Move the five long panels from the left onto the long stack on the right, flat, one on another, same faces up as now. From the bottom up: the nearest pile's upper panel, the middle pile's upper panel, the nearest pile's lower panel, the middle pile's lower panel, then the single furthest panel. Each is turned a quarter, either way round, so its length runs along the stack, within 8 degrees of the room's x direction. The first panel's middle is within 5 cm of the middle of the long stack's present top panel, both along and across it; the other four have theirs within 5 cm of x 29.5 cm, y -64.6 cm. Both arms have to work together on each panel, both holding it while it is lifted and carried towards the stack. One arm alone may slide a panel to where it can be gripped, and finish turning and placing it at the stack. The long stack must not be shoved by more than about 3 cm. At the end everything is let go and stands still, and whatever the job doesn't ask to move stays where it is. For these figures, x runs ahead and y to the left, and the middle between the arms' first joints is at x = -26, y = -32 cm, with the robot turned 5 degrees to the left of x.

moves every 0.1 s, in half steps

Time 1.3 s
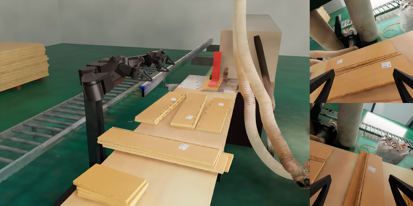C521 R490615638589534469479471407099e412607591 L528618739586539468455530416099e498608824

R499522498500496494500 L501510504504502500500
R496544495501492487500 L507520508510504503500
R487580494502490489495 L512530515513504506495
R478582493503490484495 L514536520513502506495e479494525
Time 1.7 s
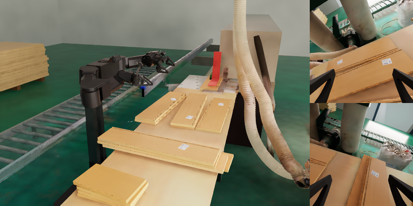C521 R491623638594523475482474405096e409616589 L528622739584542466450535420096e496608827

R476580498503488484500 L514536520515502505500e481490522
R471582502501488485500 L514536520518504504500
R467578502498490484500 L515532518515504505500
R464580507499490485500 L517532522513502506500
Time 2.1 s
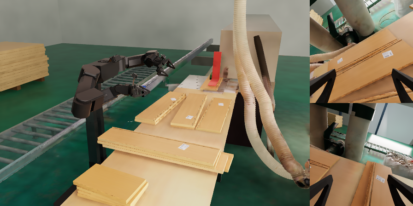C521 R487636638598506484486475404094e400629588 L528628740581547465445542428094e493607831

R459580511498490488491 L521532522513502506494
R456578514493492488491 L522540524515502507494
R456576514493492486495 L522544524515500507500
R455578517491494488496 L519542523515502507500
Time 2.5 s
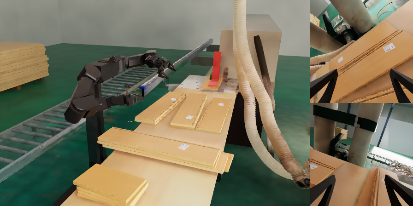C521 R479647643599490492489473404084e394638589 L530633742578553466440548436088e490608834

R452576514488498490500 L519542523515504507500
R453572522489496489500 L521542526515502507500
R453568528488496490495 L521544526515502507493
R451564533486498490495 L520542525514504508493
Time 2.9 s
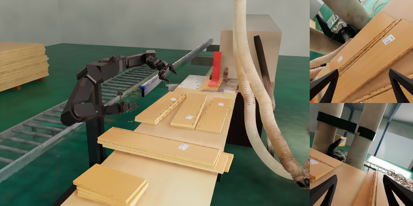C521 R469657646597476495487464407077e390647591 L531640744574558466434553446083e488608836

R451564540488496490500e486568525 L521542526514502508500
R450562542486498490500e479572529 L523542528515502507500
R450556538484504491500 L520542525515504507500
R455548540485502489500 L521542526513504506500
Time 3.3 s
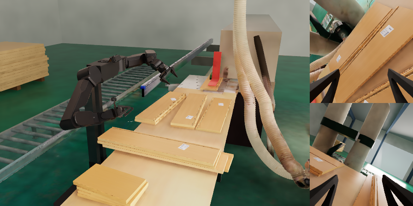C521 R459665655594466499483456412076e387660596 L533646746570564467429556456081e486608838

R453548545484502491491 L521542526514504508493
R453548545481506494491e445564542 L521544528515504507493
R455544545482508492500e432564547 L521540526513504506500
R455540545482508492500 L521540528513504506500
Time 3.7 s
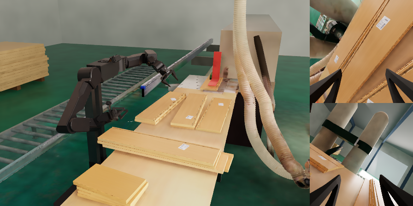C521 R449672665591459503478445419066e378672604 L534653749565569468424556467074e485609839

R458538548481508494500 L521542528515504507500
R460534547481510494500 L521542528515504505500
R462534553482510496493 L521540526515504505493
R465534556480510497493 L521542528515506505493
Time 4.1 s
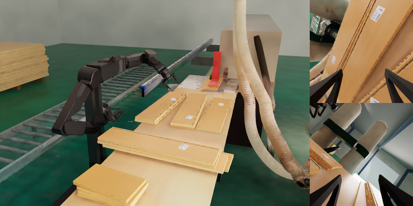C521 R441677676589455505471435430061e366680614 L535659751560574470420556479069e485609839

R467532555480510499500 L523540528513506506500
R470532558477510502500 L522540530513504506500
R474530561477508502500 L521542528515506505500
R477530558480508503500 L521542526515506505500
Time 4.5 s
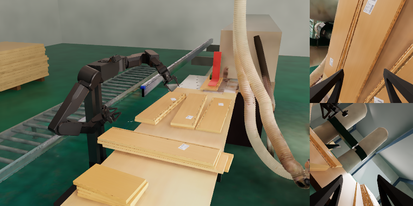C521 R435683689589456508468424444059e355686626 L537665754555579472417555490067e485609839

R484532561477508507494 L520542525513506506494
R490532564476508509494 L519542523514508503493
R493528562479506508500 L518542521514508503500
R502528561478504508500 L515542518513510506500
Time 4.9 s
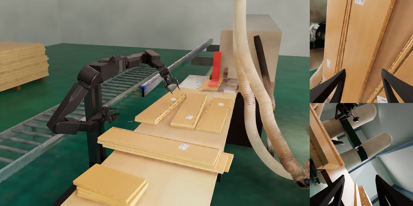C521 R433689702592463513470413460053e347689637 L539672757551582474415553501060e486609838

R507530564476502511500 L517542517513510506500
R512530562477500513500 L518542519513508506500
R517530562478498515500 L517544517513510506500
R524528559478496515500 L517544517513510506494
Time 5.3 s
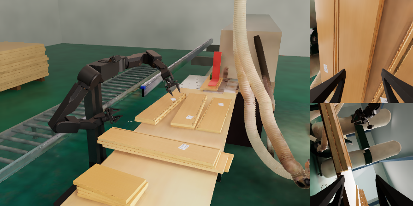C521 R437697714595477520481404478053e345693646 L540678759545586475414549513059e488609836

R528522558480494514500 L515544518513510506494
R530514553483492513500 L515552518515514507494
R531504542486492509500 L515556518518516508500
R529496536491494504500e528520513 L515554518515512507500
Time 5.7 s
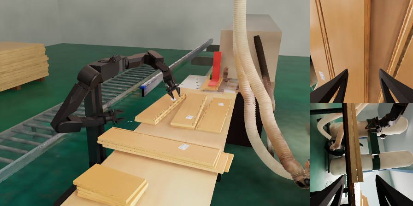C521 R442705723596493527495400492053e347696651 L542686760539590478414544528052e491610833

R518486521e524514506 L514534514510504503500
R516488520497494499500 L510530515508504504500
R514498520495494504500 L508532510508508505500
R518492521496496501500 L508534510510508505500
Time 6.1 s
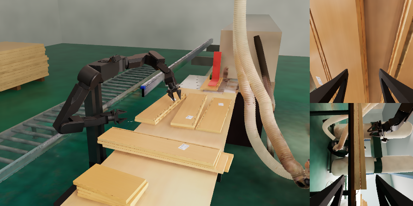C521 R445707726596498529499400497053e350698652 L542691761535592480415540535052e493611831

R518486519497496499500 L509530507510506503500
R513488517 L508526510508504504500
R512488515499496498500 L508528510507504502500
R513494517496496501500 L506528511507504502500
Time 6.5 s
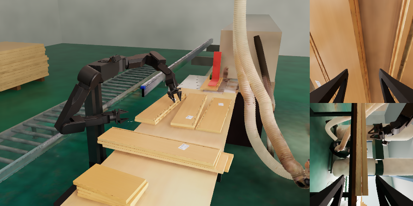C521 R447708728595502531502400500053e352699654 L543694762533593481416538540052e495611829

R512490515 L504528509506504504500
R509482512500498496500 L505520507505502502500
R506484511 L507514508
R503484507 L505512507
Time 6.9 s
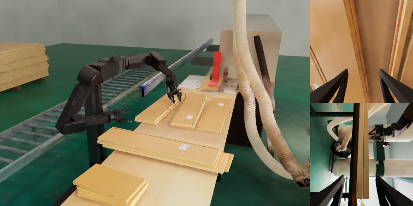C521 R448708729595503531503400501053e352700655 L543695762531593482417536542052e496612828

R503484507 L505512509
R503484507 L505512507
R503484507 L505512509
R503488503 L504508505
R503494501 L503504503
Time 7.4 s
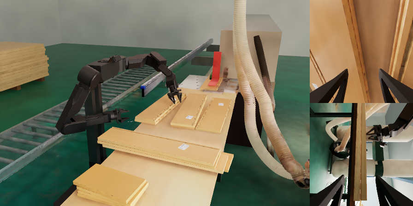C521 R448707730595501532501400501053e353700655 L543697762531593483416536542052e496612827

hold
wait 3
L501516504
L503532507
L498536507
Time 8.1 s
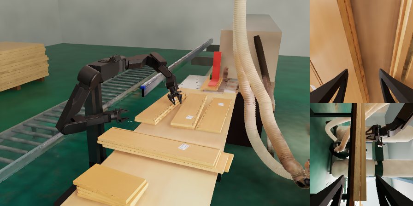C521 R448707730595501532501400501053e353700655 L544701763531594483417535542052e497613827

L500526504
L491512504
L478508510501500502500
L465510515
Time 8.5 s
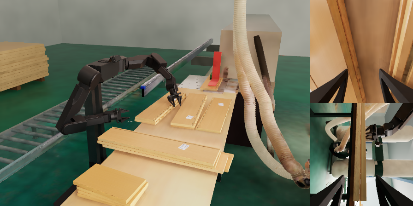C521 R448707730595501532501400501053e353700655 L543704764531594484416535542052e497615827

L458510520501502504500
L451512523
L445514523
L436516528501500508500
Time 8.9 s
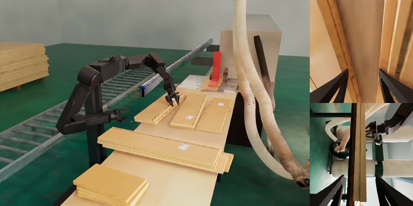C521 R448707730595501532501400500053e353700655 L539704767533593484417537541051e494615831

L428518529501500508500
L433518527501502508500
L434518523504504509500
L443518519504502509500
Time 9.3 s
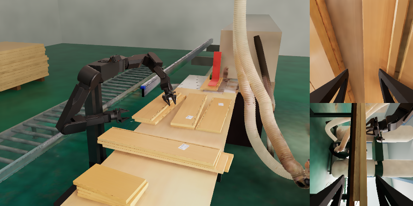C521 R448707730595501532501400500053e353700655 L533704770534593484416537540051e490615835

L445518518502502510500
L464498511499502503500
L478478504496502495500
L485478501495502493500
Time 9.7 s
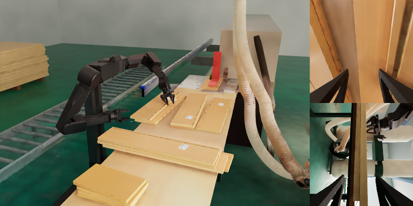C521 R448707730595501532501400500053e353700655 L530703772535592483417539540051e487614838

L489480498496502495500
L479462501490500485500
L469440503484500474500
L435452516484496474500
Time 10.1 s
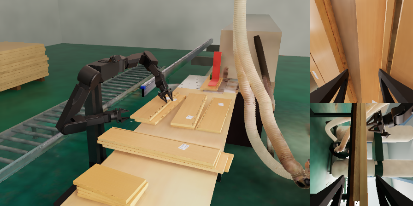C521 R448707730595501532501400500053e353700655 L528696774548585479423552537051e480613844

L423472512484494474500
L401494509484496480500
L401498514487496481500
L401500516487496483500
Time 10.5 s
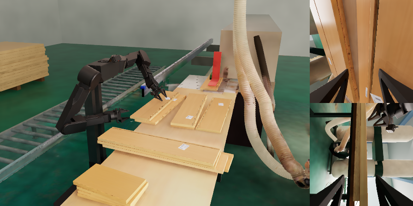C521 R448707730595501532501400500053e353700655 L516693777566570474435571527051e469614851

L404500517487494483500
L404500519489492483500
L407502520489492481500
L409502519489492481500
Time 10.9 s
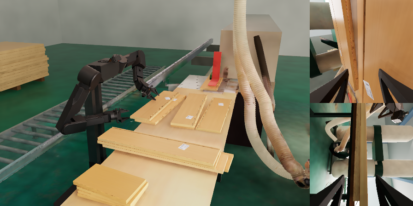C521 R448707730595501532501400500053e353700655 L501691782581552473451585518051e467617852

L411508525489490483500
L415508519489492481500
L420514519492492479500
L429530522495492476500e518596478
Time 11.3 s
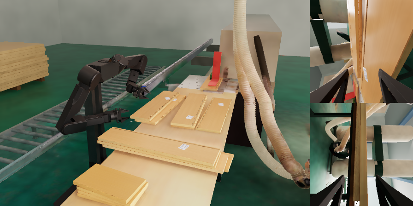C521 R448707730595501532501400500053e353700655 L484690785591533475468594508051e472629849

L438538517494494472500e465602503
L460550507490494463500
L472556500490492457500e393612523
L482550503494492468500e406588518
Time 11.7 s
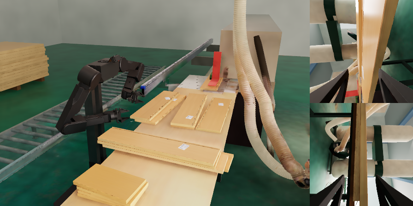C521 R448707730595501532501400500053e353700655 L476697784595514473485599501051e465645849

R517500500500504500500 L500550500497490474500e424574507
R532500499500506500500 L518542497499494479500
R538498499500508500500 L533526486499498479500
R524504495 L525514493500498487500
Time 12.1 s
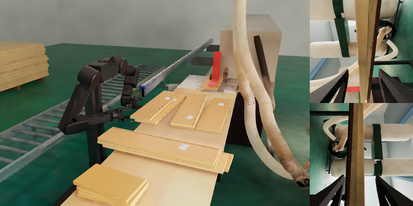C521 R453705731595500530500400500053e356702658 L476706783597503476496600500051e455657849

R519508493499504503500 L527500492499498492500e476510505
R521512492499506503500 L529494491e474502510
R525508493500506500500 L523498500497494499500
R519512495499506503500 L518498496
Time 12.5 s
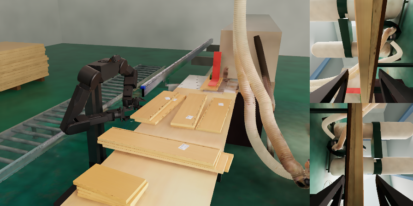C521 R456704731596499528499400500053e358703660 L480705781597499476500600499051e452658850

R517516494499506503500 L520500497
R517514494e513506501 L522498496e479502506
R519514493e517506500 L525496493e475504507
R515510494497502503500 L516496503500494500500
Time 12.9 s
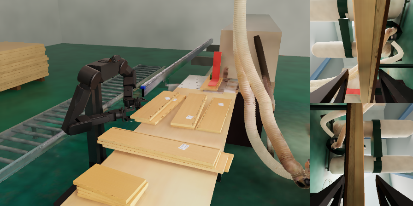C521 R459705730597499526499400500053e360704661 L484705780597498476501600499051e449659850

R506512498 L508498499
R502508499 L504496500
R499508498 L505496502
R499508496 L505496502
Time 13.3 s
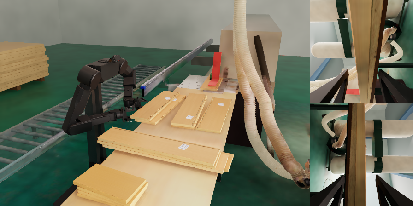C521 R460705731597500525500400501053e360704661 L484705780597499476501600500051e449659850

R499508496 L505496502
R499508496 L503496501
R499508496
R500508496
R499506498
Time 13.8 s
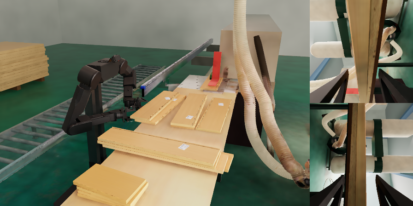C521 R460705730597500525500400501053e360704661 L484706780597500476500600500051e449659850

R500506500
hold
hold
hold
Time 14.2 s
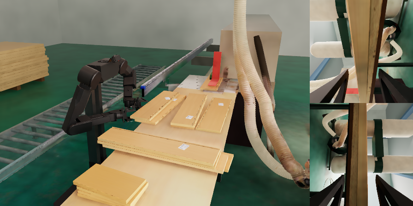C521 R460706730597501525500400501053e361705661 L484706780597500476500600500051e449659850

hold
R518500485500500500489 L518500485500500500492
R536500470502500499489 L534500470500500500492
R530496472499502496460 L528492472496500495460
R517494483496502495460 L512488481492500496460
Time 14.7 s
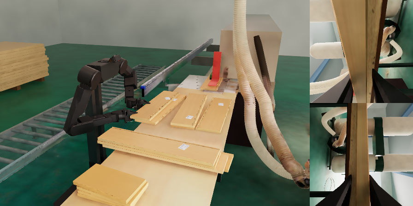C521 R465705726597500524500400499023e363705660 L488706778597500477500600501023e451660849

R500500500497500499473 L501494491496500500472
R498506501498498501483 L500496494499500498483
R496506501499498503483 L500498496499500498483
R498506501498500501483 L500498496499500498483
R499490503499500498490 L500472494502500495490
R499476503502498495490 L500446494504502492490
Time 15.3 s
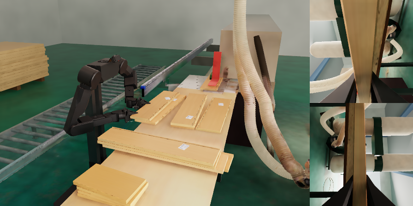C521 R465705726597499524500400499018e363705660 L488705778598501478500600502018e450659850

R498450501504500494490 L498420490500504494490
R499428498504500494490 L500398489497506493490e503444525
R502410495502502495490e516504496 L504394483491506493490e500446522
R502406495e523506498 L511394483486502492490
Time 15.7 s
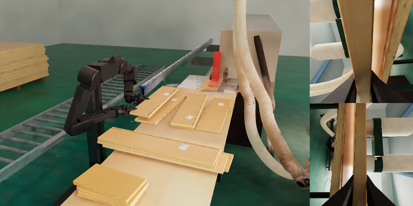C521 R463695727597501525502400499018e363705660 L486695779597504478498600506019e450651853

R504430494502500493490 L509422484488502492490
R504456494502500493490 L508442482490504491490
R503476497 L508462486491504493490
R503482497 L508464486491502493490
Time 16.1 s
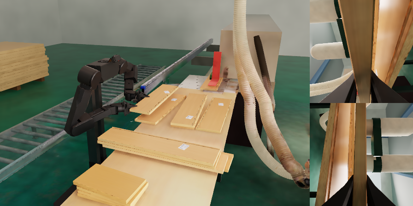C521 R464691727597501525501400499018e365706660 L486691778597503478498600505019e452648854

R505482496502500493490 L508464488493502492490
R505482496502500493490 L508464488493502492490
R503486497 L507466489493502492490
R501492497 L505474490493502494490
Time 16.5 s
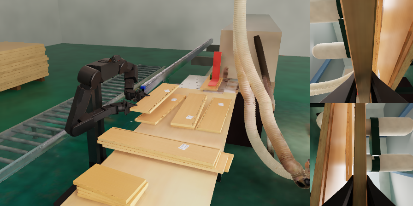C521 R464689726597498524499400499018e365706660 L487688778597501477500600504018e452648854

L504484492494502496490
L504488494
L502492495
L500492496
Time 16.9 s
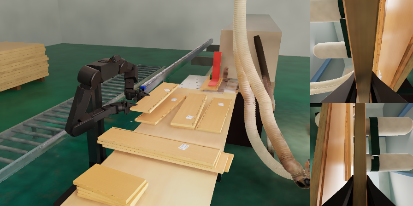C521 R465688726597497524498400498018e365706660 L487687777597500477501600502018e452648854

L501494497
L501496497
L501496497
R499500492501506502490 L511492483500506500490
R500496483501512502490 L520488469500512500490
R498492471498516501490 L530484450498518501490
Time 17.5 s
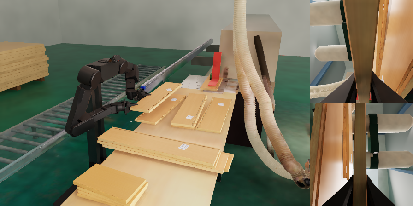C521 R465687723598497519497400499018e365706660 L491685773596498471502600502018e454648853

R498492467501520502490 L531486441498520501490
R497492465501522502490 L532486437498520501490
R497492463501522502490 L531488435499520503490
R498494467501520502490 L526492439499518503490
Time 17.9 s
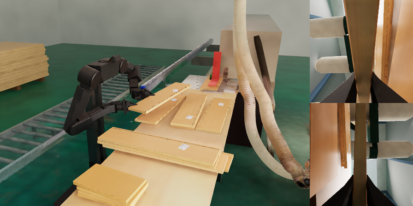C521 R465684715600496504496400499018e362705662 L498681761590498456504600503018e458649851

R498494467501520502490e491498510 L526492437497518503490
R497496465501522502490e493500509 L526494433497518503490
R497494465501520502490 L524492433497518503490
R497494465499520503490 L523492431497520503490
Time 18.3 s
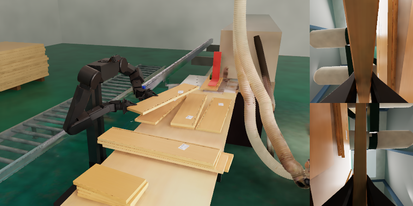C521 R465682708599496490496400499018e360705664 L504679748583498444504600503018e462653848

R497496465499522503490 L522492428497520503490
R497496465499522503490 L523492425496520501490
R497500465499522503490 L521498426495520504490
R497502465499522503490 L519500425498520505490
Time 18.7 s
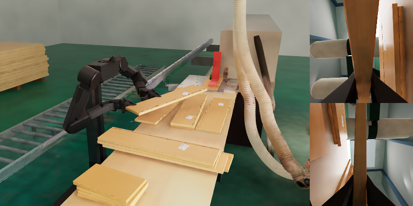C521 R464679700597495475495400499018e358705668 L509676734574498432505600503018e467659842

R497502465499522503490 L518498423498520505490
R497500463499522503490 L515498420495522504490
R495500463499522503490 L512500419495522504490e546528446
R495500463501522502490e500502513 L510500417496522506490e549524443
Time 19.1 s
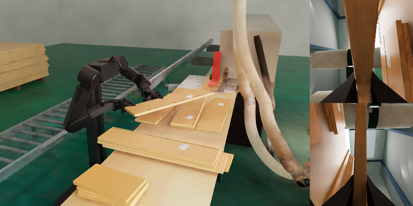C521 R463678693592495461495400500018e357705671 L512675721563498422506600503018e475663834

R495500463501524502490e503502514 L508496414496522506490
R494500462499522503490 L508494414495522504490
R496500461499522503490 L508494414493522505490
R494500462499522503490 L505492411493522505490
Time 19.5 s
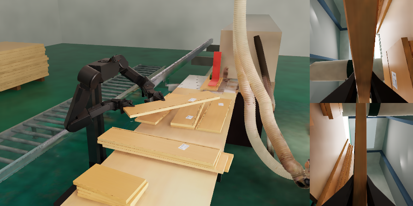C521 R462677686585496448495400501019e358705674 L514674706551499414506600502018e482666824

R492500462501524502490 L501494410496522506490
R492498462501524502490 L498492409496522506490
R492500462499524503490 L494494408496522506490
R490502461499524503490 L491496407494524507490e543506422
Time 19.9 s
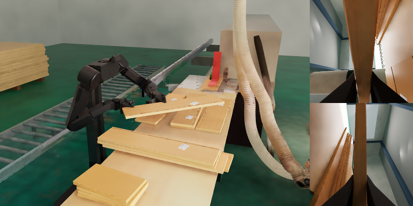C521 R460676680577495436495400501019e358705677 L515673692538499408506600501018e489669813

R490502461499524503490 L488496406496524506490e545502419
R490504461501524502490e509504507 L486496405496524506490
R490504461498524501490e511504502 L483494404496524506490
R490504463499522503490 L484494406496524506490
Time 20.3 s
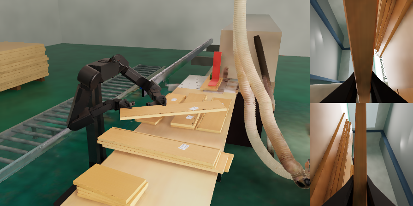C521 R457676673566496425496400502019e359706680 L514673677523499403506600501018e496669800

R494502462498522501490 L487490407496522506490
R494504462499524503490 L485492408496522506490
R492504462499524503490e518506497 L480492407496522506490
R492504462498524501490e521508494 L478490408496522506490e528484410
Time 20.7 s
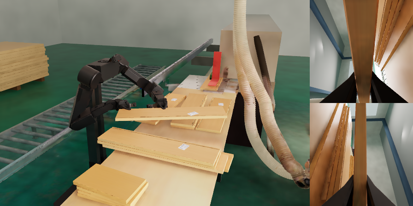C521 R455676667554496416496400502019e361706682 L511673662509500400505600500018e500668787

R494504462498522501490 L476488407495522504490e525480407
R492506462499522503490 L474490407495524504490
R492506462499522503490 L471490406496524506490
R492506462499522503490 L469492407496522506490
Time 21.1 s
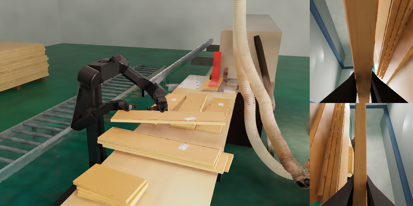C521 R453676660541496409497400503019e363707683 L508673648494500400505600499018e503666773

R492504462499524503490 L469488407496522506490
R492506462501524502490 L466490408496522506490
R493510464501524502490 L464492409498522505490e501474399
R492510462499524503490 L462492410496522508490e496472397
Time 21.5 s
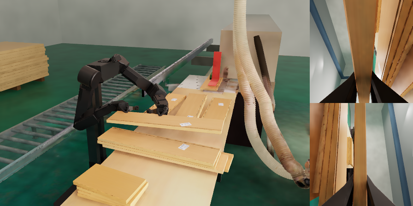C521 R451676654527496404497400504018e366708685 L503673634480500402505600499018e503663757

R493520464501522502490 L461504412498522505490
R491532465501520502490 L460516417498520505490
R493534470501518504490 L462524427498518507490
R499546481502510506490e496498517 L473542450500510506490
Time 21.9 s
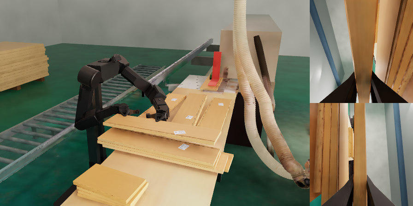C521 R449680648515496401497400504018e367708686 L499678623468500405504600498018e500662743

R503552490503504503490e489496515 L482552470500504506490
R501546497503502507490 L485546482501502508490
R497538499503502507490 L477550483504502509490
R495532498 L473540480500502506490
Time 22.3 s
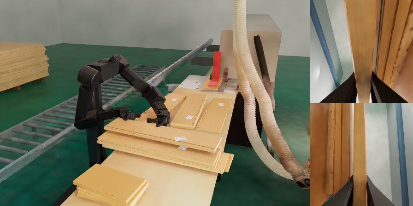C521 R450687648515498401498400502018e366707688 L500686622468500405503600499018e498664740

R494530496 L473536478500502506490
R497522497501502504490e492496514 L477530479500502506490e486500467
R497518499e494496517 L478528481e486498469
R497514497503502503490 L478524481
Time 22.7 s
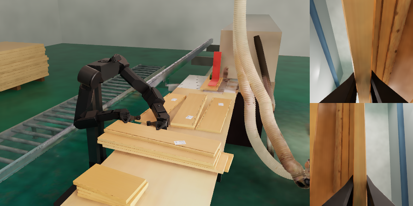C521 R450691648515499401500400501018e365707689 L500691622468500405502600499018e496665738

R495512498 L477518479501502504490
R496514500 L478524482504502505490
R497516499 L479528484504502505490
R497518499 L479534484504502505490
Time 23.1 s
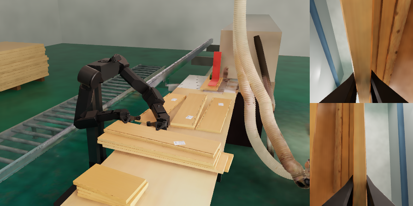C521 R449691648514499401499400501018e365707689 L499691621467499406503600498019e496665736

R497520499 L480536486505500507490
R498520501 L482536487505500507528
R498518501 L483536489507500506528
R498518501502500506490 L483538489507498508524
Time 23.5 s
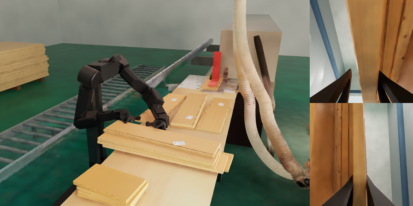C521 R449691647514498401498400501018e365707689 L496689620464496407503600494042e495664734

R498518501 L497548497512496508505
R500518500 L507554502514494508500
R500518500 L509554501514494508500
R499518503 L504540500509494507500
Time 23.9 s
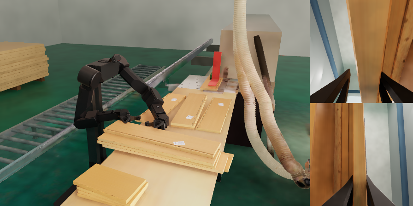C521 R449691647514498401498400501018e365707689 L496690619465497406502600496044e494664734

R498518501 L504532500508496504500
R498518501 L499522503
R500518500 L501514502
R500518500 L498506501
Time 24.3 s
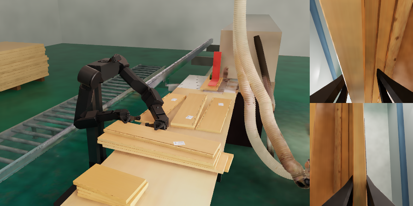C521 R449691647514498401498400501018e365707689 L497693619466499406501600498044e494665733

R498518501
R498518501
R498518501
R500518500
R498518501
R499518503 L520490520500496500500
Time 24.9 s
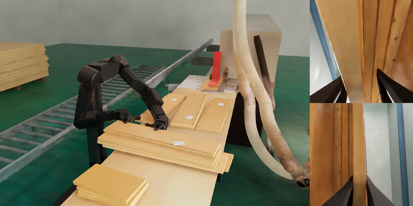C521 R449691647514498401498400501018e365707689 L497693619467499406500600499044e494665734

R498518501 L539480541500494500500
R500516500 L540476545
R500518500 L555478539497490497500
R498518501 L564476527497484497500
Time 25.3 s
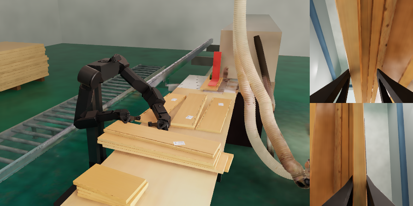C521 R449691647514498401498400501018e365707689 L504694626472501404499600501045e497665740

R498518501 L550476520497488499500
R498518501504500505528 L535480515497494499466
R498518501504500505528 L512478504497500497466
R498516501501500504524 L507480502497500497479
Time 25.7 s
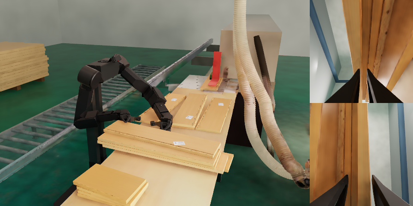C521 R450693648515499401500400500042e365707689 L508694628476501403499600501010e498665743

R496506500501502502505 L506480500
R497504499 L504480500
L504484500
L505490502
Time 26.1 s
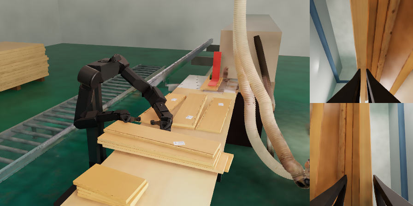C521 R450693647515500401500400501045e365707689 L508692627476500403500600500009e499664743

L505498502
L494500485
L482500464
L476500453
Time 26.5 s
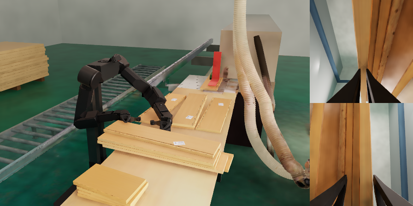C521 R450693647515500401500400500045e365707689 L507691625476499403499600499009e498664741

L471500451
L476502460
L484502474e493486469
L485504476e494486472
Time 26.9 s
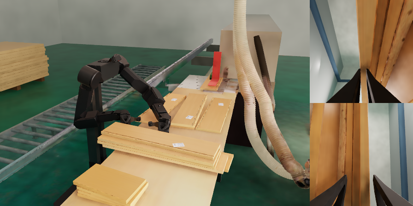C521 R450693647515500401500400500045e365707689 L505690620477498403499600498009e496663735

L485502478
L482502475
L480502475
L480502475
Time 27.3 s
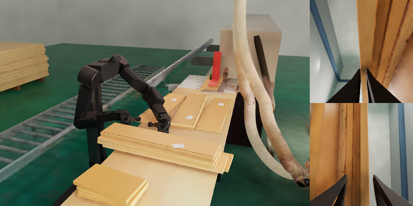C521 R450693647515500401500400500045e365707689 L505690617477498403499600498010e495662732

L478502474
L479502478
L483502483
L484502487
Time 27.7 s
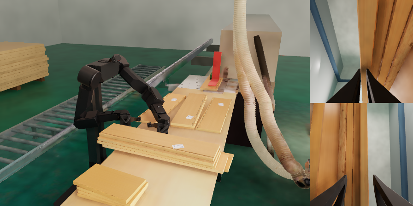C521 R450693648515500401500400500045e365707689 L504690615477498403499600498010e494662730

L487504488
L486502490
L488504490
L486502492
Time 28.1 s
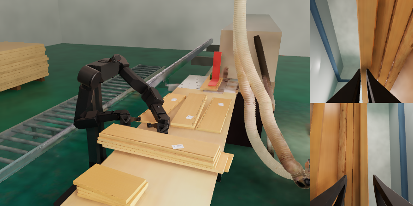C521 R450693648515500401500400500045e365707689 L503690615477498403499600498010e494662730

L489502493
L492502496
L496502500
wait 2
R502500510500492500500 L515502518
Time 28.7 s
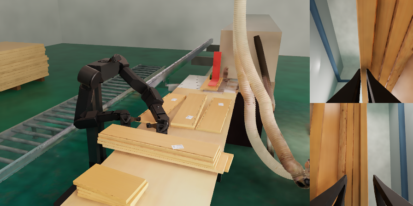C521 R450693648515500401501400500045e364707689 L502690614476498403499600498010e494662730

R505500519500486500500 L530502534
R507500530500480500500 L551500556504494499500
R509496535499476498500 L570496572508488499500
R506494534497474499500 L564478579512482498500
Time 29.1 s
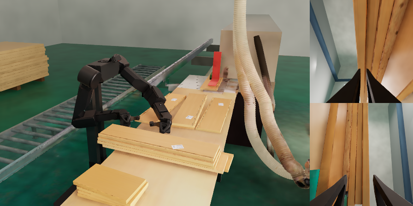C521 R451695653527502404501400498045e361706689 L510692623481505402500600505010e499661739

R504494535497474499500 L546464572516478496500
R504494535497476497500 L524452570515482494500
R504494535497476499500 L521452567514482497500
R504496535497474499500 L528460569513482500507
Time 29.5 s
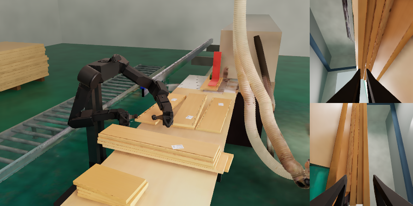C521 R452695660542502409501400498045e356704686 L517687635498520402501598520011e507655755

R501494536497474499500e478494459 L536470572513480501507e531452572
R500496534496476500500 L539474569513480501500e526452565
R502496533497476499500 L543480569514484497500
R501498536499476498500 L544482567511480502500
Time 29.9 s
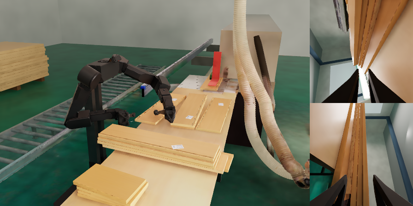C521 R453695666555501416501400499045e352703681 L524686647511531406497595531015e511648766

R499498537499474498500 L550486571512478504500
R497500537498474501500 L552482570510480503508
R497500537498476501500 L556482569510480503508
R498498539499476498500 L558484568510478505505
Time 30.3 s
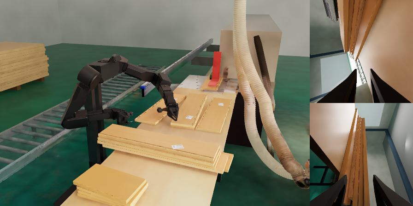C521 R453696674567501426501400499045e349701676 L533687659522541412490591540022e512644775

R495498538497474499500e490494457 L558484568508478504505
R493500539497474499500e491492452 L558484570508480504500
R495500538497474499500 L558488570508480505500e504464545
R496502540500474500500 L560486569508478504500e503464542
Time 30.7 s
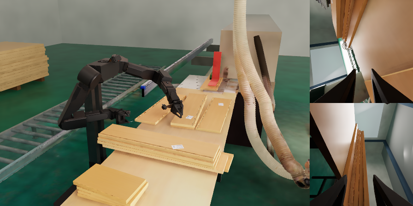C521 R452696681578500437500400500045e347700670 L543685670532548418482588544026e513640782

R494502541500474500500 L561488571511478502500
R491504538498474501500 L554500571511478507500
R491504540497476499500 L557496573508480505508
R491504540497476499500 L561490573508478505508
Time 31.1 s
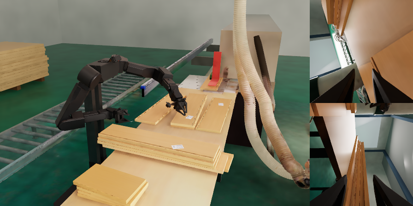C521 R452696688587500450499400499045e346699666 L550686681538556427473583549030e513635787

R492506541498474501500 L565490576508476505505
R491510540497474503500 L569492577508476505505
R493510539496474501500 L571494580509474507500
R496510540498474501500e515498460 L573490582509472507500
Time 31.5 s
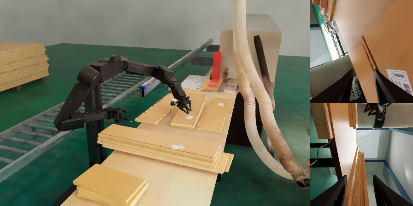C521 R451697695593501464500400498045e346698662 L559688693544564437463577552036e513632791

R497512537498474501500e519500459 L572488580507474506505
R499510539496472500500 L572490578507474506500
R503508535495474498500 L569492583507474508500e499470520
R501508538497474499500 L569490583507474508500e498470518
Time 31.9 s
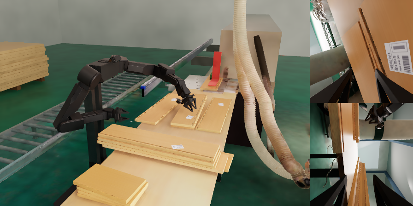C521 R450699703598501480501400499045e348698657 L569687703548570446453572551040e513629793

R501510536497476499500 L573490586508474505500
R500510534497476499500 L566500586507472508500
R499512537496474500505 L565502587506472511507
R499512537496474500505 L566496586506472511507
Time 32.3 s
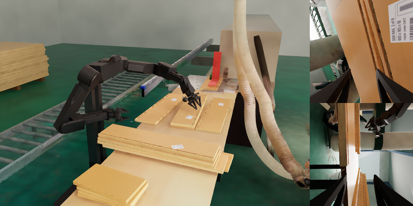C521 R451700710600501496501400498047e351699654 L579688716550576458441565548044e513625793

R499512537496474500500e532504467 L566496586505472509505
R497512537496476500500e535504468 L562500581505474509500
R495512538495474498500 L557506577504474511500
R494514541497474499500 L555506573504474511500
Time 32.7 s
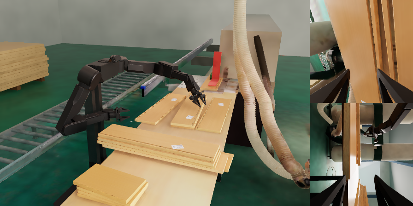C521 R450701718599500512500400498049e355700651 L589690729549581470430558542046e513623791

R493518545496472500500 L549508567504476511500
R493516545496472500500 L545508562503478507500
R493516539496476500500 L537506554502482506500
R495512521496484500500 L523502538501488504500
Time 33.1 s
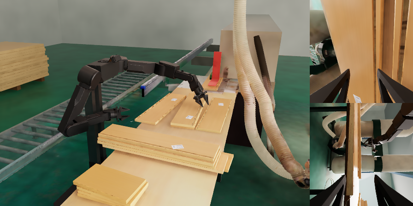C521 R450702727596500527500400498049e359701649 L595693737547585476423552536046e514622786

R494512519496486500500 L521498533501488502500
R495512521497486499500 L518500532501490502500
R495514521497486499500 L520502531501490502500
R496512518496488500500 L518502532501490502500
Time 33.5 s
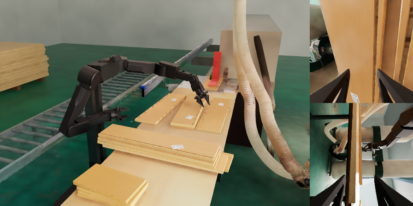C521 R449704731594500534501400499049e361701649 L597695741546586479420550533046e515623784

R497508516496490500500 L517500528501490502500
R497506516497490499500 L514500527501492502500
R497508516497490499500e526504488 L514498527501492502500
R499510515497490499500e527504488 L515498529503492501500
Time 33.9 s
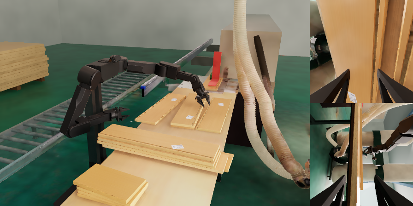C521 R448704734592500539501400499049e363702648 L598696743544588481418548532046e515623781

R500506511497492497500 L513496523502492499500
R500506504 L510494515
R497506503 L506494511
R498506501 L506494511
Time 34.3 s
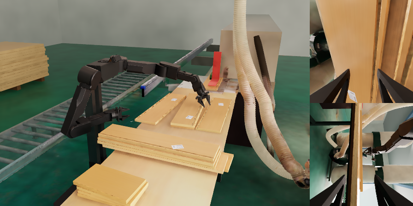C521 R448705734592500540501400499049e365702648 L599696744545588483418548531046e515623779

R498506501 L506494511
R498504501 L506494511
L505494509
L502494506
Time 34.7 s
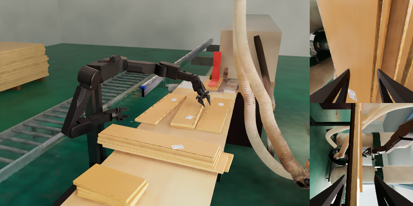C521 R448705735591500541500400499049e365702648 L600696745545588483418548530046e515622779

L502496506
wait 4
L499516503
L499532503
L497540503
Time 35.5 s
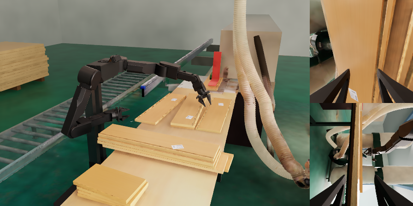C521 R448705735591500541500400500049e366702647 L601696745547587482418550529046e515623779

L496542506
L479542501506502511500
L470534507508502516500
L466530511509502518500
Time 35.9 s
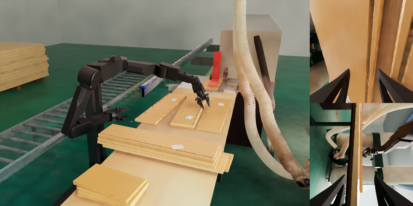C521 R448705735591500541500400500049e366702647 L597701746540590483415543530046e515624777

L465530515510502515500
L464526513509502512500
L457526512507504512500
L444526517503504514500
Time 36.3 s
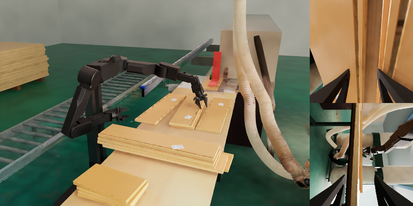C521 R448705735591500541500400500049e366702647 L593702748534593487412537531046e515624781

L441528520504504509500
L432530519502508506500
L425530517502508506500
L420530515501510508500
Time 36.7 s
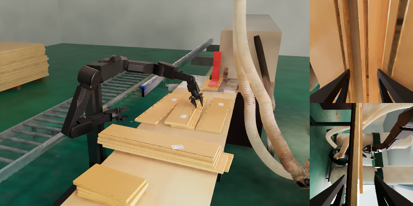C521 R448705735591500541500400500049e366702647 L585701752535593487412537531046e512625796

L423532512501510508500
L439532508503508507500
L445532506503508507500
L449534506503506507500
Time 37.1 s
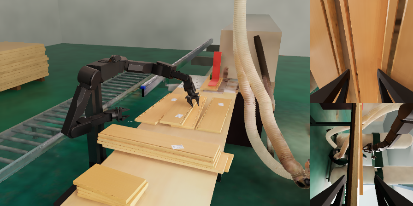C521 R448705735591500541500400500049e366702647 L578701754535593486413537533046e509627804

L448534509503506507500
L452534509503506507500
L454536509504506509500
L460536508504504509500
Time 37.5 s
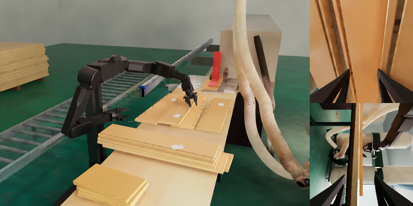C521 R448705735591500541500400500049e366702647 L575701755535593485414538534046e508627808

L460536508504504509500
L457536510504504509500
L456536512505506509500
L459538511505506509500
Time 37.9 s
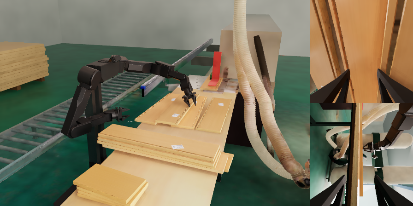C521 R448705735591500541500400500049e366702647 L572700755534593485414537534046e507627810

L465538509505504509500
L469538509504504509500
L471538509504504509500
L472538511505502509500
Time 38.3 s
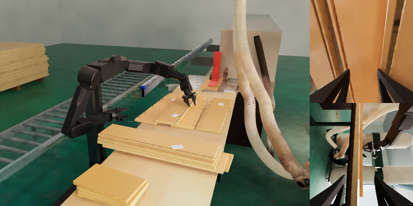C521 R448705735591500541500400500049e366702647 L572700755534593485414537535046e507627811

L472538511505502509500
L471538509505504509500
L471538509505504507500
L471538509505504507500
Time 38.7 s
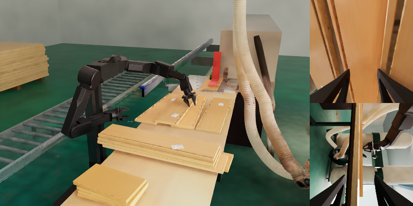C521 R448705735591500541500400500049e366702647 L572700755534593485414538534046e507627811

L483534506505504507500
L496528501505506509500
L480532510505506509504
L463536514507504506500
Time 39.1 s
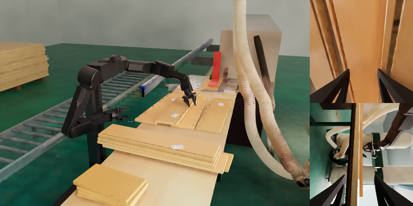C521 R448705735591500541500400500049e366702647 L572701755533593484414537536047e507627811

L444534521506504504500
L430536528505504509500
L419536530505506509500
L419538528505508509500
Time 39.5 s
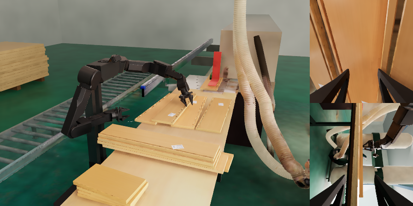C521 R448705735591500541500400500049e366702647 L565700758535592484415538536048e503627818

L416538527504508511500
L422538525506506511500
L430538520505506509500
L436538517504508509500
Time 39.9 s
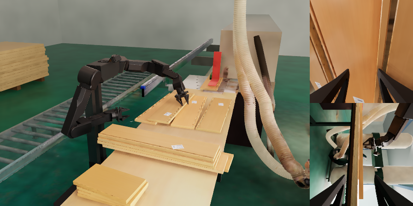C521 R448705735591500541500400500049e366702647 L558700761535592484416539537048e499627824

L440538516504506511500
L446538516506506511500
L449538513506506511500
L450538514506506511500
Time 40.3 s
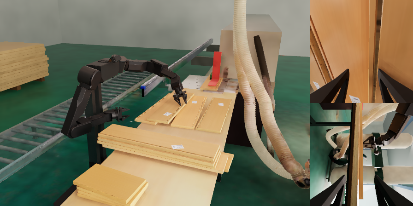C521 R448705735591500541500400500049e366702647 L554700763535592483416539538048e497627827

L448538515506506511500
L452538514506504511500
L456538512506504511500
L457538512504504511500
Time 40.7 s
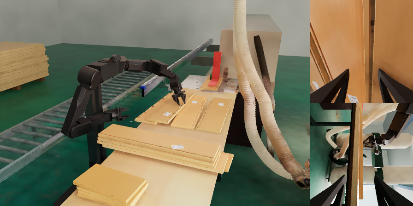C521 R448705735591500541500400500049e366702647 L552700763535592484416538538048e496626828

L459540511504504511500
L461538510506504511500
L464538511506504511500
L463538510506506511500
L463538510506504511500
L464538511506504511500
L463538510506506511500
L463540510506504511500
L479522506504502505500
L493506503501502502500
L501480497506506515500
L513454495514508525500
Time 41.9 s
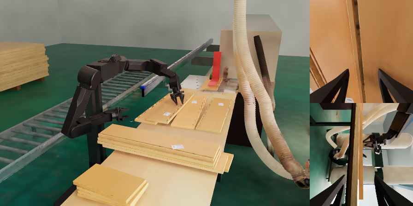C521 R448705735591500541500400500049e366702647 L548699764524596486414528543049e497625827

L563462481506500504500
L584488468493494488500
L562530483496494489500
L543552490497494493500
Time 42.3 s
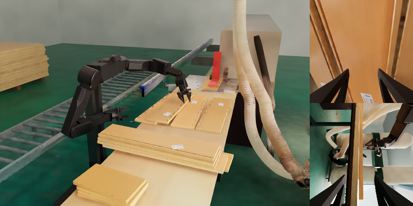C521 R448705735591500541500400500049e366702647 L563696760531594484416535540049e502624820

L516554492
L499544498
L488528507
L474524512
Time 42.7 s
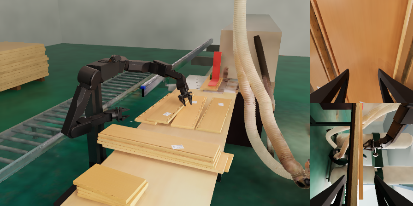C521 R448705735591500541500400500049e366702647 L564701759532593484415536539049e503627818

L461524515504502505500
L454524519504504505500
L454522515501504504500
L450522514501504504500
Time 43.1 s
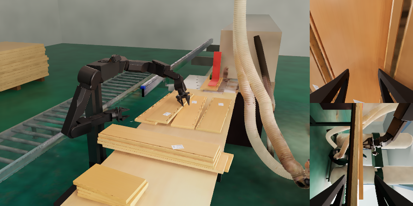C521 R448705735591500541500400500049e366702647 L560702762533593484415537538049e500627822

L455522510502504506500
L455524510503504507500
L456526512503504507500
L450526514503504507500
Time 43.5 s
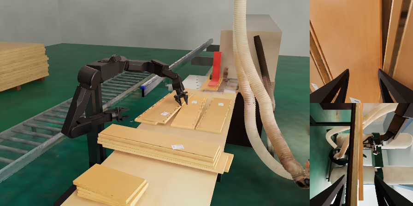C521 R448705735591500541500400500049e366702647 L556702763533593484415537538049e498627825

L452528514505504507500
L459528511505504507500
L461528510503504507500
L459530511504504509500
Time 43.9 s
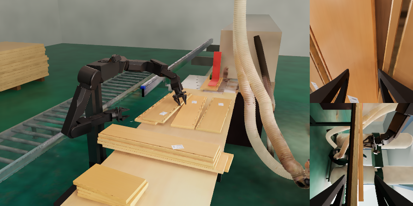C521 R448705735591500541500400500049e366702647 L554701764534593484416538538049e496627827

L456530512504504509500
L454530513504504509500
L457530512504504509500
L463530510505504509500
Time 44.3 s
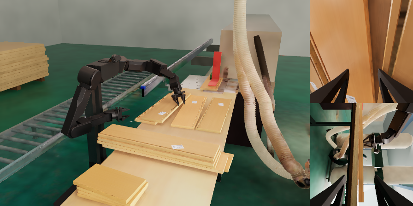C521 R448705735591500541500400500049e366702647 L552701765534593484416538538049e495627829

L469530507505504509500
L470530507505504509500
L470530507504504509500
L470530507504504509500
L471530509505504509500
L471530509505504507500
L471530509505504507500
L479526506505504507500
L488522502505506507500
L472526511505506507500
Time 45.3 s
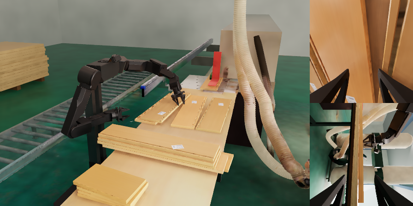C521 R448705735591500541500400500049e366702647 L551701765533593483416537540049e495626829

L458528518505504507500
L443530524505504507500
L430530530505504509500
L421530534505504509500
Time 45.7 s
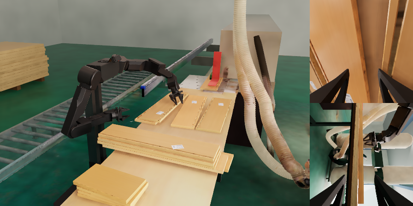C521 R448705735591500541500400500049e366702647 L547701768534592483416538539048e492626833

L416532533505504509500
L411532531506506511500
L409534532504506511500
L411534529504506511500
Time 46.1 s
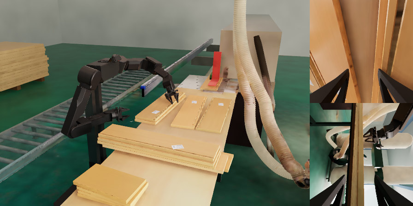C521 R448705735591500541500400500049e366702647 L538700772535592483417539538048e486624839

L413534530507506512500
L424534524507506512500
L434534518507504512500
L457514510501504504500
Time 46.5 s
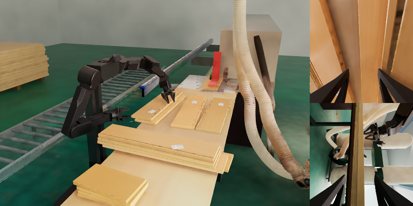C521 R448705735591500541500400500049e366702647 L532700775535592483417539539048e481622843

L473494502497504499500
L470470505494504485500
L470448505488502474500
L437464515488500474500
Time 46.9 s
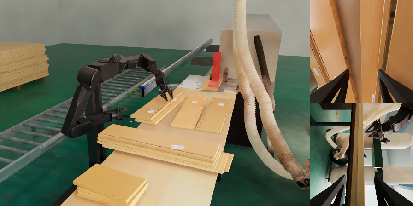C521 R448705735591500541500400500049e366702647 L528694777548585479422552535049e474618848

L421486517488498474500
L401506514489498481500
L397510515491498482500
L397512515492498484500
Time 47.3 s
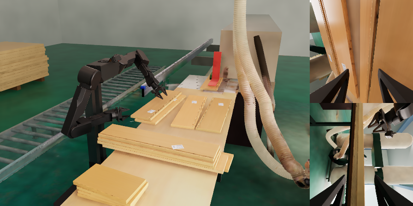C521 R448705735591500541500400500049e366702647 L517691781567570474435571525049e464612854

L397510515492498484500
L399512516492496484500
L400512518490494485500
L403514519491494482500
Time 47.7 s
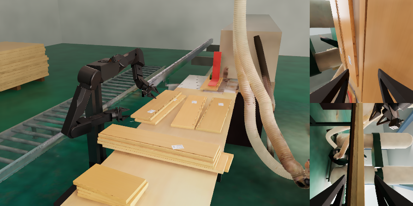C521 R448705735591500541500400500049e366702647 L502689785581552473451586517049e463612854

L406516522491494482500
L408520522491494482500
L413522520492494479500
L423538522493494477500
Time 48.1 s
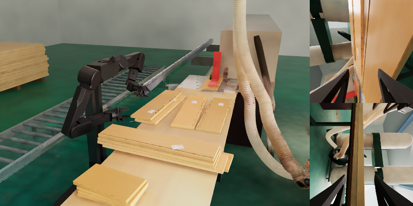C521 R448705735591500541500400500049e366702647 L486687789592530475470595507049e467624852

L431546515495494474500
R503500501 L447568501494498472500
L465570492493500469500
L484548497497498474500e415576519
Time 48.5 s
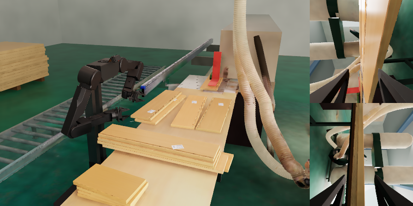C521 R448705735591500541500400500049e366702648 L477696789596512475488599501049e463643851

R523500500500510500500 L499552496499494481500e431568509
R538500499500516500500 L509538490497498482500
R543498501502516499500 L516532481497500482500
R530492501502510499500 L510520488498500490500
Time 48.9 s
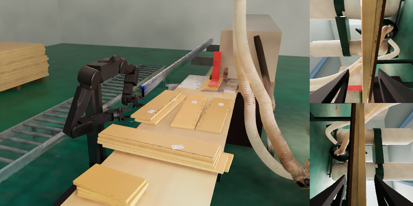C521 R453706735594501535501400500049e367704651 L478704787597502477498600500049e455653851

R525498499500510500500 L514508491e474514503
R525498497502510499500 L518502491e471504509
R528496500501510497500 L513504500
R525498499499508498500 L506506493
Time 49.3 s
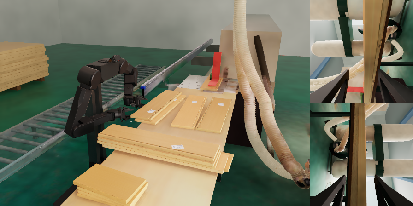C521 R456706734595501530501400500049e368705654 L483703785597499476501600499049e452654852

R525498499499508498500 L505506492
R523498500502510499500 L507504491e475510503
R522496500502508499500 L511502489e472510504
R517498500500506500500e514506510
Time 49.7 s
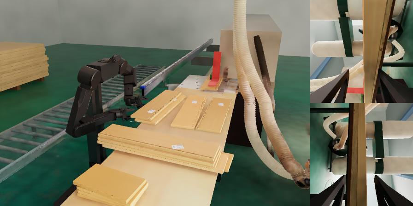C521 R459706734597501526501400500049e369706657 L486703784597498476502600499049e449655852

R512498498e512504504 L495504498
R510496503 L491504499
R502498506 L491506499
R502498506 L491506499
R502498506 L491506499
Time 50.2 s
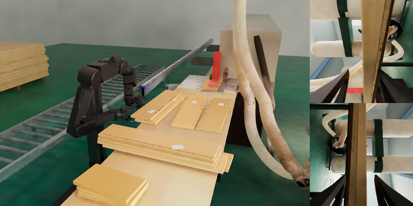C521 R460705733597501525501400501049e370706656 L486703784597499476501600499049e449655852

R500498506 L493504498
R502498506 L496502500
R500500504
hold
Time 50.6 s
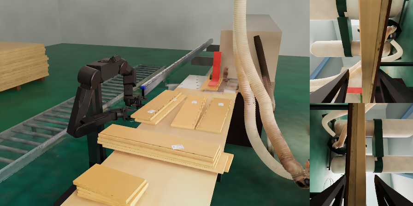C521 R461705734597501524501400501049e371706657 L485704784597500476500600499049e449655852

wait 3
R502500499 L503500497
R506498498 L505500496
R526492490500500500493 L527498488499500498494
R548486480499500498493 L550498479499500498494
R543480478500502494460 L542492482498500494460e504508494
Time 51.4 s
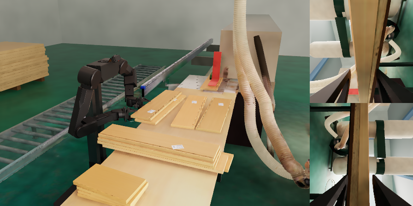C521 R464706733597502526502400501035e373707657 L489705781597501476499600499036e449656851

R525482480500504494460 L519490493498500494460e496504500
R504490492501502497473 L504496500501498497472
R504494494500502500483 L503494503499500498483
R502494495500502500483 L503494503499500498483
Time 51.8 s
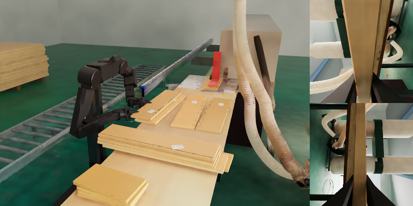C521 R466705732597501526501400501018e375707656 L490705781597500476500600500018e449657851

R504492494501502497483 L503496503499500498483
R504480494502502495490 L503466501502500495490
R504468494504502494490 L503436501504500492490
R502468495504502494490 L504434499502502493490
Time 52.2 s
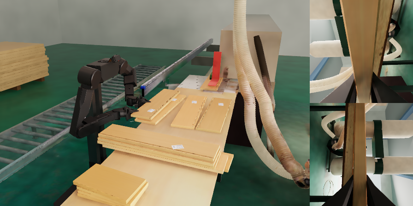C521 R466703733596500526501400499018e375707657 L489702782598502478498600502018e449654852

R503452490502504495490e512500493 L512416491498506490490
R506436487500504494490e518500491 L514404491498504490490
R508418488500502494490 L514394491495504491490
R508412488 L515396488493504492490e520434514
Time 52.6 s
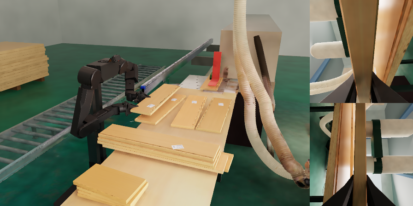C521 R466692733597501526501400498018e376708658 L489691783597502478498600504018e453646854

R506442487 L513428489493504494490e510458509
R504468488500502494490 L511450489495504491490
R505488492 L512470491495502493490
R505488492 L512470491495502493490
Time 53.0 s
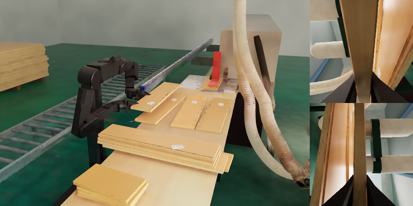C521 R466688733597500526501400498018e377708659 L489687782597502477498600503018e453642855

R505490492 L512470491495502493490
R505490490 L512470491495502493490
R504490492 L510474492495502493490
R502496495 L508480493498502494490
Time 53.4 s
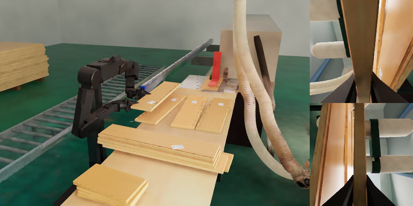C521 R466687733597499525499400498018e377708659 L489686782597501477499600503018e453642855

R500498496 L508482493498502494490
R500498496 L507484495498502494490
L507486495
L505488496
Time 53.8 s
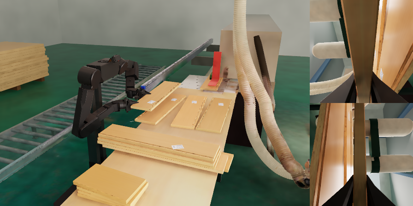C521 R466686732597498525499400498018e377708659 L490685782597501476500600503018e454641855

L505488496
L505488496
R499496481498510501490 L519482471499510496490
R499490464500518500490 L535476446499518496490
R499492468500516500490 L530476455499516496490
R498494471501516502490 L524480457497514499490
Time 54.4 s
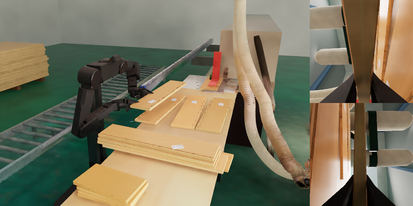C521 R467683727599496516496400499018e376708659 L495682774594499466502600502018e456642855

R496494467501518504490 L527486447499518503490
R497488458501522502490 L535476434497520497490
R499486458500522500490 L534474432495520498490
R498488460501522502490 L531478435495518498490
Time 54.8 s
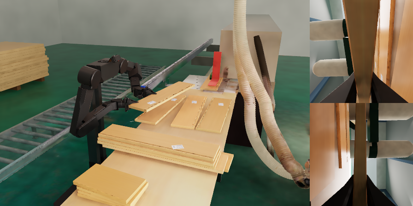C521 R467681719600496502496400500019e373708661 L501679761588500452502600503018e458644853

R497490463501522502490e491500510 L529476436495518498490
R496490461503522501490e493500509 L528476432495518498490
R497490463501520502490 L528472432495518498490
R497490463501522502490 L527472428493518498490
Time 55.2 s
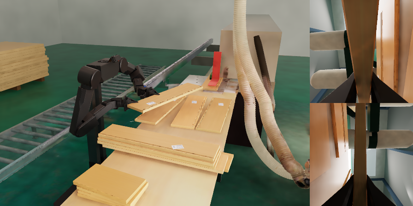C521 R467678712599496487496400500019e372708662 L507676748580500441502600503018e462649849

R496490461500522500490 L526472426495520498490
R494492462501522502490 L523476425495520498490e539534466
R495494463501522502490 L523478425493520498490
R495496463501522502490 L522480421493522498490
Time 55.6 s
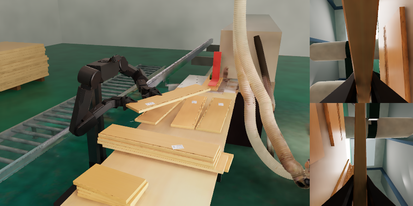C521 R466675704596495473495400500019e371708666 L511673735571500430503600503018e468655844

R494496462501522502490 L522480421493520498490
R494496462501522502490 L519478420493520498490
R493496464501522502490e497502516 L517478419494520500490
R493496464501522502490e499502513 L515478420494520500490
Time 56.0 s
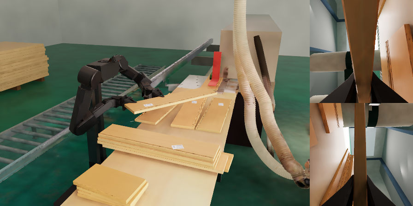C521 R465674697591495458495400501019e370708669 L514672721560501420503600503018e475661835

R493498464501522502490 L513476416493522498490
R493500464501522502490 L513474416493522498490
R493498464501522502490 L511476415493522498490
R490500463501522504490 L505478415492522501490
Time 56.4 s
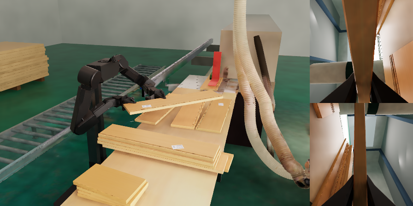C521 R464672690584495446495400502019e370708671 L516670706548501412503600503018e483665825

R489500464501522504490 L501478412494522500490e553508431
R489498464501522502490 L501476410493522498490e553504429
R489500466501522502490 L498472409492524496490
R489502466501522502490 L496476410491522499490
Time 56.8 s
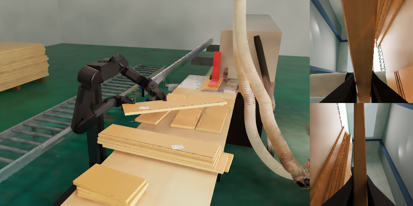C521 R462671682575495434495400503019e370709674 L516670692535501406504600502018e491666814

R487504466501522502490e499500513 L494478410492522501490
R487504466501522502490e499500513 L491476407494524500490
R490504467501520504490 L491474407494524500490e542492418
R490506467501520504490 L490472410493522498490
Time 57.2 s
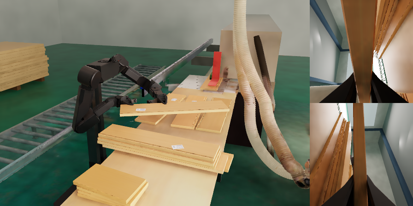C521 R460671675564495423496400503019e370709676 L514670677521501402503600502018e496667801

R488506468501520502490 L485472409491522499490
R486506469501522502490 L482470406491522499490
R489508470501522504490 L482470406491524499490
R489508470501522504490 L480470407491524499490
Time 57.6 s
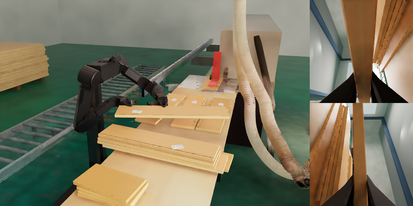C521 R457671669552495415496400503019e370709679 L511670662506501400502600501018e501666788

R489508470501520504490e494498534 L478470408491522499490e527478411
R489508470501520502490e494498536 L477468410491522499490e526474409
R487508471503522501490 L472470408496524500490
R487510471501522504490 L468476408494524502490
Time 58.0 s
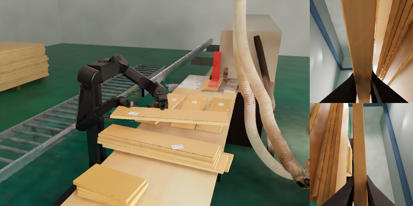C521 R455670662539496408496400503019e371709684 L508669648492501400503600501018e504664773

R489510470500522504490 L468474409493522503490
R489510470500520504490 L469472411492522501490
R491508469501520502490 L469468411492522501490
R493508469501522502490e512500526 L469468411492522501490
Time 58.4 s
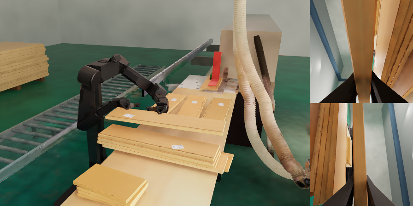C521 R452671656526496403498400504019e372709686 L502671635477501403503600500018e504662758

R493522470501520502490e505498526 L466484415494520500490
R492532473503520503490 L465498419494520502490e485474403
R493536477502516506490 L466508427494518502490e483478410
R497548486504510505490 L477528451498510501490
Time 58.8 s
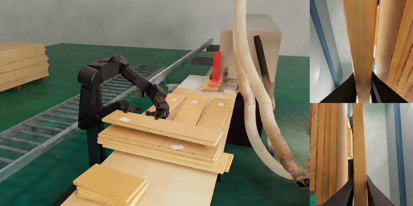C521 R450675650513496401498400503019e372709689 L497675623465501406502600500018e502660744

R503554497 L489534472
R503546503502498506490 L492526484
R501536504505498507490 L487530483498502505490
R496530501e481494518 L480526480
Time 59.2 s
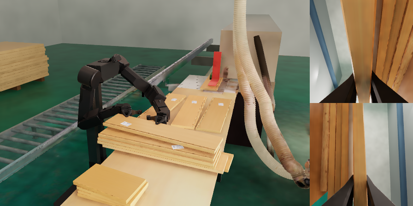C521 R451682650513498401499400502019e371708689 L499683623465501406501600501018e499662741

R496526500e481494518 L480522480499502503490
R494518502 L480514482
R496514506 L481512484
R498514505503500503490 L481518484
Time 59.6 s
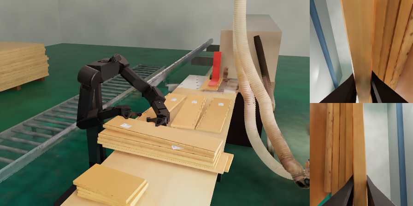C521 R451685650513498401499400502018e369708690 L498685623465500406501600500018e498663740

R498514505 L481522484e490498474
R496514506 L481526484e490498474
R498516505 L482530485
R498514507 L482530485505504502490
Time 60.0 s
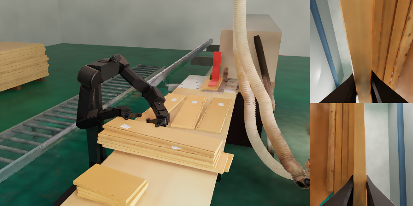C521 R451686650512498401500400502018e369708690 L498686622465498406502600498019e498663739

R498514507 L479528484506504504490
R498510507 L480526486506502504528
R500508506 L480524486506502504528
R498508507 L480526486506502504524
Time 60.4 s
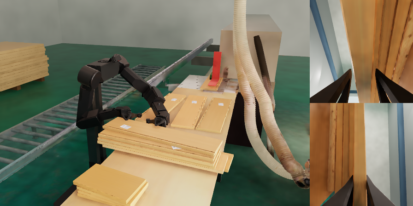C521 R451687650512498401500400502018e369708690 L497686622464498407502600497042e497663738

R498508507 L481526490506502504505
R500508506 L485530493506502504500
R498508505 L490524495
R498508505 L493522498
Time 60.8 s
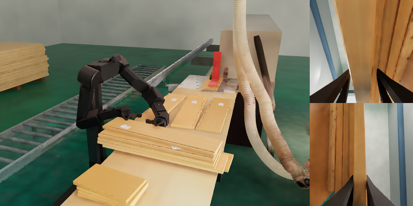C521 R451687650512498401500400502018e369708690 L497687620465498406501600498044e497663736

R497508503 L496512500
R499508503 L496508500
R499508503 L496506500
R500506504 L496504500
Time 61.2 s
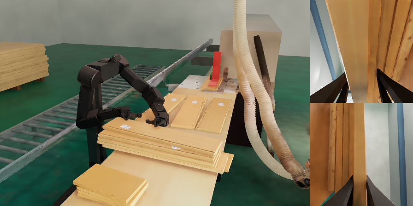C521 R451687650512498401499400502018e368708690 L497687620464499407501600499044e496663736

R500506504 L498504501
R500508504
R499508503
R499508503
R500506504
R500506504 L517494523500498500500
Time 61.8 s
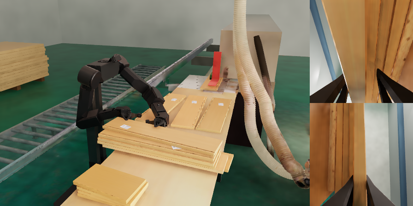C521 R451687650512498401499400502018e368708690 L497688620464499407500600499044e497663737

R499506503 L536488546500494500500
R499506503 L542488548
R499506503 L550486543499492498500
R499506503 L552480532497490499500
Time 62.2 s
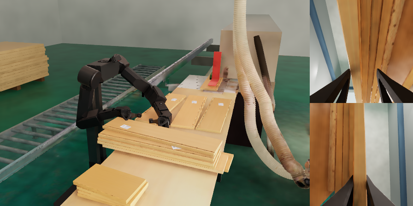C521 R451687650512498401499400502018e368708690 L504689628469501405499600501044e500663744

R499506503503500503528 L533478520497494497466
R499506503503500503528 L527486515499494498466
R499506503503500501524 L511484507497498499479
R501502502502500499505 L503480503
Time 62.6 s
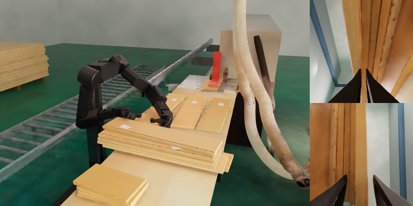C521 R450687650512499401500400501044e368707691 L507690630471501404499600501008e500663746

L505482502
L505484502
L506488504
L508492504
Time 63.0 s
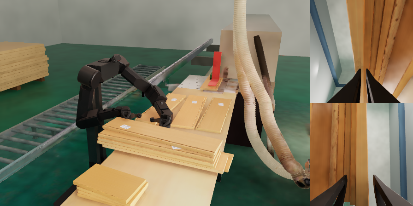C521 R450687650512500401500400500044e368707691 L507688630471500404499600500008e500663746

L496494482
L481494460
L472498448
L470500449e487488447
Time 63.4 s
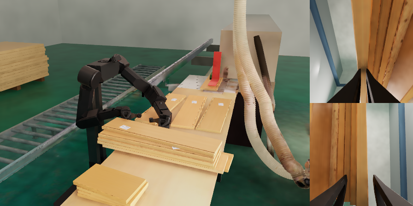C521 R450687650512500401500400500044e368707691 L505686625472498404499600499009e499663742

L476502460e490486457
L481500473
L480502475
L479502474
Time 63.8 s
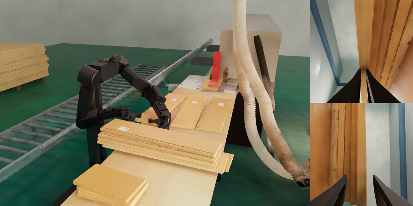C521 R450687650512500401500400500044e368707691 L504686621472498404499600498009e498661738

L477502472
L475502473
L476502475
L478502474
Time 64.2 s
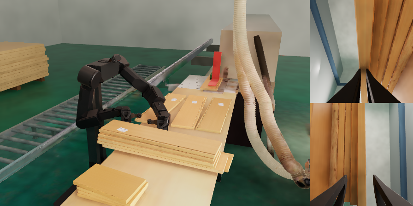C521 R450687650512500401500400500044e368707691 L502686619472498404499600498009e497661735

L478502474
L480502480
L482502487
L486502490
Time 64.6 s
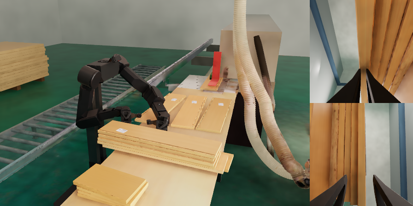C521 R450687650512500401500400500044e368707691 L501686617472498404499600498009e496661733

L486504490
L486504490
L486504490
L486502490
L488502492
L492502496
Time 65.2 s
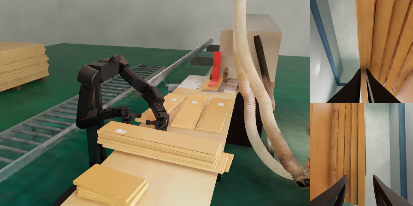C521 R450687650512500401500400500044e368707691 L500686616472498404499600498009e496661732

L496502500
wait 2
L501504502
L501504502
hold
R504500511500492500500 L519504523
R506500521500484500500 L540502543
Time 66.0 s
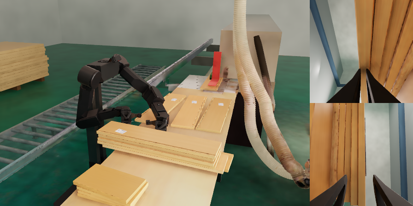C521 R451687651515500401500400500044e368707691 L500686617471498404499600499009e496661734

R505500530501480502500 L556502564504492499500
R500502530499480503500 L569496577504484499500
R501500525498480501500 L551482579504482499511
R501500525496480501500 L532476574504478499511
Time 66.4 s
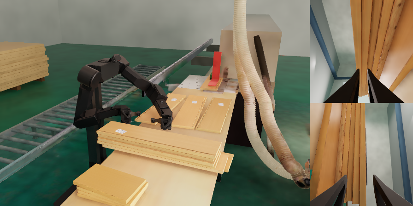C521 R453688657528501404500400499044e364706690 L511688630483505402499600505016e502661748

R499498526497480499500 L517470573503482497507
R500500528497480499500 L507476576503484497507e527482590
R497502527498480501500 L504480580502480499506e521482590
R498502529498480501500 L503482582503480501500
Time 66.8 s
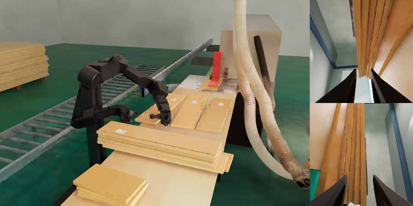C521 R454688663540501408500400499044e360706688 L514687644499510400501600510024e506659765

R495502527498480501500 L494480581501482502505
R497502527496480501500 L488484581501482502505
R497502527496480501500 L483488581501482502500
R496502529498480501500 L477496581501482504500
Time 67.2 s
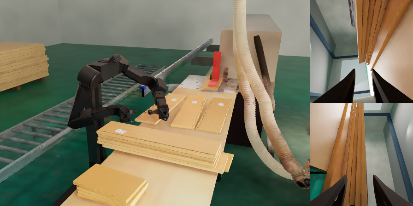C521 R455689668552501414500400499044e357705684 L514684658515512402500599512027e507658780

R494504530498480501500 L475496582501480504500
R494504530498480501500 L477494581499482503500
R493506528498478501500e483494461 L475494582499482503506
R494506530498478501500e485494459 L480496582501480504506
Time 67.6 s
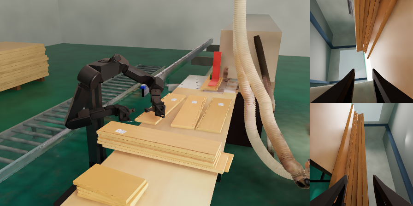C521 R455690674562501422500400499044e354704680 L511685673529513405497599513031e504658793

R494506530496478501500 L477494581501482502500e485490568
R494506530498480501500 L476494579499482503500e483490564
R492508531499480503500 L476498579501482502500
R492510531497480503500 L477498581501480504500
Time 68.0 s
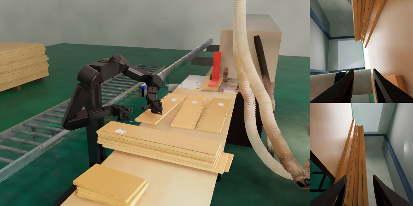C521 R455691680572500431500400499044e352703675 L508685687543515411495599514032e501657804

R492510531498480501500 L477496581501480504507
R493512533498478501500 L477494581501480502507
R493516533497478503500 L477496581500480504500
R491520533498478505500 L477498581500480504500
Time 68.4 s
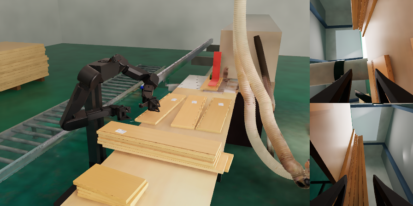C521 R455691686581499441498400499044e351702671 L504685702556516418492599514038e496657815

R491520533498478505500 L479496581501480504500
R489520534497480503500e499494462 L479496581501480504500
R491522533497480503500e501496463 L481494580501480502506
R494520534497478503500 L479498581501480504506
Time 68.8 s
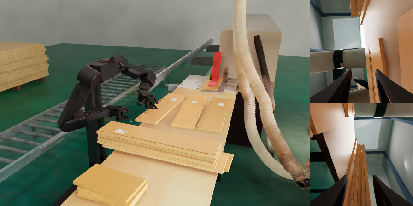C521 R453694692588501452500400499044e350701667 L501685717567517428489599513041e490656824

R497516531496478501500 L479498581501480504500
R497516533498478501500 L479498581502480506500
R497520531496478501500 L481498580502478506500
R499518530496480501500 L481496580501478504500
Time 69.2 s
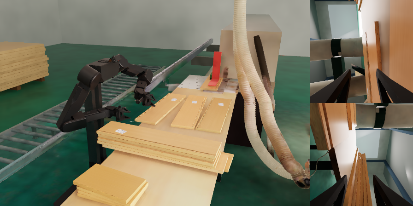C521 R453696699593501464500400498044e350701663 L498685732577519439486598512043e484653833

R499520530496480501505 L478500579501480504506
R499518530496478500505 L479502581501480504506e474470538
R499520530496478501500 L479504581501480504500e477470534
R498522529496480501500 L478508579503480501500
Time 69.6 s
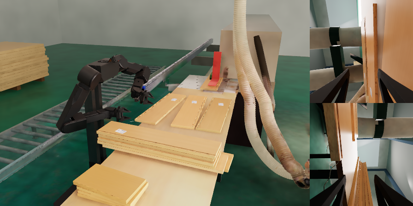C521 R453698705597500477500400498048e352701660 L494686746585519450484598509048e479649839

R499520530496480500500e524502467 L476512579503480501500
R499522530494478502500e526502467 L476514577501480502500
R501522532494478500500 L476520579502480499500
R500522530496480501500 L474526578504482499500
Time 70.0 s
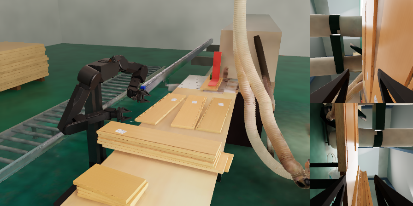C521 R454700712600500490500400498048e356702656 L488686759590516460484599503048e473647844

R501524532496480501500 L476534579506482498500
R504522528496480500500 L479542576504484494500
R504524528496480501500 L482550571503484490500
R505524526496480501500 L485554568505484492500e461520515
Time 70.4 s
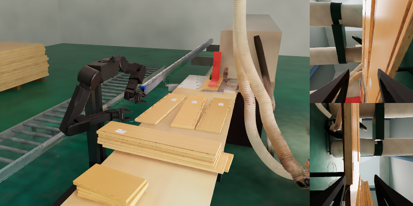C521 R455703718600500503500400498048e360703655 L483693772595512470488599501048e469649845

R507524525496482500500e534504477 L494566547504488488500e458538507
R510524522496482500500 L506566534500490483500
R507520514494486500500 L517550522501494487500
R519518510494488500500 L526536514505496490500
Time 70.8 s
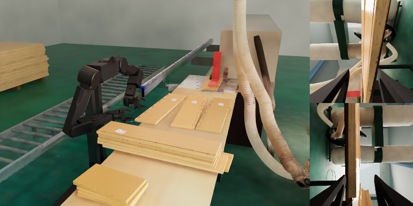C521 R458705723599500513500400498048e366704653 L482704776596505474495600499048e464657845

R528518513496484501500 L531530508501496491500e474520503
R538516509496486500500 L536530504500494489500e467526502
R525510504496492500500 L524524512500490496500
R520510501 L524514508
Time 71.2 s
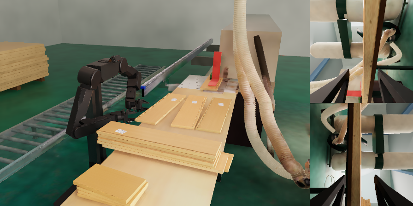C521 R463708725598501521501400500048e371705651 L486708776597500475500600498048e460661845

R519508499498496501500 L525506504
R523502498 L528500500e480500510
R522502496 L530498500e474502512
R520504497 L522500509502494499500
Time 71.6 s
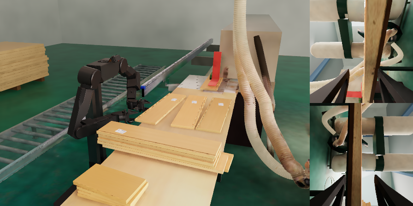C521 R465708726597501523501400500048e374705650 L491707774597498475501600498048e458662845

R522504496499498498500e524502491 L517504504
R523502493e526500488 L521502505
R517504494 L518500504e485502506
R506506498 L517498504e485502506
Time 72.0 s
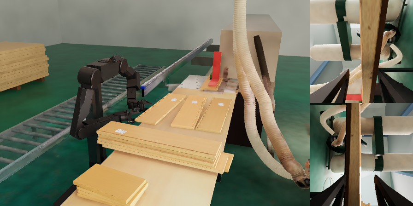C521 R469707725597500523500400499048e377706650 L492708773597499474501600499048e457662846

R501508497 L511500513500492500500
R501506497 L504504511
R501506497 L504502509
R501506497 L504502509
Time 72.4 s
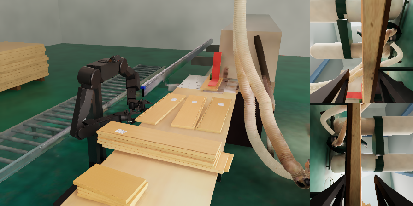C521 R469708725597500524500400499048e377706650 L493708773597499475501600499048e456663846

R501504497 L505502507
L504500505
hold
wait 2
R516500492498500501493 L522500492500500500495
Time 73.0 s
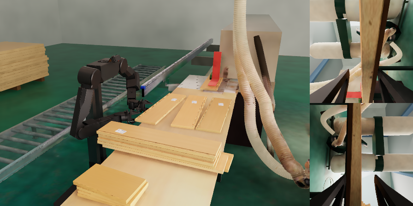C521 R470708725597501524501400500047e378706650 L493709774597501476499600499047e456663846

R535500485500500500493 L542500482499500498495
R530496484499500498460 L537492484498502494460
R517498487497502499460 L522492490498500494460
R501500497500502500473 L505498496500500500472
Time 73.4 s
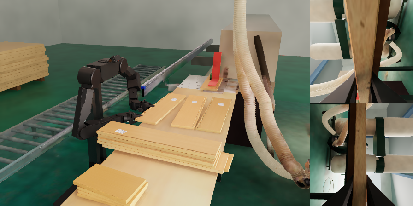C521 R474709723597501525501400501018e380705648 L497709773597501476499600500018e457663845

R499496498502502499483 L504494494499500498483
R499494498502500499483 L504494494497500499483
R499494498502500499483 L504494494497500499483
R499482498503502497490 L502464495500500496490
R499470498504502492490 L503436497502500493490
R500468500504500492490 L505438496499502492490
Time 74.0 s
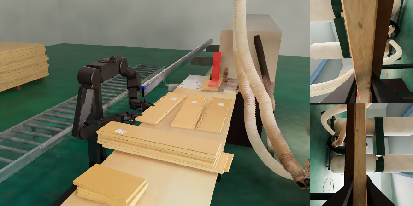C521 R474707723597500525500400499018e381705648 L497707773597502478498600503018e458661846

R500450500502500495490 L507418495496504491490
R500434500 L507404495496504491490
R499414498e520498490 L509390495495504491490e504438528
R501410497e529500491 L511394494493504494490e503442525
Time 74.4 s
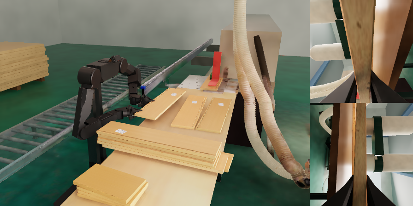C521 R473697723597501524501400499018e381706649 L497697773597503477498600505019e459654849

R504436499500498494490 L508422493491502493490
R502460499502500493490 L506444493493504492490
R500482500 L506462493495502491490
R500486500 L506464493495502493490
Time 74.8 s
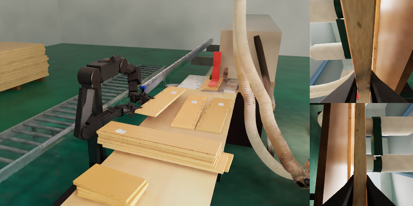C521 R474693723597500525501400499018e384706648 L497693773597503477498600503018e458652850

R499488498 L506464493495502493490
R497488499 L506464493495502491490
R500490500 L507470495495502493490
R501494502 L505476496496502495490
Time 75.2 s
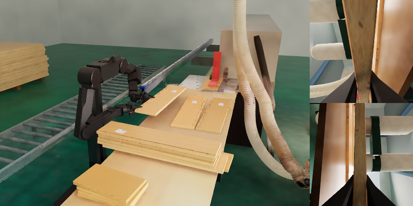C521 R474691723597499524499400499018e384706648 L497690773597501476500600503018e459651850

L506484498
L504490499
R500506500 L504492499
R500504500 L503494497
R500504500 L504494499
L502494499
R500504500 L502494499
L501496497
L501496497
L501496497
R498494490500506500490 L510488481499506498490
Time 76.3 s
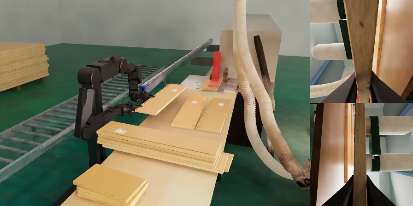C521 R474690723597498523498400498018e384706648 L498689772597500476501600502018e459650850

R497486480500512500490 L519480465499512498490
R495480470500516500490 L530472448499518498490
R496478465501520502490 L530472442500520500490
R491478465501522502490 L529472440500520500490
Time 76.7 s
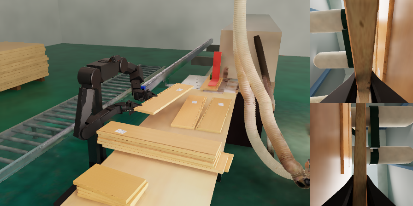C521 R474685716599497511497400499018e383706649 L504683762593499463502600503018e463649849

R493478464500522500490 L528472438498520501490
R494478462500522500490 L527474434498520501490
R494480462500522500490 L526474433496520501490
R495478463500520500490e495502508 L524476433496518501490
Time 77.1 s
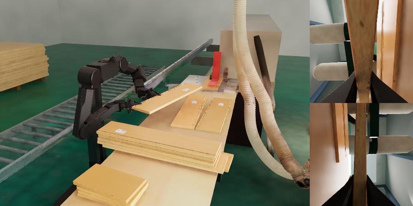C521 R473680709600496496496400499018e380707652 L509678750586499449503600503018e467650847

R495480463501520502490e496502508 L524476433496518501490
R495478463500520500490 L523474430496520500490
R495480463500520500490 L523472430496520500490
R494482462500522500490 L522474428496520500490
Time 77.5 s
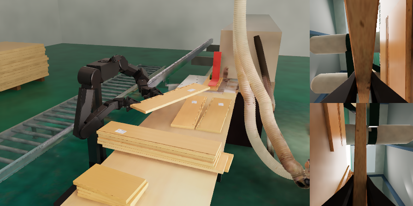C521 R472675702598496482495400500018e380707654 L514673737578499438504600503018e472652842

R492486462501524502490 L519482425496520501490
R492488462501522502490 L517482421496520501490
R492488462501522502490 L517482419496522501490e546520453
R492488462498522501490 L514484418494522502490e549518448
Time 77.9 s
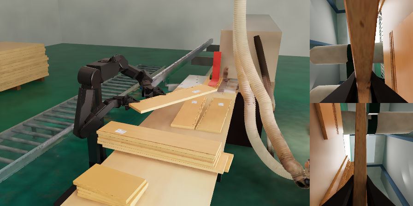C521 R470671695595495468495400500018e379708658 L517669724568499427505600502018e479656835

R491490465501522502490e499504515 L512486419496522501490
R489492464501522502490 L509488416497522503490
R490492463501524502490 L508488414497522503490
R490492463501524502490 L508486414495522504490
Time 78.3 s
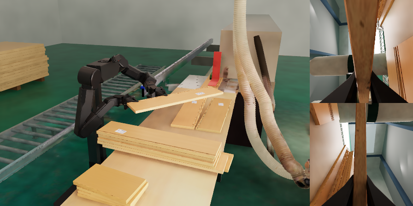C521 R468669688589495454495400501018e379709661 L519666710556499417505600502018e487658826

R489496464499524503490 L503490411495522504490
R489498464499522503490 L499492411495522504490
R489498464501522502490 L498490409495524504490
R487500464501524502490 L495490408497524503490
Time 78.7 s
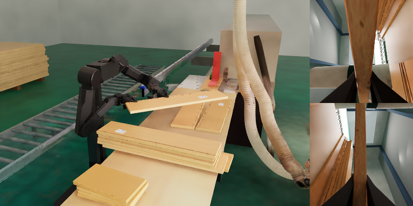C521 R466667681581495441495400502018e379709665 L520664695543499410505600501018e493660816

R485500465501524502490 L493490407497524503490e544500424
R486500463499522503490 L491490407495524504490e543498422
R487500464499522503490 L488492406495524504490
R484502463501524502490 L484492406497524503490
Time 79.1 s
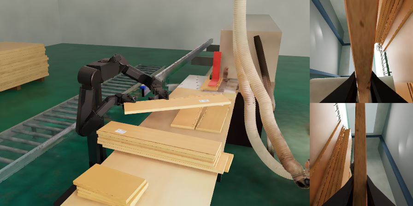C521 R464666675571495430495400502019e378710668 L518663681529499404505600500018e500659804

R483502466501524502490 L482492406497524503490
R483504466501524502490 L478492406497524503490
R485506465501522502490e481500539 L478494406498524505490
R485506465501522502490e478500544 L476496407498524505490
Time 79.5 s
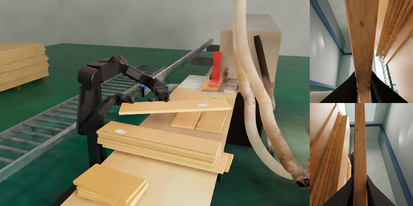C521 R460665668559494420495400503019e377710673 L516662666515499401505600500018e504659791

R483510466502524506490 L472498408498524505490
R484510468500524504490 L470498409496524506490e520486409
R484506468499524503490 L469492407495524504490e519480408
R486508467499524503490 L467488406496524501490
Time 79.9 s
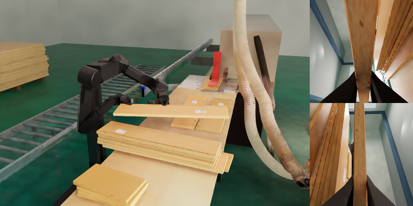C521 R457665662547495412496400503018e376710678 L511663652500499400504600499018e507657777

R485506465499522503490e494498534 L465488406497524503490
R486508467500522504490e493498539 L464490409497522503490
R482512468501524504490 L460494410500522504490
R484514470501524504490 L456498410498524505490
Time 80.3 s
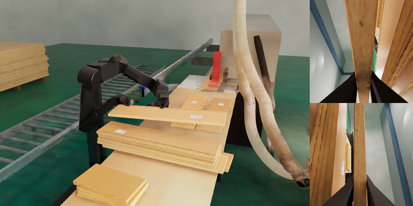C521 R454665656533495406495400504018e376710683 L506663638485499401504600499018e508656763

R486514467500522504490 L456496410498524505490
R486524469502522506490 L457506414498522505490
R487532471501520504490e487496522 L459516419498520505490
R491536476502518506490e486496526 L463524429500518504490e478488412
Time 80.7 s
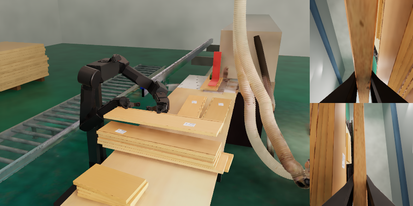C521 R451668650520496402496400504018e376710685 L501666626472499404503600498018e505655749

R494550485502512506490 L471544451500510504490e480498435
R496556495502504506490 L475554469501506504490
R499546498503500507490 L482546481502502506490
R497536499503500507490 L486548484503500507490
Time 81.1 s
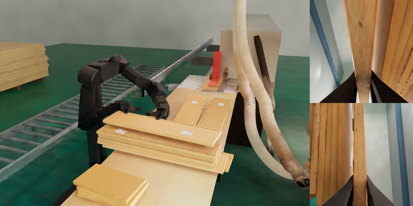C521 R451676650516499401497400501018e372709687 L500675623469500405503600500018e503656743

R497530497e481494511 L482540481500502506490
R496526495e481494511 L480536480
R495520498 L480530480
R495514498501502504490 L480526482
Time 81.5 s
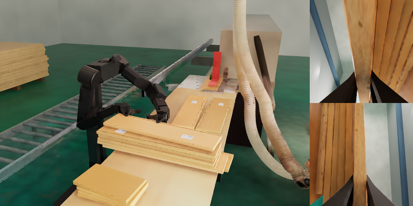C521 R451680649517499401499400501018e370708688 L500679623469500405501600499018e501659742

R495512498 L480524482501502504490
R495512498 L478528482
R496512500 L478530482
R495512498 L478530482
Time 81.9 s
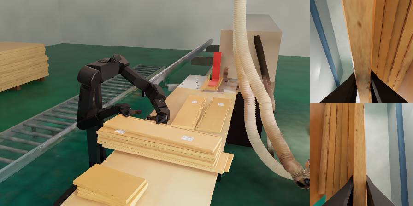C521 R451681649517499401500400501018e370708688 L500681623469499405501600499018e501659741

R495512498503500501490 L478534482503502503490
R496510500 L477534483506502504490
R495506498 L479532484506502504528
R496506500 L479532484506502504528
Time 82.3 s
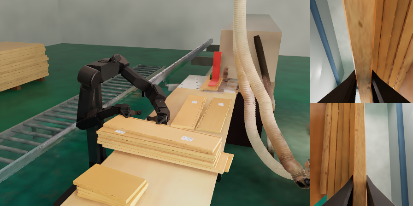C521 R451682649517499401500400501018e369708688 L500680622469497405502600497031e500660740

R493506498 L479534484506502504524
R496506500 L481550490511502507505
R496506500 L485554493513500506500
R496504500 L484554491513500506500
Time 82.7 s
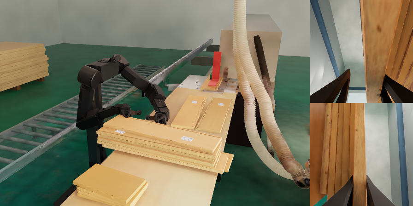C521 R451682649517499401500400501018e369708688 L498679621468496405502600495045e500659739

R496504500 L485544495510500505500
R496504500 L496536501508498504500
R496504500 L504530505506498504500
R496504500 L504522505
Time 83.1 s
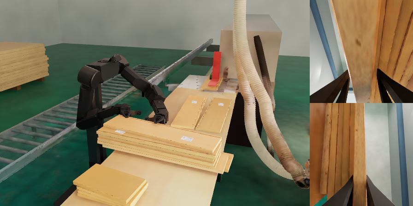C521 R451682649517499401500400501018e369708688 L497682620468498405501600498045e499660738

R496504500 L505510502
R496504500 L498502501
R496504500
R496504500
R496504500
R496504500
R496504500 L517494523
R496504500 L536486546500496500500
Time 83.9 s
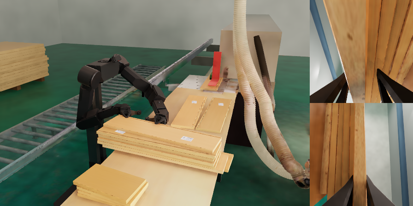C521 R451682649517499401499400500018e369708688 L499684622468500405499600500045e499660739

R496504500 L540488543
R496504500 L541484536497494499500
R496504500 L538478528496492500500
R496504500501500502528 L526478518497496497466
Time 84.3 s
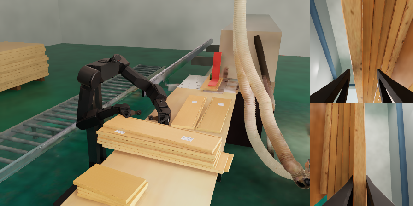C521 R451682649517500401499400500019e369708689 L505684629472500404499600501038e502660746

R496504500501500502528 L522484513499496498466
R496504500501500502524 L509486501497498499479
R500500500500502500505 L502480499
Re504500509 L501482497
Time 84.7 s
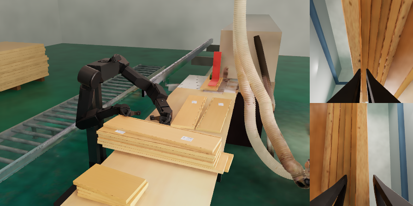C521 R450683649516500401500400500044e368708689 L507685630474501403499600501009e503660748

L501484497
L501486497
L501488497
L490490480
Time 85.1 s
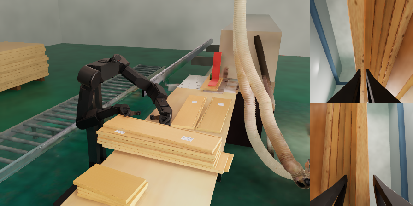C521 R450683649516500401500400500044e368708689 L507683630474500403500600500009e503660748

L480496463
L481500467
L483502466e493490464
L486506469
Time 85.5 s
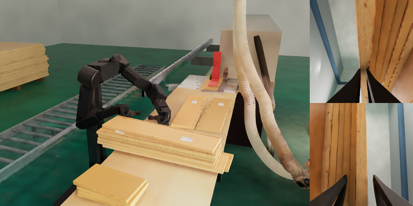C521 R450683649516500401500400500044e368708689 L504681625474498404499600498009e502660743

L484504463
L484506474
L483506478
L487508481
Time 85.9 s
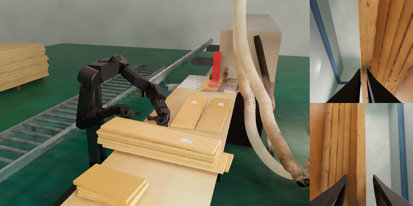C521 R450683649516500401500400500044e368708690 L503681621474498403499600498010e500659739

L485508478
L483506477
L483506478
L483506478
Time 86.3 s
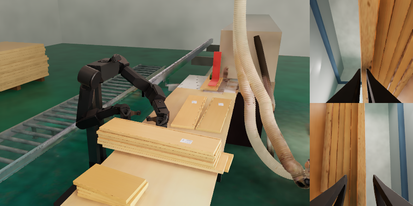C521 R450683649516500401500400500044e368708690 L501680618474497403499600498010e499659737

L484508480
L486508486
L490508491
L491508493
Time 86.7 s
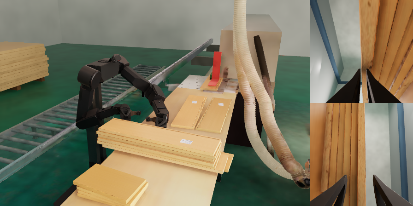C521 R450683649516500401500400500044e368708690 L501680617474497403498600497010e499658735

L491508493
L491508493
L492508495
L492508496
L496506500
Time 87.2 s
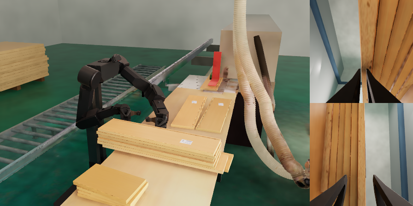C521 R450683649516500401500400500044e368708690 L500681616474498403499600498010e499658735

L496506500
R504500511500490500500 L515506522
R507500523500482500500 L535506542
R505502530501478502500 L554506565507494497500
R504500533501478502500 L569504577512484498500
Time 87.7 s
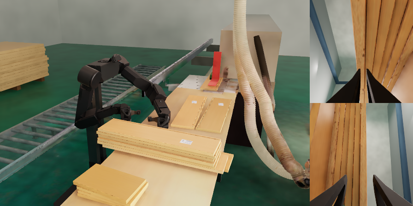C521 R453684653526501403501400499044e366707689 L506684623477503403500600503010e501658741

R500496530499478498500 L555490580514480497500
R501496532499478498500 L534486573518478496500
R499500532500478500500 L521482573516480496505
R501500532499478498500 L524482574515482499505
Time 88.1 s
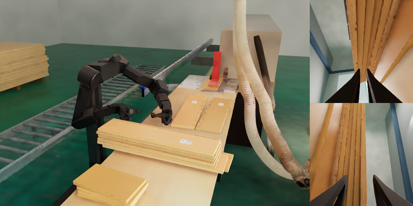C521 R454684659539501408500400499044e362706687 L515684636495518402501598518012e508653757

R499500532499476498500e475494462 L532486574515482501506e525460572
R499502532498476501500e476494460 L540488573513480501500e523458566
R499502532500476500500 L540490568515482499500
R499504532502478499500 L540494568513482501505
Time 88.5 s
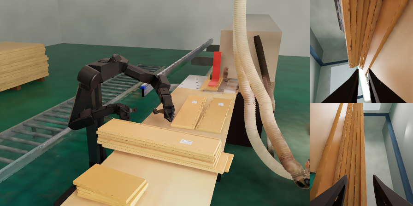C521 R455685665552499414500400501044e358705681 L522684648508530405498596529017e511647768

R497504533503478501500 L543496569511480502500
R497506533501476502500 L547494570510480503500
R496506534502476499500 L551494568510480503500
R496506534500478500500 L553494568510480503500
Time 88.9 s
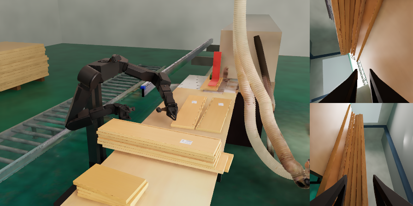C521 R456686671563499423500400500044e355704677 L531687660520539410492592538020e512644777

R496508534501478502500 L552492566508482504500
R496510536501476502500e489494459 L555492567508480504508
R494512536501476502500e490492455 L558492568508478504508e502468544
R496510536501476502500 L555490567508480504504e501468542
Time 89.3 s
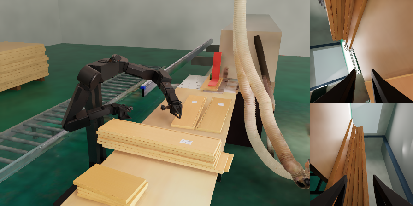C521 R456687677574499432499400500044e353703672 L541687672531546417484589543026e513640784

R498510535501476502500 L556492569510482503500
R496512536501476502500 L551500568509480507500
R494518536501476502500 L556498569508478505500
R493520539501478502500 L562492569508478504508
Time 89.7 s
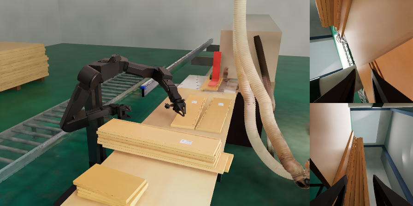C521 R456688683583498444498400500044e352702667 L548689682538554424476584548028e513636789

R493522539500476504500 L563496572508478505508
R493522539500476504500 L567496575508476505505
R492520535500476504500 L572496578508474505505
R492522537500476504500 L569494577507476506500
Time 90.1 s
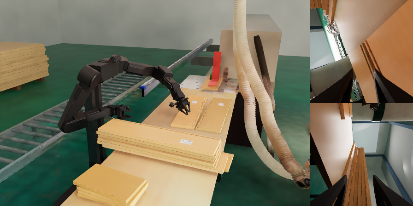C521 R456690690590499457499400500044e352701663 L557690693544561434466579551035e512633793

R492520537499478503500 L569492575507476506500
R494520536499478503500e511496462 L569494577507474506500e498472522
R494520536499476503500e515498460 L570492578507474506500e499472520
R498518535498474501500 L569494581508476505500
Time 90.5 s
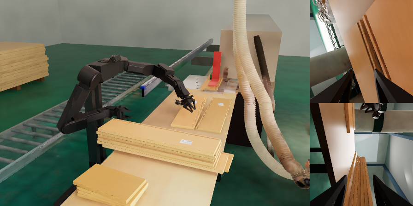C521 R455693697595499470499400500044e353701658 L568689704549566443456575550036e512629795

R497518533501478502500 L565504582507474508507
R496520536499478503500 L565506582507474508507
R496520536499476503500 L567500582507474508505
R496520534498476501505 L565498582505474509505
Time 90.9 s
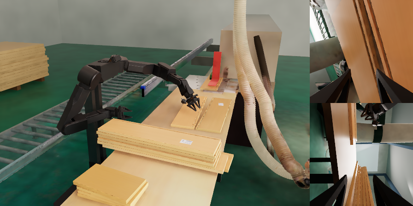C521 R455696704599500484500400499045e355701654 L578692716552573454445569548043e512627796

R496520534498478501505 L565500582505474509500
R496522536499478503500 L560504580505476509500
R496522536499478503500 L559506578505474509500
R497522533498478501500e531500469 L555508573504474511500
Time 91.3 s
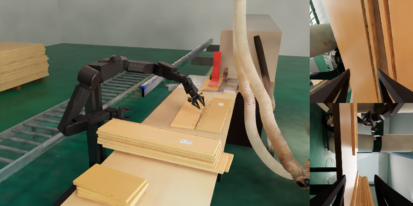C521 R455699711600499498499400499048e358701652 L588694730552578466434562542046e513626794

R497524533499476503500e533500468 L553510568504476511500
R500528540496472501500 L550508565504478509500
R498528541498474501500 L544508560503480507500
R498530539499476503500 L537508552502482506500
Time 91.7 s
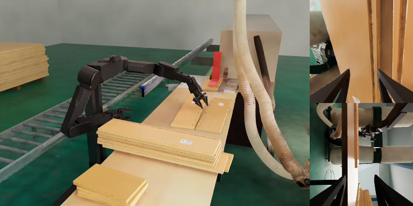C521 R456703719599499515499400499048e363702649 L595697739550583475426556536046e514625789

R497520520497486503500 L524504536501488502500
R497516516497488503500 L519502529501490502505
R499514520498486501500 L517504528500490504505
R501516519500486500500 L518504530501490502500
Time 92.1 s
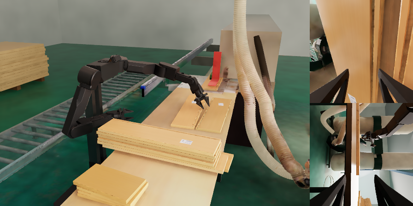C521 R457705724597499523499400499048e366702648 L598699743549585478422553533049e515625786

R500516517499490503500 L517502528501492502500
R497514516499490503500 L514502527501492502500
R497510516501490502500e523500487 L516500526503492501500
R500512513498490501500 L513500523500494500500
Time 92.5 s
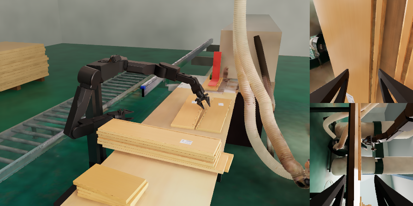C521 R457707727596500529500400499048e369703647 L599700745548586480420552531050e515625783

R501510515498490501500 L514500527500492500500
R499510509499494503500 L510500522500494500500
R496506506 L508498516
R496504501 L503498507
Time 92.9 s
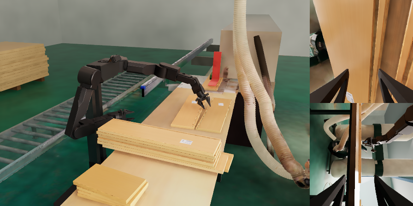C521 R458707728595500531500400500048e371703646 L601701747548586481420551530050e515625781

R496504501 L503498507
R496504501 L503498507
R496504501 L503498507
L503498507
L503498507
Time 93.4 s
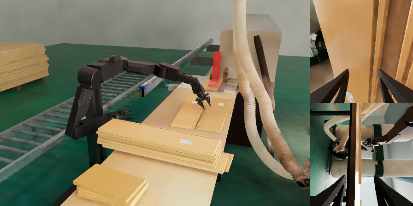C521 R457707728595500532500400500048e372703646 L601701747548586482420551530050e515625781

L503498507
L502498506
hold
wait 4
L500514504
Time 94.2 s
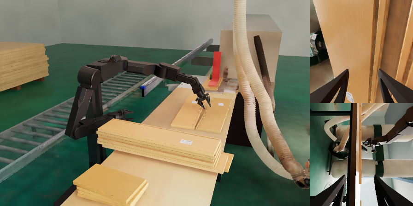C521 R457708728595501532501400500048e372703646 L601700748548586481420552529050e515625781

L498528505501500502500
L496536506
L494538502
L477540496504502511500
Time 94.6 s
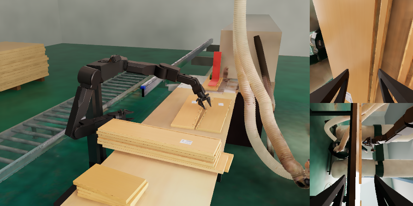C521 R457708728595501532501400500048e372703646 L601703750548586481419551528050e515626780

L464534501507502519500
L464530507509500518500
L465528509508502516500
L462526506506502517500
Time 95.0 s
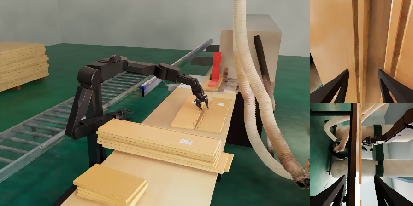C521 R457708728595501532501400500048e372703646 L596706751539591485414542530050e515627780

L452530509508502521500
L444532510506504515500
L439532514504504509500
L425532517501506508500
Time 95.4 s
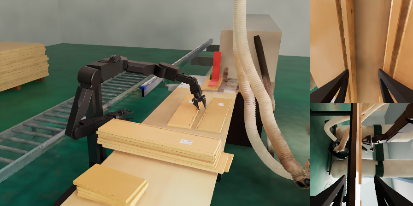C521 R457708728595501532501400500048e372703646 L591706754536593488412537530049e514626788

L420532515501506508500
L414534511500508511500
L413536507500510511500
L411536508502510510500
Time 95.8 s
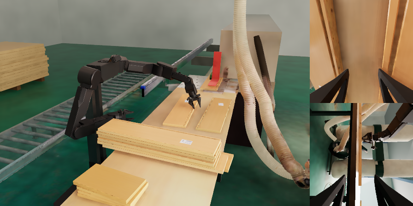C521 R457708728595501532501400500048e372703646 L581705758536593488412538530049e510627803

L410536510502508510500
L408536511502508510500
L409538513502508510500
L427538506502508510500
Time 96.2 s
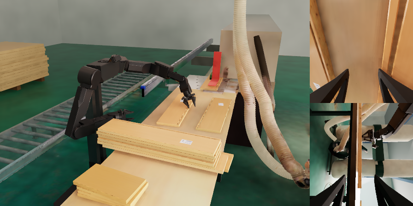C521 R457708728595501532501400500048e372703646 L572705761536592487413538531049e505628814

L432538506502508512500
L433538508504506511500
L427538510502508512500
L439538508502508512500
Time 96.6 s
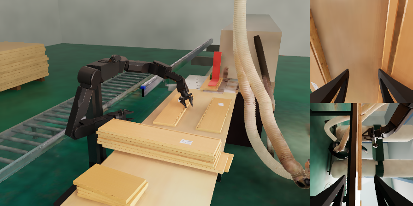C521 R457708728595501532501400500048e372703646 L566705762536592486413538532049e502629818

L443538508504506511500
L445538508504504511500
L441538509502506512500
L443540508504506511500
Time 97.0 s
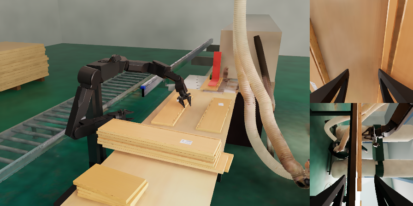C521 R457708728595501532501400500048e372703646 L563705763536592486414539532049e501628821

L444540510504504511500
L443540508504504511500
L445540508504506511500e493502509
L451540506505506513500e497502503
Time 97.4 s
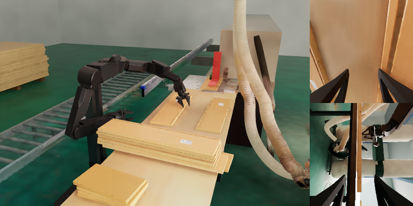C521 R457708728595501532501400500048e372703646 L561705764537592486414540531049e500628823

L453540507506506515500
L457540505505506513500
L458542507505506513500
L458540507505506513500
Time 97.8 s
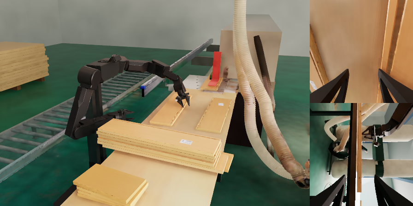C521 R457708728595501532501400500048e372703646 L561705764537592486414539532049e500628823

L458540507507506512500
L460540507507506512500
L459540505504506511500
L485530495504504509500
L511520483503504507500
L524512474503504507500
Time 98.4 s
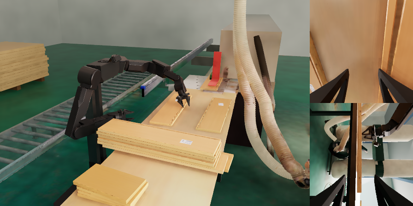C521 R457708728595501532501400500048e372703646 L561706762533593485413536534049e501627821

L503520484
L478520504503500503500
L458520520
L448522515502502506500
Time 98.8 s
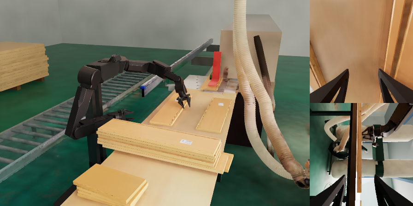C521 R457708728595501532501400500048e372703646 L562707763534593488413536532050e501628820

L434524507500506506500
L426526508501506508500
L418526514502506510500
L412528516502506510500
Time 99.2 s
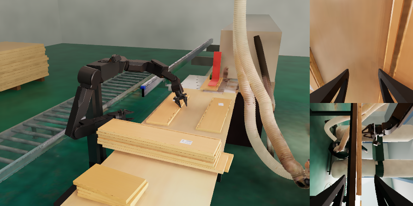C521 R457708728595501532501400500048e372703646 L555706766536592487413538532049e497627826

L408528517502506510500
L404528519502508512500
L404530517502508512500
L404530519502506512500
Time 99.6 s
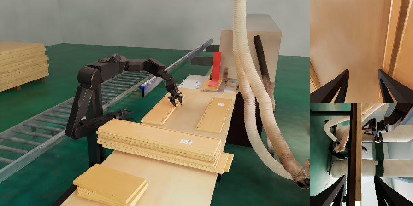C521 R457708728595501532501400500048e372703646 L545706769536592486414539532049e492627833

L416530514502506512500
L423532512503508514500
L433532508504506511500
L435532509504506511500
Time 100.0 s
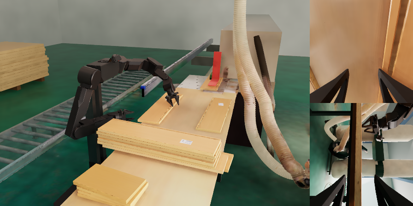C521 R457708728595501532501400500048e372703646 L540705771537592486414539532049e488626837

L450510504500506506500
L470488499497504499500
L470464499493504486500
L465446498488502474500
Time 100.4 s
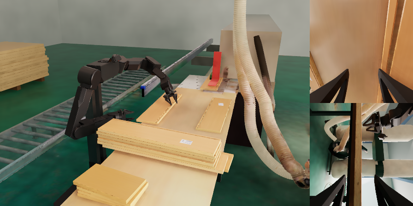C521 R457708728595501532501400500048e372703646 L537701772544589484417547531050e484624841

L434464507488502474500
L413486507489502476500
L395506505491500482500
L395506505491500482500
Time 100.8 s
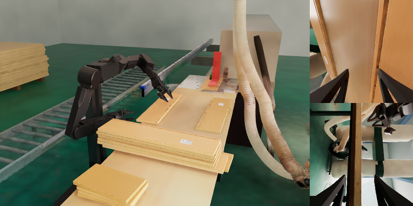C521 R457708728595501532501400500048e372703646 L527695775564574479430567524050e474620849

L391510505492502484500
L393510510492500484500
L395510509489498483500
L397512511489496483500
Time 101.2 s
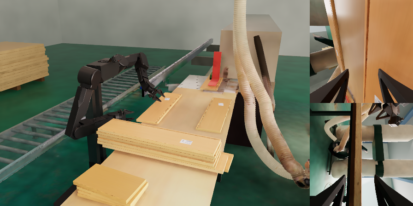C521 R457708728595501532501400500048e372703646 L512694778579556477446583517050e469620851

L398514513492496484500
L401514514491496482500
L404516512491496482500
L409522513491494482500
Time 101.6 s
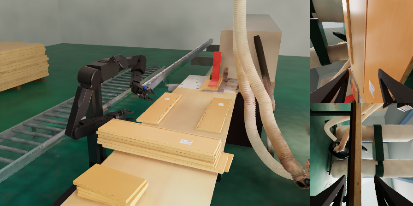C521 R457708728595501532501400500048e372703646 L496691781590536477465593508050e470628850

L418530509492494478500
L428546512495496476500
R507500497 L446568499495498474500
R514500497500502500500 L465576492496498472500
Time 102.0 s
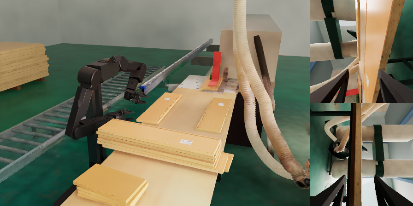C521 R458708728595501532501400500048e372703646 L483698781596514476486599502050e470646846

R516498496 L485554495497496482500
R528498496501504497500 L506542498500494487500
R540498492501506497500 L519530489498498484500
R547498489499508498500 L518534480496498484500e467550491
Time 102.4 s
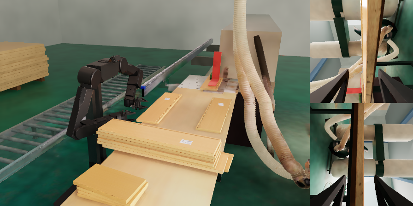C521 R462709726595501531501400501048e374703645 L484706779597502477498600500050e463657845

R533492496502506499500 L510522488497498493500e464534501
R525492499 L505516502
R525496497502504499500 L511508496
R528492496501506497500 L514506497
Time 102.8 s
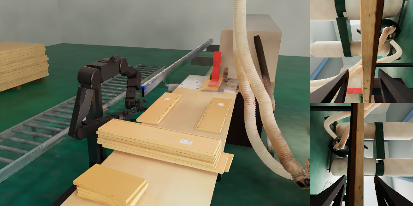C521 R465709726596501529501400501048e376704646 L487708778597500477500600500050e459661845

R527494498502506499500 L513504495e475508507
R523494500 L517502494e469508509
R523494498e521504505 L509506501499494503500
R525492497503504497500e523504504 L505508496
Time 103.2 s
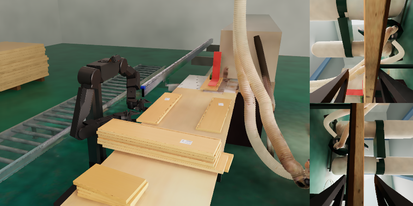C521 R469709724596501527501400501048e379705647 L491707777597498477502600500050e457661846

R520494501 L503508497
R508498505 L501506497e480508503
R503498507 L497506499e480510503
R503496507 L493508505497496503500
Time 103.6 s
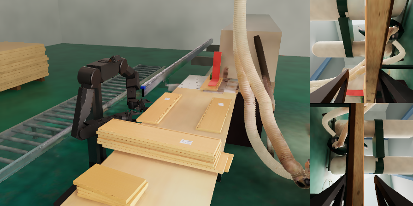C521 R470709724596501527500400501048e380705647 L492706776597497478503600499050e455661847

R503496507 L494508500
R503496507 L492508501
R502496506 L494506500
L496504500
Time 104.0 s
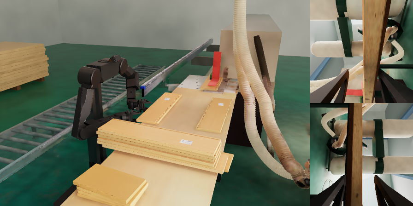C521 R471708725596500527500400500048e381705648 L492707776597498478502600499050e455662847

hold
hold
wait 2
R520500490500502500493 L522500490500500500493
R540500481500502500493 L544500481500500500493
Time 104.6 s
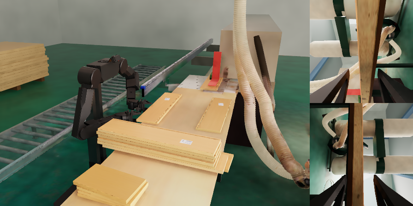C521 R472709725596501527502400499044e381705648 L493709776598501478498600499045e455662846

R536496482497500499460 L536494482499500496460
R524492485497502497460 L521490492498500494460
R505496496499500498473 L506496498501500497472
R501494497499500498483 L506492498499500498483
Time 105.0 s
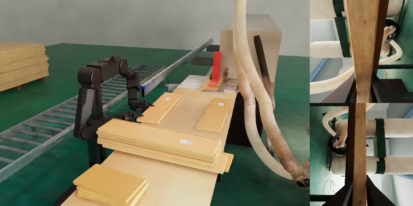C521 R475709723596502527502400500018e384705647 L496709774598501478499600500018e456663845

R503494497499500498483 L503492497499502498483
R501492497501500497483 L504492499499502498483
R503482497502502495490 L504464500502500495490
R503470497504502492490 L504434499504500492490
R501470497504500494490 L503436497502502493490
R501452497502500495490e511498489 L507418495496504491490e498456524
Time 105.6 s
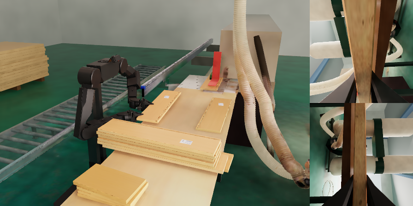C521 R475706724596500527500400498018e384705647 L495705775598502480499600504018e457659847

R502436495 L506404493496504491490e496450525
R505414496 L509392495493504492490
R506406493 L511394489492504495490
R504438492 L509424490493502494490
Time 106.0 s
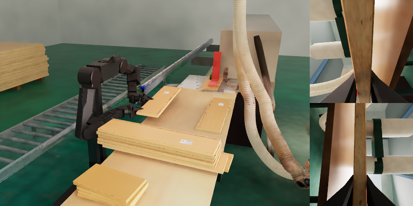C521 R475694724596501527501400499018e386705647 L495694775598503479498600504019e457652850

R504466492e515496490 L509446490493502492490
R504484494e515496490 L510462492493502492490
R505484496 L510464492495502491490
R503486497 L508466493495502493490
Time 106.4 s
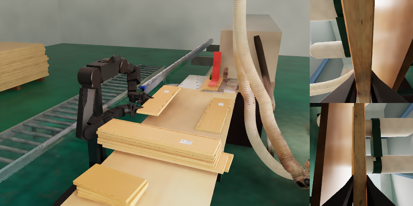C521 R475692724596499527500400498018e387705646 L495692775598502479498600504019e457651851

R503486497 L508466493495504493490
R501490497 L508470493495504493490
R500494500 L507476495496502495490
L505484496
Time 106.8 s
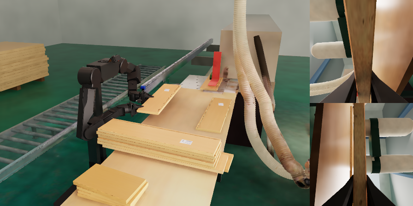C521 R476690723596497526498400498018e388705646 L495690775598501478500600503018e458650851

L502488495
L503490497
R498504501 L503492497
R500504500 L501494497
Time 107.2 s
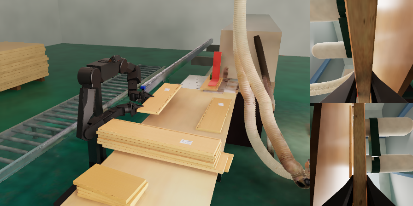C521 R476690723597497526497400497018e388705646 L496689774598500478500600502018e458649851

R500506500 L501496497
R500504500
R500506500
R498494488499508503490 L512486481499506498490
R497484475499514503490 L523476464499514498490
R493474470500520500490 L532466449499520498490
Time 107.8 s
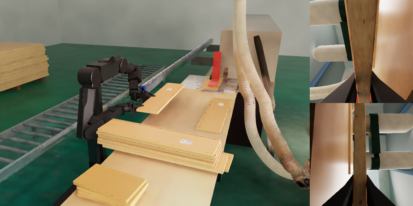C521 R476687720598497520497400498018e388705646 L499686770596499472502600502018e460649851

R494470466500522500490 L533466445500522500490
R492472467501522502490 L532466443498522501490
R496472465500522500490 L533464445498520501490
R494474468502522499490 L529466446500518500490
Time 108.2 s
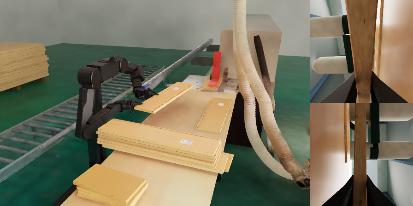C521 R475681712600497505497400499018e385706649 L506680758590499457502600503018e464647849

R494474468502522499490 L526464443497518499490
R494474468500522500490e497506516 L526468439496520500490
R494474466500522500490e501504515 L527468436496520500490
R494474466500522500490 L527466434496520500490
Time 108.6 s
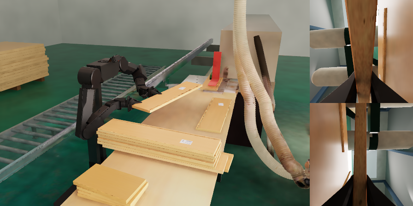C521 R474676706599497490497400499018e385707652 L511674747583500444502600504018e468648847

R494474466500522500490 L526464433496520500490
R495474463500522500490 L525464431496520500490
R491478465500524500490 L522470428496520500490
R490480463500524500490 L519474425494522500490
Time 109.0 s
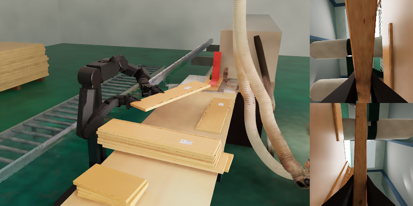C521 R472670699597496475496400500019e385708656 L515668734573499432504600503018e474650842

R494484466501524502490 L521478426494522502490
R493486464501524502490 L520480422494522502490e546520453
R491484465500524500490e503504520 L517476419494522502490e549518449
R491486465500524500490e504504518 L514478418494522502490
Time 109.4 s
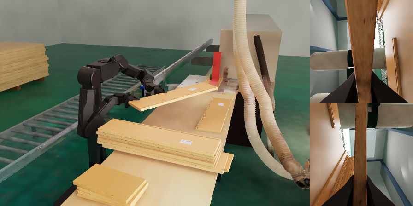C521 R470667692592496460496400500019e385709661 L518664720562500421504600503018e481653835

R491488465500524500490 L512480419494522502490
R491490465501524502490 L512480417494522502490
R489492466501524502490 L508482414494522502490
R489492464500524500490 L504486413495522504490
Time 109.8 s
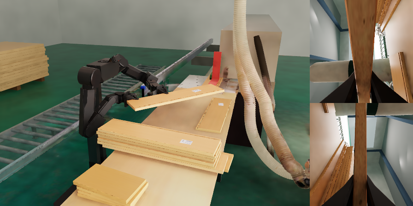C521 R469664686585495447495400501019e386710665 L520661706549499413506600502018e489656825

R487494466501524502490 L501488412495524504490
R487496466501524502490 L501488410495524504490
R486498467501524502490 L496490410495524504490
R485498465501526502490 L494488408495524504490e544498424
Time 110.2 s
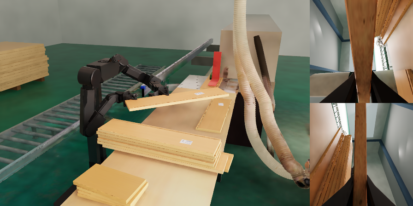C521 R466662679575495434495400502019e386710669 L520659692535499406506600501018e496658814

R486498467501524502490 L492488409496524506490e543494422
R486500467501524502490e482502543 L489490408495524504490
R483500466501524502490e478502544 L485490408495524504490
R482506468503526503490 L483494408498524505490
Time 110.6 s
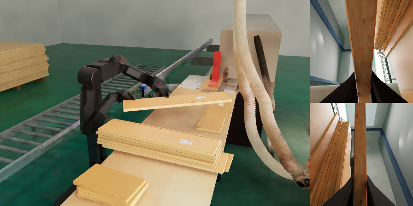C521 R463661673564495423495400502019e384711675 L518658677520500402505600501018e502657801

R484504468501524502490 L481492409496524506490
R486504469499524503490 L480488407495524504490
R486506469499524503490e487498539 L480490407495524504490
R487508471501524502490e486498544 L476490408495524504490e524484410
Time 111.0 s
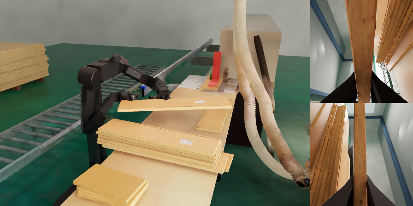C521 R460660667551494414495400504019e383711679 L515657662505499400505600499018e506657788

R484512470504524505490 L470494409498524505490e521480409
R485510471502524506490 L468496409498524505490
R484506470500524504490 L466490408495524504490
R484508470499524503490 L464486409495524504490
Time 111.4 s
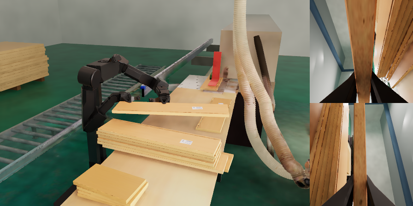C521 R456661661537496407496400503018e383711683 L510659648490500401504600500018e509654773

R484508470499524503490e496498534 L464484409495524504490
R485508471500524504490e497496537 L463484411495524504490
R483514472504524505490 L458490411497524503490
R491512482501514504490e503500503 L469492439497516503490e497482430
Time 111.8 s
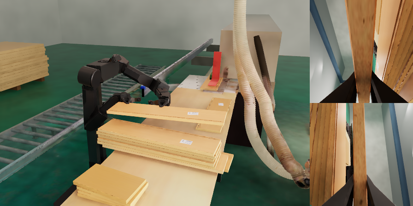C521 R453661655523496403496400504018e383710687 L504659635475500403504600499018e508653759

R491510482500514504490 L471488438495514504490e496478431
R492522479500516504490 L469500435497518503490
R490532474501520504490 L462512420498520505490
R488534474502520506490 L461518425498518505490
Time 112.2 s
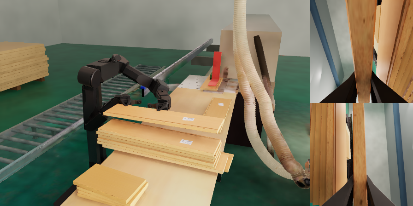C521 R451664651512496401497400504018e383710687 L500662626464500407503600499018e507651748

R494548485502512506490 L473538450498510505490
R500556494502504506490 L483552472500504504490
R501546502503500507490 L487548483501500508490
R501536502503500507490 L487548483501500508490
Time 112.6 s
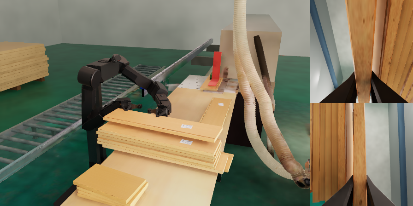C521 R451672650509499400498400501018e379710688 L499670624462501407503600500018e504654743

R498526501 L482534481500502506490
R497524499 L483532478
R497518497500500504490 L482528481
R497516499 L482528481
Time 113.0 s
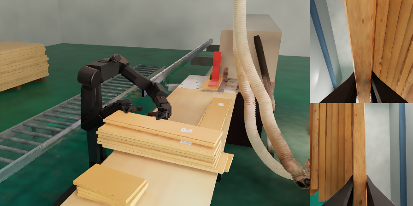C521 R451675650509500400499400500018e377710688 L499675624462501408502600500018e503656742

R497514499 L480526482
R497512499501500502490 L480526482
R496510500 L480526482
R496510500 L480528482502500506490
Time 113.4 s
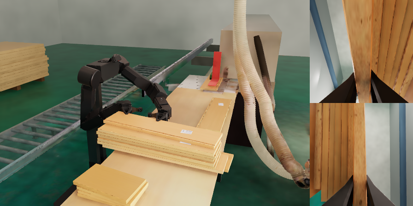C521 R451677650508500400499400500018e377709688 L499677623462500408502600499018e502657741

R496510500501500502490 L480534482504500505490
R496510500 L481534484504502505490
R496508500 L481534484504502505528
R496506501 L482532485505500507528
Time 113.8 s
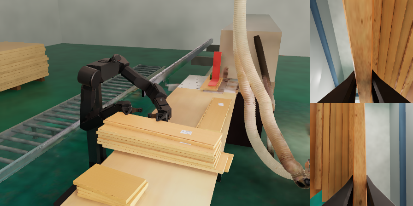C521 R451677650508500400500400500018e376709687 L499676623461498408503600497031e501658740

R496506501 L484532485507500506524
R496504501 L486544490509500507505
R496504500 L493548494511498507500
R496504500 L493550494511498507500
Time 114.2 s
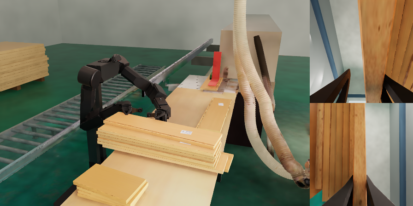C521 R451678650508500400500400500018e376709687 L497674621460497408503600496044e501657739

R496504501 L494538496508498505500
R496504501 L499532498507498506500
R496504501 L501526502504498505500
R496504500 L501516502
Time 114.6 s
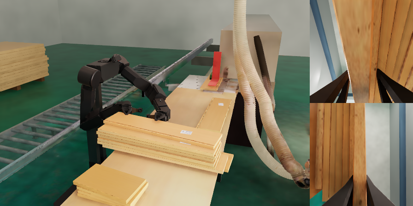C521 R451678650508500400500400500018e376709687 L497678621461498408500600498044e500658738

R496504500 L497506499
R496504501
R496504501
R496504501
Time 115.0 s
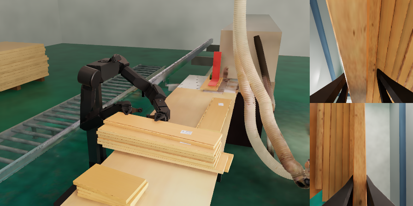C521 R451678650508500400500400500018e376709687 L497678621461498408500600498044e500659739

R496504501
R496504501
R496504501 L521496522500498500500
R496504500 L540490545502494499500
R496504500e490498514 L543488548501494497500
R496504501e492498514 L555484544499490496500
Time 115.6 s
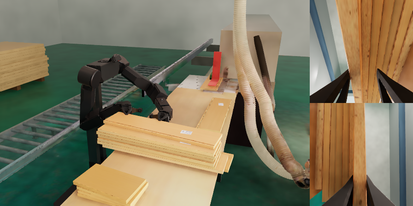C521 R451678650509499400500400501018e375709688 L503681627465501406500600501044e502659744

R496506501 L556480530497486499500
R496504500 L539480519497492499500
R496504500503502501528 L529482515497496497466
R496504500503502501528 L512482504497498499466
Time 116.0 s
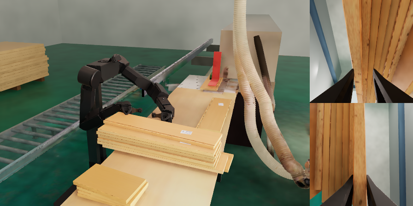C521 R451678650509499400500400501030e375709688 L508680630470501405499600501022e503658748

R496504500503502501524 L507484502497500499479
R498502501503500501505 L505482502
L507484502
L504486500
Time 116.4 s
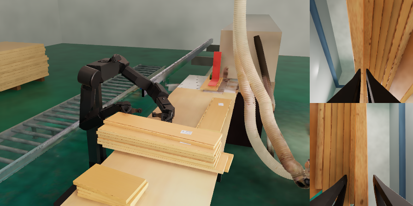C521 R451678650509500400500400500044e375709688 L509679630470500405499600500009e504658747

L503492501
hold
L489498483
L479498461
L471500451
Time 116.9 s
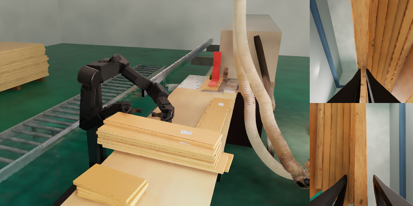C521 R451678650509500400500400500044e375709689 L507678627470499405499600499009e503658745

L468500448
L474502459e490486457
L481502471e494486468
L482500475
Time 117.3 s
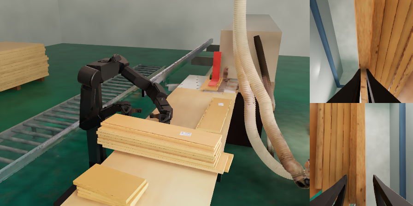C521 R451678650509500400500400500044e375709689 L505677621470499405499600499009e502656739

L482502475
L479502472
L477502472
L478502474
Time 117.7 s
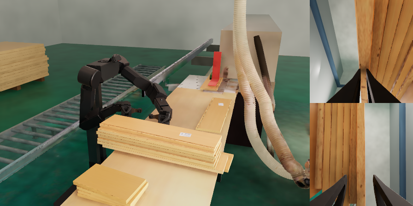C521 R451678650509500400500400500044e375709689 L504677619470498404499600498009e501656737

L478502474
L478500476
L480500482
L484500485
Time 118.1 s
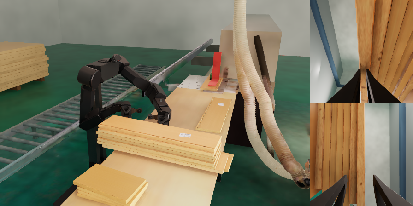C521 R451678650509500400500400500044e375709689 L503677617471498404499600498009e500656735

L485502489
L485502489
L485502489
L485502489
L486502490
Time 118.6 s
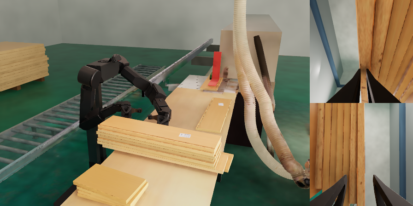C521 R451678650509500400500400500044e375709689 L502677616470498405499600498009e499656734

L490502495
L493502498
L496502500
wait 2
R503502514500492500500 L519502523
R507502525500484500500 L540502543
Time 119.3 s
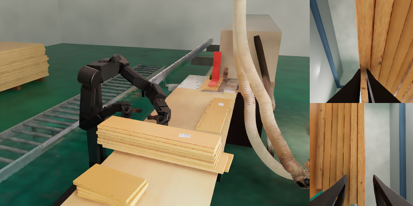C521 R451678651511501401500400499044e374709689 L502677616469498405499600499009e500656734

R506500521500486500500 L541504540
R507498523498484501500e479496508 L557502556504486499500
R508498527497480499500e474494503 L554494563506482498500
R503504535498480501500 L549488580507482497500
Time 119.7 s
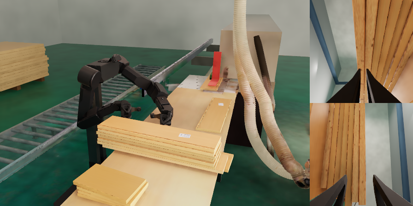C521 R452679656523502403500400498044e370708690 L510679625477504403500600504009e504655744

R506502534498478501500 L549490580509476496500
R506500532497476499500 L539486577507476497506
R504502533497476499500 L534486575508480499506e526474582
R504504533498476501500 L537488571508480499500e522470575
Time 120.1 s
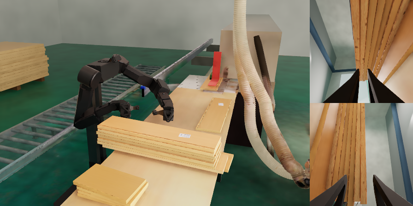C521 R454679662537501407500400498044e365707688 L518679638494512401500599512014e508653759

R504504533496476501500 L548490572507478497500
R502504533498478501500 L552492570504476500500
R503506535498478501500 L554498570505476502500
R503506535498476501500 L558498568505476502507
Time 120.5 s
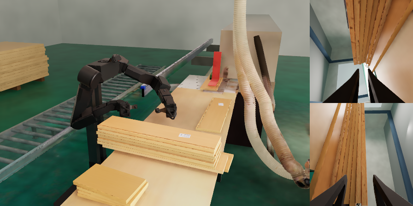C521 R455680668549501413500400499044e361706685 L527680649510518402499598518015e510650770

R503508535498476501500 L559498567503476503507
R500510534498476501500 L561496567503476503505
R501512536498476501500 L565498565501476504505
R501514536498476501500 L565498565501476504500
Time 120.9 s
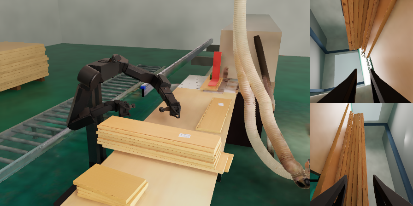C521 R455681674562500421499400499044e358705680 L537682660524522405496598522023e511649778

R501516538499476503500 L568498567501476504500e502482544
R499516539497476503500 L566498567501476504505e501480542
R498518539497474503500 L570500568504474500500
R498522539497474503500 L568500567503476503500
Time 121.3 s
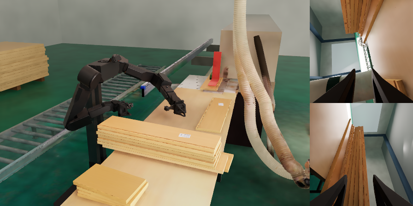C521 R455682681573500431499400499044e355704676 L548683669538524411491597522027e511647784

R498524539497476503500 L570498568501476504500
R498524541497476503500 L576498572503472503500
R498524541497476503500 L576500572503472503500
R498526539497474503500 L579498573501472502507
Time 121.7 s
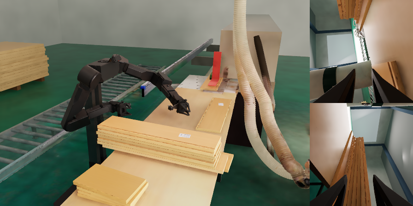C521 R456684687582499443498400499044e354703671 L556684678549527417486596524028e510646788

R496528540498474505500e503496456 L582500576501470504507
R496528540498476505500 L581502579503470503505
R498522541496476501500 L579504579503472503505
R501522538496476501500 L579502579501472504500
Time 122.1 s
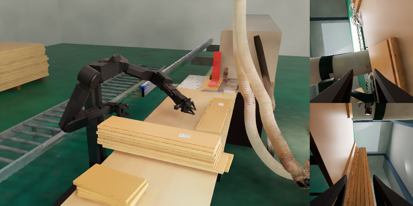C521 R454688695590501456500400498044e353702666 L568686688560530426481595524036e510645790

R501524538496474501500 L581500581501470504500e501480519
R501524536496476500500 L581500581501470504505e502480516
R499524537494476500500 L582496582504472500500
R499526539494476502500 L578504582504470505500
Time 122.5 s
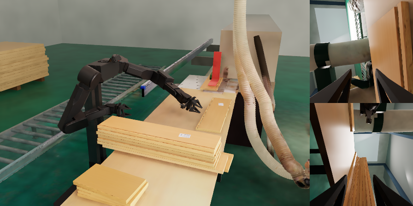C521 R454691701595500470500400498044e354702661 L580687698570533437475594522040e510643791

R499526537496476501500 L576504585502470506500
R499528537496476501500e526502462 L578496584501472504500
R499528537494476502500e528502462 L580494583501470502500
R501528538494474500505 L578494582501470502507
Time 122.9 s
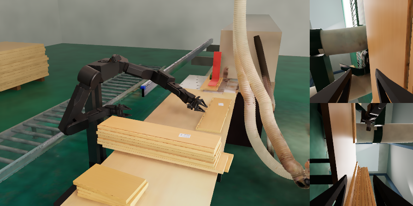C521 R455694709599500484500400498045e357702656 L591689710578537450469593521041e511642791

R499528537496476500505 L573500582500470504507
R498532535494476502500 L568500573500472504500
R498532535494476502500 L567502571500472504500
R500530534496478500500 L566504574498472505500
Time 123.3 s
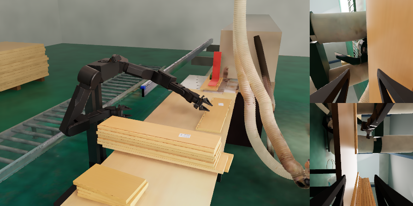C521 R455697716600500499500400498048e360702653 L602692720584540463463591517046e511642788

R500532534496478500500 L565506578498472505500
R500538540494474502500 L557508579500472504500
R500540540494472502500 L549506569499476503500
R501536536494476500500e541504474 L539506558497480503500
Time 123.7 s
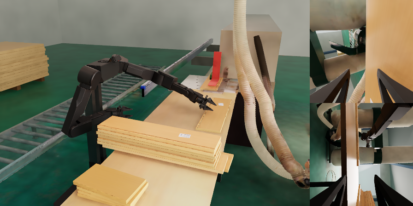C521 R455701724599499515500400497048e365703651 L611695730587543475459590514046e512642784

R501528519494486500500 L526500541496486501500
R500526517494486500500 L522498537496488501500
R500526517494486502500 L520500535496490501500
R502528516494486502500 L520500537496488501500
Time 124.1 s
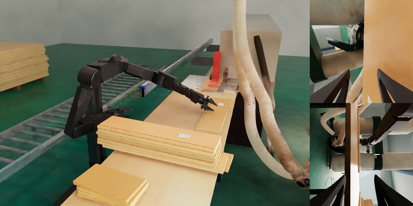C521 R456704728597500523500400498048e369704650 L614697734587544480457590512046e512642781

R503524514496490500500 L518500536496488501500
R500522513496490500500 L519498533496490501500
R501522515496490501500 L518498530494490502500
R502518512496490501500 L516496530496490501500
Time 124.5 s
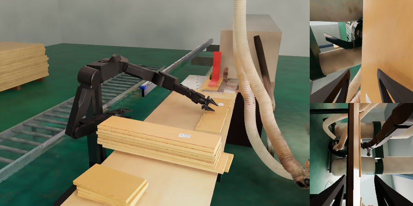C521 R456706731596500529500400498048e371704649 L616698737588545483456589510046e513642779

R503518514496490500500 L516496532496490501500
R501516508496494500500 L512494527496492500500
R501516502 L510492522496494500500
R500512500 L507494519496496500500
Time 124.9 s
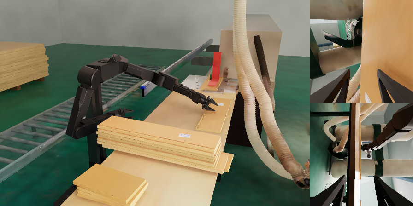C521 R456707732595500531500400499048e372704649 L616698738588545484456589510046e513642778

R500510500 L507494519496494500500
R500510500 L507494519496494500500
R500510500 L506494517496496501500
R500508500 L504496518
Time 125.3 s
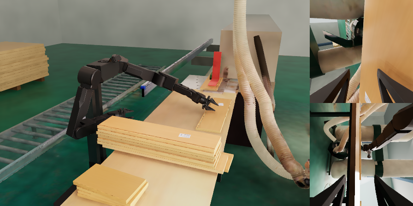C521 R457707732595500532500400500048e373704649 L617698739588545484455589508046e513642778

R498506501 L506494515
L504494509
L503496507
L503498507
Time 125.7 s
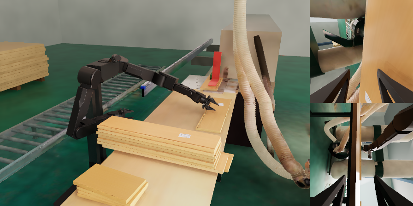C521 R456708732595500532500400500048e373704649 L617697739588545484455589507046e513642779

L502500506
L500500504
hold
hold
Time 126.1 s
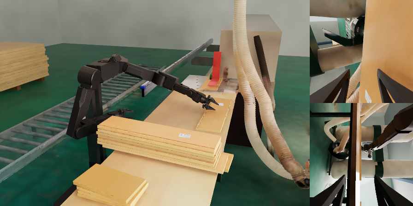C521 R456708732595500532500400500048e373704649 L618697741588545485455589507046e513642779

L499502496
L498502494
L498502494
L498502494
L499502496
hold
L499510498
L499520498
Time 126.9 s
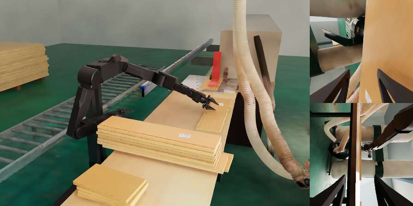C521 R456708732595500532500400500048e373704649 L618697741588545485456589507046e513642779

L497530499
L496534500
L483556506505498507500
L473572512506500511500
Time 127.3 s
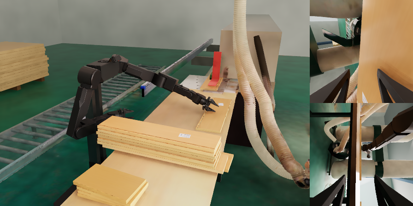C521 R456708732595500532500400500048e373704649 L617701740588545485456589506046e512644776

L470570511508500510500
L466580513509500514500
L453588522509502514500
L440596533510500515500
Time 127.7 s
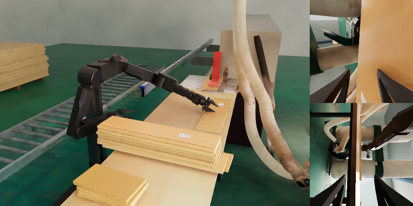C521 R456708732595500532500400500048e373704649 L617701740589544486456590505046e512645778

L432596536511502517505
L433594532511502517505
L432592530511502517505
L431594528509502518500
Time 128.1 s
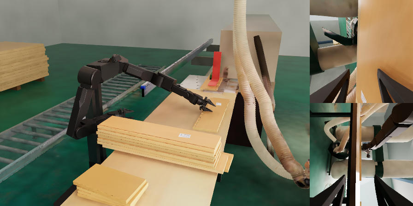C521 R456708732595500532500400500048e373704649 L612701742589544485456590506046e510646787

L430594528509502518500
L430594528511502517500
L430594528511504517500
L430594528511504517500
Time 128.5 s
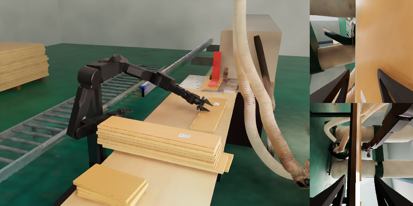C521 R456708732595500532500400500048e373704649 L607701744589544485457590506047e509647794

L430594528511502519500
L430594528511502519500
L430594528511504517500
L430594528511504517500
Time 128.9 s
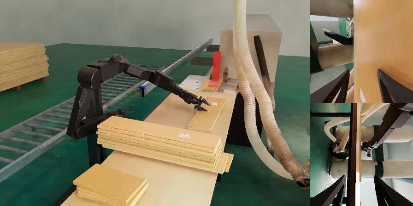C521 R456708732595500532500400500048e373704649 L602701746589544485457590506047e507647800

L428594529511502519500
L428594529511502519500
L428594529511504519500
L428594529513502519500
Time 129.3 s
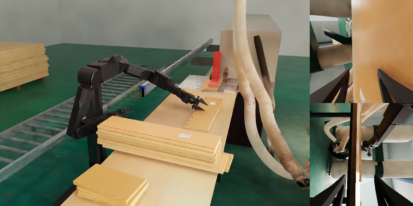C521 R456708732595500532500400500048e373704649 L597701748588544485456590505047e505647805

L428592529513502519500
L428592529511504519500
L426592530511504519500
L426592530511502519500
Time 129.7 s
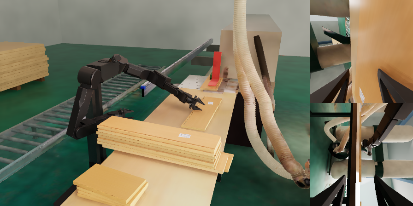C521 R456708732595500532500400500048e373704649 L592701750588544485456590505047e503647810

L428592529513502517500
L427590527513504517500e484512521
L425590528513504519500e485510523
L425590528514504520500
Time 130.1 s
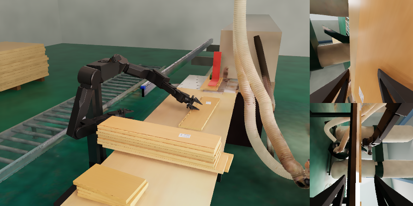C521 R456708732595500532500400500048e373704649 L588701752588544485456590505048e501647814

L427590527513504519500
L427588527513504519500
L425590528513504519500
L425588528513504519500
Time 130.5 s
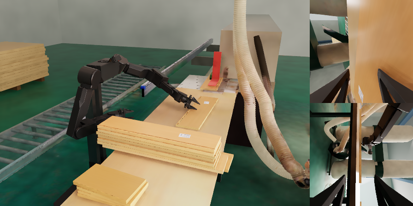C521 R456708732595500532500400500048e373704649 L583701753588544485456590505048e499646817

L425588528513504519500
L425586528513504519500
L425586528513504519500
L424586526513504519500
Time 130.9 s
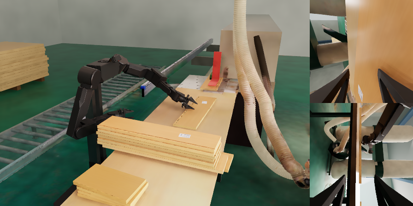C521 R456708732595500532500400500048e373704649 L578701755588545485456589505048e497646821

L424584526513504519500
L424584526513504517500
L427584527513504517500
L431584526513506519500
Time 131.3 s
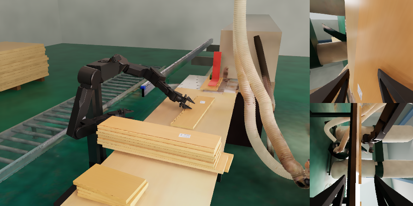C521 R456708732595500532500400500048e373704649 L574701757588545485456589504048e495645824

L434584523515506518500
L436582522515504518500
L436582522513504517500
L434582525513504517500
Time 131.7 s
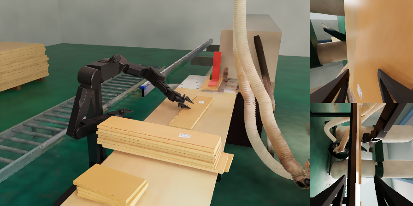C521 R456708732595500532500400500048e373704649 L571701758588545485456589504048e494645826

L437582526515504518500
L445582523515504518500
L449582517513504519500
L451582516513504517500
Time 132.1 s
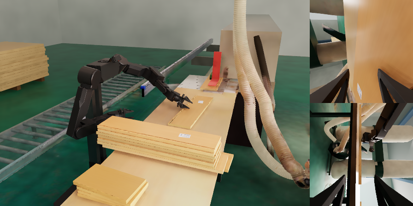C521 R456708732595500532500400500048e373704649 L570701759588545485455589504048e493645827

L451582516513504517500
L451582516513504517500
L451582516513506519500
L451582516515506518500
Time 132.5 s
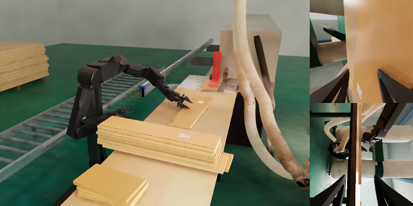C521 R456708732595500532500400500048e373704649 L570701759588545485455589504048e493644827

L451582516515504518500
L450580514513504517500
L450580514513504517500
L469548509508504510500
L489514504503502503500
L503482501506504515500
L516448496507508530500
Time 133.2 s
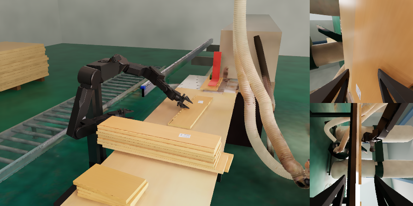C521 R456708732595500532500400500048e373704649 L569701759583554485446584507049e494642826

L543456488507512523500
L570468476502514512500
L567504486507508512500
L568510487507508514500
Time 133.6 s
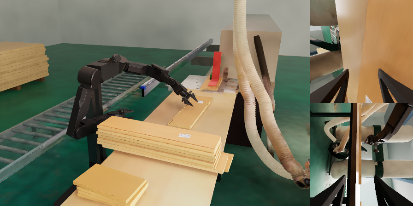C521 R456708732595500532500400500048e373704649 L578696754573565477438576517049e499636821

L571512484508512516500
L582506484507510514500
L584504484509510514500
L581508489512508515500
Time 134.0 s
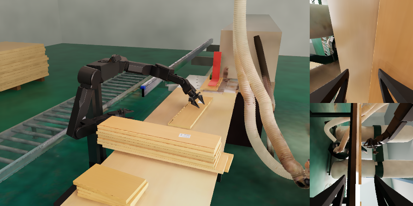C521 R456708732595500532500400500048e373704649 L591698747560574470431567527049e508632806

L585508492514508514500
L573522496513506512500
L562536507512500508500
L536540521510496505500
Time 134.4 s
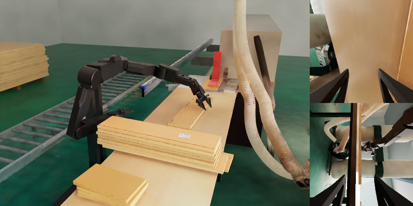C521 R456708732595500532500400500048e373704649 L602702741551580468428560536049e515629783

L520532531511492500500
L494526536511494507500
L479528536514496514500
L469530525513500519500
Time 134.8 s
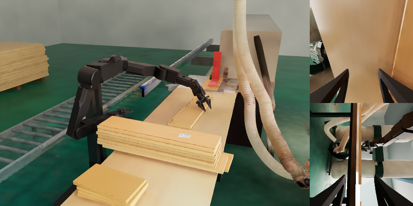C521 R456708732595500532500400500048e373704649 L601705745547585474424553537049e515629779

L467528525513500519500
L469524525513500517500
L464528529513500519500
L456528531516500520500
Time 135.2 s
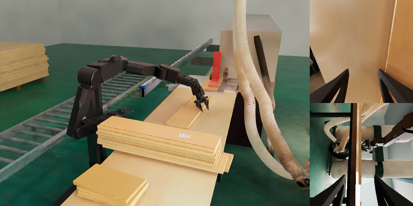C521 R456708732595500532500400500048e373704649 L596707748537590479418543539049e515628779

L451528533517500522500
L443526536512502515500
L438524540507500508500
L500500500500500500500
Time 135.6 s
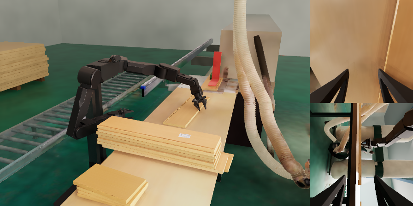C521 R456708732595500532500400500048e373704649 L591707750532593482416537539049e515627781

L500500500500500500500
L514504497517490494500
L490502480
L497504499
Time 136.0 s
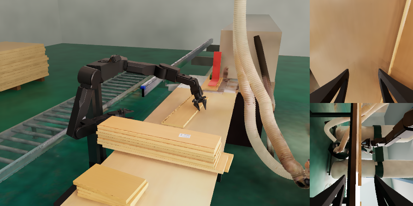C521 R456708732595500532500400500048e373704649 L592707751534593486415536538049e515627782

L499504503
L499504503
L503474501
L507444497
L512448493
L513466495
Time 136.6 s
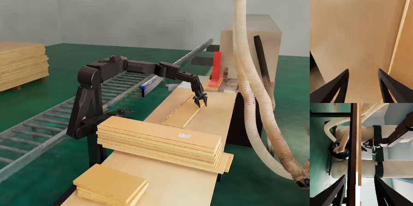C521 R456708732595500532500400500049e373704649 L593700750534593486415536538049e515623782

L501496502
L497506503
L498506505
L498506505
L498506505
L497504503
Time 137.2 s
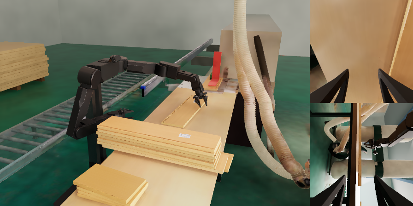C521 R456708732595500532500400500049e373704649 L593699750534593486415537538049e515623782

L498504501
hold
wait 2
L503520497500508500500
L507540491498514501500
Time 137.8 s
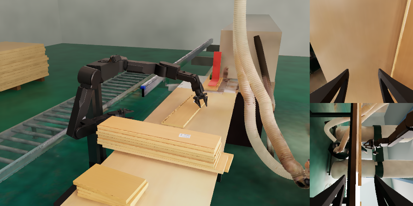C521 R456708732595500532500400500049e373704649 L593701748533593481417538541049e515623781

L504544500503508501500
L501534502
L493514511504498500500
L483508517505498502500
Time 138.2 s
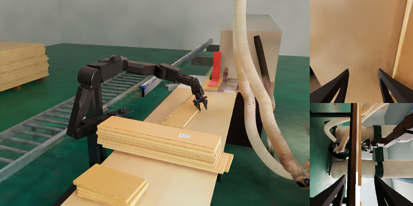C521 R456708732595500532500400500049e373704649 L593707750532593484417536543049e515626778

L470512518
L466516517500502504500
L460516513
L456520514502500506500
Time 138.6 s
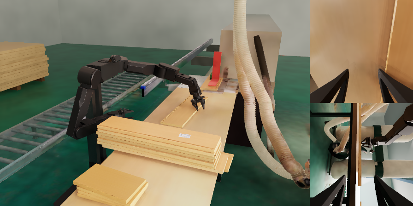C521 R456708732595500532500400500049e373704649 L588708753532593485417536542049e514627789

L448520520
L445520523
L437520526500502506500
L433520527500502506500
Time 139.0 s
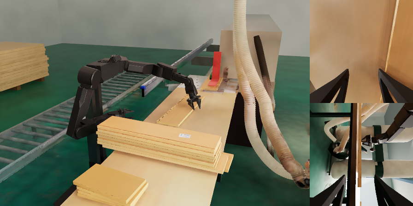C521 R456708732595500532500400500049e373704649 L581708757533593485416536540049e510629801

L431520526500502506500
L431520526502502506500
L431518526502504506500
L432518523502504506500
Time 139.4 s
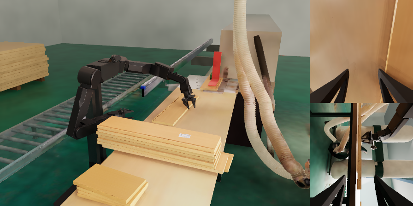C521 R456708732595500532500400500049e373704649 L571708762533593485415536539049e505630813

L449518517502502506500
L456518514502502506500
L459518511
L456518514502502506500
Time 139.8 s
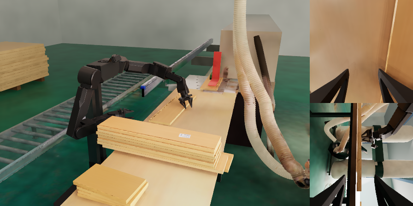C521 R456708732595500532500400500049e373704649 L565708764533593485415536539049e502630818

L463518514502502506500
L466518513502502506500e493496511
L468518512502502506500e493496511
L466518513505504507500
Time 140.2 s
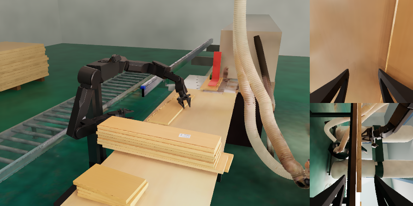C521 R456708732595500532500400500049e373704649 L562708765533593484415537538049e500630821

L466518513505504507500
L469518514504502505500
L474518512504502505500
L480518510502502506500
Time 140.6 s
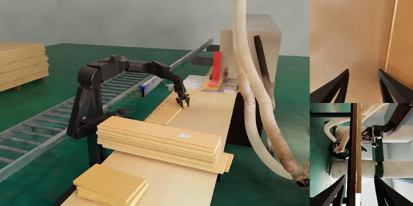C521 R456708732595500532500400500049e373704649 L560708766533593485415536539049e499629823

L483518506502502506500
L484518508504502505500
L484518508504502505500
L484518508504502505500
L484518508504502505500
L484518508504502505500
L480514510504502505500
L479510512
L464514518502502506500
L455518523
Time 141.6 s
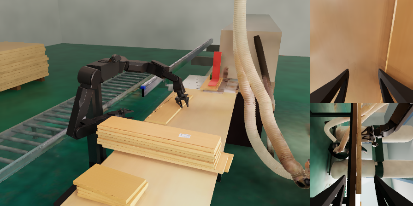C521 R456708732595500532500400500049e373704649 L558708767533593484415536539049e498629825

L444518527502500506500
L440518527504500505500
L433518527504500505500
L429518527503500507500
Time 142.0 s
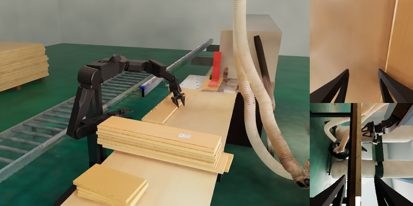C521 R456708732595500532500400500049e373704649 L551707771534593486415537537049e493628831

L500500500500500500500
L500500500
L511498494
L506496498
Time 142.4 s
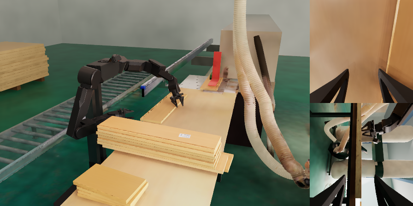C521 R456708732595500532500400500049e373704649 L549708772533593485415536537049e492628832

L505496496
L509462495
L515426494
L518436491
L520464497498498494500
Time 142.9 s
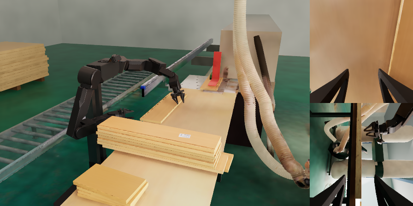C521 R456708732595500532500400500049e373704649 L551700772533593486414535538049e493625832

L504490499
L503492497
L503494497
L503496497
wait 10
L499520492498502501500
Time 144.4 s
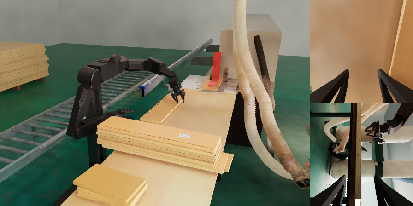C521 R456708732595500532500400500049e373704649 L551699771533593486414536537049e493625832

L498540484497504503500
L498544490
L495546498
L486532514
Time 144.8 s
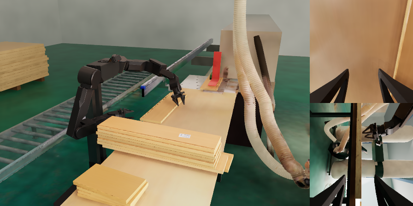C521 R456708732595500532500400500049e373704649 L551704768532593483415537538049e494627831

L475524520
L461526521
L455526528506500504500
L450526525507502506500
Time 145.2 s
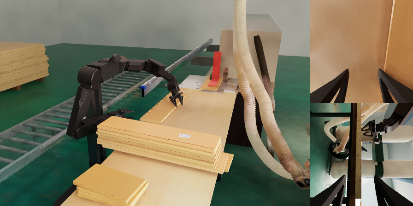C521 R456708732595500532500400500049e373704649 L547706772533593485415536537049e491627833

L449522517502502506500
L447522518502502506500
L448524520503504507500
L451526518504504509500
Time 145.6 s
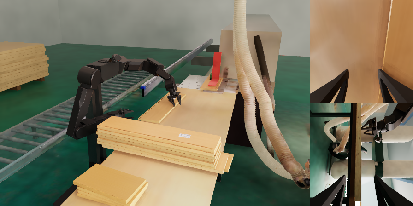C521 R456708732595500532500400500049e373704649 L544706773534593484415538536049e488626836

L452526520505502509500
L468508512503500501500
L482490504498502494500
L486480503496502491500
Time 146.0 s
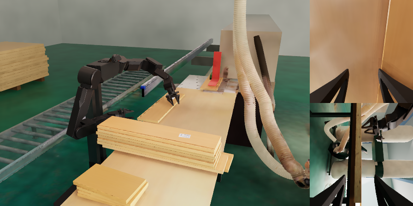C521 R456708732595500532500400500049e373704649 L541704774536592483415540535049e486625839

L487476505496502489500
L469472509493500481500
L452466516489498472500
L420484521490500474500
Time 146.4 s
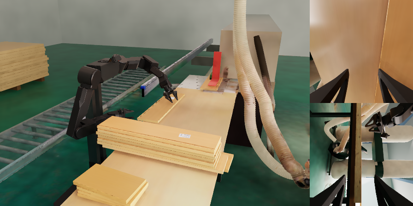C521 R456708732595500532500400500049e373704649 L538697777553582479423557529049e478622845

L408500517492500478500
L406508512494500483500
L404510512494500485500
L406510516493498481500
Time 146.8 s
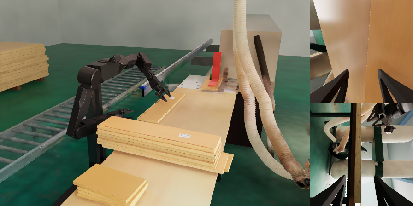C521 R456708732595500532500400500049e373704649 L525695780569568475435573522049e469618851

L406512516494498483500
L404514517494498485500
L408510517493496481500
L405514521493496481500
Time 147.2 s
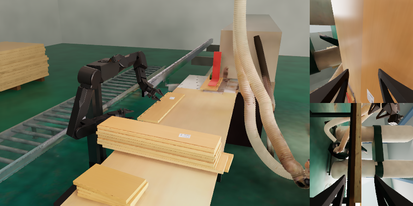C521 R456708732595500532500400500049e373704649 L511694783582551475451586515049e467618852

L405516521493496481500
L407516520493494481500
L411520518492496479500
L419534511493496477500
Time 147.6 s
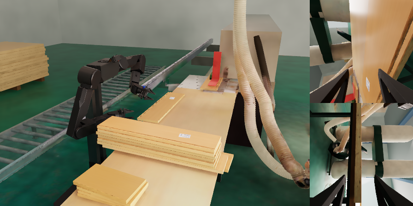C521 R456708732595500532500400500049e373704649 L495692786592530476470595505049e469628851

L430548518497494474500
R513500500 L447566501494498472500
R525500497500504500500 L464578494496500472500
R523498498 L481558494499502481500
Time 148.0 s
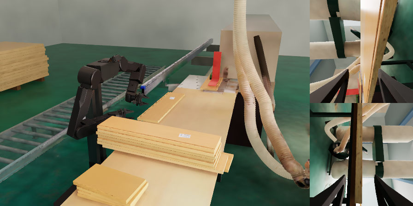C521 R457708732595501532501400501049e374705649 L485702785597510476490599500049e469647846

R533498496500506500500 L504544499501498487500
R544496498502508499500 L518530491500500483500
R551492498503508497500 L517534483497500482500e471552492
R534494500 L502528489499500492500e468536499
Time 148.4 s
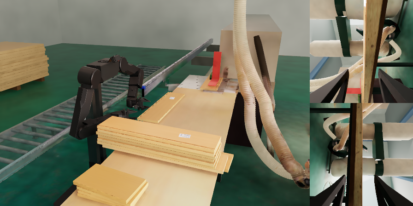C521 R464708731596500529500400501049e377706651 L488707783597500477499600498049e465656845

R525498499500504500500 L506514498
R525500499 L512504498
R530494500502506499500 L516504498
R528494500502506499500 L516504496e478504508
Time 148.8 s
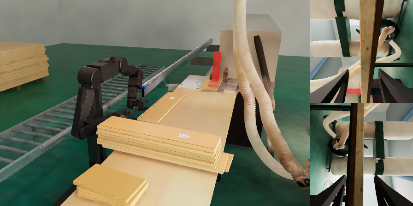C521 R467709731596501527501400502049e379706651 L490708782597500476500600498049e463657845

R522494502e522504509 L518502496e472506511
R523496500e523504504 L507506502
R524494502501502497500 L503510497
R515498505 L503508497
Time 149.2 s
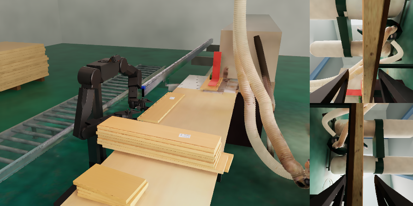C521 R470709730597501526501400502049e382707652 L493708781597499477501600498049e461658846

R509498507 L499506498e484508504
R508496504 L497508499e482508504
R508496504 L495508504
R508496504 L494508502
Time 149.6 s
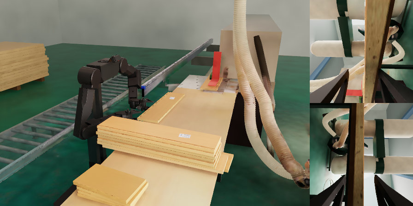C521 R470709731597501525501400501049e382707652 L495707781597497477502600498049e459658847

R505494502 L493510503
R504498499 L494508502
L496506501
hold
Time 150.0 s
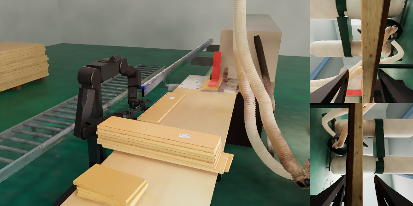C521 R471708731597501525501400500049e383707653 L494708781597498477501600498049e459658847

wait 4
R504500499 L504500499
R507500497 L507500497
R526500490500502500493 L529498487500500500493
R541500485500502500493 L552496479499500498493
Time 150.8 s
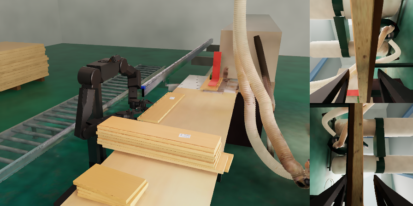C521 R474708729597501525501400500044e384707653 L496710780597502477498600499045e459659847

R532496488499500498460 L542488480498500494460e502506495
R513498495499500498460 L518490491498500494460e496504500
R496502501500500500473 L503496501499498498472
R494494502500500500483 L502492499497500499483
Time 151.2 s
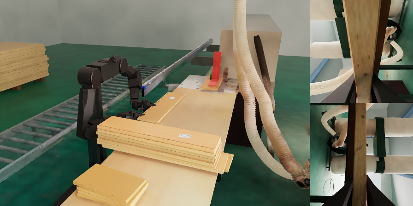C521 R477709728597501525501400501018e386707652 L500709778597500476500600500018e460659846

R494494502500500500483 L500492500497500499483
R494494502502500499483 L502492499497500499483
R496480501503500497490 L500464500500500496490
R496466501504500492490 L500434500502500493490
R498468501506500493490 L503436501502502493490
R498456501502500495490e512498491 L507420497501506491490
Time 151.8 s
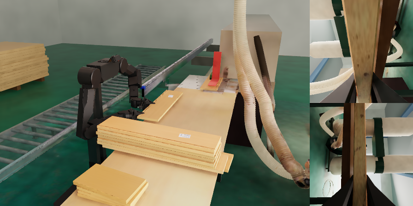C521 R476706729597500525500400498018e386707652 L498705779598502478499600502018e460655848

R501438497e519498489 L512406493498504490490
R505416496 L512394493496504491490
R506410493 L514396491493504494490e504436522
R504442494 L514426491495502493490e499458515
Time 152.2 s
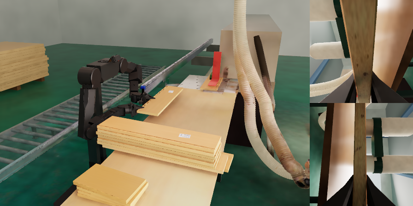C521 R476694729597500525501400499018e389707652 L498694779597503477498600503018e461647851

R502468495 L512448493495502491490
R504488494 L512466493496502491490
R503490497 L512466493496502491490
R502490495 L512466493496502491490
R502490495 L512466493497502493490
R502490495 L512468493497502493490
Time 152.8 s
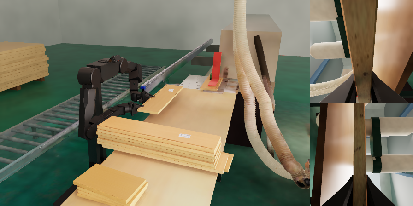C521 R477692729597499524499400498018e390707652 L498691779597502477499600503018e461645851

R503494497 L511474494497502493490
L509484496498500494490
R500504500 L506490498
R498506501 L504492499
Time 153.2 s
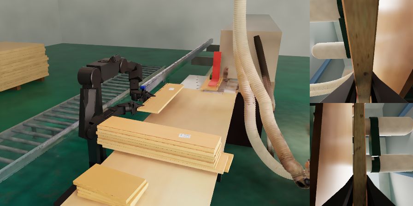C521 R477690728597497524498400498018e390707652 L499689779597500477501600502018e461645851

R498506501 L504494499
R498506501 L504494500
R499508503 L503496501
R499508503
R499508503
R499508503
R497500493499504503490 L510488488500506500490
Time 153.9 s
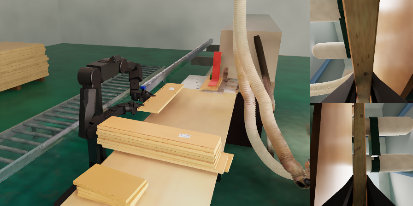C521 R477690728597497524497400498018e390707652 L500689778597499476501600502018e461644851

R496492482499510503490 L518480474500510500490
R494480472499516503490 L528468455499516498490
R492474467501520502490 L529466446498518501490
R489476466501520502490 L528464445500520500490
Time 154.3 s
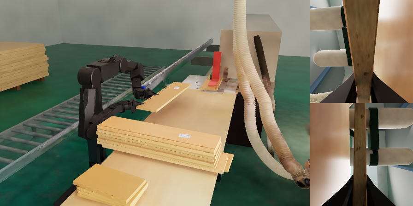C521 R477684722599496513496400499018e389707653 L505683769593498464502600502018e464642851

R490474467501520502490 L526464443500520500490
R492474467501520502490 L525462442498518501490
R492472467501520502490e495504515 L524462440498518501490
R492476467501520502490e499504513 L523466440496518501490
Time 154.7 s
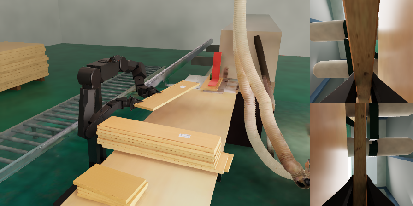C521 R476678715600496499496400499018e387708657 L510676758587499451503600503018e467641850

R492476467499520503490 L522468438496518500490
R492474467499520503490 L523466436496518500490
R493474464500520500490 L523462431496520500490
R493478464500520500490 L521466430496520500490
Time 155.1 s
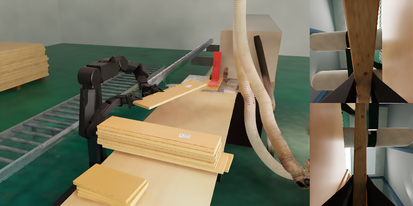C521 R475671708599496485496400500018e388709660 L515669746580499439503600503018e471642847

R491480465501520502490 L518468429496520500490
R489478466501522502490 L518470427496520500490
R491480465501522502490 L517470425494520500490
R491484465501522502490e505502519 L517472425494520502490
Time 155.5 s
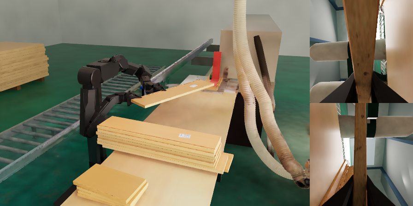C521 R473666701596495471495400500018e388710665 L518664733570499429504600503018e476646842

R490486463501522502490e506502517 L518476423494520502490
R490486463499522503490 L516472422494520500490
R490488463499522503490 L515472420493520498490e551518447
R489490466499522503490 L514472418493520498490e552514444
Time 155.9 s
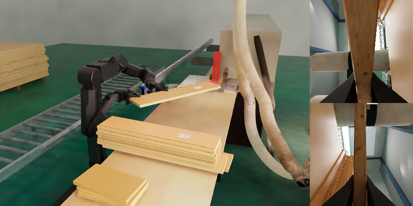C521 R471662694590495457495400501018e389710668 L520660719559499420504600502018e484650834

R489494466499522503490 L509478416496522500490
R489496464499522503490 L508480414496522501490
R489498464500522504490 L506484414495522504490
R487498464500522504490 L504486413494522502490
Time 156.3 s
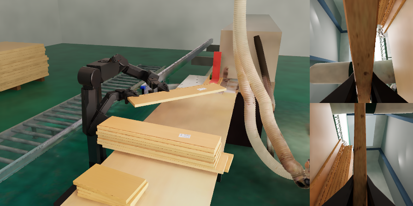C521 R469659687583494445494400502018e390711672 L521656705547499412505600501018e492652824

R487500466501524504490e502500516 L501486412494522502490
R485498465501524504490e500500517 L499484411496522501490
R487498464501522502490 L496482410494522502490
R485502465499522503490 L492480411494524502490
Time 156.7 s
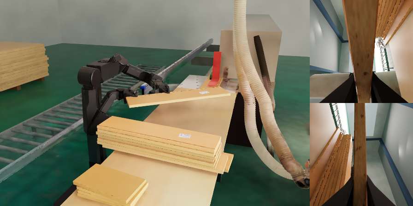C521 R467657681574495433495400502018e391711675 L521655690534499406505600501018e498653813

R483504466500522504490 L492484409494524502490e542496423
R483502466501524504490 L489484408496522501490e540492419
R483504466501524502490 L487486407496522501490
R483506466499522503490e480500531 L483486408494524502490
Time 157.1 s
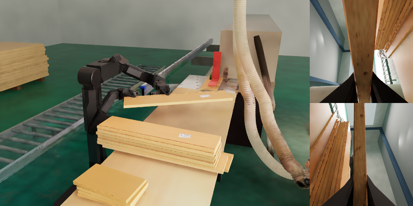C521 R464656674563494423494400503018e391711677 L519653676519499402505600500018e504653800

R484510468500522504490e477500534 L481490409495524504490
R483514472505522507490 L479494410497522503490
R485512471500522506490 L481490409497522503490
R485510471500522504490 L476486408496522501490e522484411
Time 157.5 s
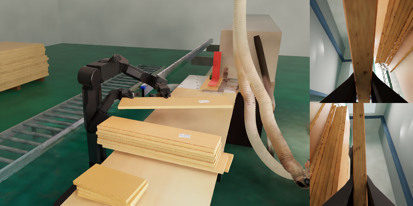C521 R460656667551495414495400503018e389711681 L515654661504499400504600499018e508653787

R484510470500522504490 L475484409494522502490
R485510471500522504490e490498529 L473488412496522501490
R485510471500522504490e490498531 L473488412495522504490
R485514471502524506490 L468488409497522503490
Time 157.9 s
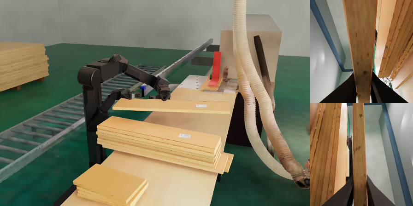C521 R457656661538495408495400504018e388711685 L510654647490499401504600499018e510651773

R485512471500522506490 L466488410497522503490
R485510471500522504490 L465484411494522502490
R484514470500522504490 L465484411494522502490
R487514471500522506490 L465484413494520502490e493472402
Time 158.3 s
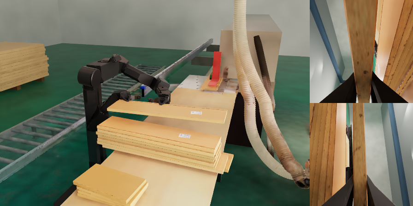C521 R453657655524495403496400504018e388711686 L504655634475500403503600499018e509649757

R488522473502522506490e491498521 L465494417494518502490e488474406
R490532474501520504490e481498522 L464506422496520501490
R490538478503518507490 L467518429497516503490
R492554490504510509490 L474544452500510506490
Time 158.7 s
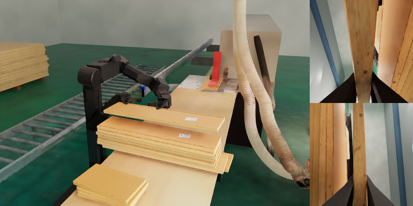C521 R451660649512495401496400504018e387710689 L499658623463499407504600498018e507647744

R497560499505504507490 L483554472500504506490
R501550504504498509490 L493550486500500506490
R503540503502498510490 L494544485500498506490
R501530502 L489530481
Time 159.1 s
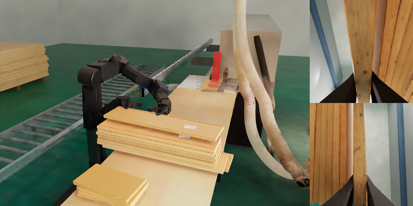C521 R452668649511499401498400501018e381710690 L499667623463500407502600499018e505651742

R499528503501500504490 L486530480499500503490
R497524503 L484530480
R497518503 L485528482
R499516503 L487524481500502504490
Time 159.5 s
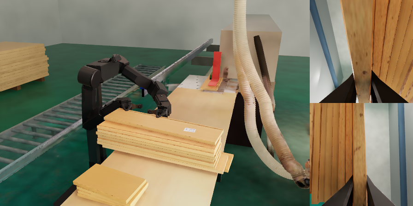C521 R452671650511499401499400500018e379710690 L499671622463500407502600499019e504653741

R498514501501498504490 L485524482e490500474
R496514501 L483524483e491500476
R496512501 L486526484503500503490
R499514503 L485528482
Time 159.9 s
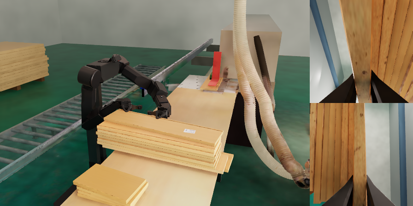C521 R451672649511500401499400500018e378709690 L499672622463499407502600498019e504653740

R499512503 L483528483
R499510503 L481526484504502505528
R499508503 L481526484504502505528
R499508503 L481526484504502505524
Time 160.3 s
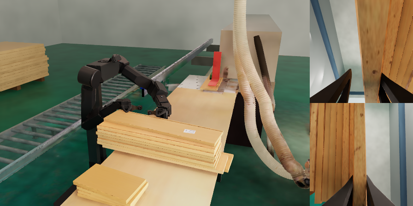C521 R451673649511500401500400500018e378709689 L499670621463497407503600495042e503653740

R499506503 L480542486508502505505
R499506503 L481546488511502507500
R499506503 L479546491511502507500
R499506503 L483536494507500506500
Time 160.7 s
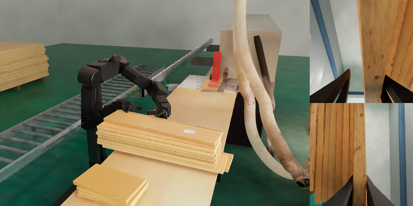C521 R451673649511500401500400500018e378709689 L499670620463497407502600496044e503652738

R498504501 L491528499
R499504503 L494522500
R498504501 L496512500
R499504503 L497504499
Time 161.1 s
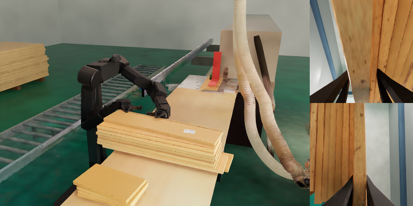C521 R451673649511500401499400500018e377709689 L498673620463498407501600498044e502653738

R499504503
R499504503
R499504503
R499504503
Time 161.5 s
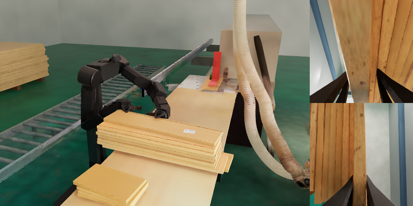C521 R451673649511500401499400500018e377709689 L498673620463498407500600498044e502653738

R499504503
R499504503
R499504503 L521496522500498500500
R499504503 L540490543500494500500
R499504503 L546488549499494498500
R499504503 L558484542499490498500
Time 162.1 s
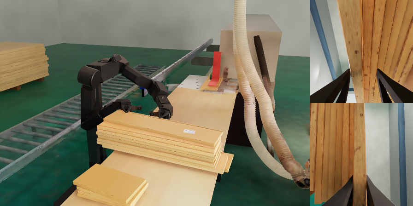C521 R451673649511500401499400500018e377709689 L505676626467500405500600500045e504654744

R499504503 L559478527497484499500
R499504503 L543478518497488499500
R501504502503500501528 L525480514497496497466
R501504502503500501528 L511482507497500497466
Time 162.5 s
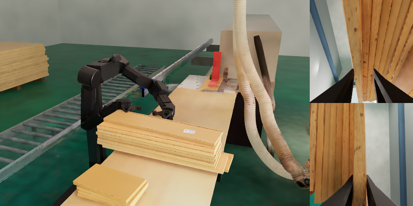C521 R451673649511500401500400500030e377709689 L511676629473500404499600501022e506653747

R501504502501500502524 L505480502497500497479
R501502502501500502505 L505480502
L505482502
L505482502
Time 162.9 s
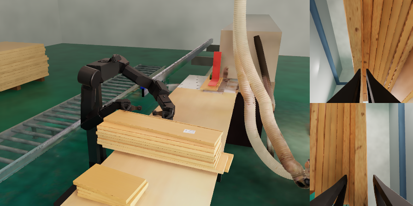C521 R451673649511500401500400500044e377709689 L511675629473500404499600500009e506653747

L505484502
L503488503
L491496482
L479500461
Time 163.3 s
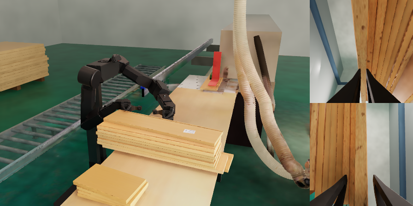C521 R451673649511500401500400500044e377709689 L511673628473499404500600499009e506653747

L480500465
L477500462
L480504465
L478504457
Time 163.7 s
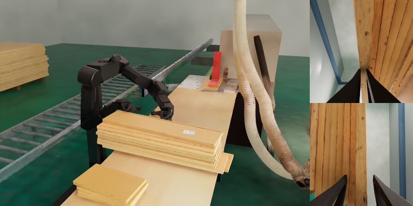C521 R451673649511500401500400500044e377709689 L508672623474498404500600498009e504652742

L477502468e491488465
L479502474e493488470
L483502477
L481502473
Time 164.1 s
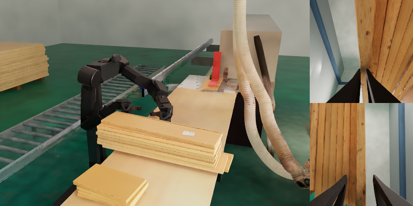C521 R451673649511500401500400500044e377709689 L507672619474498404500600498009e503651738

L479502474
L479502474
L479502474
L478502474
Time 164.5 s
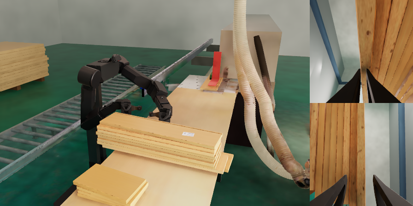C521 R451673649511500401500400500044e377709689 L506672617474498403500600497009e502651735

L482502479
L484502485
L485502489
L486502490
L486502490
L488502490
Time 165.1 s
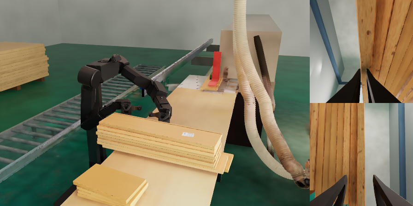C521 R451673649511500401500400500044e377709689 L505672615474498403500600498009e502651734

L488502490
L489502493
L492502496
L496502500
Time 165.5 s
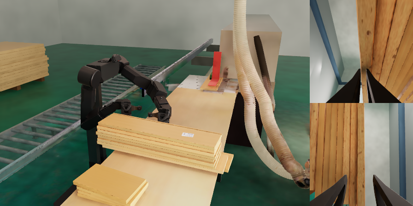C521 R451673649511500401500400500044e377709689 L504672614474498404500600498009e501651733

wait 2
R505498513500492500500 L514502516
R511496528500486500500 L529502532
R515490541502478499500 L544490554502494499513
R514482544500476500500 L559476572502486499513
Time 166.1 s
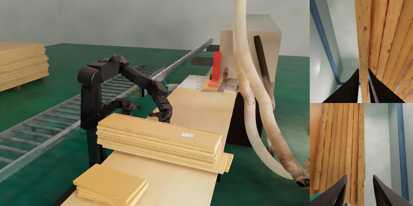C521 R454673655522501402501400499044e377709690 L507672619475500403500600500018e503650738

R511476541499478498500 L551460573498486501508
R511474536499478498500 L528450558496486501516
R510472533499478498500 L510450545496488500515
R507472525499482498500 L502448540496492500509
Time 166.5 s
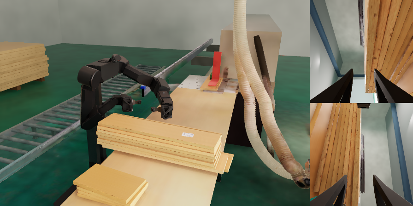C521 R457669663537502407502400499044e377709690 L512667629484501401501600501035e508648750

R500480513499490496500 L511462530496494500500
R499488503e508504480 L513476519496498501515e510488520
R506478515497488499500 L518468532498490501515
R518460532497474499500 L525448550497480499509
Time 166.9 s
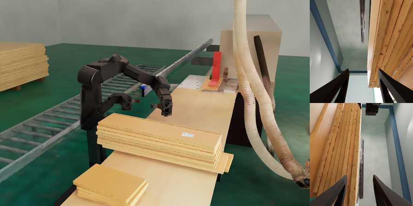C521 R458667667545502411504400500044e378710688 L513662632491500400500600500049e510646754

R513460523502482493500 L518456547496488500500
R501476502501496491500 L507478525
R499492496 L503488507
R499494498 L505490507
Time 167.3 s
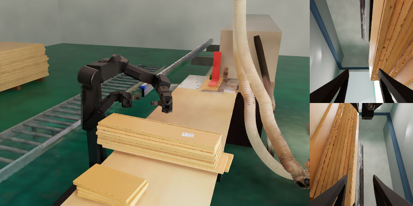C521 R459663669549501413502400499044e381710688 L515660636494500400501600500049e512644760

R499494498 L505490507
R501494497 L507490506
R499494498 L505492507
R499496498 L504496505
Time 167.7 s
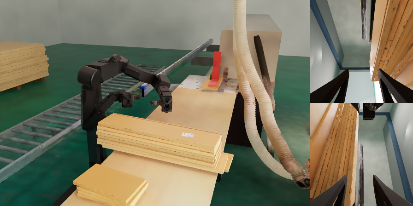C521 R459663668549501413501400499044e381710688 L514658636494499400500600499049e512644760

L506500504
L506502504
L506502504
L503500503
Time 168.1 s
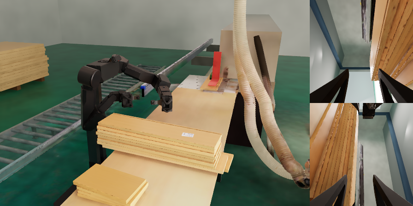C521 R459663668549501413501400499044e381710688 L515658637494499400500600499049e512644760

hold
hold
hold
hold
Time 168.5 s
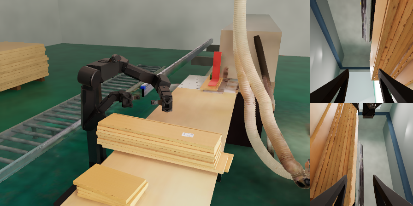C521 R459663668549501413501400500044e381710688 L515658637494499400500600499049e512644760

hold
hold
hold
hold
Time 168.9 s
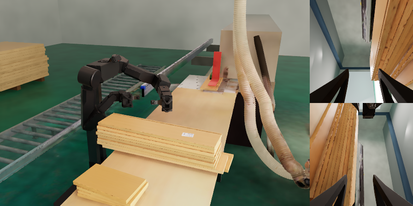C521 R459663668549501413501400500044e381710688 L515658637494499400500600499049e512644760

hold
hold
hold
hold
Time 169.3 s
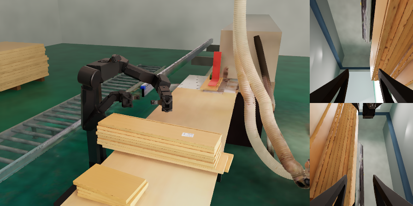C521 R459663668549501413501400500044e381710688 L515658637494499400500600499049e512644760

done
